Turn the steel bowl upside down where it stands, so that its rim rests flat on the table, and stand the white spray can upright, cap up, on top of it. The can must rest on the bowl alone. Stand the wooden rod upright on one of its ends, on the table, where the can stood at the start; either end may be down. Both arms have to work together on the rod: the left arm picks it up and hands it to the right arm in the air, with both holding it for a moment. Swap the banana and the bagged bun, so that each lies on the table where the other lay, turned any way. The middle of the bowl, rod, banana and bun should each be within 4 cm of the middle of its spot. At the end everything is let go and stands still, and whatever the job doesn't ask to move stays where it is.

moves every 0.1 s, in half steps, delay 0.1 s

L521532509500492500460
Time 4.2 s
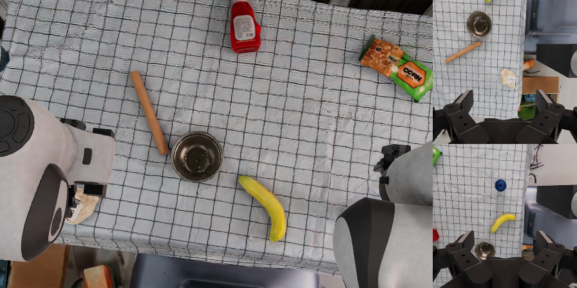C577 R566717279498600502491502400085e557634159 L443716289499600502490502400085e432634170

L541566519500482500460
L570612532500472500460
L591650539498464498471
L602672544496462498485
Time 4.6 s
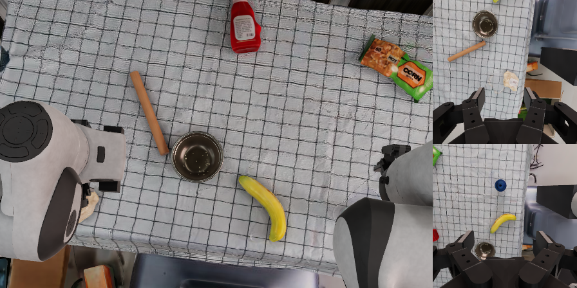C577 R566717279498600502491502400085e557634159 L448723292498600505499505400050e433633173

L607680547494460497500
L607680549492458497500
L607678549491458495500
L607674549493458495500
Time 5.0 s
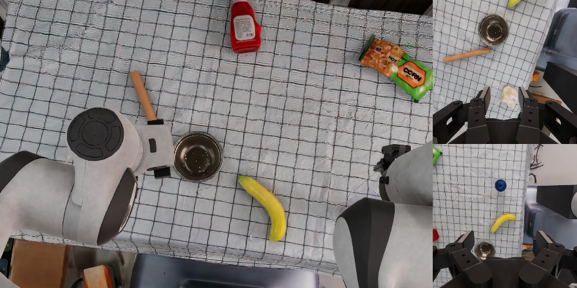C577 R566717279498600502491502400085e557634159 L462746298497600506518507402040e438627193

L605670554493458495500
L602668558494458497500
L600670560494460497500
L598672557498462498500
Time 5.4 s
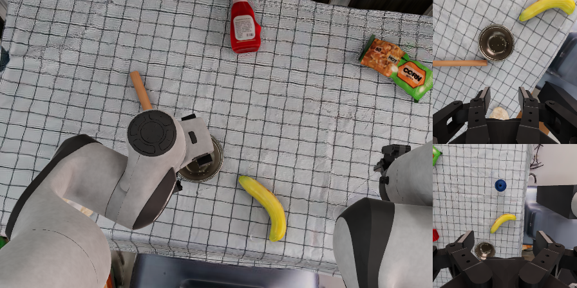C577 R566717279498600502491502400085e557634159 L477768303497600505538506408040e444628222

L595676549502464500500
L582666530506472503500
L570654516511478509500
L555634503516486512500
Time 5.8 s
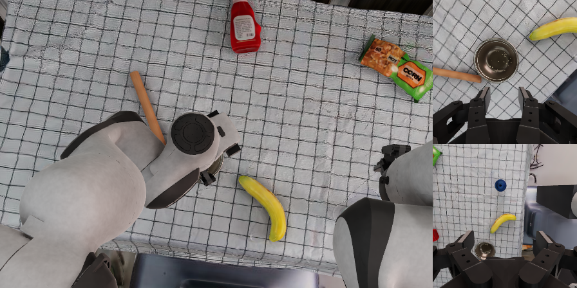C577 R566717279498600502491502400085e557634159 L489790308496600507553508416040e452638247

L544616497520492514500
L534598494522496515500
L527590491522498515500
L519574494518498512500
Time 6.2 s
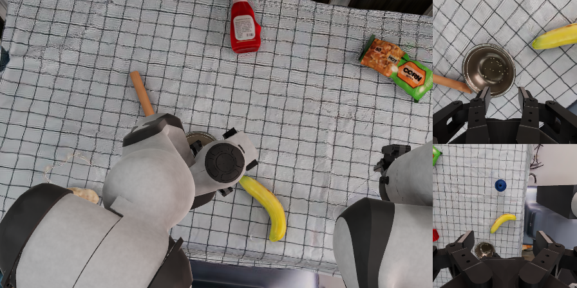C577 R566717279498600502491502400085e557634159 L495806306489598515556519420040e469649253

L514562496511500507500
L506550503504500503500
L499538508
L497530510
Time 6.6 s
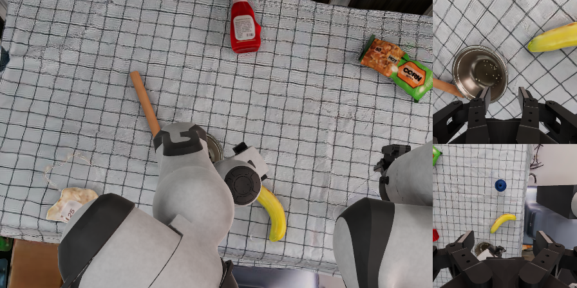C577 R566717279498600502491502400085e557634159 L498813304484597520556525421040e482655250

L499526508
L500526504
L500526502
L500526502
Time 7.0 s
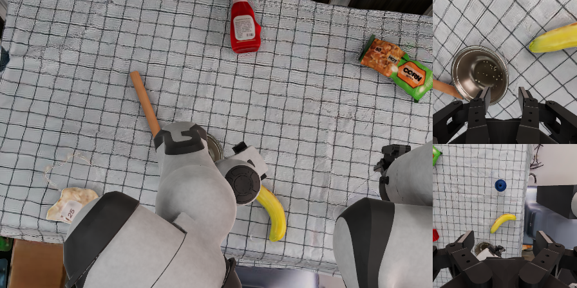C577 R566717279498600502491502400085e557634159 L498814304484597520556526421040e482657250

L500524502
L500522504
L500520504
L500518504
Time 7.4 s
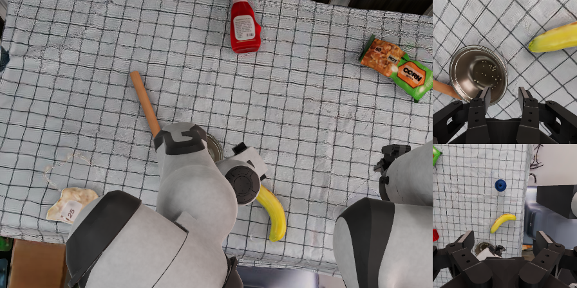C577 R566717279498600502491502400085e557634159 L498815304485597520556525421040e483657251

L500518504
L500518504
L500518504
L500518504
L500518502
L500514502
L502508502
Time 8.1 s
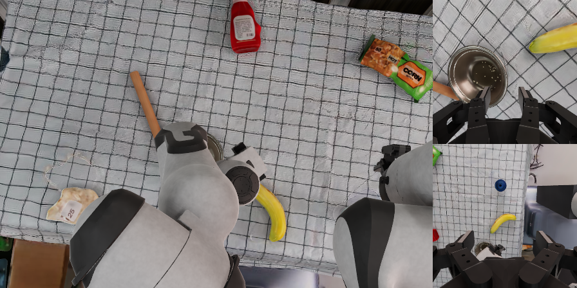C577 R566717279498600502491502400085e557634159 L498817305485597520556525421040e484659251

hold
hold
L502496500
L500496500
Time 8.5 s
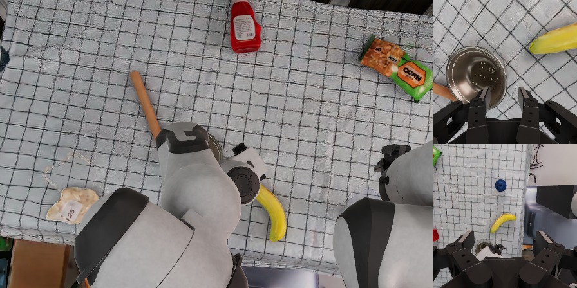C577 R566717279498600502491502400085e557634159 L498818305485597521556526421040e485660252

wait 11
R506516501500482500490 L496518502
R512532503500462500490 L495540507
R523554505500438500490 L491560511
R531576506500422498500 L490578515
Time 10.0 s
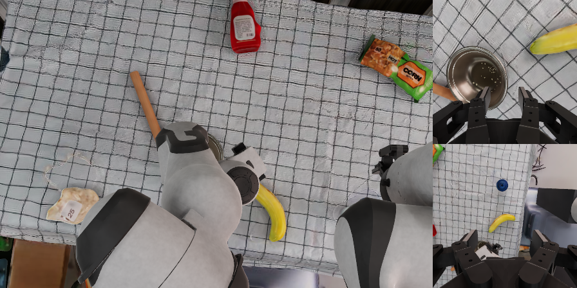C577 R567718279497600502501503400075e558634160 L498819305485597521556526421040e485661252

R531590506498414496500 L492584519
R529596507498410496500 L494584521
R527596507498408496500 L500562518
R527594509498406496500 L502542514
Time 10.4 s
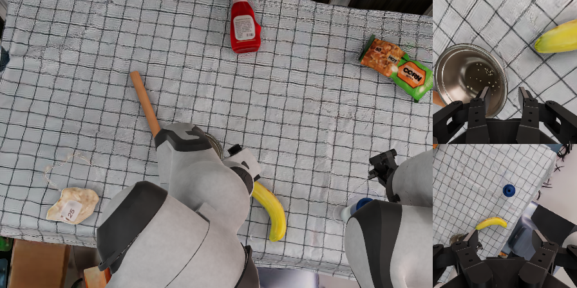C577 R572728280497600502542503409075e563632164 L496828306485597520556525421040e489669255

R529590509498406496500 L505522511502500500460
R529590509498406496500 L505510509502500498460
R529590509498406496500 L505506507502500500461
R529590507500406496500 L503506506502498500476
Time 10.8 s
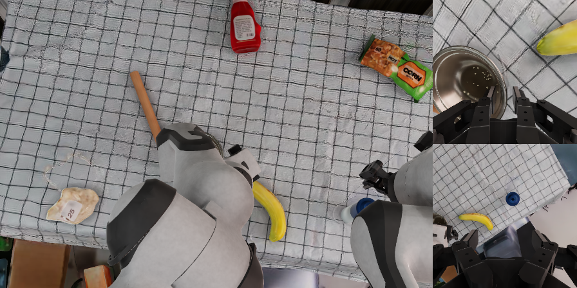C577 R576740281497600501579503439075e568630171 L496831307485597521555526421018e491673256

R529592507500406496500 L500508504500498500488
R529592507500406496500 L502510500500498500488
R529592505497408494500 L502510500500498500488
R529592507497408494500 L502510500
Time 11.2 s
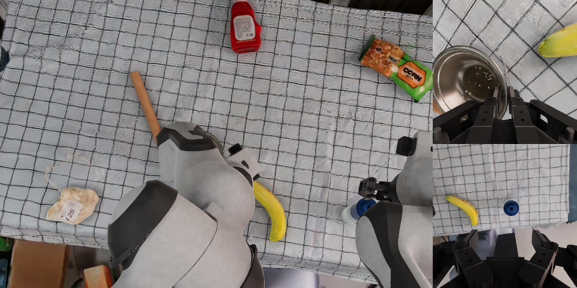C577 R581751282497600501598503482075e571628181 L496831308485596522555526421012e491673256

R525606505497422494500 L502490500491498495490
R521620504497434494500 L504470498485498490490
R514620500497456494500 L504452498478498485490
R508612499495474495500 L504436498472500481490
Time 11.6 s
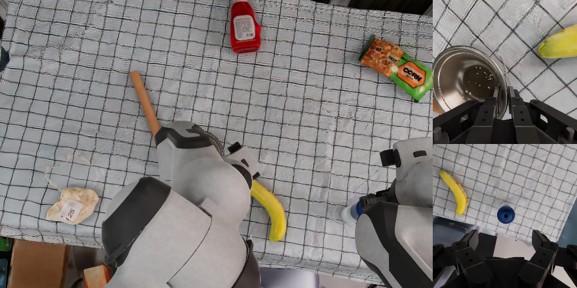C577 R585764283498600502598501520075e572626194 L497830308486597519556524421012e487671258

R504590498496488497500 L500430496469502480490
R502568500496494497500 L497428492469502480490
R502548500 L496436486469502480490
R504534502 L498444480467502480491
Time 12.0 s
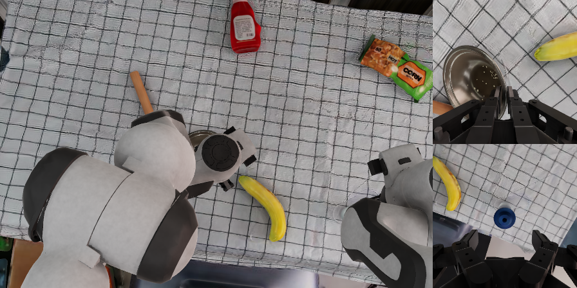C577 R585776283499600500596501527075e569627210 L498822310496600507558508419009e465663268

R504524503 L499448476463502478492
R505520505 L501450478461502475493
R505518505 L502444482456502471493
R503518506 L503444488454502467493
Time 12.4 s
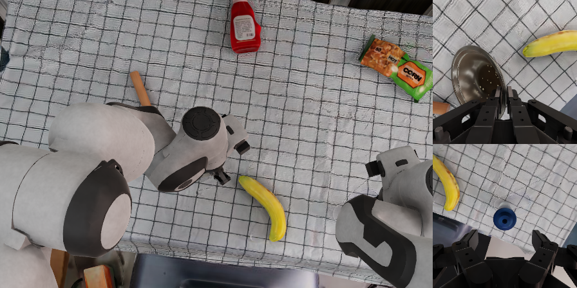C577 R585779282499600500596501527075e567627214 L497816309507599490558488420008e445661273

R502518504 L507448489451502464493
R502516504 L516454496451502460493
R502514504 L524460497451502458493
R502512504 L530464498450502456493
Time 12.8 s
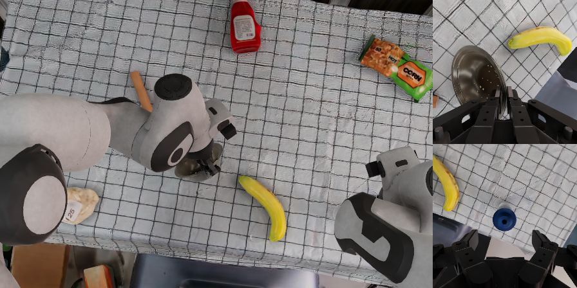C577 R585780282499600500596501527075e566628215 L495808307518593469556464425008e427662274

R501512506 L534464500450502454493
R500510504 L536464500448500452493
R502508504 L537466504448500452493
R502506502 L537466506450500450493
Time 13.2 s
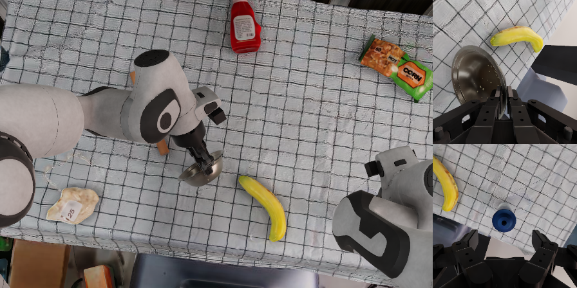C577 R585781283499600500596501528075e565628217 L495804306531580449549440436008e417671277

L537470508450498450493
L535472510449496448493
L528476519449496448493
L522480530449496446493
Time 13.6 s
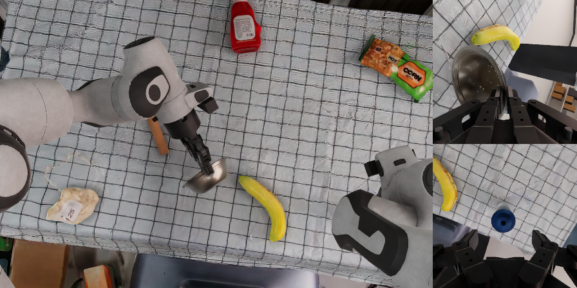C577 R585781283500600500596500528075e565628218 L495803306542560432539420454008e412684281

L511486543451494448493
L504492552455494449493
L503496558460494453493
L505496560464494456493
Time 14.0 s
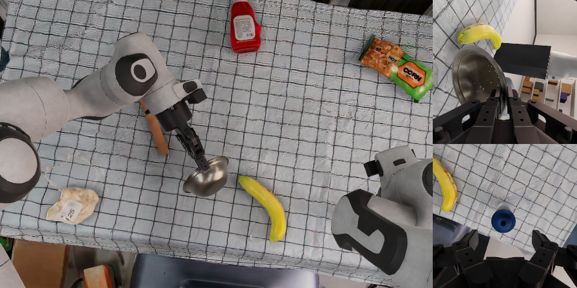C577 R585781283500600500596500528075e565628218 L493804308550535421526407475008e411702284

L505492560469494457493
L505490560471494459493
L508494551480494464493e582612498
L511502543490492471493e576584497
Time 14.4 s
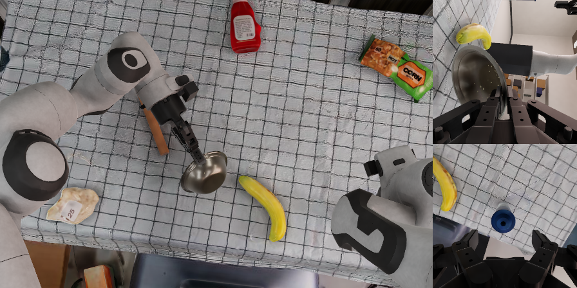C577 R585782283500600500596500528075e564628218 L491807313554516417516402491008e417720285

L514504533497494476493
L515496526501496478493
L515486524503496477493
L513488525504494479493
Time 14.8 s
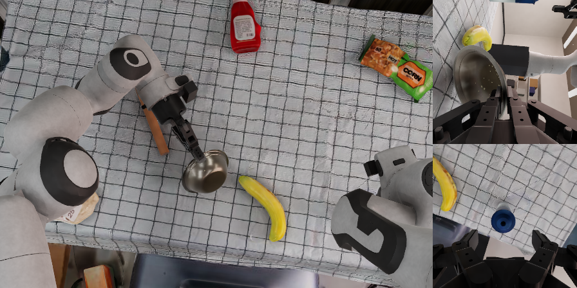C577 R585782283500600500596500528075e564628218 L491812315554511416513401496008e425729284

L511486523504492479493
L511484521504492479493e518512498
L512484519504492479493e516508498
L512482517504494481493
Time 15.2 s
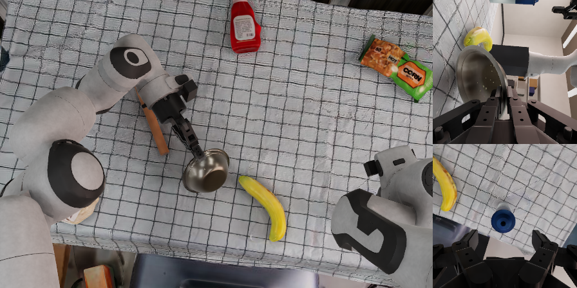C577 R585782283500600500596500528075e564628218 L491813315555510417512401496008e427731284

L512478517506496481493
L514474518506496481493
L512474519506496481493
L512474519504494481493
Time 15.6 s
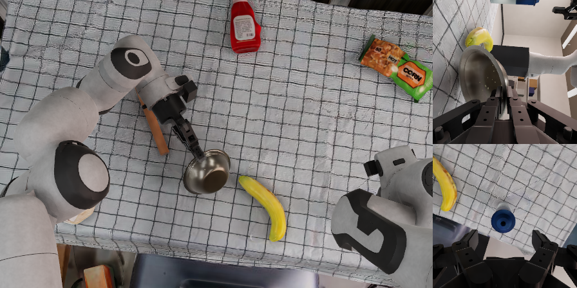C577 R585782283500600500596500528075e564628218 L491813315555510417512401496007e429732284

L510474519504494481493
L510474517504494481493
L510474517504494481493
L510474517504494481493
L510474517504494481493
L510474517504494481493
L510476517504496483493
L507478511503498488493
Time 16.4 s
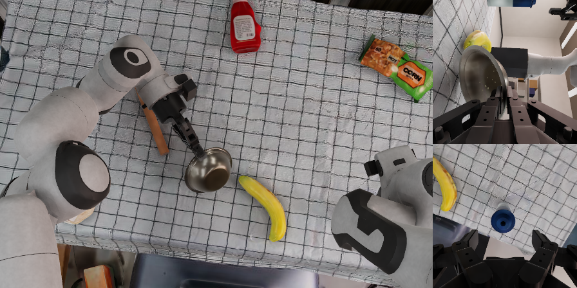C577 R586782283500600500596500528075e565628218 L492812316556509418508400495007e429732284

L505486505501498492493
L504490502
L504492500
L502492500
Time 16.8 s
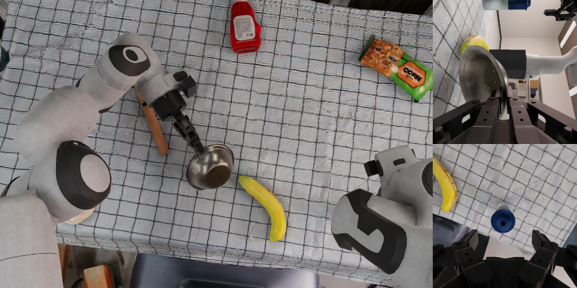C577 R586782283500600500596500528075e565628218 L492811317557508418506400494007e429732284

L502492500
L502492500
L502492500
L502492500
L502492500
L500494498
L500496498
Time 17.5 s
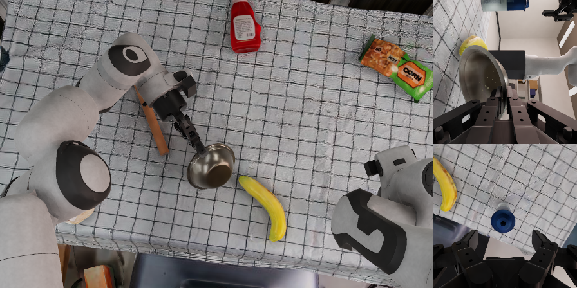C577 R586782283500600500596500528075e564628218 L492811318557508419505400494007e429732284

hold
hold
R496520502 L495502507504500503514
R495542507 L488506516511500509506
R495562509 L483514524518500514513
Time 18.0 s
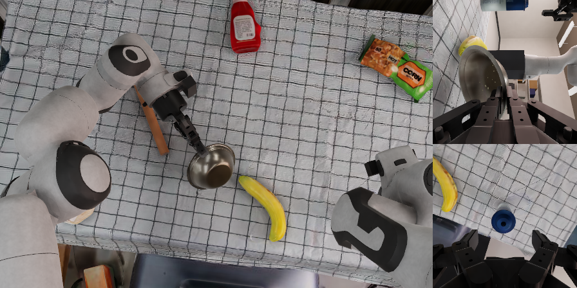C577 R585782283498600501596501527075e564629220 L492810318558508419504400494012e429732284

R499580506497498494500 L476520533524500517500
R506588503493498493500 L470524532531504522515
R512588503493498493500 L467528526536506528511e494404521
R515582504494500497500 L468530518538508532523e493384523
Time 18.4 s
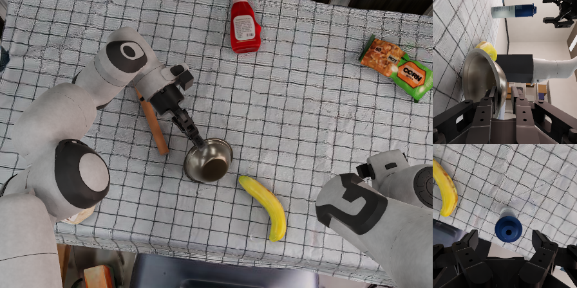C577 R583790284499600502596501528075e559633230 L491814323560518422510402485025e429729284

R513576506 L471530508538508534515
R509556509 L480526498536508532529
R505536509 L483526490534508528518
R503520510 L485528478529508527531
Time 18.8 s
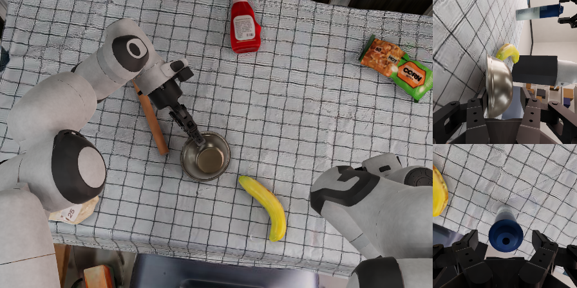C577 R585799283500600500596500528075e560638240 L490819327557538427522407469051e428718287

R499510510 L484532472527508527519
R497508508502500500460 L482532472529508527524
R497508506500500500460 L481532476532510528512
R498508504500500500460 L476528483532510528509
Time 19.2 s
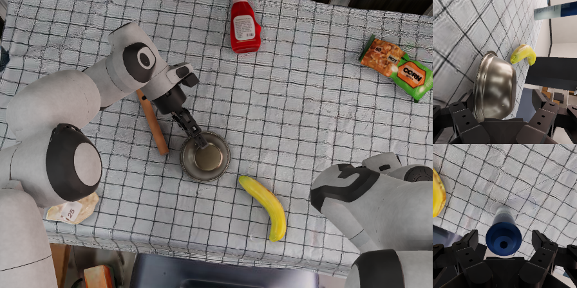C577 R585800284500600500596500528067e560639242 L491825326553551433530414459080e428708287

R498508502500500500460 L471526489534510528500
R498508502500500500460 L464516502529510527500
R498508502500500500460 L459510511527510525500
R491480505500500500460 L452502522525510523500
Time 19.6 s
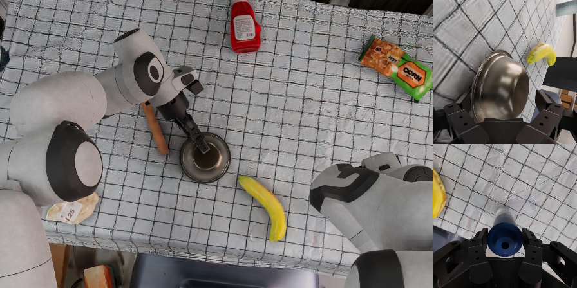C577 R585800284500600500596500528047e560639242 L490830326547564440538423448085e430702287

R483450508 L450496532525508521500
R473424511 L450482534527506525500
R459400511 L450470534532506528500
R442392507501502506490 L445438541541506535500
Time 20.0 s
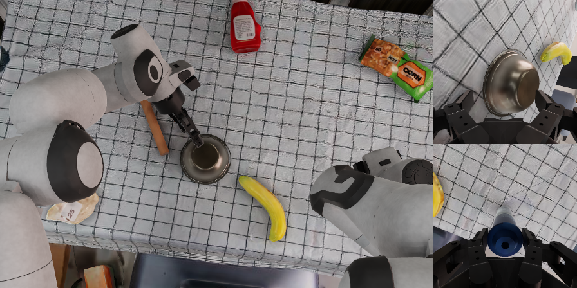C577 R586796287503600499596497529047e558637238 L485830332542573447543432440085e431697287

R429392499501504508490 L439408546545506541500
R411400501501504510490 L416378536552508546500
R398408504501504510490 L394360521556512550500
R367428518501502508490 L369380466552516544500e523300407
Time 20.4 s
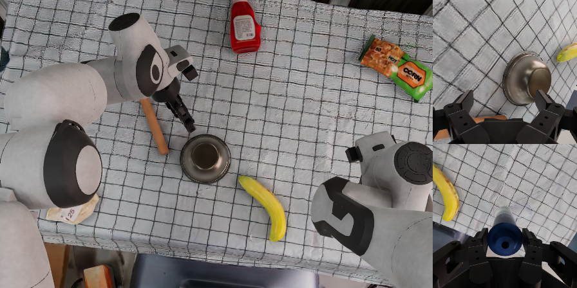C577 R577782291503600500596497529047e559630224 L479821342530588464550453427085e433682284

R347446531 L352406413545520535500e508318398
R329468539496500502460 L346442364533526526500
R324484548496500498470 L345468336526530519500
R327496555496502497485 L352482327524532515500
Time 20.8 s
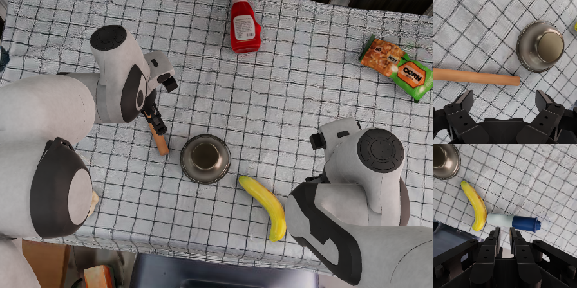C577 R555773296498600502596501529008e560628216 L460809336513597482549477416085e434661273

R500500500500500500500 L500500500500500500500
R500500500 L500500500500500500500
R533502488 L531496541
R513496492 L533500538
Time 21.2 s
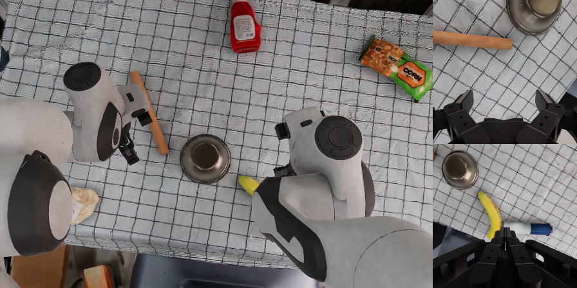C577 R543772300498600502595501530001e556628218 L448809323509598484545482413085e431654268

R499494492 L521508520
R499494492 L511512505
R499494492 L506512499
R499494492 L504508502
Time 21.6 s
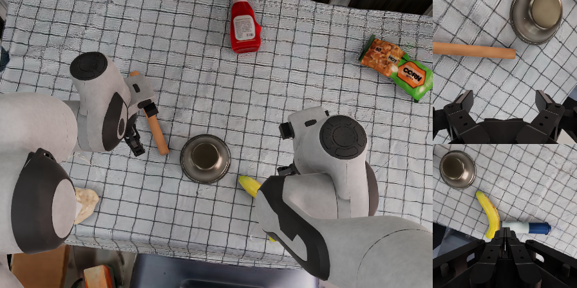C577 R544772300498600502596501530001e556628218 L451809327510598484545482412085e432655269

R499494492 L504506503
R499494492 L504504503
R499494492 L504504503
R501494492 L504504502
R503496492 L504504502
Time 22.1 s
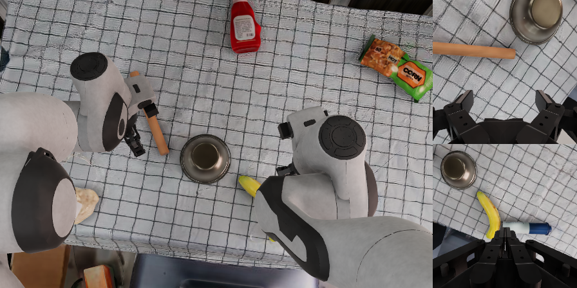C577 R544772300498600502595501530001e556628217 L451809327510598484545481412085e432655269

R505498491 L504504502
R505500493 L504504502
R505500493 L504504502
R505500495 L504504502
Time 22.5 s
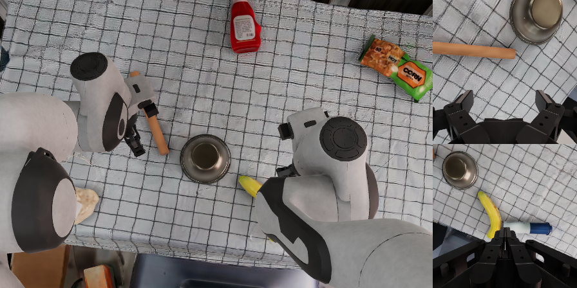C577 R544772299497600503595502530001e557628217 L451809327510598484545481413085e432655269

R505500495 L504504502
R505500495 L502504504
R505500495 L500504504
R505500495 L498502504
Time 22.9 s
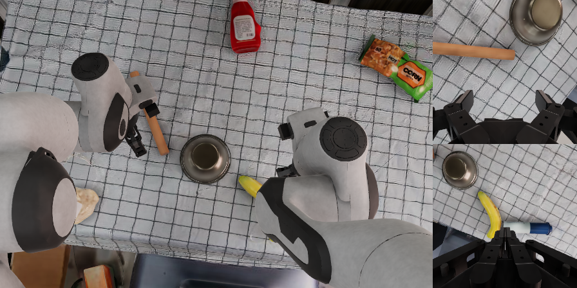C577 R544772299497600503595502530001e557628217 L451810327510598484546481413085e432655269

R505500495
R503500496
hold
hold
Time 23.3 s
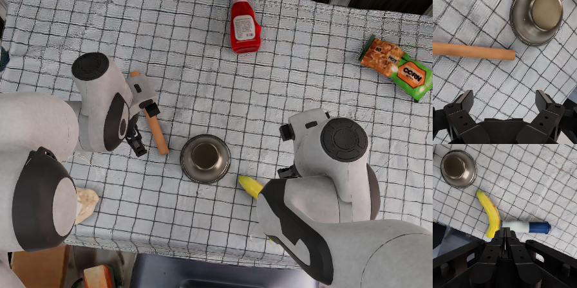C577 R544772299498600502595501530001e557628216 L451810327510598484546481413085e432655269

hold
hold
hold
R514508500491518507540 L477500475504506503500
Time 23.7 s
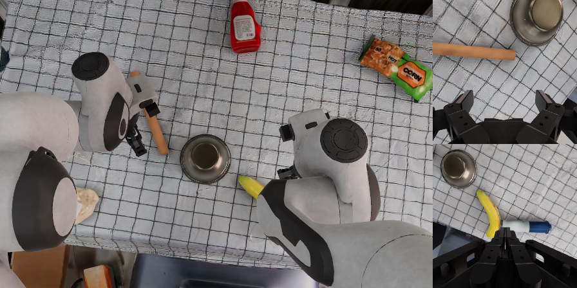C577 R544772298498600502595501530001e557628216 L451810327510598484546481413085e432655269

R530518498481536510540 L453498447509512505500
R548528500470558518540 L422496407513518506500
R561538509464570520540 L398490373515522506500
R571548520460578521540 L383476353517526508500
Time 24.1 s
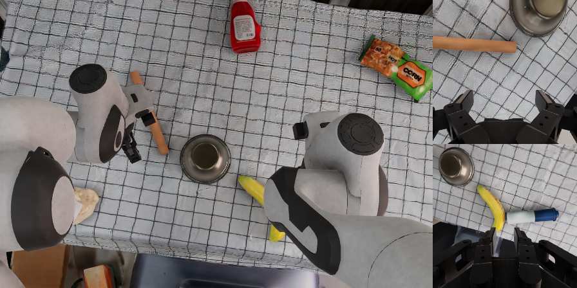C577 R548773295491599493599510510033e558628217 L446813323507599488542487410085e430655269

R578558525458580519540 L378462346517528508500
R578566527456580519528 L392458356515526508500
R576568527456582519516 L405458368515526506500
R572570529456582519500 L434482403511520505500
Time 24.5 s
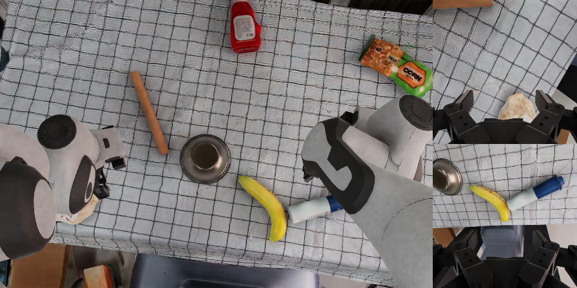C577 R558777293473594479592520467078e557632227 L430813304502600496531496405085e426650264

R572568529456584519500 L457504431506514503500
R572568529456584519500 L479518458504510502500
R572568531456584521500 L491526479502508502500
R580588530458582521500 L496528486500506502500
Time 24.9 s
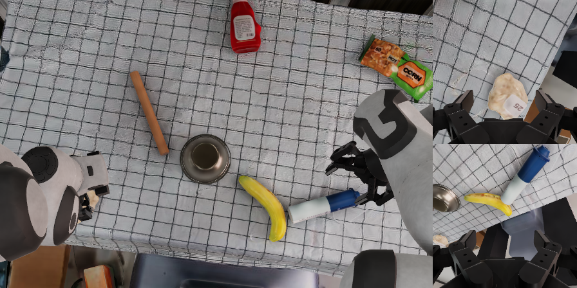C577 R568783293452584474567516427080e559640242 L423813295501600500526500403085e425649263

R588610530460580521500 L497528488
R588636526470562516500 L493524495
R583654522477544511500 L490520497
R561648523487524506500 L490516499
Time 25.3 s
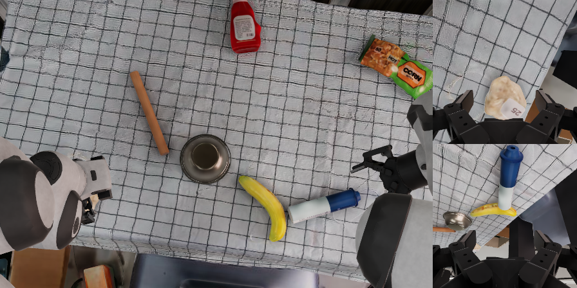C577 R581794292435573480533504406080e567652255 L424817293501600500525500403085e426652266

R544634527494512503500 L490514499
R526604531 L490510497
R518580534 L490510497
R514558533506500499500 L490506497
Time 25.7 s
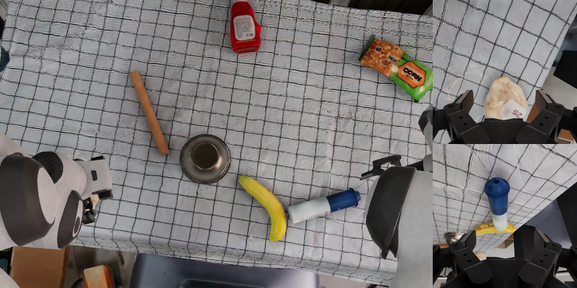C577 R587809291432571480526498404080e574665265 L424818293501600500524500403085e426654267

R514546529508500499500 L490506497
R513540527508502501500 L490504497
R511540523508502501500 L490504497
R511540523508502501500 L490504497
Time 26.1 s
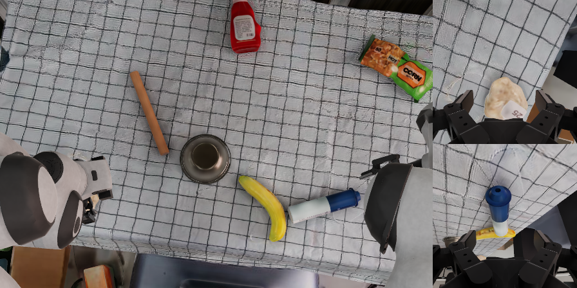C577 R588813292433571479527497404080e575669267 L424818293501600500524500403085e426654268

R511540521508502501500 L490504497
R509540521508502501500 L490504497
R507538521508500501500 L492504497
R507536521508500501500 L494502497
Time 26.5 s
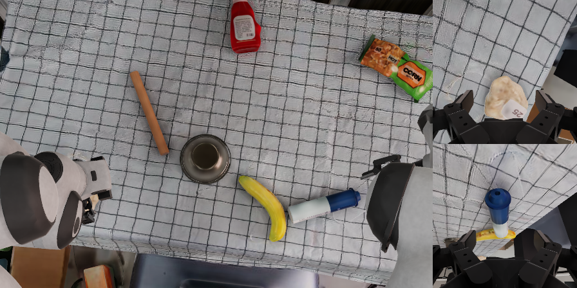C577 R589814292432571480526497403080e576670267 L423819293500600500524500403085e426654268

R507534521508500501500 L496502498
R507532521508500501500
R507532521508500501500
R504532520508500501500
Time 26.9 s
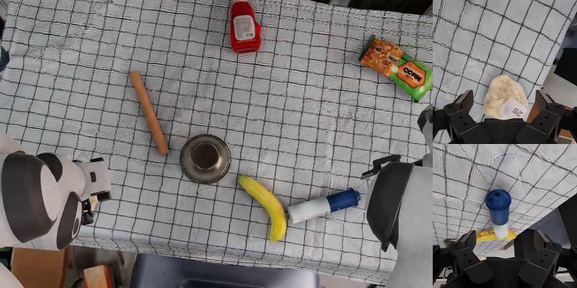C577 R589814293432571480526497404080e576670267 L423819293500600500523500403085e426655268

R506530515506500499500
R504526514
R503522512506500499500
R504520514506500499500
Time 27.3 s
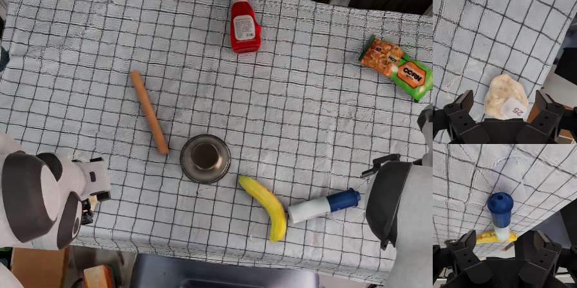C577 R590815293432571480526498404080e576672268 L422819293500600500523500403085e426655268

R503520512506500499500
R503520512506502499500
R501520512
R503520512
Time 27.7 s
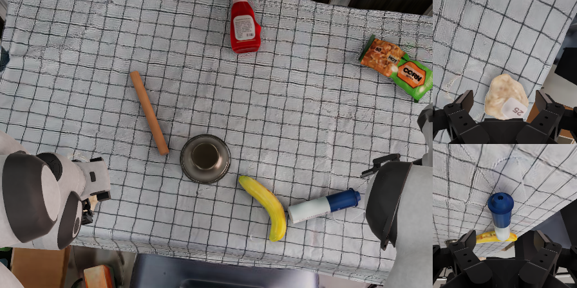C577 R590815293432571480526498404080e576672268 L422819293500600500524500403085e426655268

R503520510
R503520510
R503520510
R503520510
R503520510
R505518507
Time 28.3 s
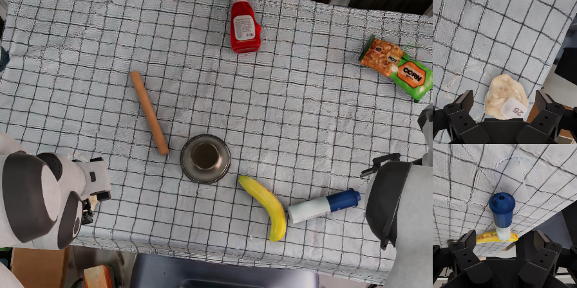C577 R589816294432571482526499403080e576672268 L422819293500600500524500403085e426655268

R505516505
R507512505
R505506505
R504504503
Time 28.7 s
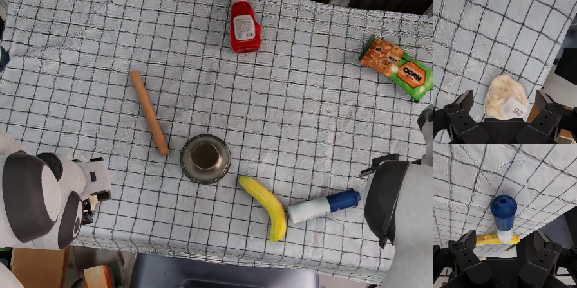C577 R589818294432571482525500403080e576673269 L423819293500600500524500403085e426655268

R504502503
R504502503
R504502503
R492522501
R482542498502498496500
R471554495
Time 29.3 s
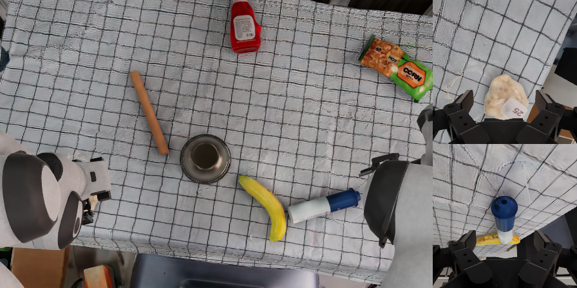C577 R589818295432571483525501403080e576674269 L423819293500600500524500403085e426655268

R467560492
R467556490
R469550492
R471544493
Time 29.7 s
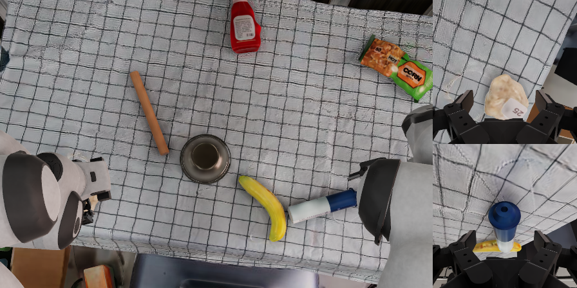C577 R584826293432571482526501403080e575678271 L423819293500600500524500403085e426655268

R471542495
R471540495
R471538495
R481528496
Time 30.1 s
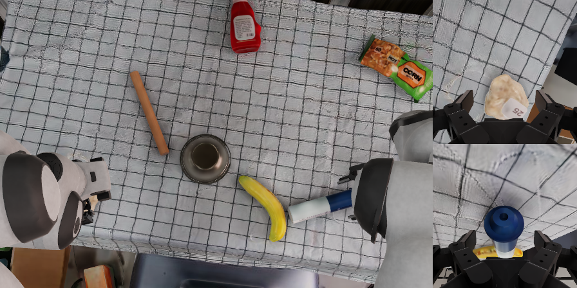C577 R579832292432571482526501403080e574681272 L423819293500600500524500403085e426655268

R490518499
R498508502
R503504506
R503502506501498494460
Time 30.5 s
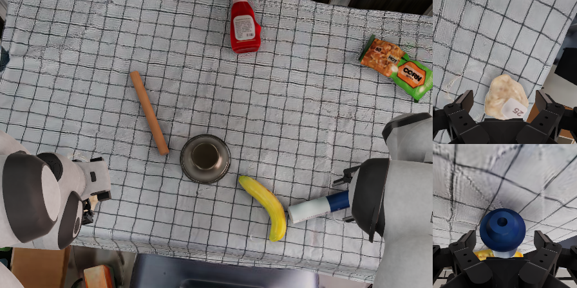C577 R576834291432571482526501403080e574683273 L423819293500600500524500403085e426655268

R502502504501498494460
R502502504502498496460
R500502502500498496460
R500502502500498496460
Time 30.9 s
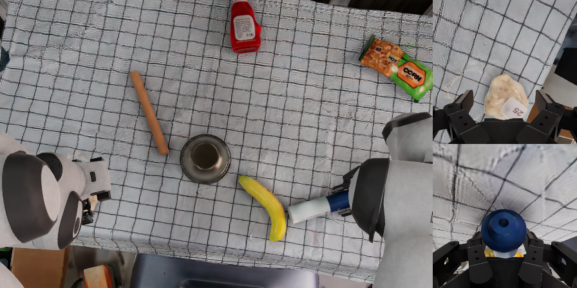C577 R577835291432571482526501403045e574683273 L422819293500600500524500403085e426655268

R500502502500498496460
R500502502500498496460
R500502502500498496460
hold
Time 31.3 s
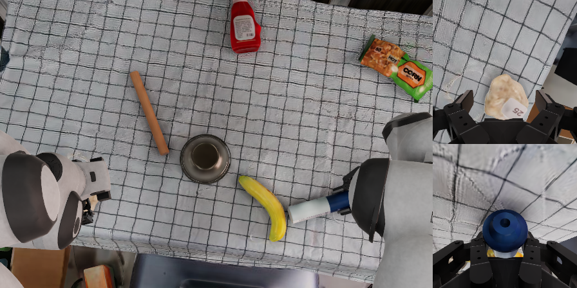C577 R577835291432571482526501403041e574683273 L423819293500600500524500403085e426655268

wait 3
R506468501
R510434501
R505396505495506493490
R496362502491512489490
R466346502477526481490
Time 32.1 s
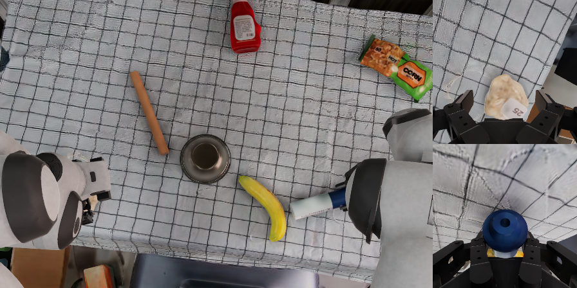C577 R578831294434573483525500403041e571679272 L423819293500600500524500403085e426655268

R437344498466538472490
R415366496459546465490
R402388490455548461490
R400406486455548459490
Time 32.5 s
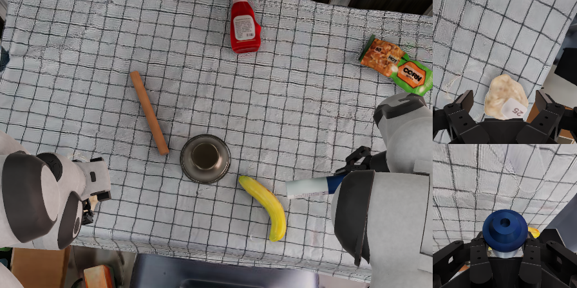C577 R572814300442580485504484401041e562663265 L423819293500600500524500403085e426655268

R408418485455550459490
R416422488455552459490
R422424491455554459490
R427424495455554459490
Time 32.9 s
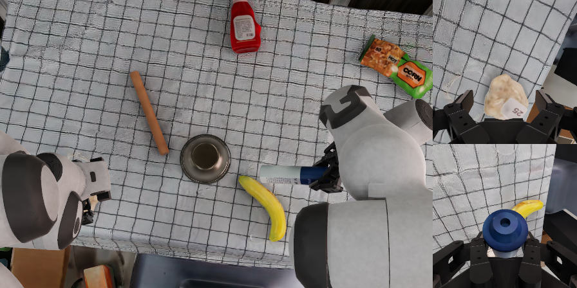C577 R556804303456587480473465410041e547653256 L423819293500600500524500403085e426655268

R429424499457554459490
R426428501456554457490
R422432507457554459490
R417438512455554459490
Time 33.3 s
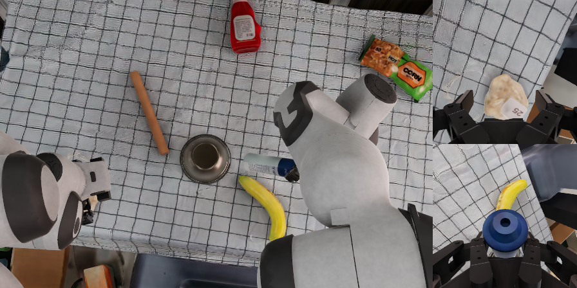C577 R542796305469591472441458431041e538649249 L423819293500600500524500403085e426655268

R417444516453554459490
R416454522452552457490
R419464526452552455490
R417478532452550451490
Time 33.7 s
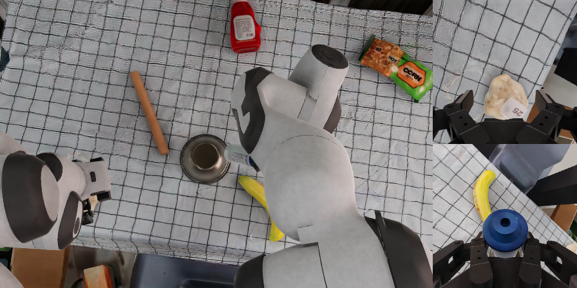C577 R525788308475588461417459461041e530650247 L423819293500600500524500403085e426655268

R418486536450550450490
R414492539450550450490
R413494543450550450490
R413496543452548451490
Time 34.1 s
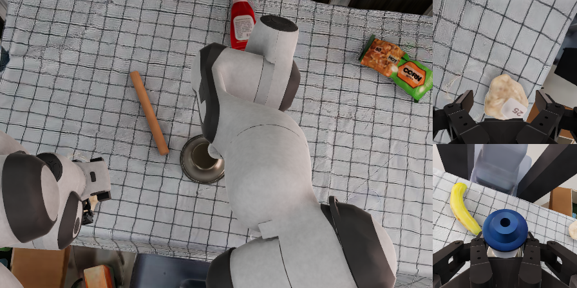C577 R508785312481582447404473494041e523660251 L423819293500600500524500403085e426655268

R415494545454546455490
R438512540464538468490
R462530535473528479490
R491536525482518488490
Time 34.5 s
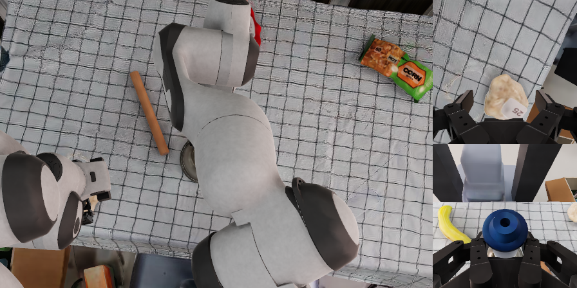C577 R493786317485575436402496517041e518674258 L423819293500600500524500403085e426655268

R508532517487512494490
R513516510490510497490
R513502508490508501490
R511490507492508501490
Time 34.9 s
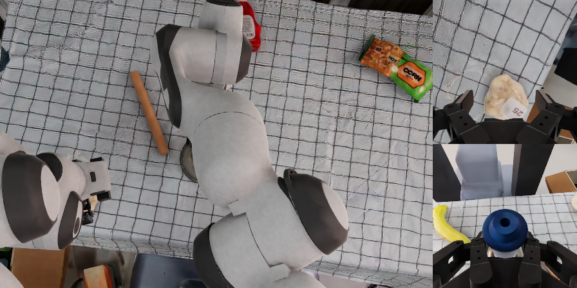C577 R492795318486574434402501521041e518683261 L423819293500600500524500403085e426655268

R509486507492506501490e509512509
R509486505492506501490e507510507
R511488505492506501490
R515488504494504499490
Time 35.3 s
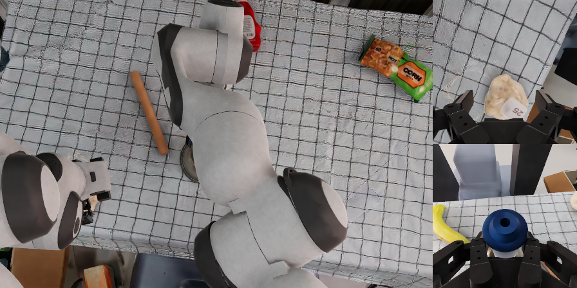C577 R491796319485573433402500522041e518685262 L423819293500600500524500403085e426655268

R515488504494504499490
R514484502494504499490
R515482504494504499490
R515482504494504499490
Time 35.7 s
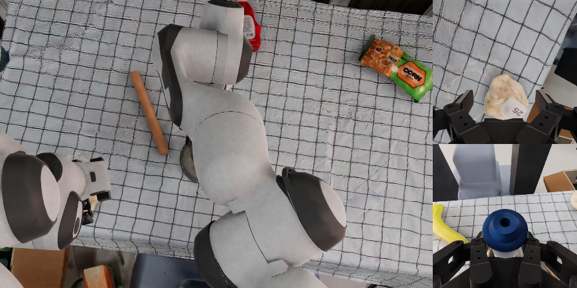C577 R491797319485573433402500522041e518686262 L423819293500600500524500403085e426654268

R515480504494504499490
R514482502494504499490
R516482502494504499490
R516482502494504499490
R516480502494504499490
R516480502494504499490
R516480502494504499490
R514480502494504499490
R514480502494504499490
R513484505496504500490
R510486503
R510488503
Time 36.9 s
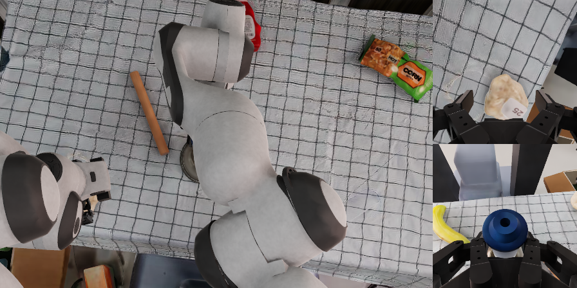C577 R492796319485572433403500522041e518686263 L423819293500600500524500403085e426654268

R510488501
R510488501
R510488501
R510488501
R510488501
R508488501
R506490501
R502494502
R500494502
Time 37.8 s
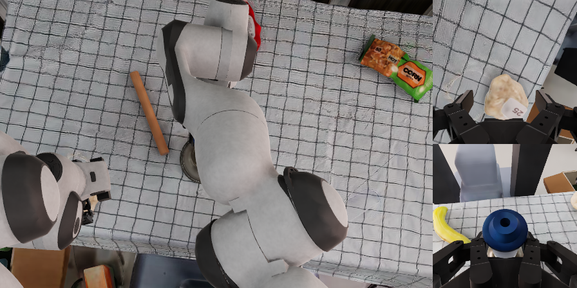C577 R493795319484572432403501523041e518686263 L423819293500600500524500403085e426654268

R498494500
R498494500
R498500500
R498508500
R498510500
R500516502
R498520502
R498520504
R498522504
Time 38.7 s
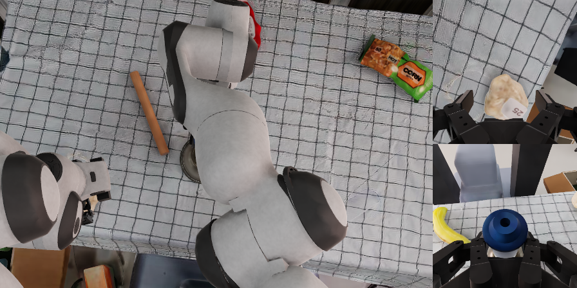C577 R494796318484571432403501524041e518686263 L423819293500600500524500403085e426654268

R497522506
R497522508
R497528506
R497532506e497530506
R497536506e497532506
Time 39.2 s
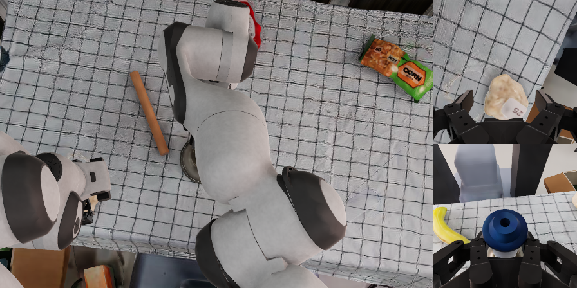C577 R494797318484571431403501524041e518687263 L423819293500600500524500403085e426654268

R500500500500500500490
R500500500500500500490
hold
hold
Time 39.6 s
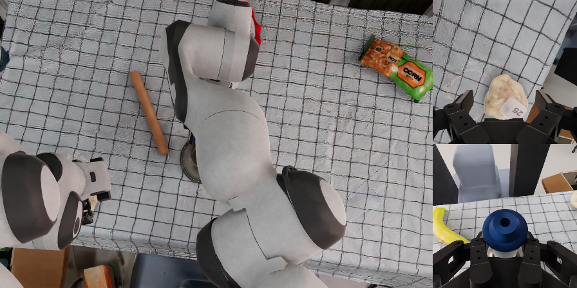C577 R494797319482571431403500525041e518688263 L423819293500600500524500403085e426655268

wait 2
R500504498 L489512493
R500508498 L478524487
R500508498 L478546487
R500508498 L484566488
R502508498 L493586493
R502508498 L498602500
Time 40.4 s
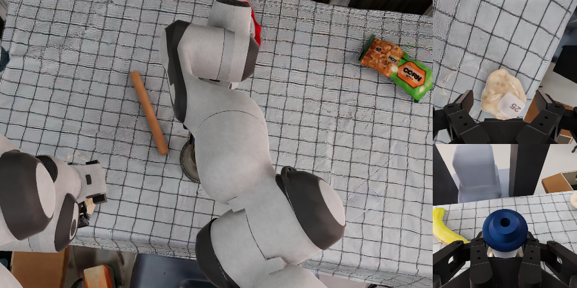C577 R493797319482571431403501525041e518688263 L420821291500600499524499403085e424656269

R502508498 L499606506
R502508498 L497606508
R502508498 L497584510
R502508498 L497562510
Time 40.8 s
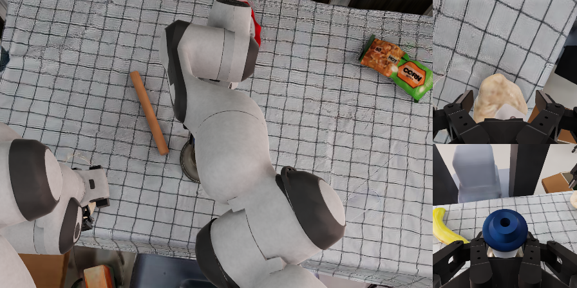C577 R493797319482571431403501525041e518688263 L420830290501600498524498403085e423665275

R502508498500498500540 L497544510504500502460
R502508500500498500540 L497530510506500501460
R502508500500500500540 L499524510506500501460
R500506500500500500538 L499524508504500502460
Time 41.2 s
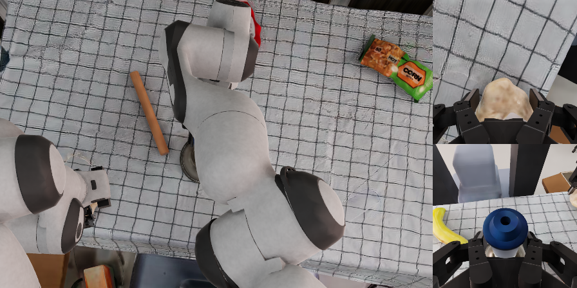C577 R493797318483570431403501525053e518688263 L420834291501600498524498403066e423669278

R500504502500500500525 L499526506504500502460
R498500504502500500512 L499526506504500502460
R498498504 L499526506504500502460
R498496504 L499526506
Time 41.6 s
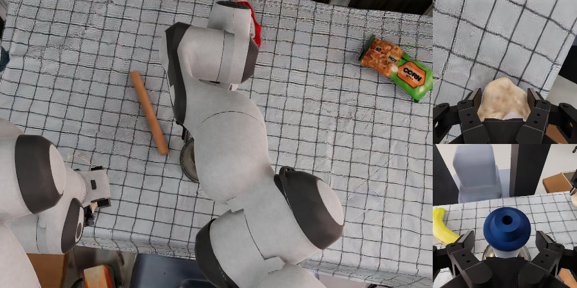C577 R494798318483570431403501525085e518689263 L420834291501600499524499403063e423670278

R498496504 L499526506
R498498504 L498526504
R498498504 L498524502
R498498504 L498524502
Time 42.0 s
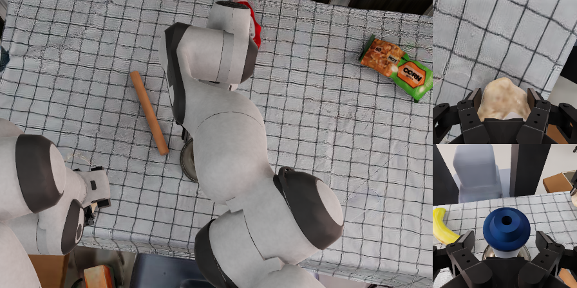C577 R494798318483570431403501525085e518689263 L420834291501600500524500403063e423670278

R498498504 L498522502
R501488512 L498478502
R505480522 L498434502
R507464537 L498390502
R510450547 L500350498
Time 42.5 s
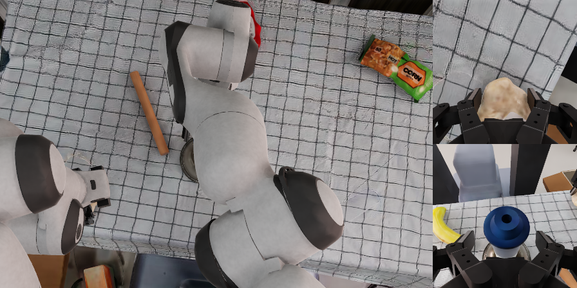C577 R494797319483571432403501525085e518689263 L420833292501600501524501403063e423668277

R513424557 L501344488
R518404564 L502352482
R533394556509484507500 L505394475
R546390549518466514500 L505436473
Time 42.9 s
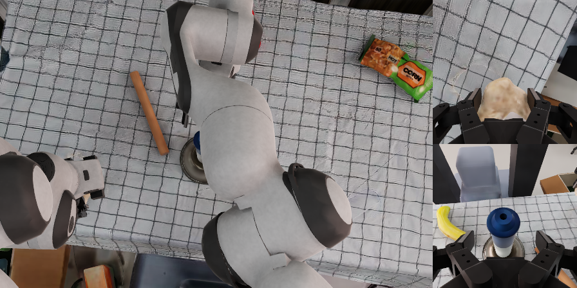C577 R494787326482571432403499524085e521688265 L419816295499600502524502403063e424653266

R557414521529446521500e492416465 L505468473
R560434495535434526500 L507488477
R561456474542428527500 L508494481
R561472456544424527500 L506494483
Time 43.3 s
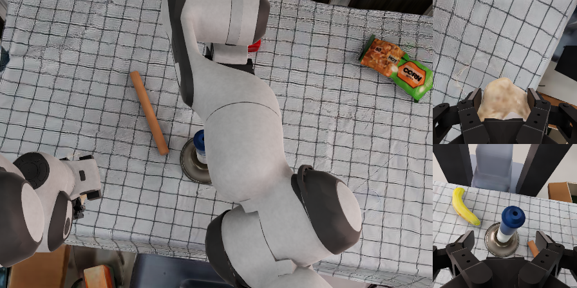C577 R501776333489579440401485497085e521680262 L419810293499600502525502403063e424647260

R559474440542424529500 L504492485
R560472434540424531500 L504492485
R562470432540424531500 L504492485
R564470432540424533500 L504492485
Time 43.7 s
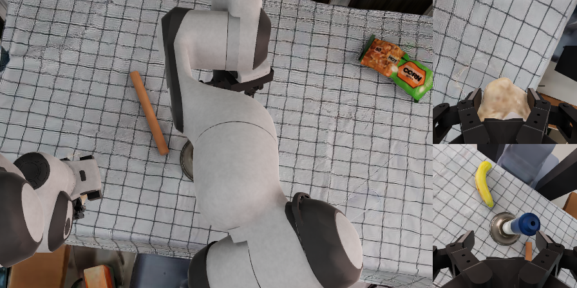C577 R507773332497590457414476456085e518664251 L419810293499600502524502403063e424647260

R562470432540422533500e583360405 L504492485
R560470430540422533500e600368409 L503492488
R554468431540420533500 L503490490
R546466432541420535500 L501490494
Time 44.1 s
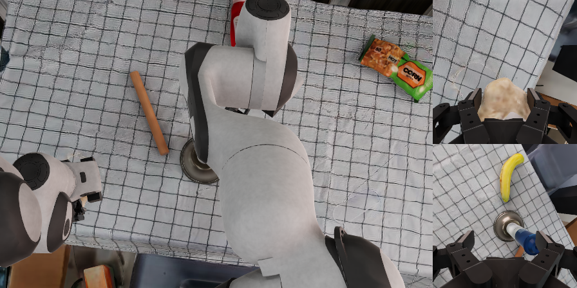C577 R517770328494597476441477422085e524648240 L420811292500600501523501403062e424647260

R540472431538418534500 L502490498
R538478431538416532500 L502490500
R534492429535412526480 L502490500
R530502430533410522480 L502490500
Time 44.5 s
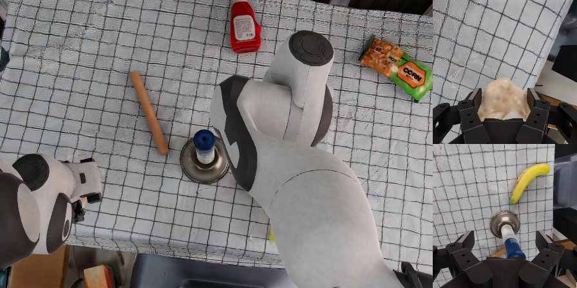C577 R525768321486599491480488403084e536637231 L420811291500600500523500403062e424647260

R523518427526410517481 L502490500
R519530425522408511495 L500492500
R515544422519406504500 L500494500
R513556422518406500500
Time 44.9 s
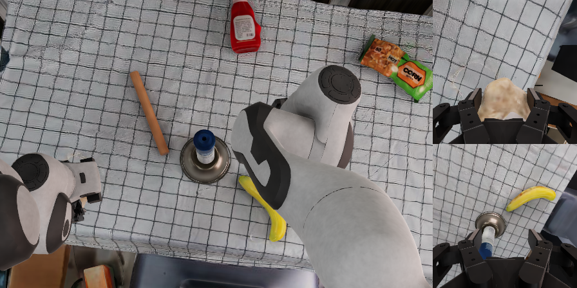C577 R531772312482598494527499404065e543634228 L420810291500600501523500403062e424646259

R510562420516406496500
R512566420515406494500
R515570422515406490500
R517574425515406490500
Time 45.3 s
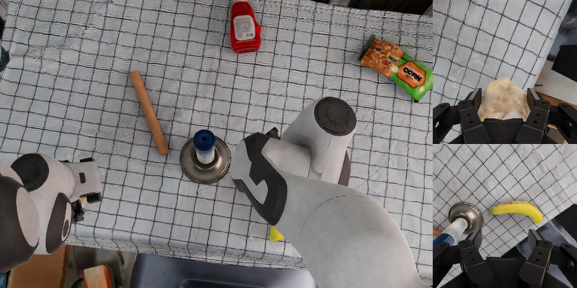C577 R534782301487599493568504427065e543634228 L420809291500600501523501403062e424646259

R519578427515406488500
R521578427515406488500
R520578433513406488500e494526547
R519578437513404488500e503532560
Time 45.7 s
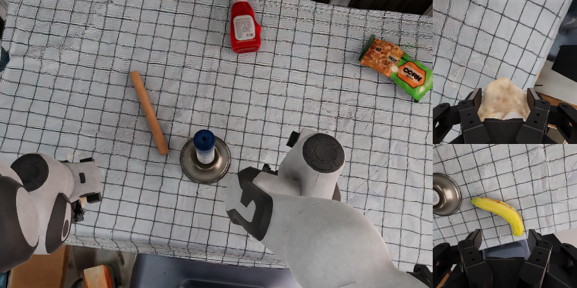C577 R538793291495600496594503466065e540636232 L420809291500600501523500403062e424646259

R511572454509412493500
R505564471508418497500
R498552486504432500500
R492542499504442502500
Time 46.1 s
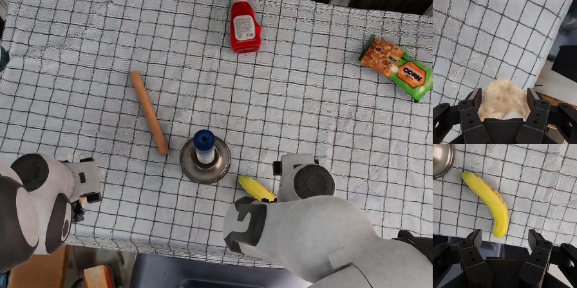C577 R541804283501600498600500508065e540641240 L420809291500600501524500403062e424646259

R489534505504462502500
R481532512504476502500
R480528515504484502500
R480524515504488503500
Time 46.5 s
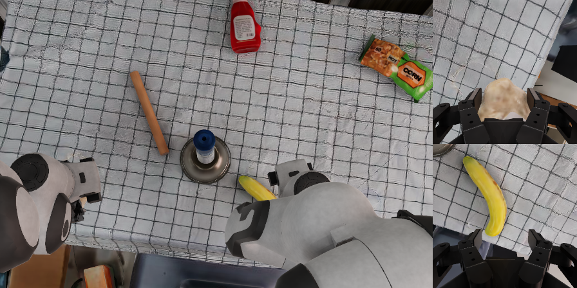C577 R543809281502600498597499524065e542645247 L420809291500600501524500403062e424646259

R480520515504490503500
R482516514504490503500
R482512514504492503500
R482510514504492503500
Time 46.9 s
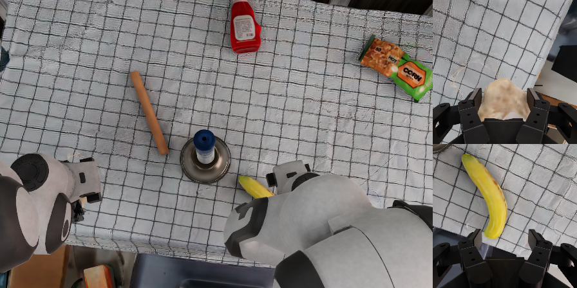C577 R543812281502600498597499525065e542648250 L420809291500600501524500403061e424646259

R480506515504492503500
R480506515504492503500
R480504515504490503500
R480502515504490503500
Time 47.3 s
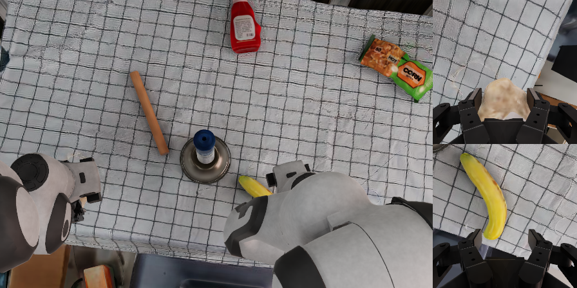C577 R543813282502600498597499525065e542649251 L420809291500600501524500403061e424646259

R479500513504492503500
R481500512504492503500
R481500512504492503500
R481500512504492503500
R481500512504492503500
R481500512504492503500
R483500510504494503500
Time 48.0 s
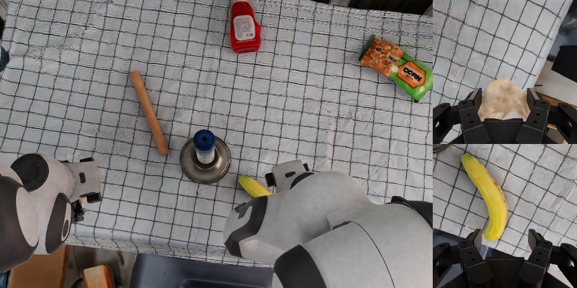C577 R542813282502600498596499527065e542649251 L420809291500600501524500403061e424646259

R489500507
R495500505
hold
hold
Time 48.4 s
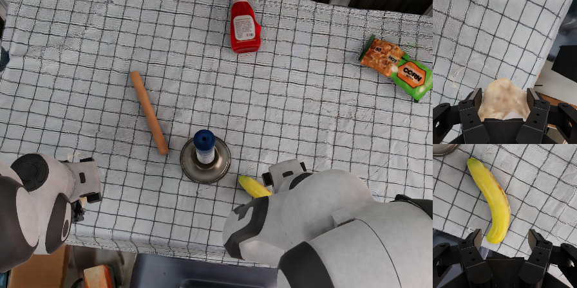C577 R541813283500600500596500529065e544650252 L420809291500600501524500403061e424646259

hold
hold
R490526501500502500500
R484552502500506500500
R484574502500506500500
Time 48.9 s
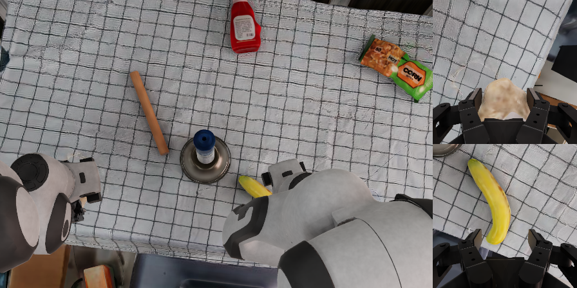C577 R540814283500600500596500529065e544651253 L420809291500600501524500403061e424646259

R486586502498508500500
R494590501498506500500
R498588502
R498580504 L500500500500500500460
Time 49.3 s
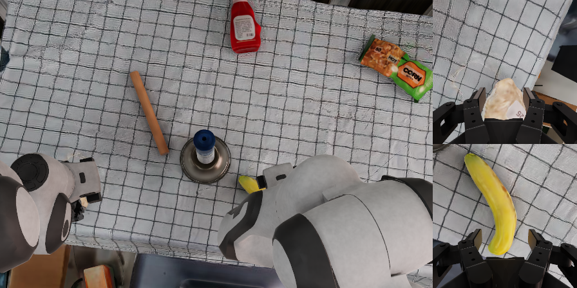C577 R538825283500600499596500527065e544660261 L420809291500600501524500403048e424646259

R499572506 L500500500500500500460
R499548506 L500500500500500500470
R500500500500500500500 L500500500500500500485
R500500500
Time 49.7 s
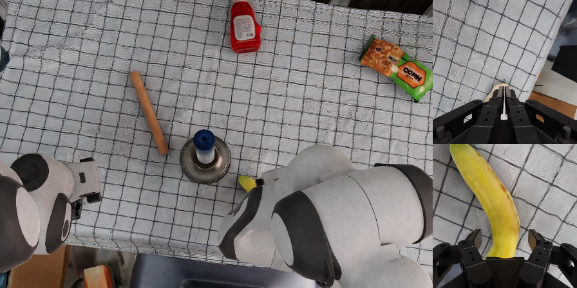C577 R538835283500600499596500526065e545670267 L420809291500600501524500403003e424646259

R500490500
R500490502
R502490502
R502490502
R501490506500494500500 L483510496500512500540
R499490510500488500500 L469518492500524500540
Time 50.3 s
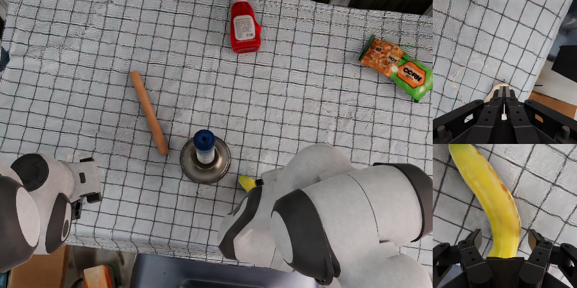C577 R538835283500600499596500527065e545671268 L420809291500600501523500403002e424646259

R500490514500484500500 L454528487500534500540
R500488516500480498500 L442534487500538500540
R504488518500480498500 L446534490500528500540
R504488518500478498500 L453532494502518500540
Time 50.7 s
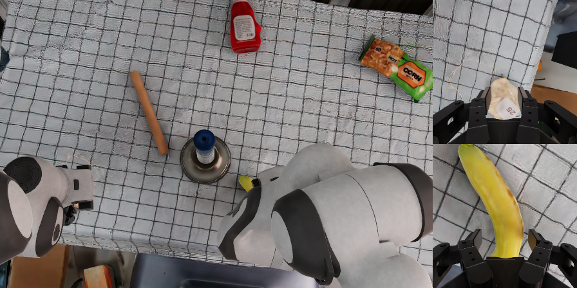C577 R536835284499600500594501533065e545671268 L415812289500600499510499400044e421647260

R504488516500478498500 L466526500502510500536
R502488516498476496500 L474522503502508500524
R502488516498476496500 L480516504502506500512
R502488516498476496500 L482512504504506500500
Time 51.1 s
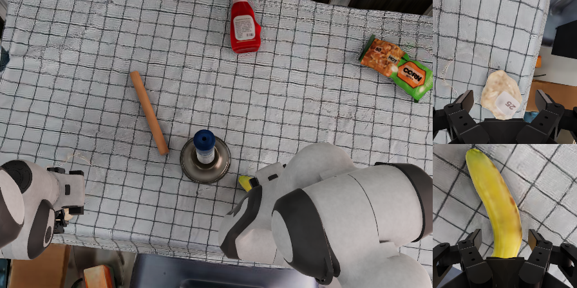C577 R536835286499600501591501541065e545672268 L411815288500600498506498400085e418650262

R500486516498476496500 L482510502504506500500
R500486516498476496500 L482510502504506500500
R503486512498482496500 L482510502
R505486507498488496500 L484508504
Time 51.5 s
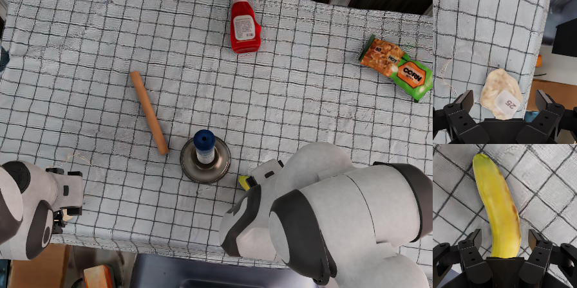C577 R535835289498600501586501550065e544672268 L410816287500600498505499400085e417651263

R504486503498492496500 L486508504
R506486501498494496500 L489506505
R506486499498494496500 L491506505
R506486499498494496500 L491506505
R506486499498496496500 L491506505
R506486499498496496500 L491506505
R506486499498496496500 L491504505
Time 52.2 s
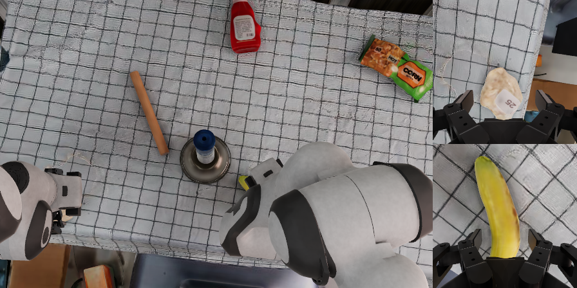C577 R535835289498600501585501552065e544672268 L409816287500600499505499400085e416652263

R506486499498496496500 L490504503
R506486499498496496500 L492504501
R506486501498496496500 L494502501
R502486502 L496502500
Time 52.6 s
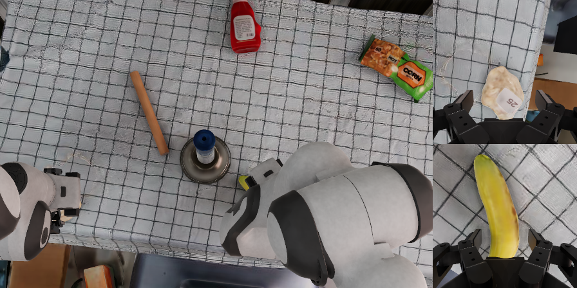C577 R536835289499600500585501553065e543671267 L408817288500600500503500400085e416652264

R500488500
R502492498
R503494496
R505496495
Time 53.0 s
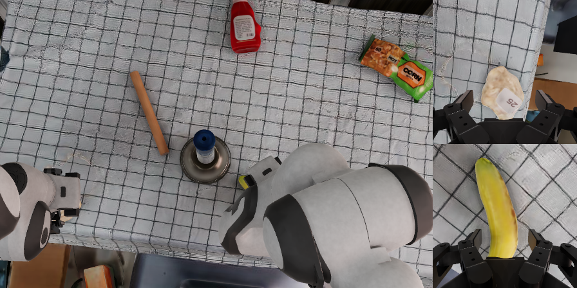C577 R535834290500600500584500554065e542670266 L408817288500600500503500400085e416652264

R503496496
R503496496
R503496496
R503496496
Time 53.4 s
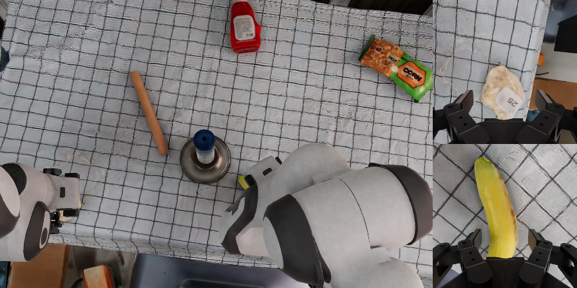C577 R536834290500600500584500554065e542670266 L408817288500600500503500400085e415653264

R503496496
R502496496
R502496496
R502496496
R502496496
R502496496
R502500496 L500524504
R502502496 L499548506
R502502496 L499566506
R502502496 L498578504
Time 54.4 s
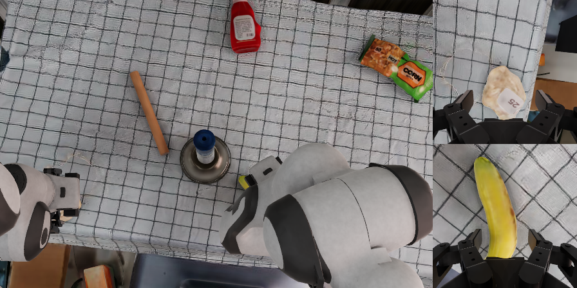C577 R536834290500600500584500554065e542670266 L408819288500600501503501400085e415655266

R502502496 L498582502
R502502496 L498582504
R502502496 L499576506
L499570508
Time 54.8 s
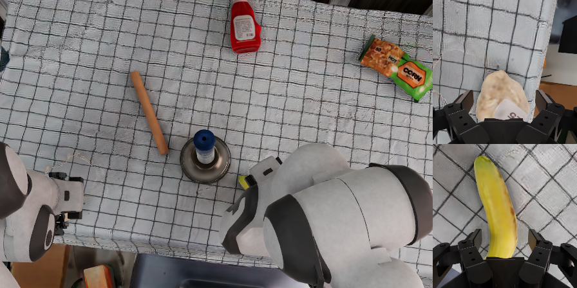C577 R536834289500600500584500554065e542670266 L408830288502600500502500400085e413665273

L497548508
L497526508
L495510511
L495498511
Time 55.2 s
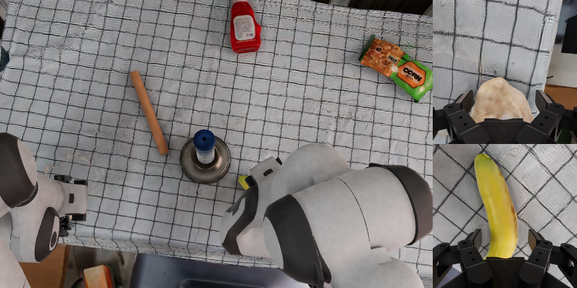C577 R536834289500600499584500554065e542670266 L408838287502600500501500400085e412674277

R498502502500500500460 L495494509500496504460
R498502502500500500460 L497492508500496504460
R498502502500500500460 L497494506500496504460
R498502502500500500460 L499494506500496504460
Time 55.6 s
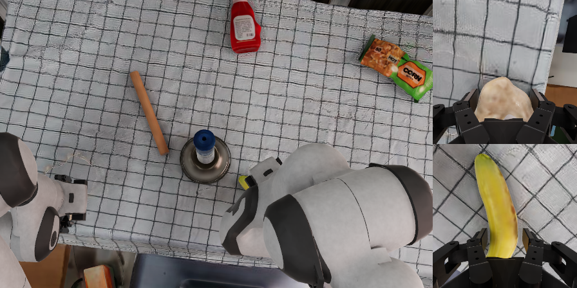C577 R536834289500600499584500554044e542670266 L408838288502600500501500400070e412674277

R498502502500500500462 L499494506498498504460
R498502502500500500463 L499494506498498504460
R500502502500500500463 L499494506498498504460
L499494506
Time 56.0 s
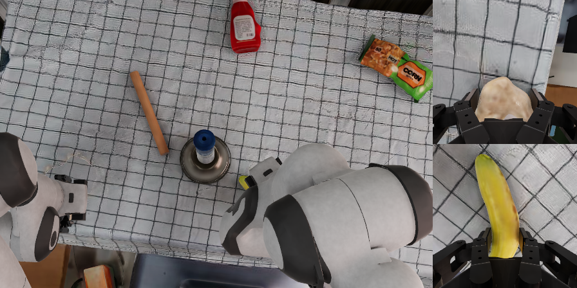C577 R536834289500600499584500554037e542670266 L408838288502600500501500400069e413674277

L499494506
L498494504
L498494504
R515470504 L506470503
R529438507 L514448502
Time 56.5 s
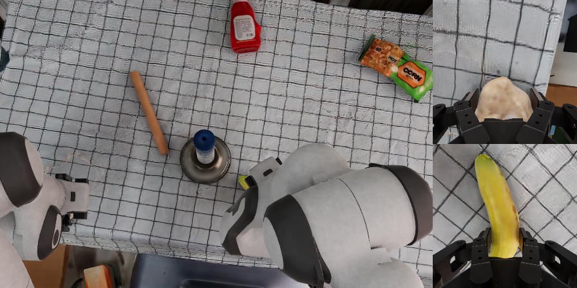C577 R536834289500600500584500554037e542669266 L408838289501600500501500400069e415674278

R556404509 L538434499
R575378507 L564424492498500500490
R604370507 L606432481498500500490
R626374507 L640444473496502500490
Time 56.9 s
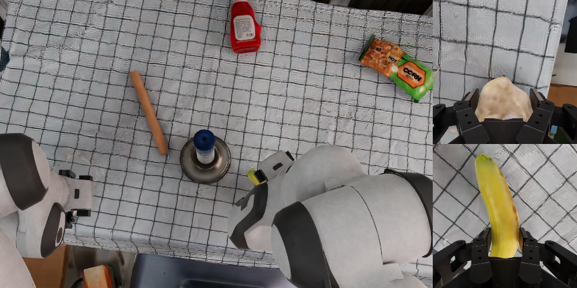C577 R543825292502600500584499554037e545661262 L412834291500600501499501400069e420671277

R654398507 L659458466496504500490
R670424509 L667468467498506500490
R681448510 L663472468500506500490
R683464514 L656474471500504498490
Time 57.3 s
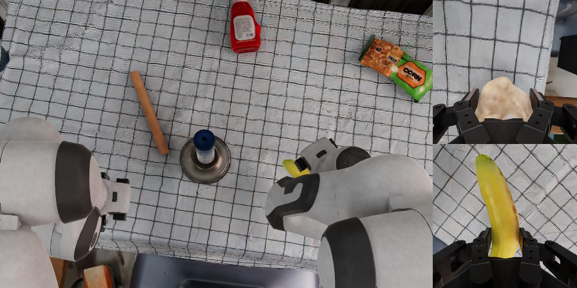C577 R565811295501600500584499554037e557649253 L435830288499600500495499400069e438667277

R677472517 L650474472502504498490
R672474525e604494475 L648472476502504498490
R653476530e594498476 L646472476502506498490
R639478529 L648474478500506500490
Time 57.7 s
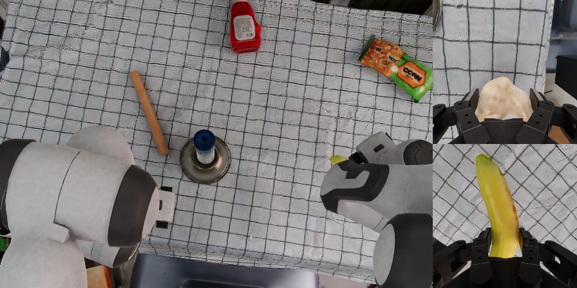C577 R592806297501600500584499553037e571646250 L458830284500600500490500401069e457666274

R610482523 L649476482500506500490
R583486520 L651478486498506500490
R546492515 L652480492498508500490
R521498509 L653482495498508500490
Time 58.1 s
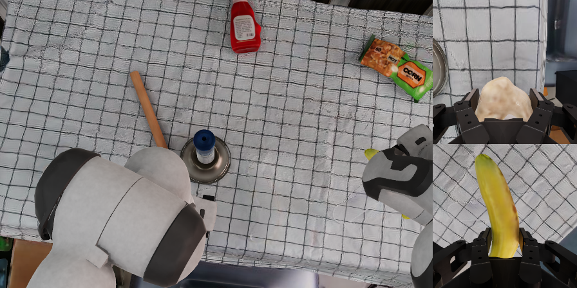C577 R609803300501600500585499553037e580646247 L481829281500600501483501401069e472665266

R507502505 L651484502498508500490
R502504504 L650486508498508500490
R504504502 L649488516498508500490
R506504503 L648490522498508500490
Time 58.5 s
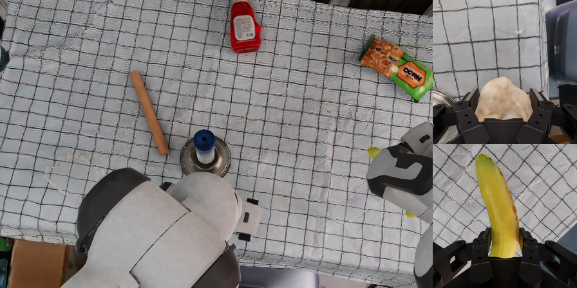C577 R610803301500600500584500554037e581646247 L505829281500600501476501403069e483665257

R506504503 L643496529498506500490
R506504503 L637502534498506502490
R506504503 L615510534500504502490
R506504503 L595518533500504502490
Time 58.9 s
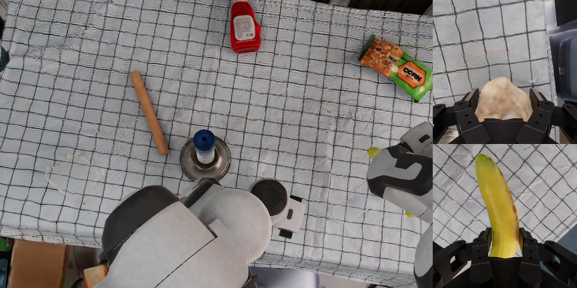C577 R610803301500600500584500554037e581646247 L527826283501600500470500405069e490666251

R508504501 L566520526
R508504501 L543520521
R506504501 L525514519
R502506502 L516510516
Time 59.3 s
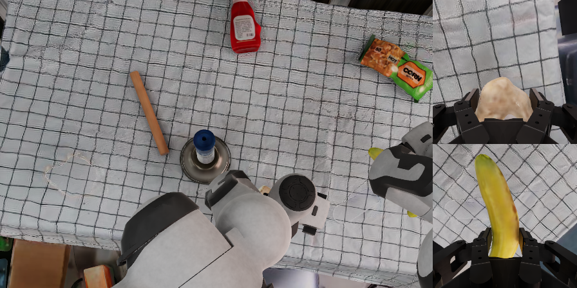C577 R611803301500600500584500555037e582646246 L539828286501600500467501406069e494670250

R498506502 L512504515
R498506502 L510502513
R500504502 L509502511
R500504502 L507502509
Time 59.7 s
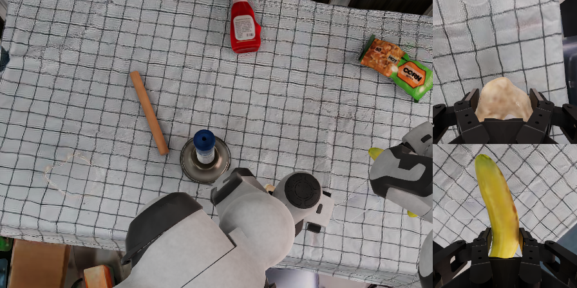C577 R611803301500600500584500555037e582647246 L541829287501600500467501406069e495671250

R502504502 L505502509
R502504502 L501502510
R500504502 L499508510
R500504502 L497516508e510514499
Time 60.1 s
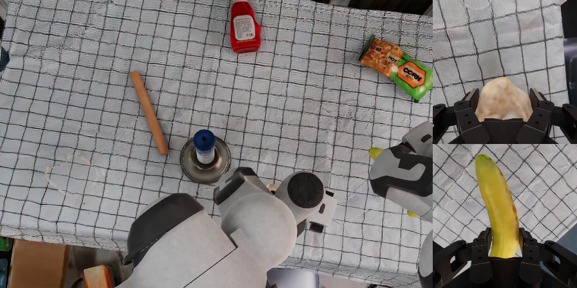C577 R611803301500600500584500555037e582647246 L542829287501600500467501406069e495672250

R500504500 L497522508
R500504500 L497528508
R500504500 L499530508
R502504500 L499530510
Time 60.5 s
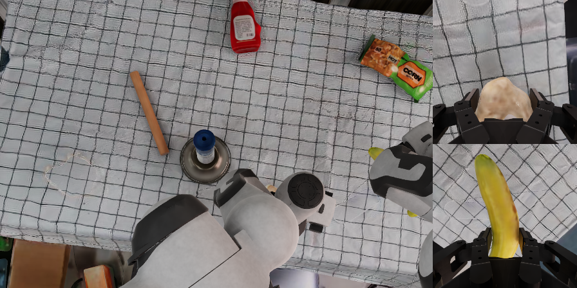C577 R611803301500600500584500555037e582647246 L542831286500600500469500405069e496674249

R502504500 L501526512
R502504500 L502524514
R500504502 L502520514
R500504502 L502516514
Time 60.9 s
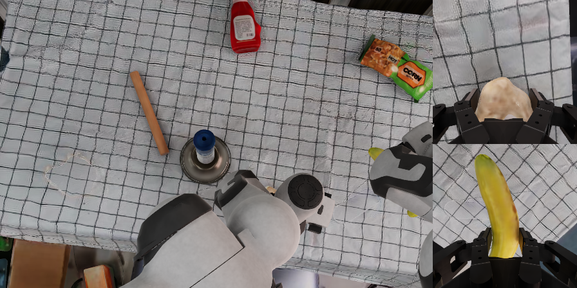C577 R611803301500600500584500555037e582647246 L542835286499600500469499405069e498677250

L502512514
L502510514
L502506514
L501504512
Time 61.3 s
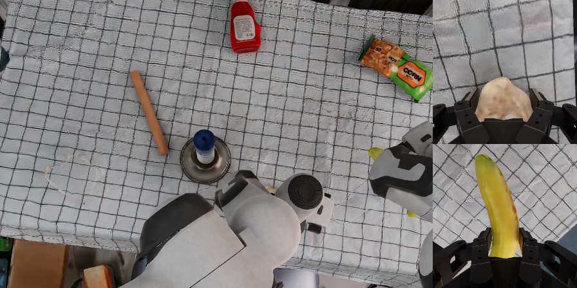C577 R611803301500600499584500554037e582647247 L542837286499600499469499405069e498679250

L501502512502498498517
L501502512502498498517
L501500512502498498517
L501500512502498498513
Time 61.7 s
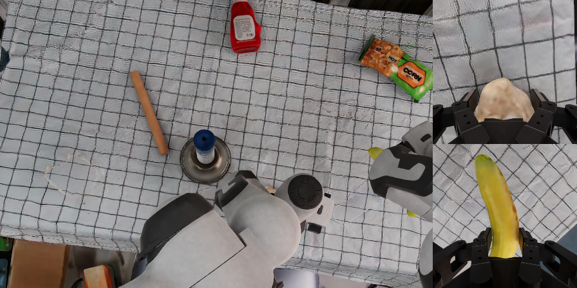C577 R611803301500600499584500554037e582647247 L542837286499600500469499405079e498679250

L501502512
L501502512
L499502512
L499502512
L499502510
L499502510
L499502510
L499502510
L499502510
L499502510
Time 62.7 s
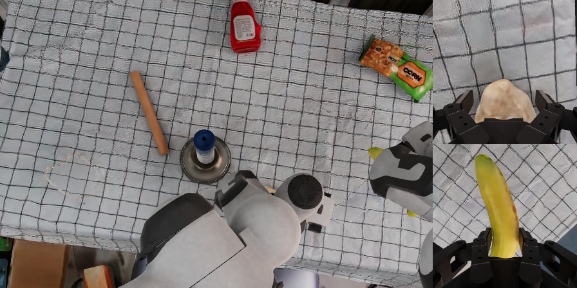C577 R611803301500600499584500554037e582647247 L542837287500600500469500405085e498679250

L499502508
L501502506
hold
hold
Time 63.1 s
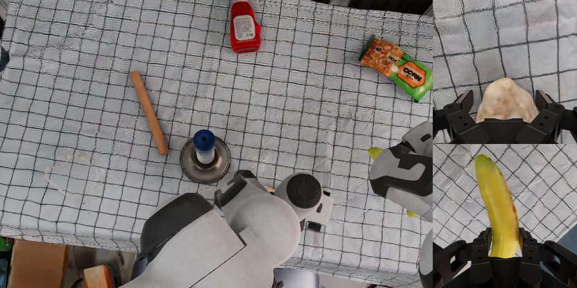C577 R611803301500600499584500554037e582647247 L542837288500600500470500405085e498679250

hold
L500482502
L500464502
L500424502
L498386500
L483338494498498502500
L464302482497494504500
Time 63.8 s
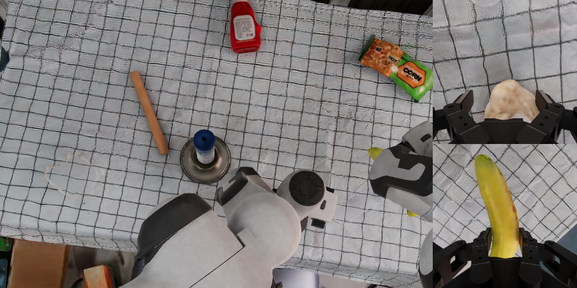C577 R611803301500600499584500554037e582647247 L544832290502600502470502405085e497675249

L407322461495474505500
L356356443495454505500
R463492490502498500490 L310410427495436505500
R423486481500494500490 L287454419495428505500
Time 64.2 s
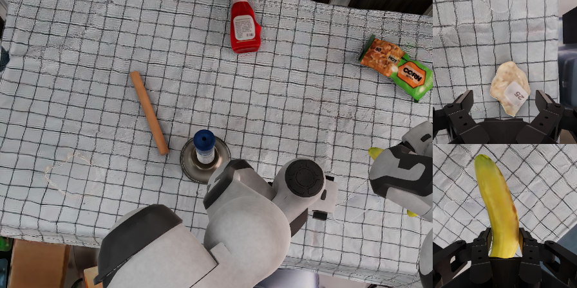C577 R611803301500600499584500554037e582647247 L537810290502600501482502402085e488657244

R373476467500490500490 L284474428496424502500
R335464452500486498490 L287478439498422502500
R314452444502484498490 L296466464498422500500
R307442437502482498490 L305454484498420498500
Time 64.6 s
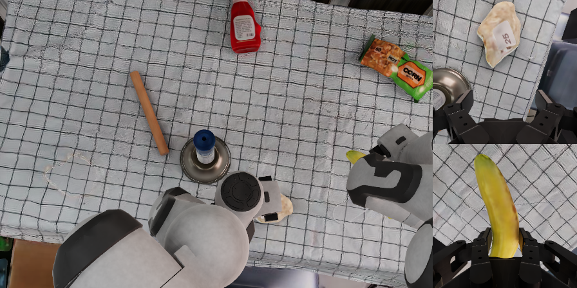C577 R595804299499600499581501558037e576645246 L506809283499600501519501402085e479648243

R313440434502482498490 L318440512498422496500
R321440433502484498490 L329430533498424496500
R325442435502484498490 L344422557500426496500
R327446436504484498490 L357418570500430496500
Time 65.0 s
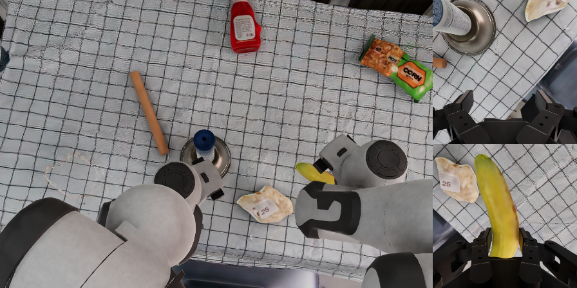C577 R566798293500600498576501565037e563639240 L478805289498600501555502416085e466643247

R329448438502484498490 L370418576498432496500
R331450436502484500490 L379420579495434495500
R331452438500484500490 L386424586495436495500
R333452436500484498490 L386428590495438495500
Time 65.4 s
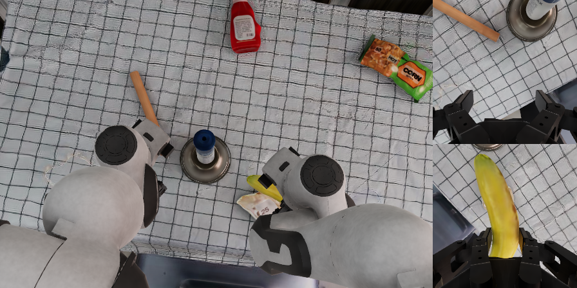C577 R539793286500600500570500571037e552634232 L455795304498600502580503440085e456638245

R333456440500484498490 L384432593496438497500
R332460446500484498490 L380436593494438497500
R330472458498482498490 L378438593494438497500
R325482471498482498490 L374442594494436497500
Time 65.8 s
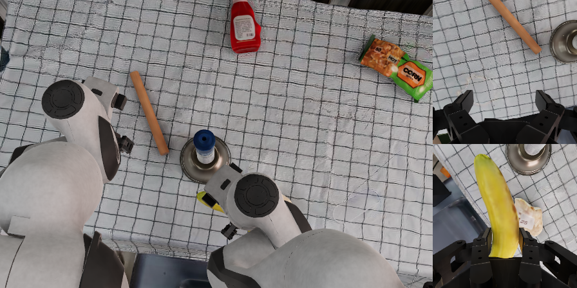C577 R512788278500600500564500577037e545632225 L436785321499600503595502468085e450637246

R323498485498482498490 L371448596492436499500
R322514496498484498490e435540546 L367456599490436501500
R321538506496484497490e420558570 L367462601488438503500
R320556514496484497490 L369468601488438503500
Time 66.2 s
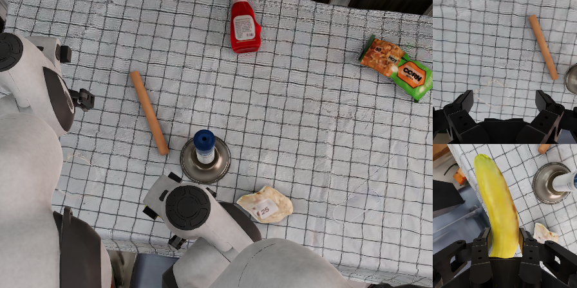C577 R485784275499600502556499583037e538634225 L416774338501600504600499499085e445638249

R324574526494484497490 L384474593490444501500
R323584532496484497490 L395480583490448501500
R323590538495484495490 L419488564490456499500
R324592542497484494490 L435492548492464499500
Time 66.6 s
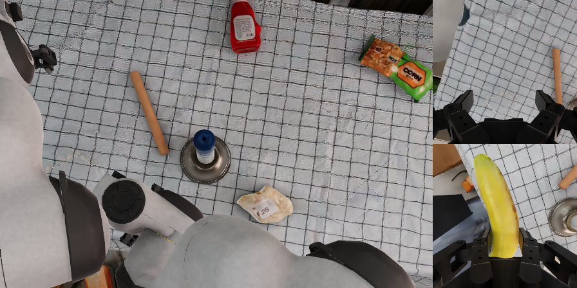C577 R460791278498600500549500587037e526645235 L399767353500600503597499525085e444644258

R326592545499484494490 L461500527492474499500
R329590549500484496490 L479506509492482499500
R337588548502484496490 L491508495492488499500
R345584547502484496490 L497506488494490497500e488502503
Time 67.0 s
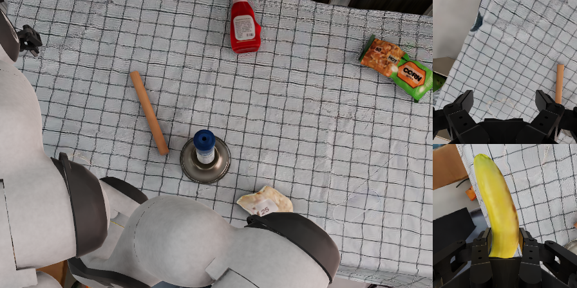C577 R435803283499600499542502591037e512662243 L393766359499600503594500534085e443649263

R368592540502484496490 L498504484494492497500e488498499
R389600534502484496490 L498504484494492497500
R426598523502488496490 L496502484494492497500
R455592514502490496490 L496502484494492497500
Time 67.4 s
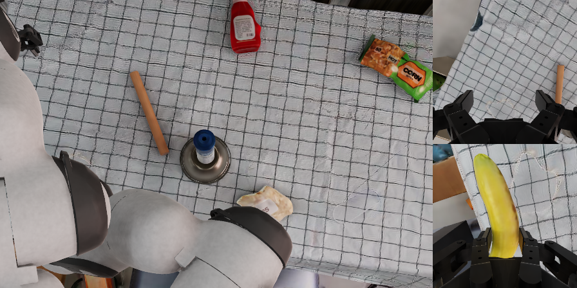C577 R417814288499600498538502592037e502680247 L393767359499600502594500534085e443650264

R475562507503490496490 L496500484494492497500
R484532504503490496490 L496500484494492497500
R486506502503492496490 L498500484494492497500
R488492499503492496490 L498502484494492497500
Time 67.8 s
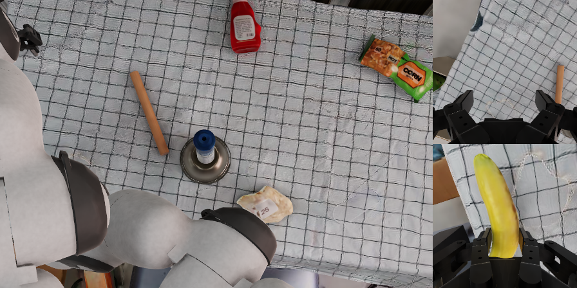C577 R414825289499600498538502593037e499692248 L392766359499600502594500535085e442650264

R490490497503492496490 L498502484494492497500
R493494495503492496490 L498502482494492497500
R495496493502492496490e493502493 L498502482494492497500
R497498492501492494490e493502493 L498502482494494497500
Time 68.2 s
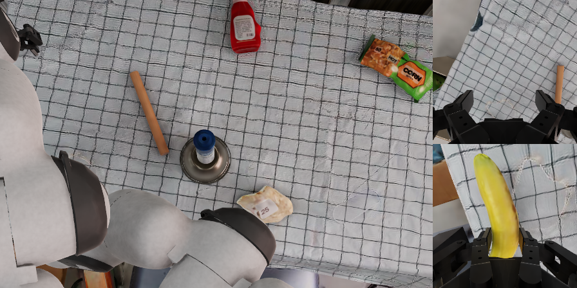C577 R413824290498600499538502593037e499693248 L393766359499600502594500535085e442650264

R497498492501492494490 L498502482494494497500
R495498491502494496490 L498502482494494497500
R493498491500494496490 L496502482494494497500
R493498489 L496502482494492497500
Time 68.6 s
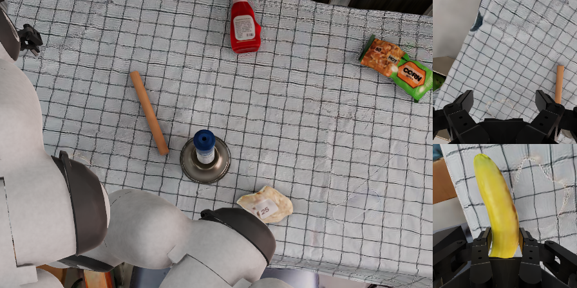C577 R413824290500600500536501593037e499693248 L393767359499600502594500535085e442650264

R493498489 L496500484494494499500
R493498489 L499498488496494498500
R493498489 L501498488496496498500
R493500489 L501498488496496498500
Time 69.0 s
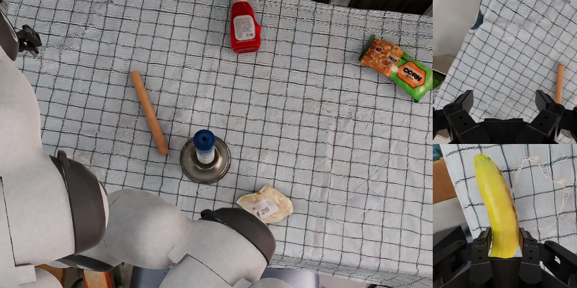C577 R414824291500600499536501593037e499693248 L392767359499600502593500536085e442650264

R493500491 L499498488496496498500
R493500493 L499498488496496498500
R495502495 L499498488496496498500
R498502496 L499498488496496498500
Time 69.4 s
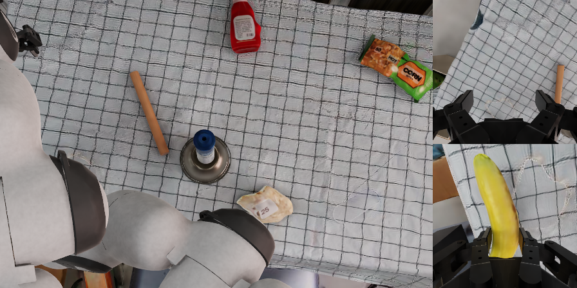C577 R413824290501600499536501593037e498693247 L392767359499600502593500536085e442650264

R498502496 L499498488496496498500
R498502496 L499496488496496498500
R498502496 L499496492
R498502496 L499494494
R498502496 L500494496
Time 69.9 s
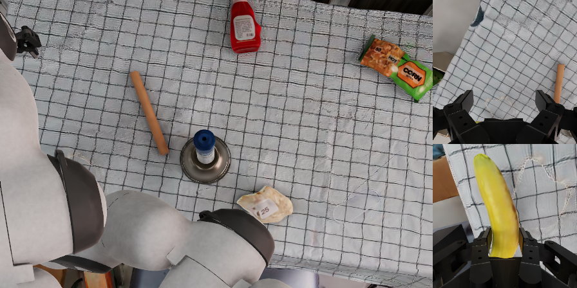C577 R413824289501600499535501594037e498693247 L392767358501600501593499538085e441650264

R498502498 L502494496
L502494496
L499496494
L499496494
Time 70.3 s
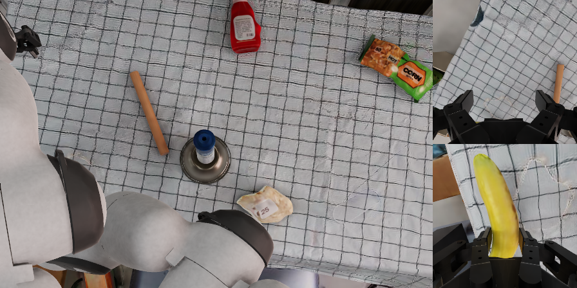C577 R413824289501600499534501594037e498693247 L392767358501600501593499538085e441650264

L499496494
L499496494
L499496494
L502494496
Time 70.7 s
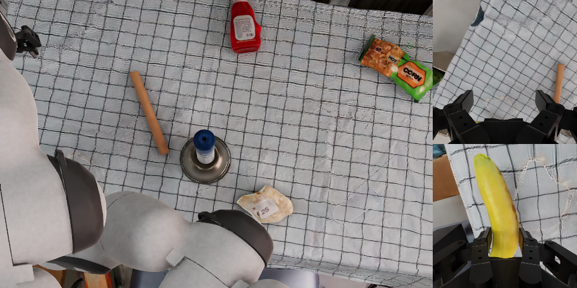C577 R413824289501600499534500594037e498693247 L392767358500600500593500538085e441650264

L502494496
L502494498
L502494498
L502494498
L502494498
L502494498
R500518500 L504494498
R500536498 L504496498
R500546498 L504496498
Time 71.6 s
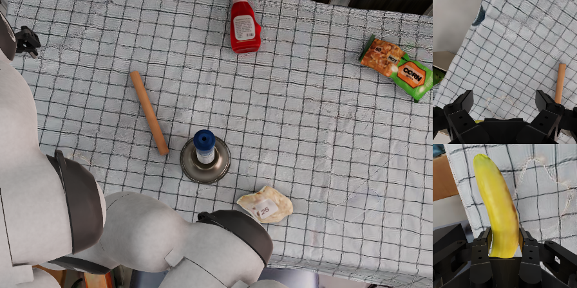C577 R413825289502600499534500594037e498694247 L392767358500600500593500538085e441650264

R498550498
R494544501
R490534503
R489524505
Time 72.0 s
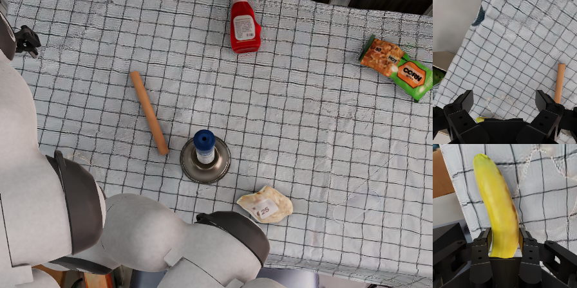C577 R414831289503600499534500594037e497698247 L392767358500600500593500538085e441649264

R489518505
R491514505
R492510503
R492508503
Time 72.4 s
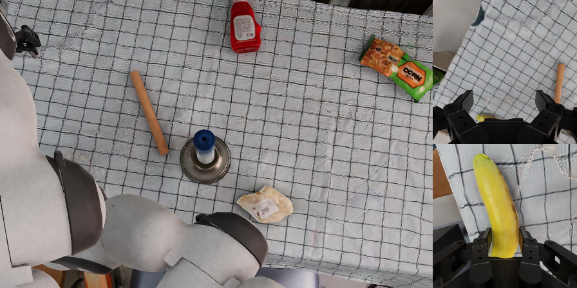C577 R414833289503600499534500594037e496701247 L392767358500600500593500538085e441649264

R492506503
R492504503502500504528
R494504503502500504528
R494504501500500504528
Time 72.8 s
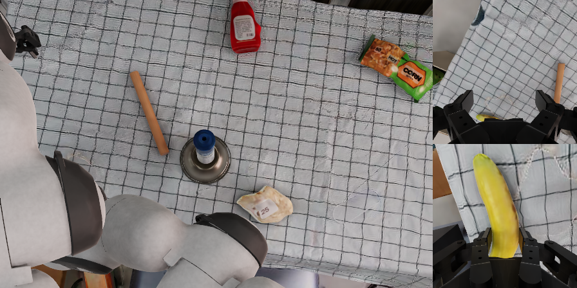C577 R414834289503600499534500594040e496701247 L392767357500600500593500538085e441649264

R494504501500500504522
R494504501500502504509
R494504501
R494504501
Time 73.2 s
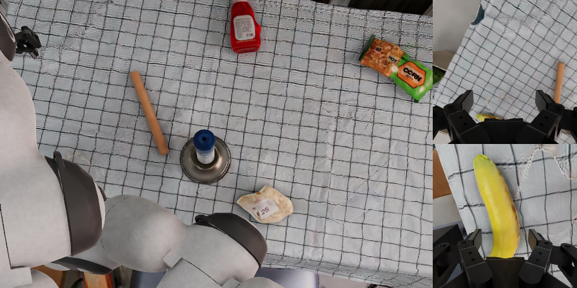C577 R413834289503600499534500594065e496701246 L392767357500600500593500538085e441649263

R494504501
R494504501
R496504500
R498504500
hold
R514464498
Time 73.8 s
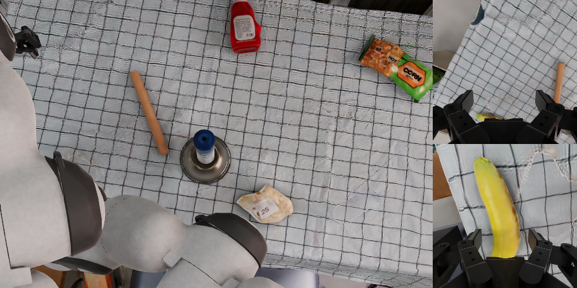C577 R413834289502600499534500594065e496701247 L392767357500600500593500538085e441649263

R528428497
R553378489498504502500
R580338482496508502500
R615318472493518505500
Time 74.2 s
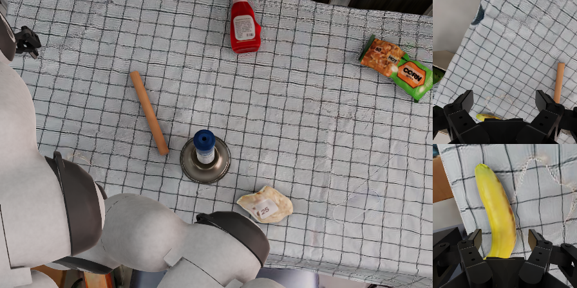C577 R413828291499600501534499594065e498695247 L392767357500600500593500538085e441649263

R640314459489528507500
R663332446483542512500
R676350438480552517500
R688370441478560521500
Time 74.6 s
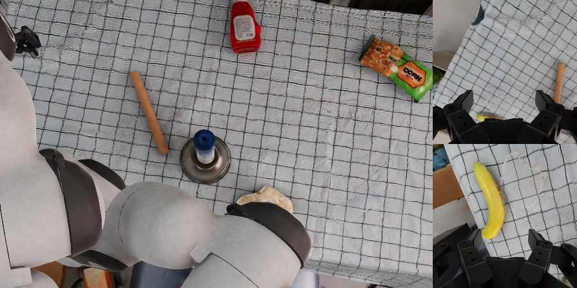C577 R426804291493600497548506588065e510669247 L392766357500600500593500538085e441649263

R693380446479566525500
R690386469481564523510
R684386490482560520510
R670388524486548518510e644402440
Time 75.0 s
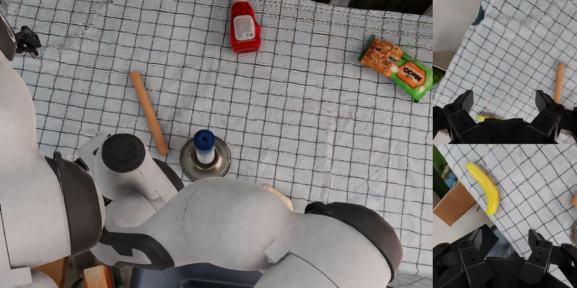C577 R448787289477597491573523564069e530649245 L392767357500600500593500538085e441649263

R653390550490542515500e623420437
R638396572491534511500
R627402579489530509500
R615404583489526507500 L534514496500500502470
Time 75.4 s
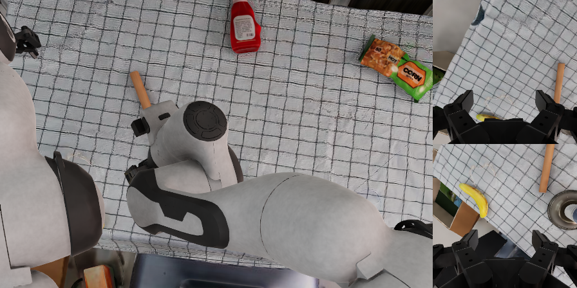C577 R469771302465593493584534543075e548639239 L392767357500600500593500538085e441649263

R605404588489524509500 L567528492500500502470
R598402591489524509500 L613544484500500500471
R594404595489524511500 L644554476498500500486
R596406597489524511500 L660556472
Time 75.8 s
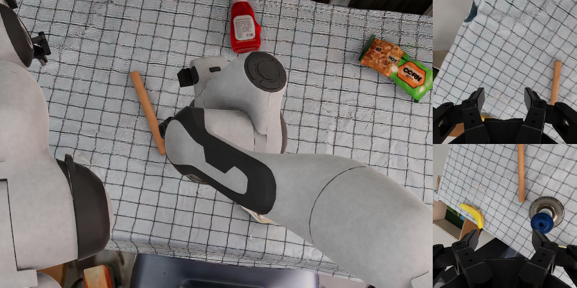C577 R486757319459591496587541527075e556635235 L402771357499600500593501537055e445649263

R597408599487524512500 L664556470
R594410597487524512500 L660554470
R591410598487526512500 L656554471
R577422589487524512500 L650554474502496498500
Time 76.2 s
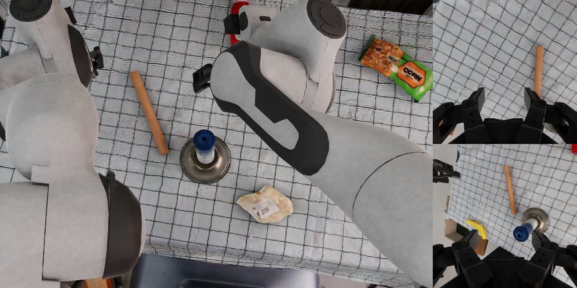C577 R501742337453588500588546514075e560635235 L427780353498600499593502536055e454649261

R564436581485522512500 L648556476503494496500
R546456561487516510500 L627566483502494496500
R534470546487512510500 L605576487502494498500
R517486524489506505500 L562586496500494500500
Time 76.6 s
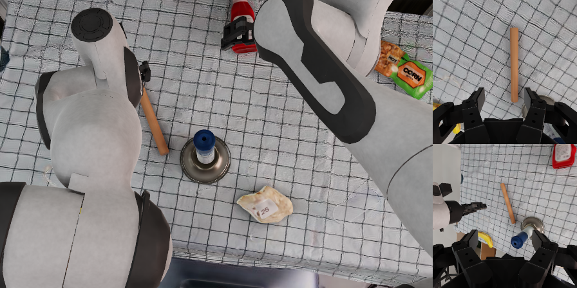C577 R512731351449586503586551502075e564637238 L451787348500600499594500535055e461650259

R505496505490502503500 L529592505500494502500
R499502492492500501500 L503584512500494502500
R496504484494498499500 L494572517500494500500
R498504482494498499500 L493554523502494500500
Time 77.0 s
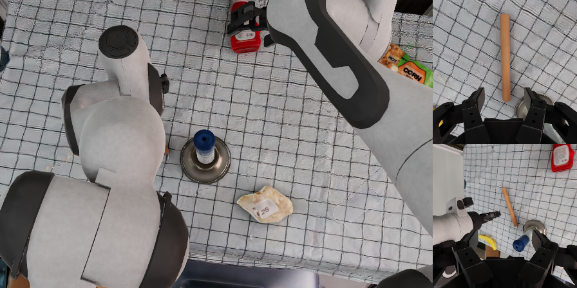C577 R514730355447585503585553499075e566639241 L457797345499600499594501535055e465655261

R498504482494498499500 L495542525
R498504482494498499500 L497534525
R498504482494498499500 L499532524
R498504482494498499500 L499530522
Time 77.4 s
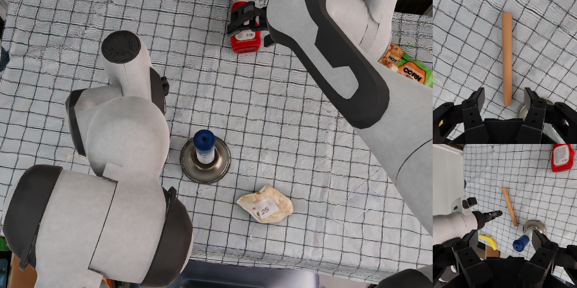C577 R514730355447585503585553499075e566639241 L457801345498600499593502536055e466657263

R498502484 L499532522e497530525
R499502488 L497530523
R501502492 L496528521
R503502494 L494526521
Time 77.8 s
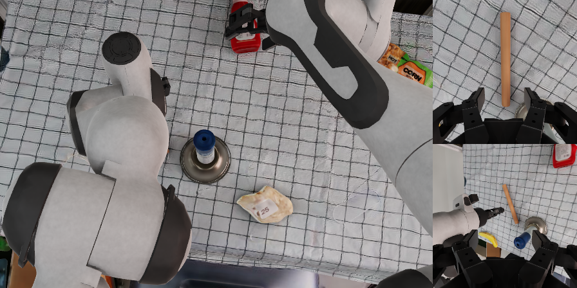C577 R513730354447585501585553498075e566639241 L457802345499600500593501537055e466658264

R505502495 L494524521
R505502495 L494522521
R505502495 L494522521
R505502495 L494522519
R503502496 L494524519
R503502496 L494524519
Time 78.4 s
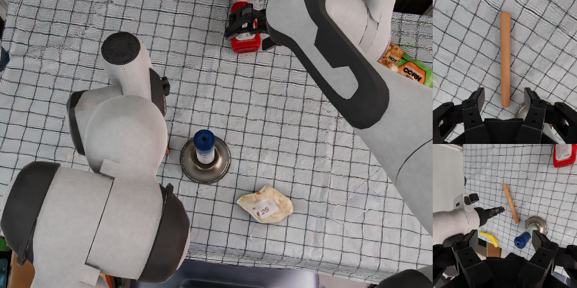C577 R513730353446584501584554498075e566639241 L457802345499600500593501537055e465658265

R503502496 L494524519
R503504496 L494522519
R505504495 L494522519
R504504498 L494522519
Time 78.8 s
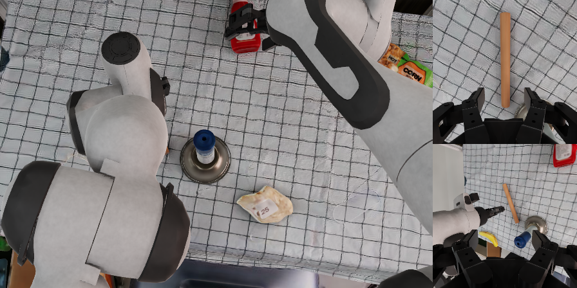C577 R513730353447584501584553498075e566639241 L457803346499600500593501537055e465658265

R504504498 L496518517
R504504498 L498516514
R504504498 L497514512
R504502498 L499512512
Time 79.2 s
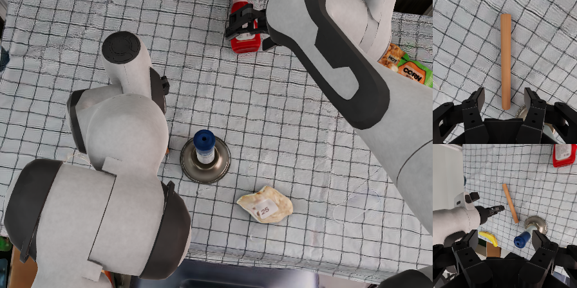C577 R514730353447585501585553498075e566639241 L457804346499600500593501537055e466659266

R502502498 L499512510
L499510508
L501510508
L501508508
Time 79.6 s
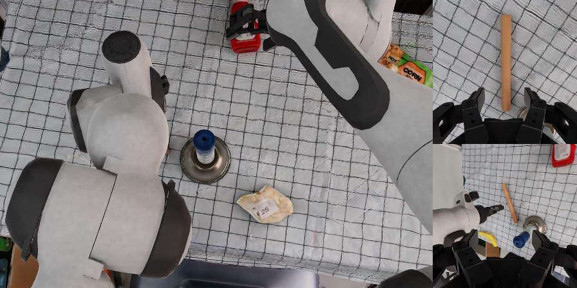C577 R514730353447585501585553498075e566639241 L456804347499600500593501537055e466660266

L501508508
L501508508
L499508506
L499508506
L499508506
L500508504
L500506504
L502506504
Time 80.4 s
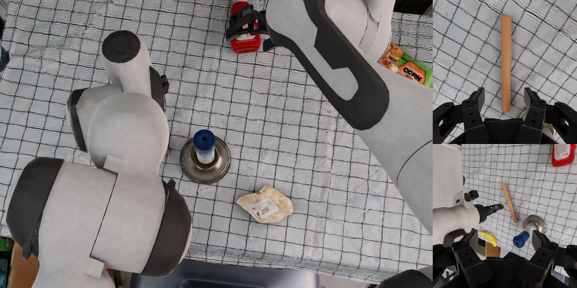C577 R514730353447585500585553498075e566639241 L456805347499600500593501537055e466661267

L502504504
L500504504
L501536506
L501566508
L499596510
L495616513
L495614513
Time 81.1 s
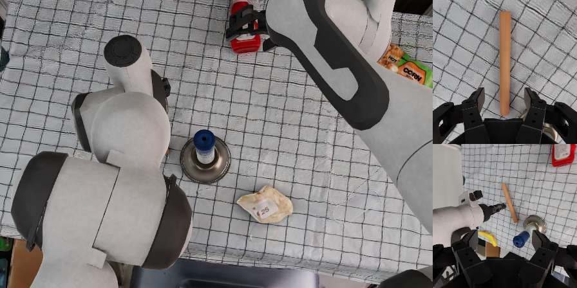C577 R514730353447585500585553498075e566639241 L457812347499600500592501538055e466665269

L496604515
L498588516
L500576518
L502566518
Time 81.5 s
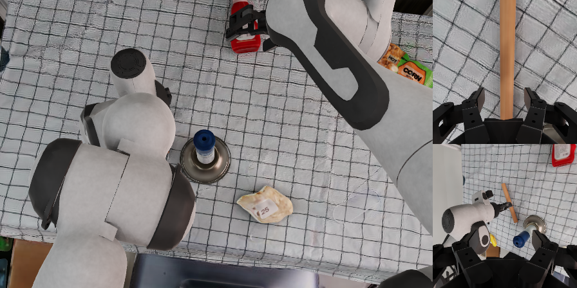C577 R514730353447585500585553498075e566639241 L456827347499600499592502538055e466676275

L502560516
L502542514
L501526512
L501510512
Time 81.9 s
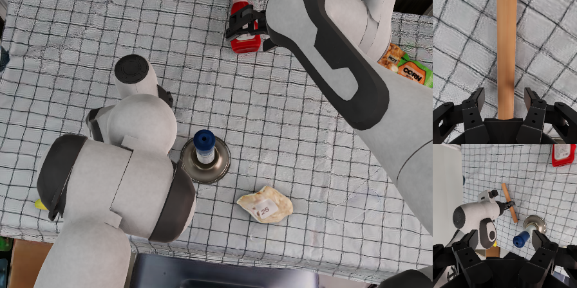C577 R514730353447585500585553498075e566639241 L456835347499600499592502538055e466683278

L501502512
L501498512
L501498510
L499498508
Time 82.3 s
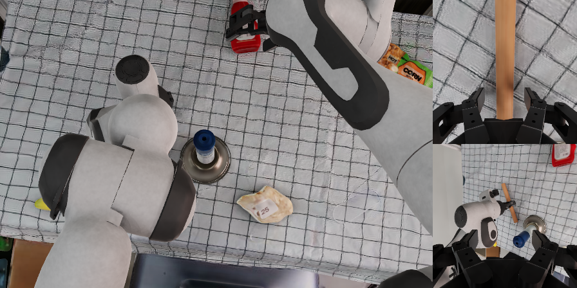C577 R514730353447585500585553498075e566639241 L456836348499600499592502538055e466684279

L499500506
L499500506
L499500506
L501500506502502498460
L501500506502502498460
L501500506500502498460
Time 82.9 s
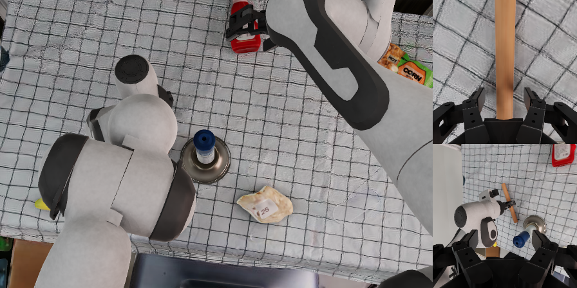C577 R514730353447585501585553498075e566639241 L456836348499600499592501538047e466684279

L501500506500500498461
L501500506500500498475
L500500504500500498477
L500500504500500498477
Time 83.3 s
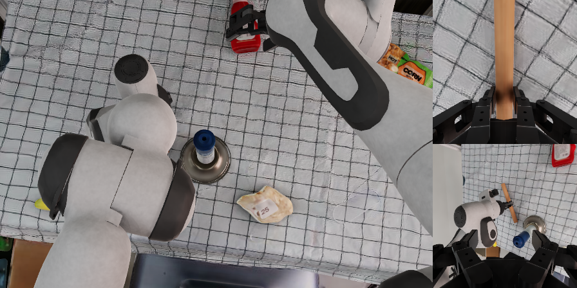C577 R514730353447585501585553498075e566639241 L456836348499600500592501538024e466684279

L500500504500500498477
hold
hold
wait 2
L510462501500502500490
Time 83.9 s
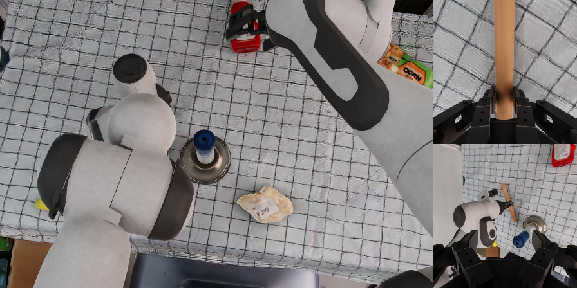C577 R514730353447585501585553498075e566639241 L456836349500600500592500538024e466684279

L518424502500504500490
L532372502507516495490
L544326501513528490490
L549320490522546483490
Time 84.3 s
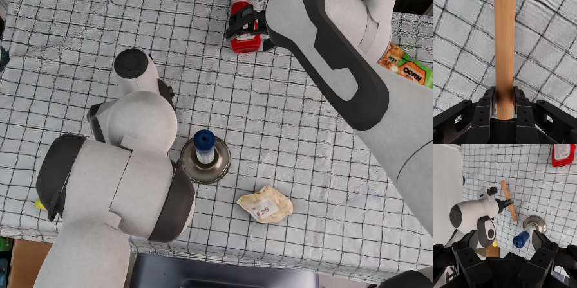C577 R514730353447585501585553498075e566639241 L459830353501600503594498534024e465680277

L545332476530558478490
L538368467531564476490
L526400463532564478490
L516424468532560480490
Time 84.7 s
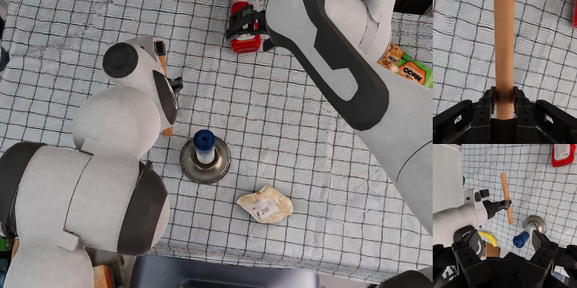C577 R514730353447585501585553498075e566639241 L468809355516597516598483505024e456664273

L515434474532558482490
L519438477530556482490
L524438479530558482490
L530436480534562482490
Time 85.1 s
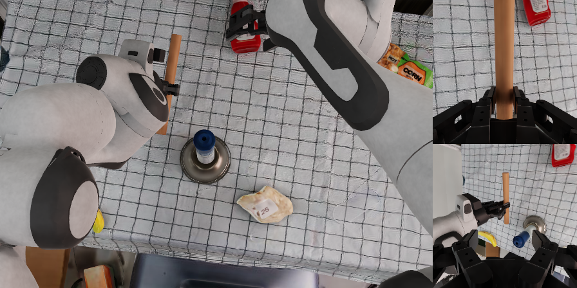C577 R514730353447585501585553498075e566639241 L471800355534591524592473472023e435659272

L534436482538566481490
L538440483540572479490
L544444483541576477490
L550448482541580473490
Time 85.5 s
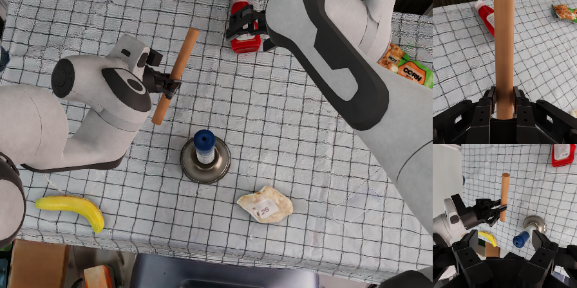C577 R514730353447585501585553498075e566639241 L475788356552581528574473439023e416658269

L552448484541582473490
L554450483541582473490
L555450489543582473490
L553456489539574475490
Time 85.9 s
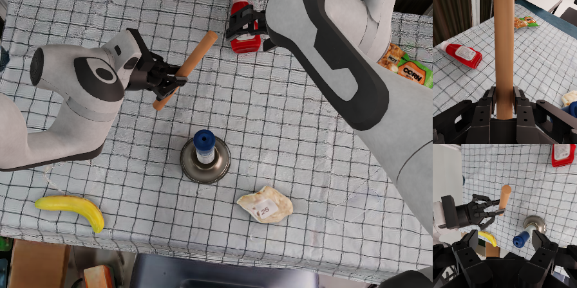C577 R514730353447585501585553498075e566639241 L481778355572566519540482410023e402662265

L551464490534568478490
L547476488526554483490
L542484485520546485490
R488520499 L534496482511530493490
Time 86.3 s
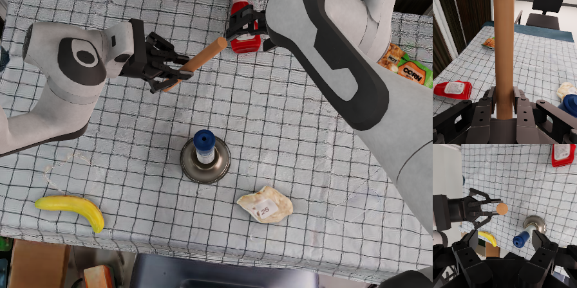C577 R514730353447585501585553498075e566639241 L485770357583555506510496401023e397666266

R476540499 L526506479505520495490
R464558500 L519512477500514500490
R454570502 L519514474498512502490
R448576506 L517514474498512502490
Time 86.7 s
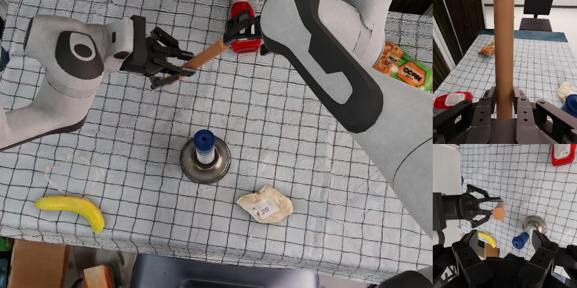C577 R512734352448585501585552498075e566639241 L487769358585552503503501400023e396669267

R447578511 L517514474498510502490
R453572512 L517514474498510502490
R457564513 L517514474498510502490
R469544514 L517514474498510502490
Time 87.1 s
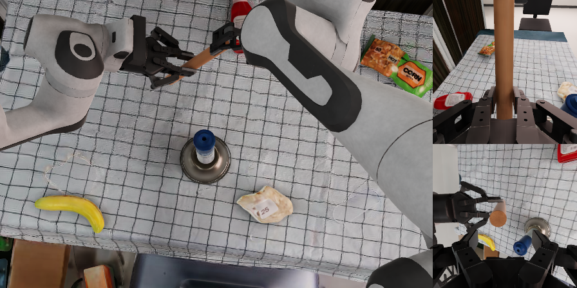C577 R506743351448585501585552499075e565642245 L487769358585552503503501400023e396669267

R480528515 L517514474498510502490
R488516514 L515512476496508502490
R492510513 L512510480496504500490
R492508513 L506506487
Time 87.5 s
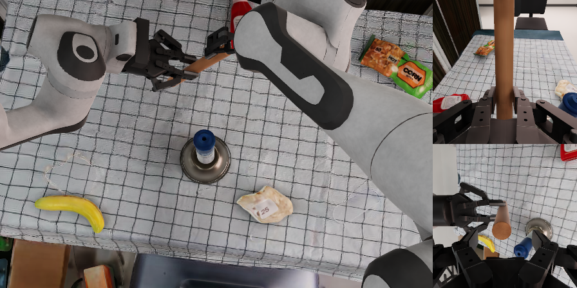C577 R504747351448585501585552499075e565643247 L488770356585552500499502400023e396670267

R492508513 L503504490
R492508513 L501502492
R492508513 L501502492
R490508513 L501502492
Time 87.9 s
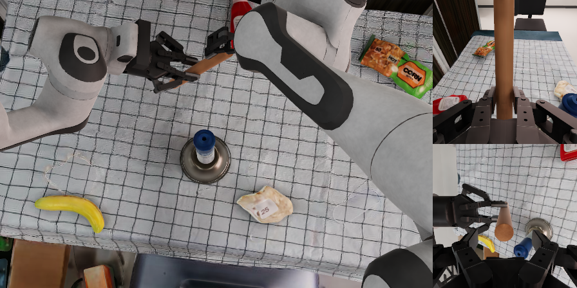C577 R504747351448585501585552498075e565643247 L489770355586552500499501400023e395671267

R492508513 L501502492
R493506511 L501502492
R497504510 L501502492
R499502508 L501502494
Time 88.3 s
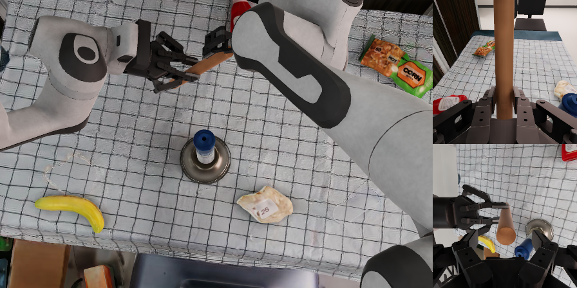C577 R503748352447585501585553498075e565644248 L489770355586552499499501400023e395671267

R499502508 L499500494
R499502506
R499502506
R499502506
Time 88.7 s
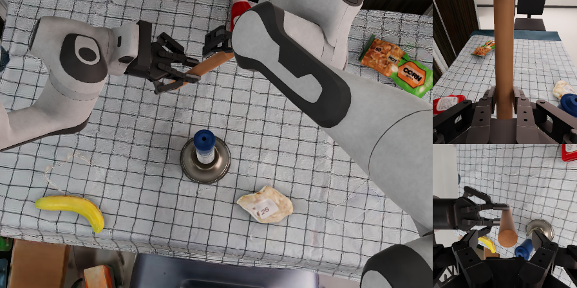C577 R503748352447585501585553498075e565644248 L489771354585552499498500400023e395671267

R499502506
R499502506
R499502506
R500502504
hold
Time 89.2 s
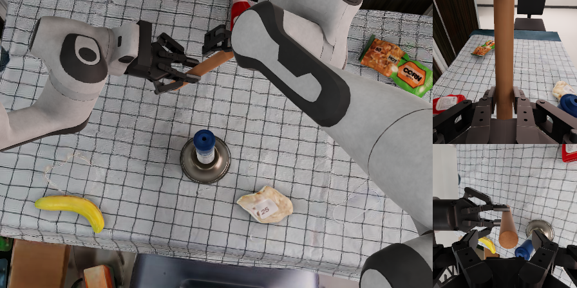C577 R503748353447585501585553498075e565645248 L489771354585552499499500400023e395671267

hold
hold
hold
hold
R500498498500500500460
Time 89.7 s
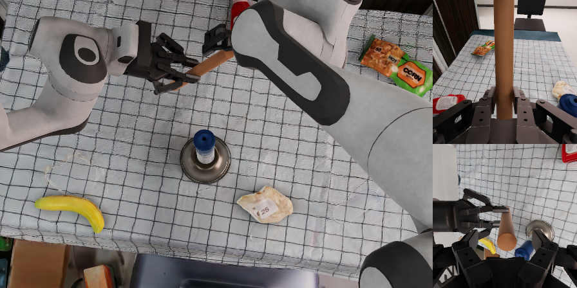C577 R503748353447585501585553498075e565645249 L489770354585552499499500400023e395671267

R500498498500500500460
R500498498500500500460
R500498498500500500460
R500498498500500500460
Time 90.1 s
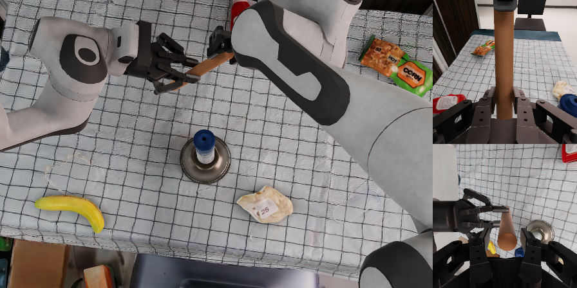C577 R503748353447585501585553498039e565645249 L489770354585552499499500400023e395671267

R502498498500500500466
R500498498498500500476
R500498498498500500477
R500498498498500500477
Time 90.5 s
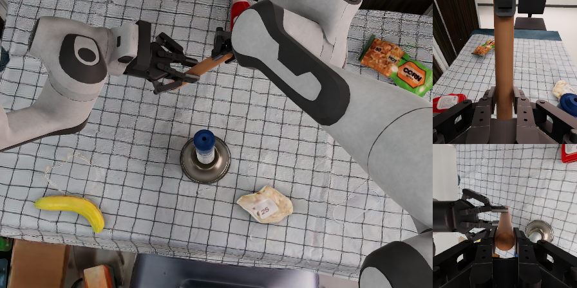C577 R503748353447585501585553498023e565645249 L489770354585553499499500400023e395670267

hold
hold
hold
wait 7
L502502502500502500537
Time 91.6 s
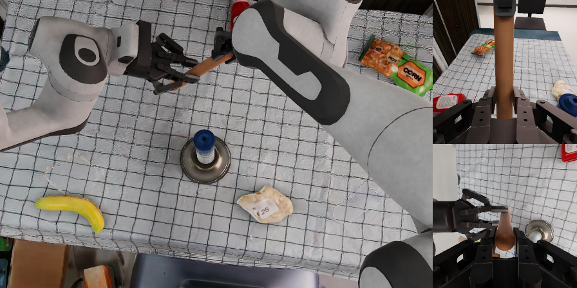C577 R503748353448585500585552498023e565645249 L489770354585553499499499400023e395670267

L502502502500502500537
L500502502500502500537
L500502502500502500528
L496502502500500500517
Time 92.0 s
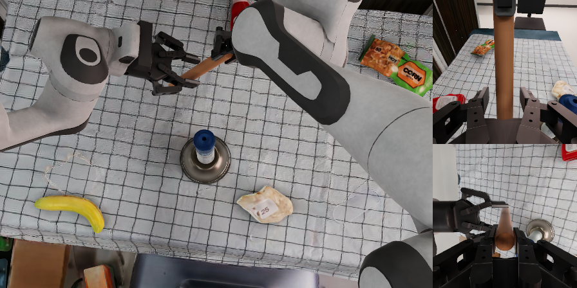C577 R503748353447585500585553497023e565645249 L489770354585553499499499400050e396670267

L496502502
L496502502
L496502502
L496502502
L496502502
L496502502
L496500502
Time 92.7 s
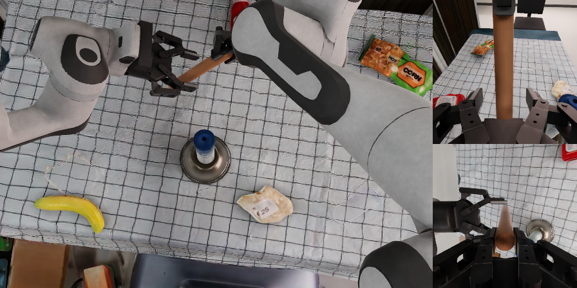C577 R503748353447585500585553497023e565645249 L489770354585553499499499400060e396670267

hold
L472482503
L444464505
R539514489503500490490 L412442503
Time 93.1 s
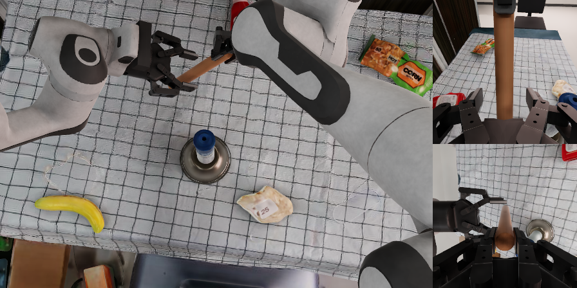C577 R503748353447585500585553497023e565645249 L488770354585553499499499400060e395669266

R578524478502500480490 L386426504
R626538462500500466490 L385424502
R661540446499502456490 L397426500
R677536434500502452490 L425442499
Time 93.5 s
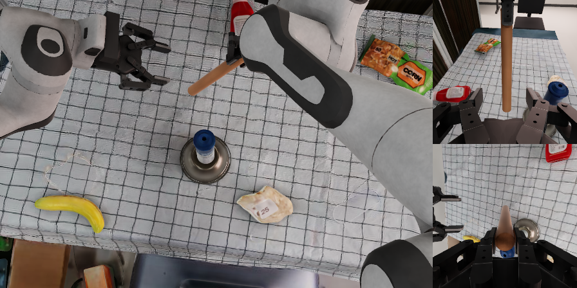C577 R514753352456590499590544499023e565644248 L472762355584554499500499400060e392663260

R681530428500504450490 L447454498
R675526412500504452490 L474472499
R667526401501506456490 L492482501
R653524383501504462490 L500488502
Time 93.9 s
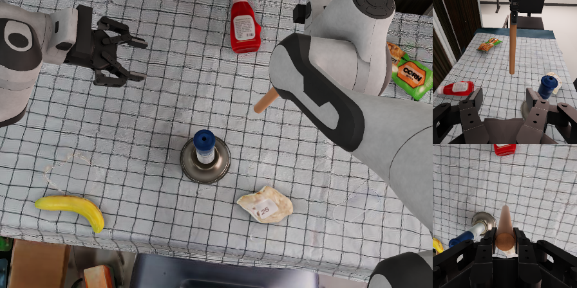C577 R541760345480598499598520500023e566640243 L463756354584554499500499400060e391659255

R643522368502504466490 L504492502
R628518345501504474490 L502492504
R618512330502506480490 L498494504
R602506316503504488490 L498496504
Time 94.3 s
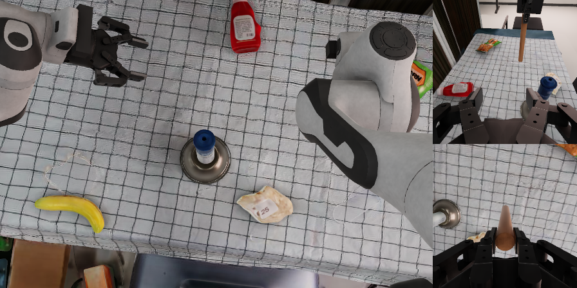C577 R562767329495600498600505499023e566635234 L464755354584554499499500400060e391659255

R593502307503502492490 L498496504
R585500304503500494490 L498496504
R579498305 L498496504
R562516331 L498496504
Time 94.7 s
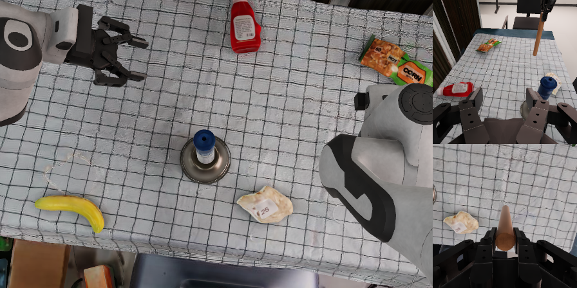C577 R576770304500600497600500500023e565629221 L464755354584554499499500400060e391659255

R549534359506504501490 L498496504
R529548406504506502490 L498496504
R513558444504506503490 L500498504
R505542473 L502500504
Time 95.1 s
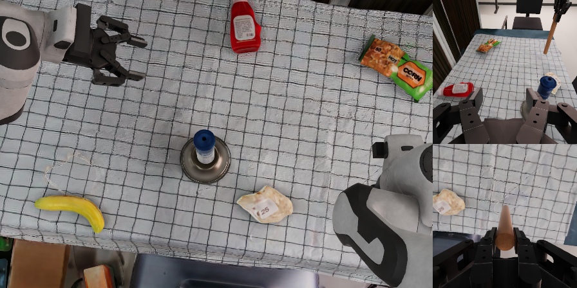C577 R584775285501600499600499500023e564627212 L463754354584554499498500400060e391659255

R503528490 L504502503
R505516493 L504502503
R507508495 L504502503
R507502495 L504504503
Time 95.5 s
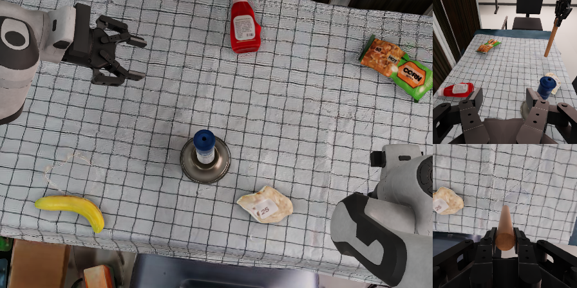C577 R584779283501600499600499499023e565628215 L463754354584554499498500400060e391659255

R505500495 L502502504
R503500496
R504500498
R504500498
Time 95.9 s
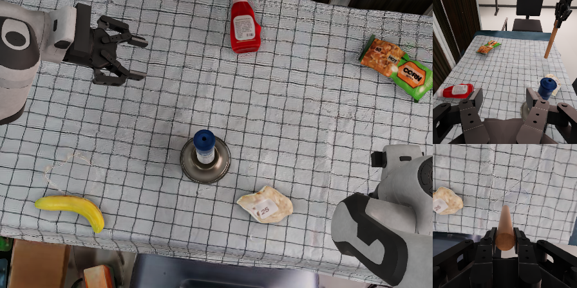C577 R584779283501600499600499499023e565628215 L463754355585553498499499400060e390660255

R503500496
R503500496
R502500496
hold
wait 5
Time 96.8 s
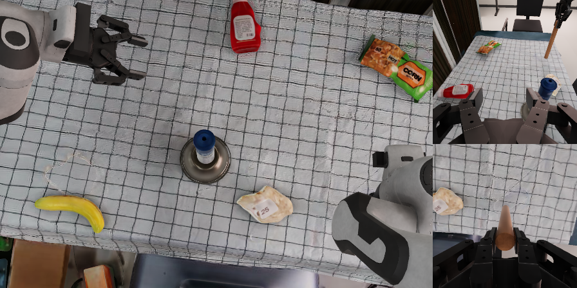C577 R584779283500600500600500498023e565628215 L463754355585553499499499400060e390660255

hold
hold
hold
hold
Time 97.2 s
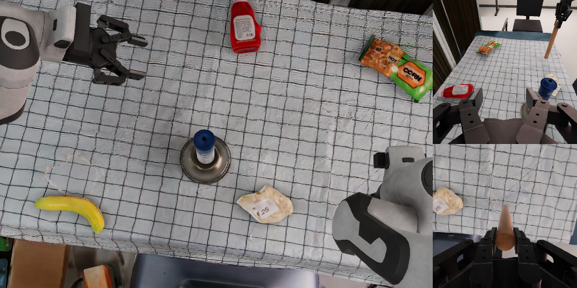C577 R584779283500600500600500498023e565628215 L463754355585553499499499400060e390660255

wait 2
R500504502
R500510502
R500514500
R500518500
R500522500
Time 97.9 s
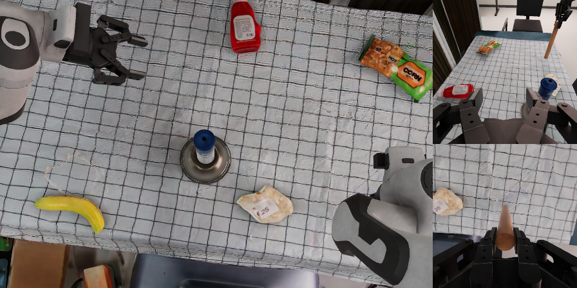C577 R584780283500600500600500498023e566628216 L463754355585553499499499400060e390660255

R500526502
R500526502
R502526502
R502526502
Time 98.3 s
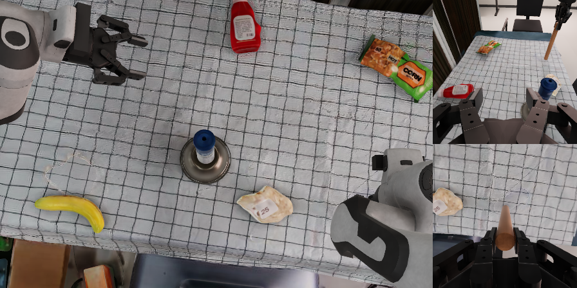C577 R584782283500600501600500497023e567628218 L463754355585553499499499400060e390660255

R502526504
R504526503
R504526503
R507526505
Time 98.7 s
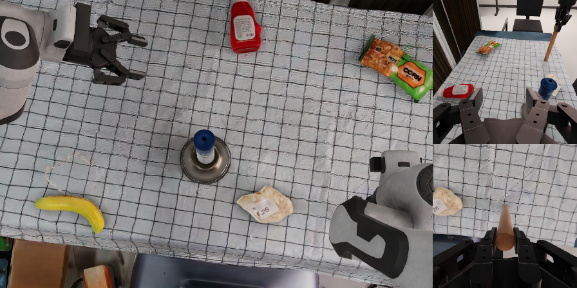C577 R584784282499600501600501498023e568629220 L463754355585553499499499400060e390660255

R507526505
R505526505
R500500500500500500490
hold
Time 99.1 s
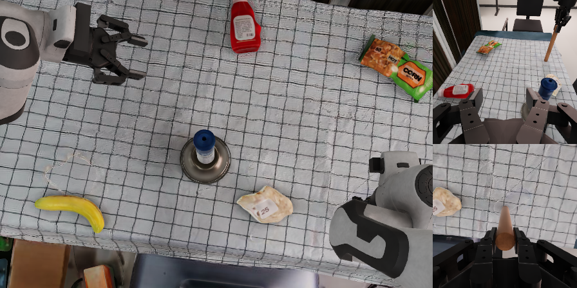C577 R584785282500600501600500498023e568630221 L463754355585553499499500400060e390660255

hold
hold
R500500500500500500540
R500500500500500500540
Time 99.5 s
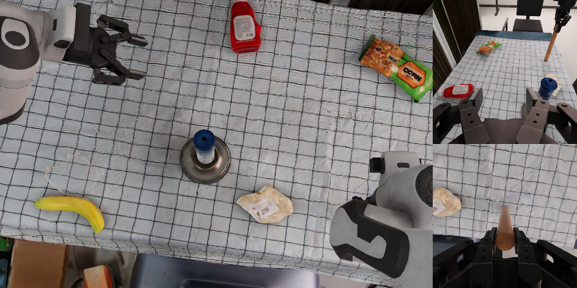C577 R584785282500600501600501498023e569630221 L463754355585553499499500400060e390660255

R498500500500500500540
R498500500500500500538
R496500500500500500525
R498500500500500500513
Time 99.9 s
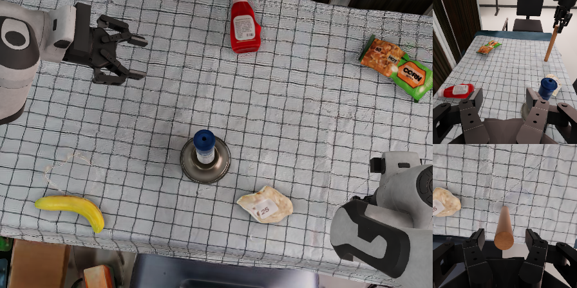C577 R584785282500600501600501498063e569630221 L463754355585553499499500400060e390660255

hold
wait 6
R498472500
R500444498
R500416498
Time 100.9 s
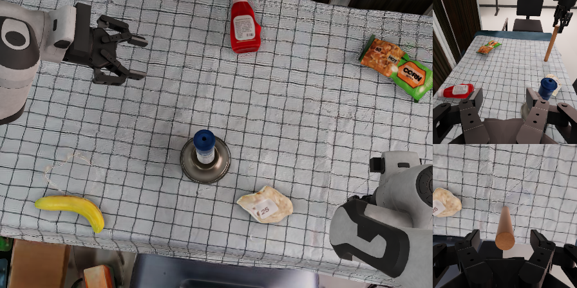C577 R584785283499600502600501498070e568629220 L463754355585553499499499400060e390660255

R501394494
R501392494
R501402492
R497434490
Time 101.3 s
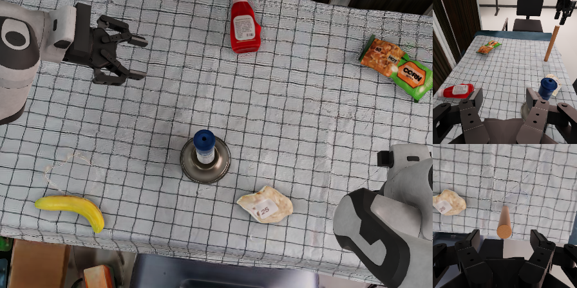C577 R584773284499600502600501497070e562626209 L463754355585553499499499400060e390660255

R495462489
R490486487
R491496489
R491498491
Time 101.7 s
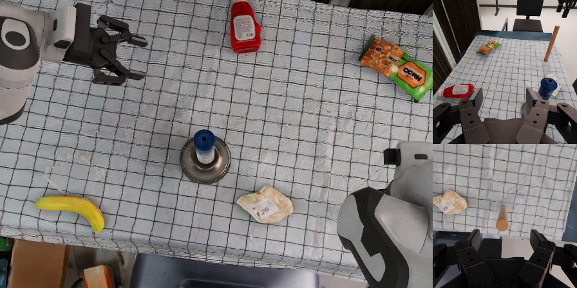C577 R585767283500600503600500497070e558625201 L463754355585553499499499400060e390660255

R491496495
R492496497
R492496497
R492494497
R492494497
R492494497
R492494499
R492494499
R492494499
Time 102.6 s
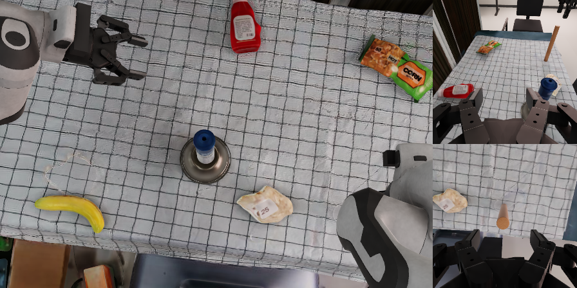C577 R585767282500600502600500498070e558625201 L463754355585553499499499400060e390660255

R494494501
R494494501
R494494501
R494494501
R494494501
R494494501
R496494500
R500496502
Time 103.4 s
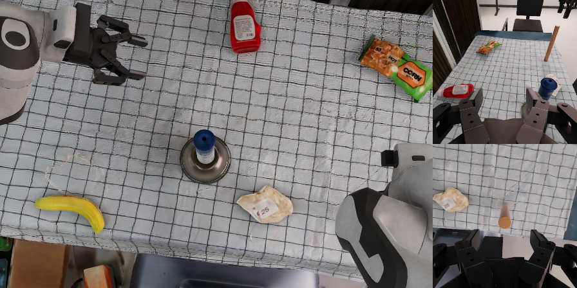C577 R584767282500600501600500498070e558625201 L463754355585553499499499400060e390660255

hold
hold
hold
hold
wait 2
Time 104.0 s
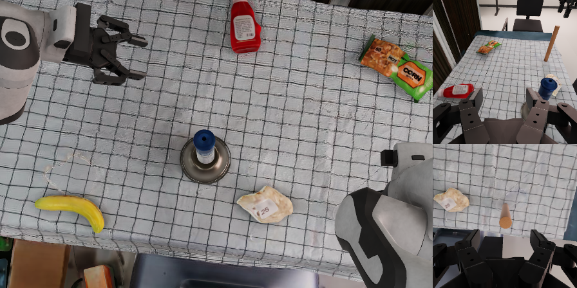C577 R584766282500600501600500498070e557625200 L463754355585553499499499400060e390660255

hold
hold
hold
hold
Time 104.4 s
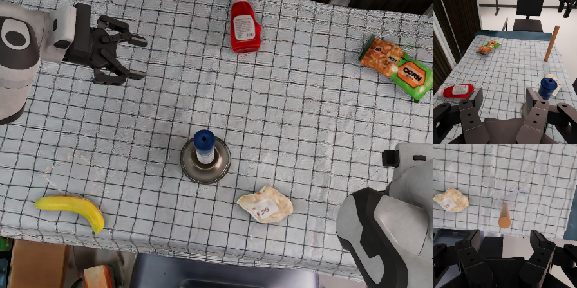C577 R584766282500600501600501498070e558625200 L463754355585553499499499400060e390660255

hold
hold
hold
hold
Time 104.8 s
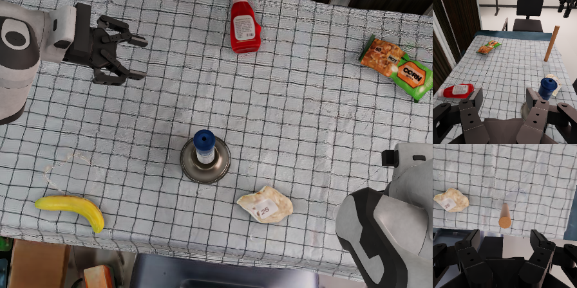C577 R584766282500600501600501498070e558625200 L463754355585553499499499400060e390660255

done
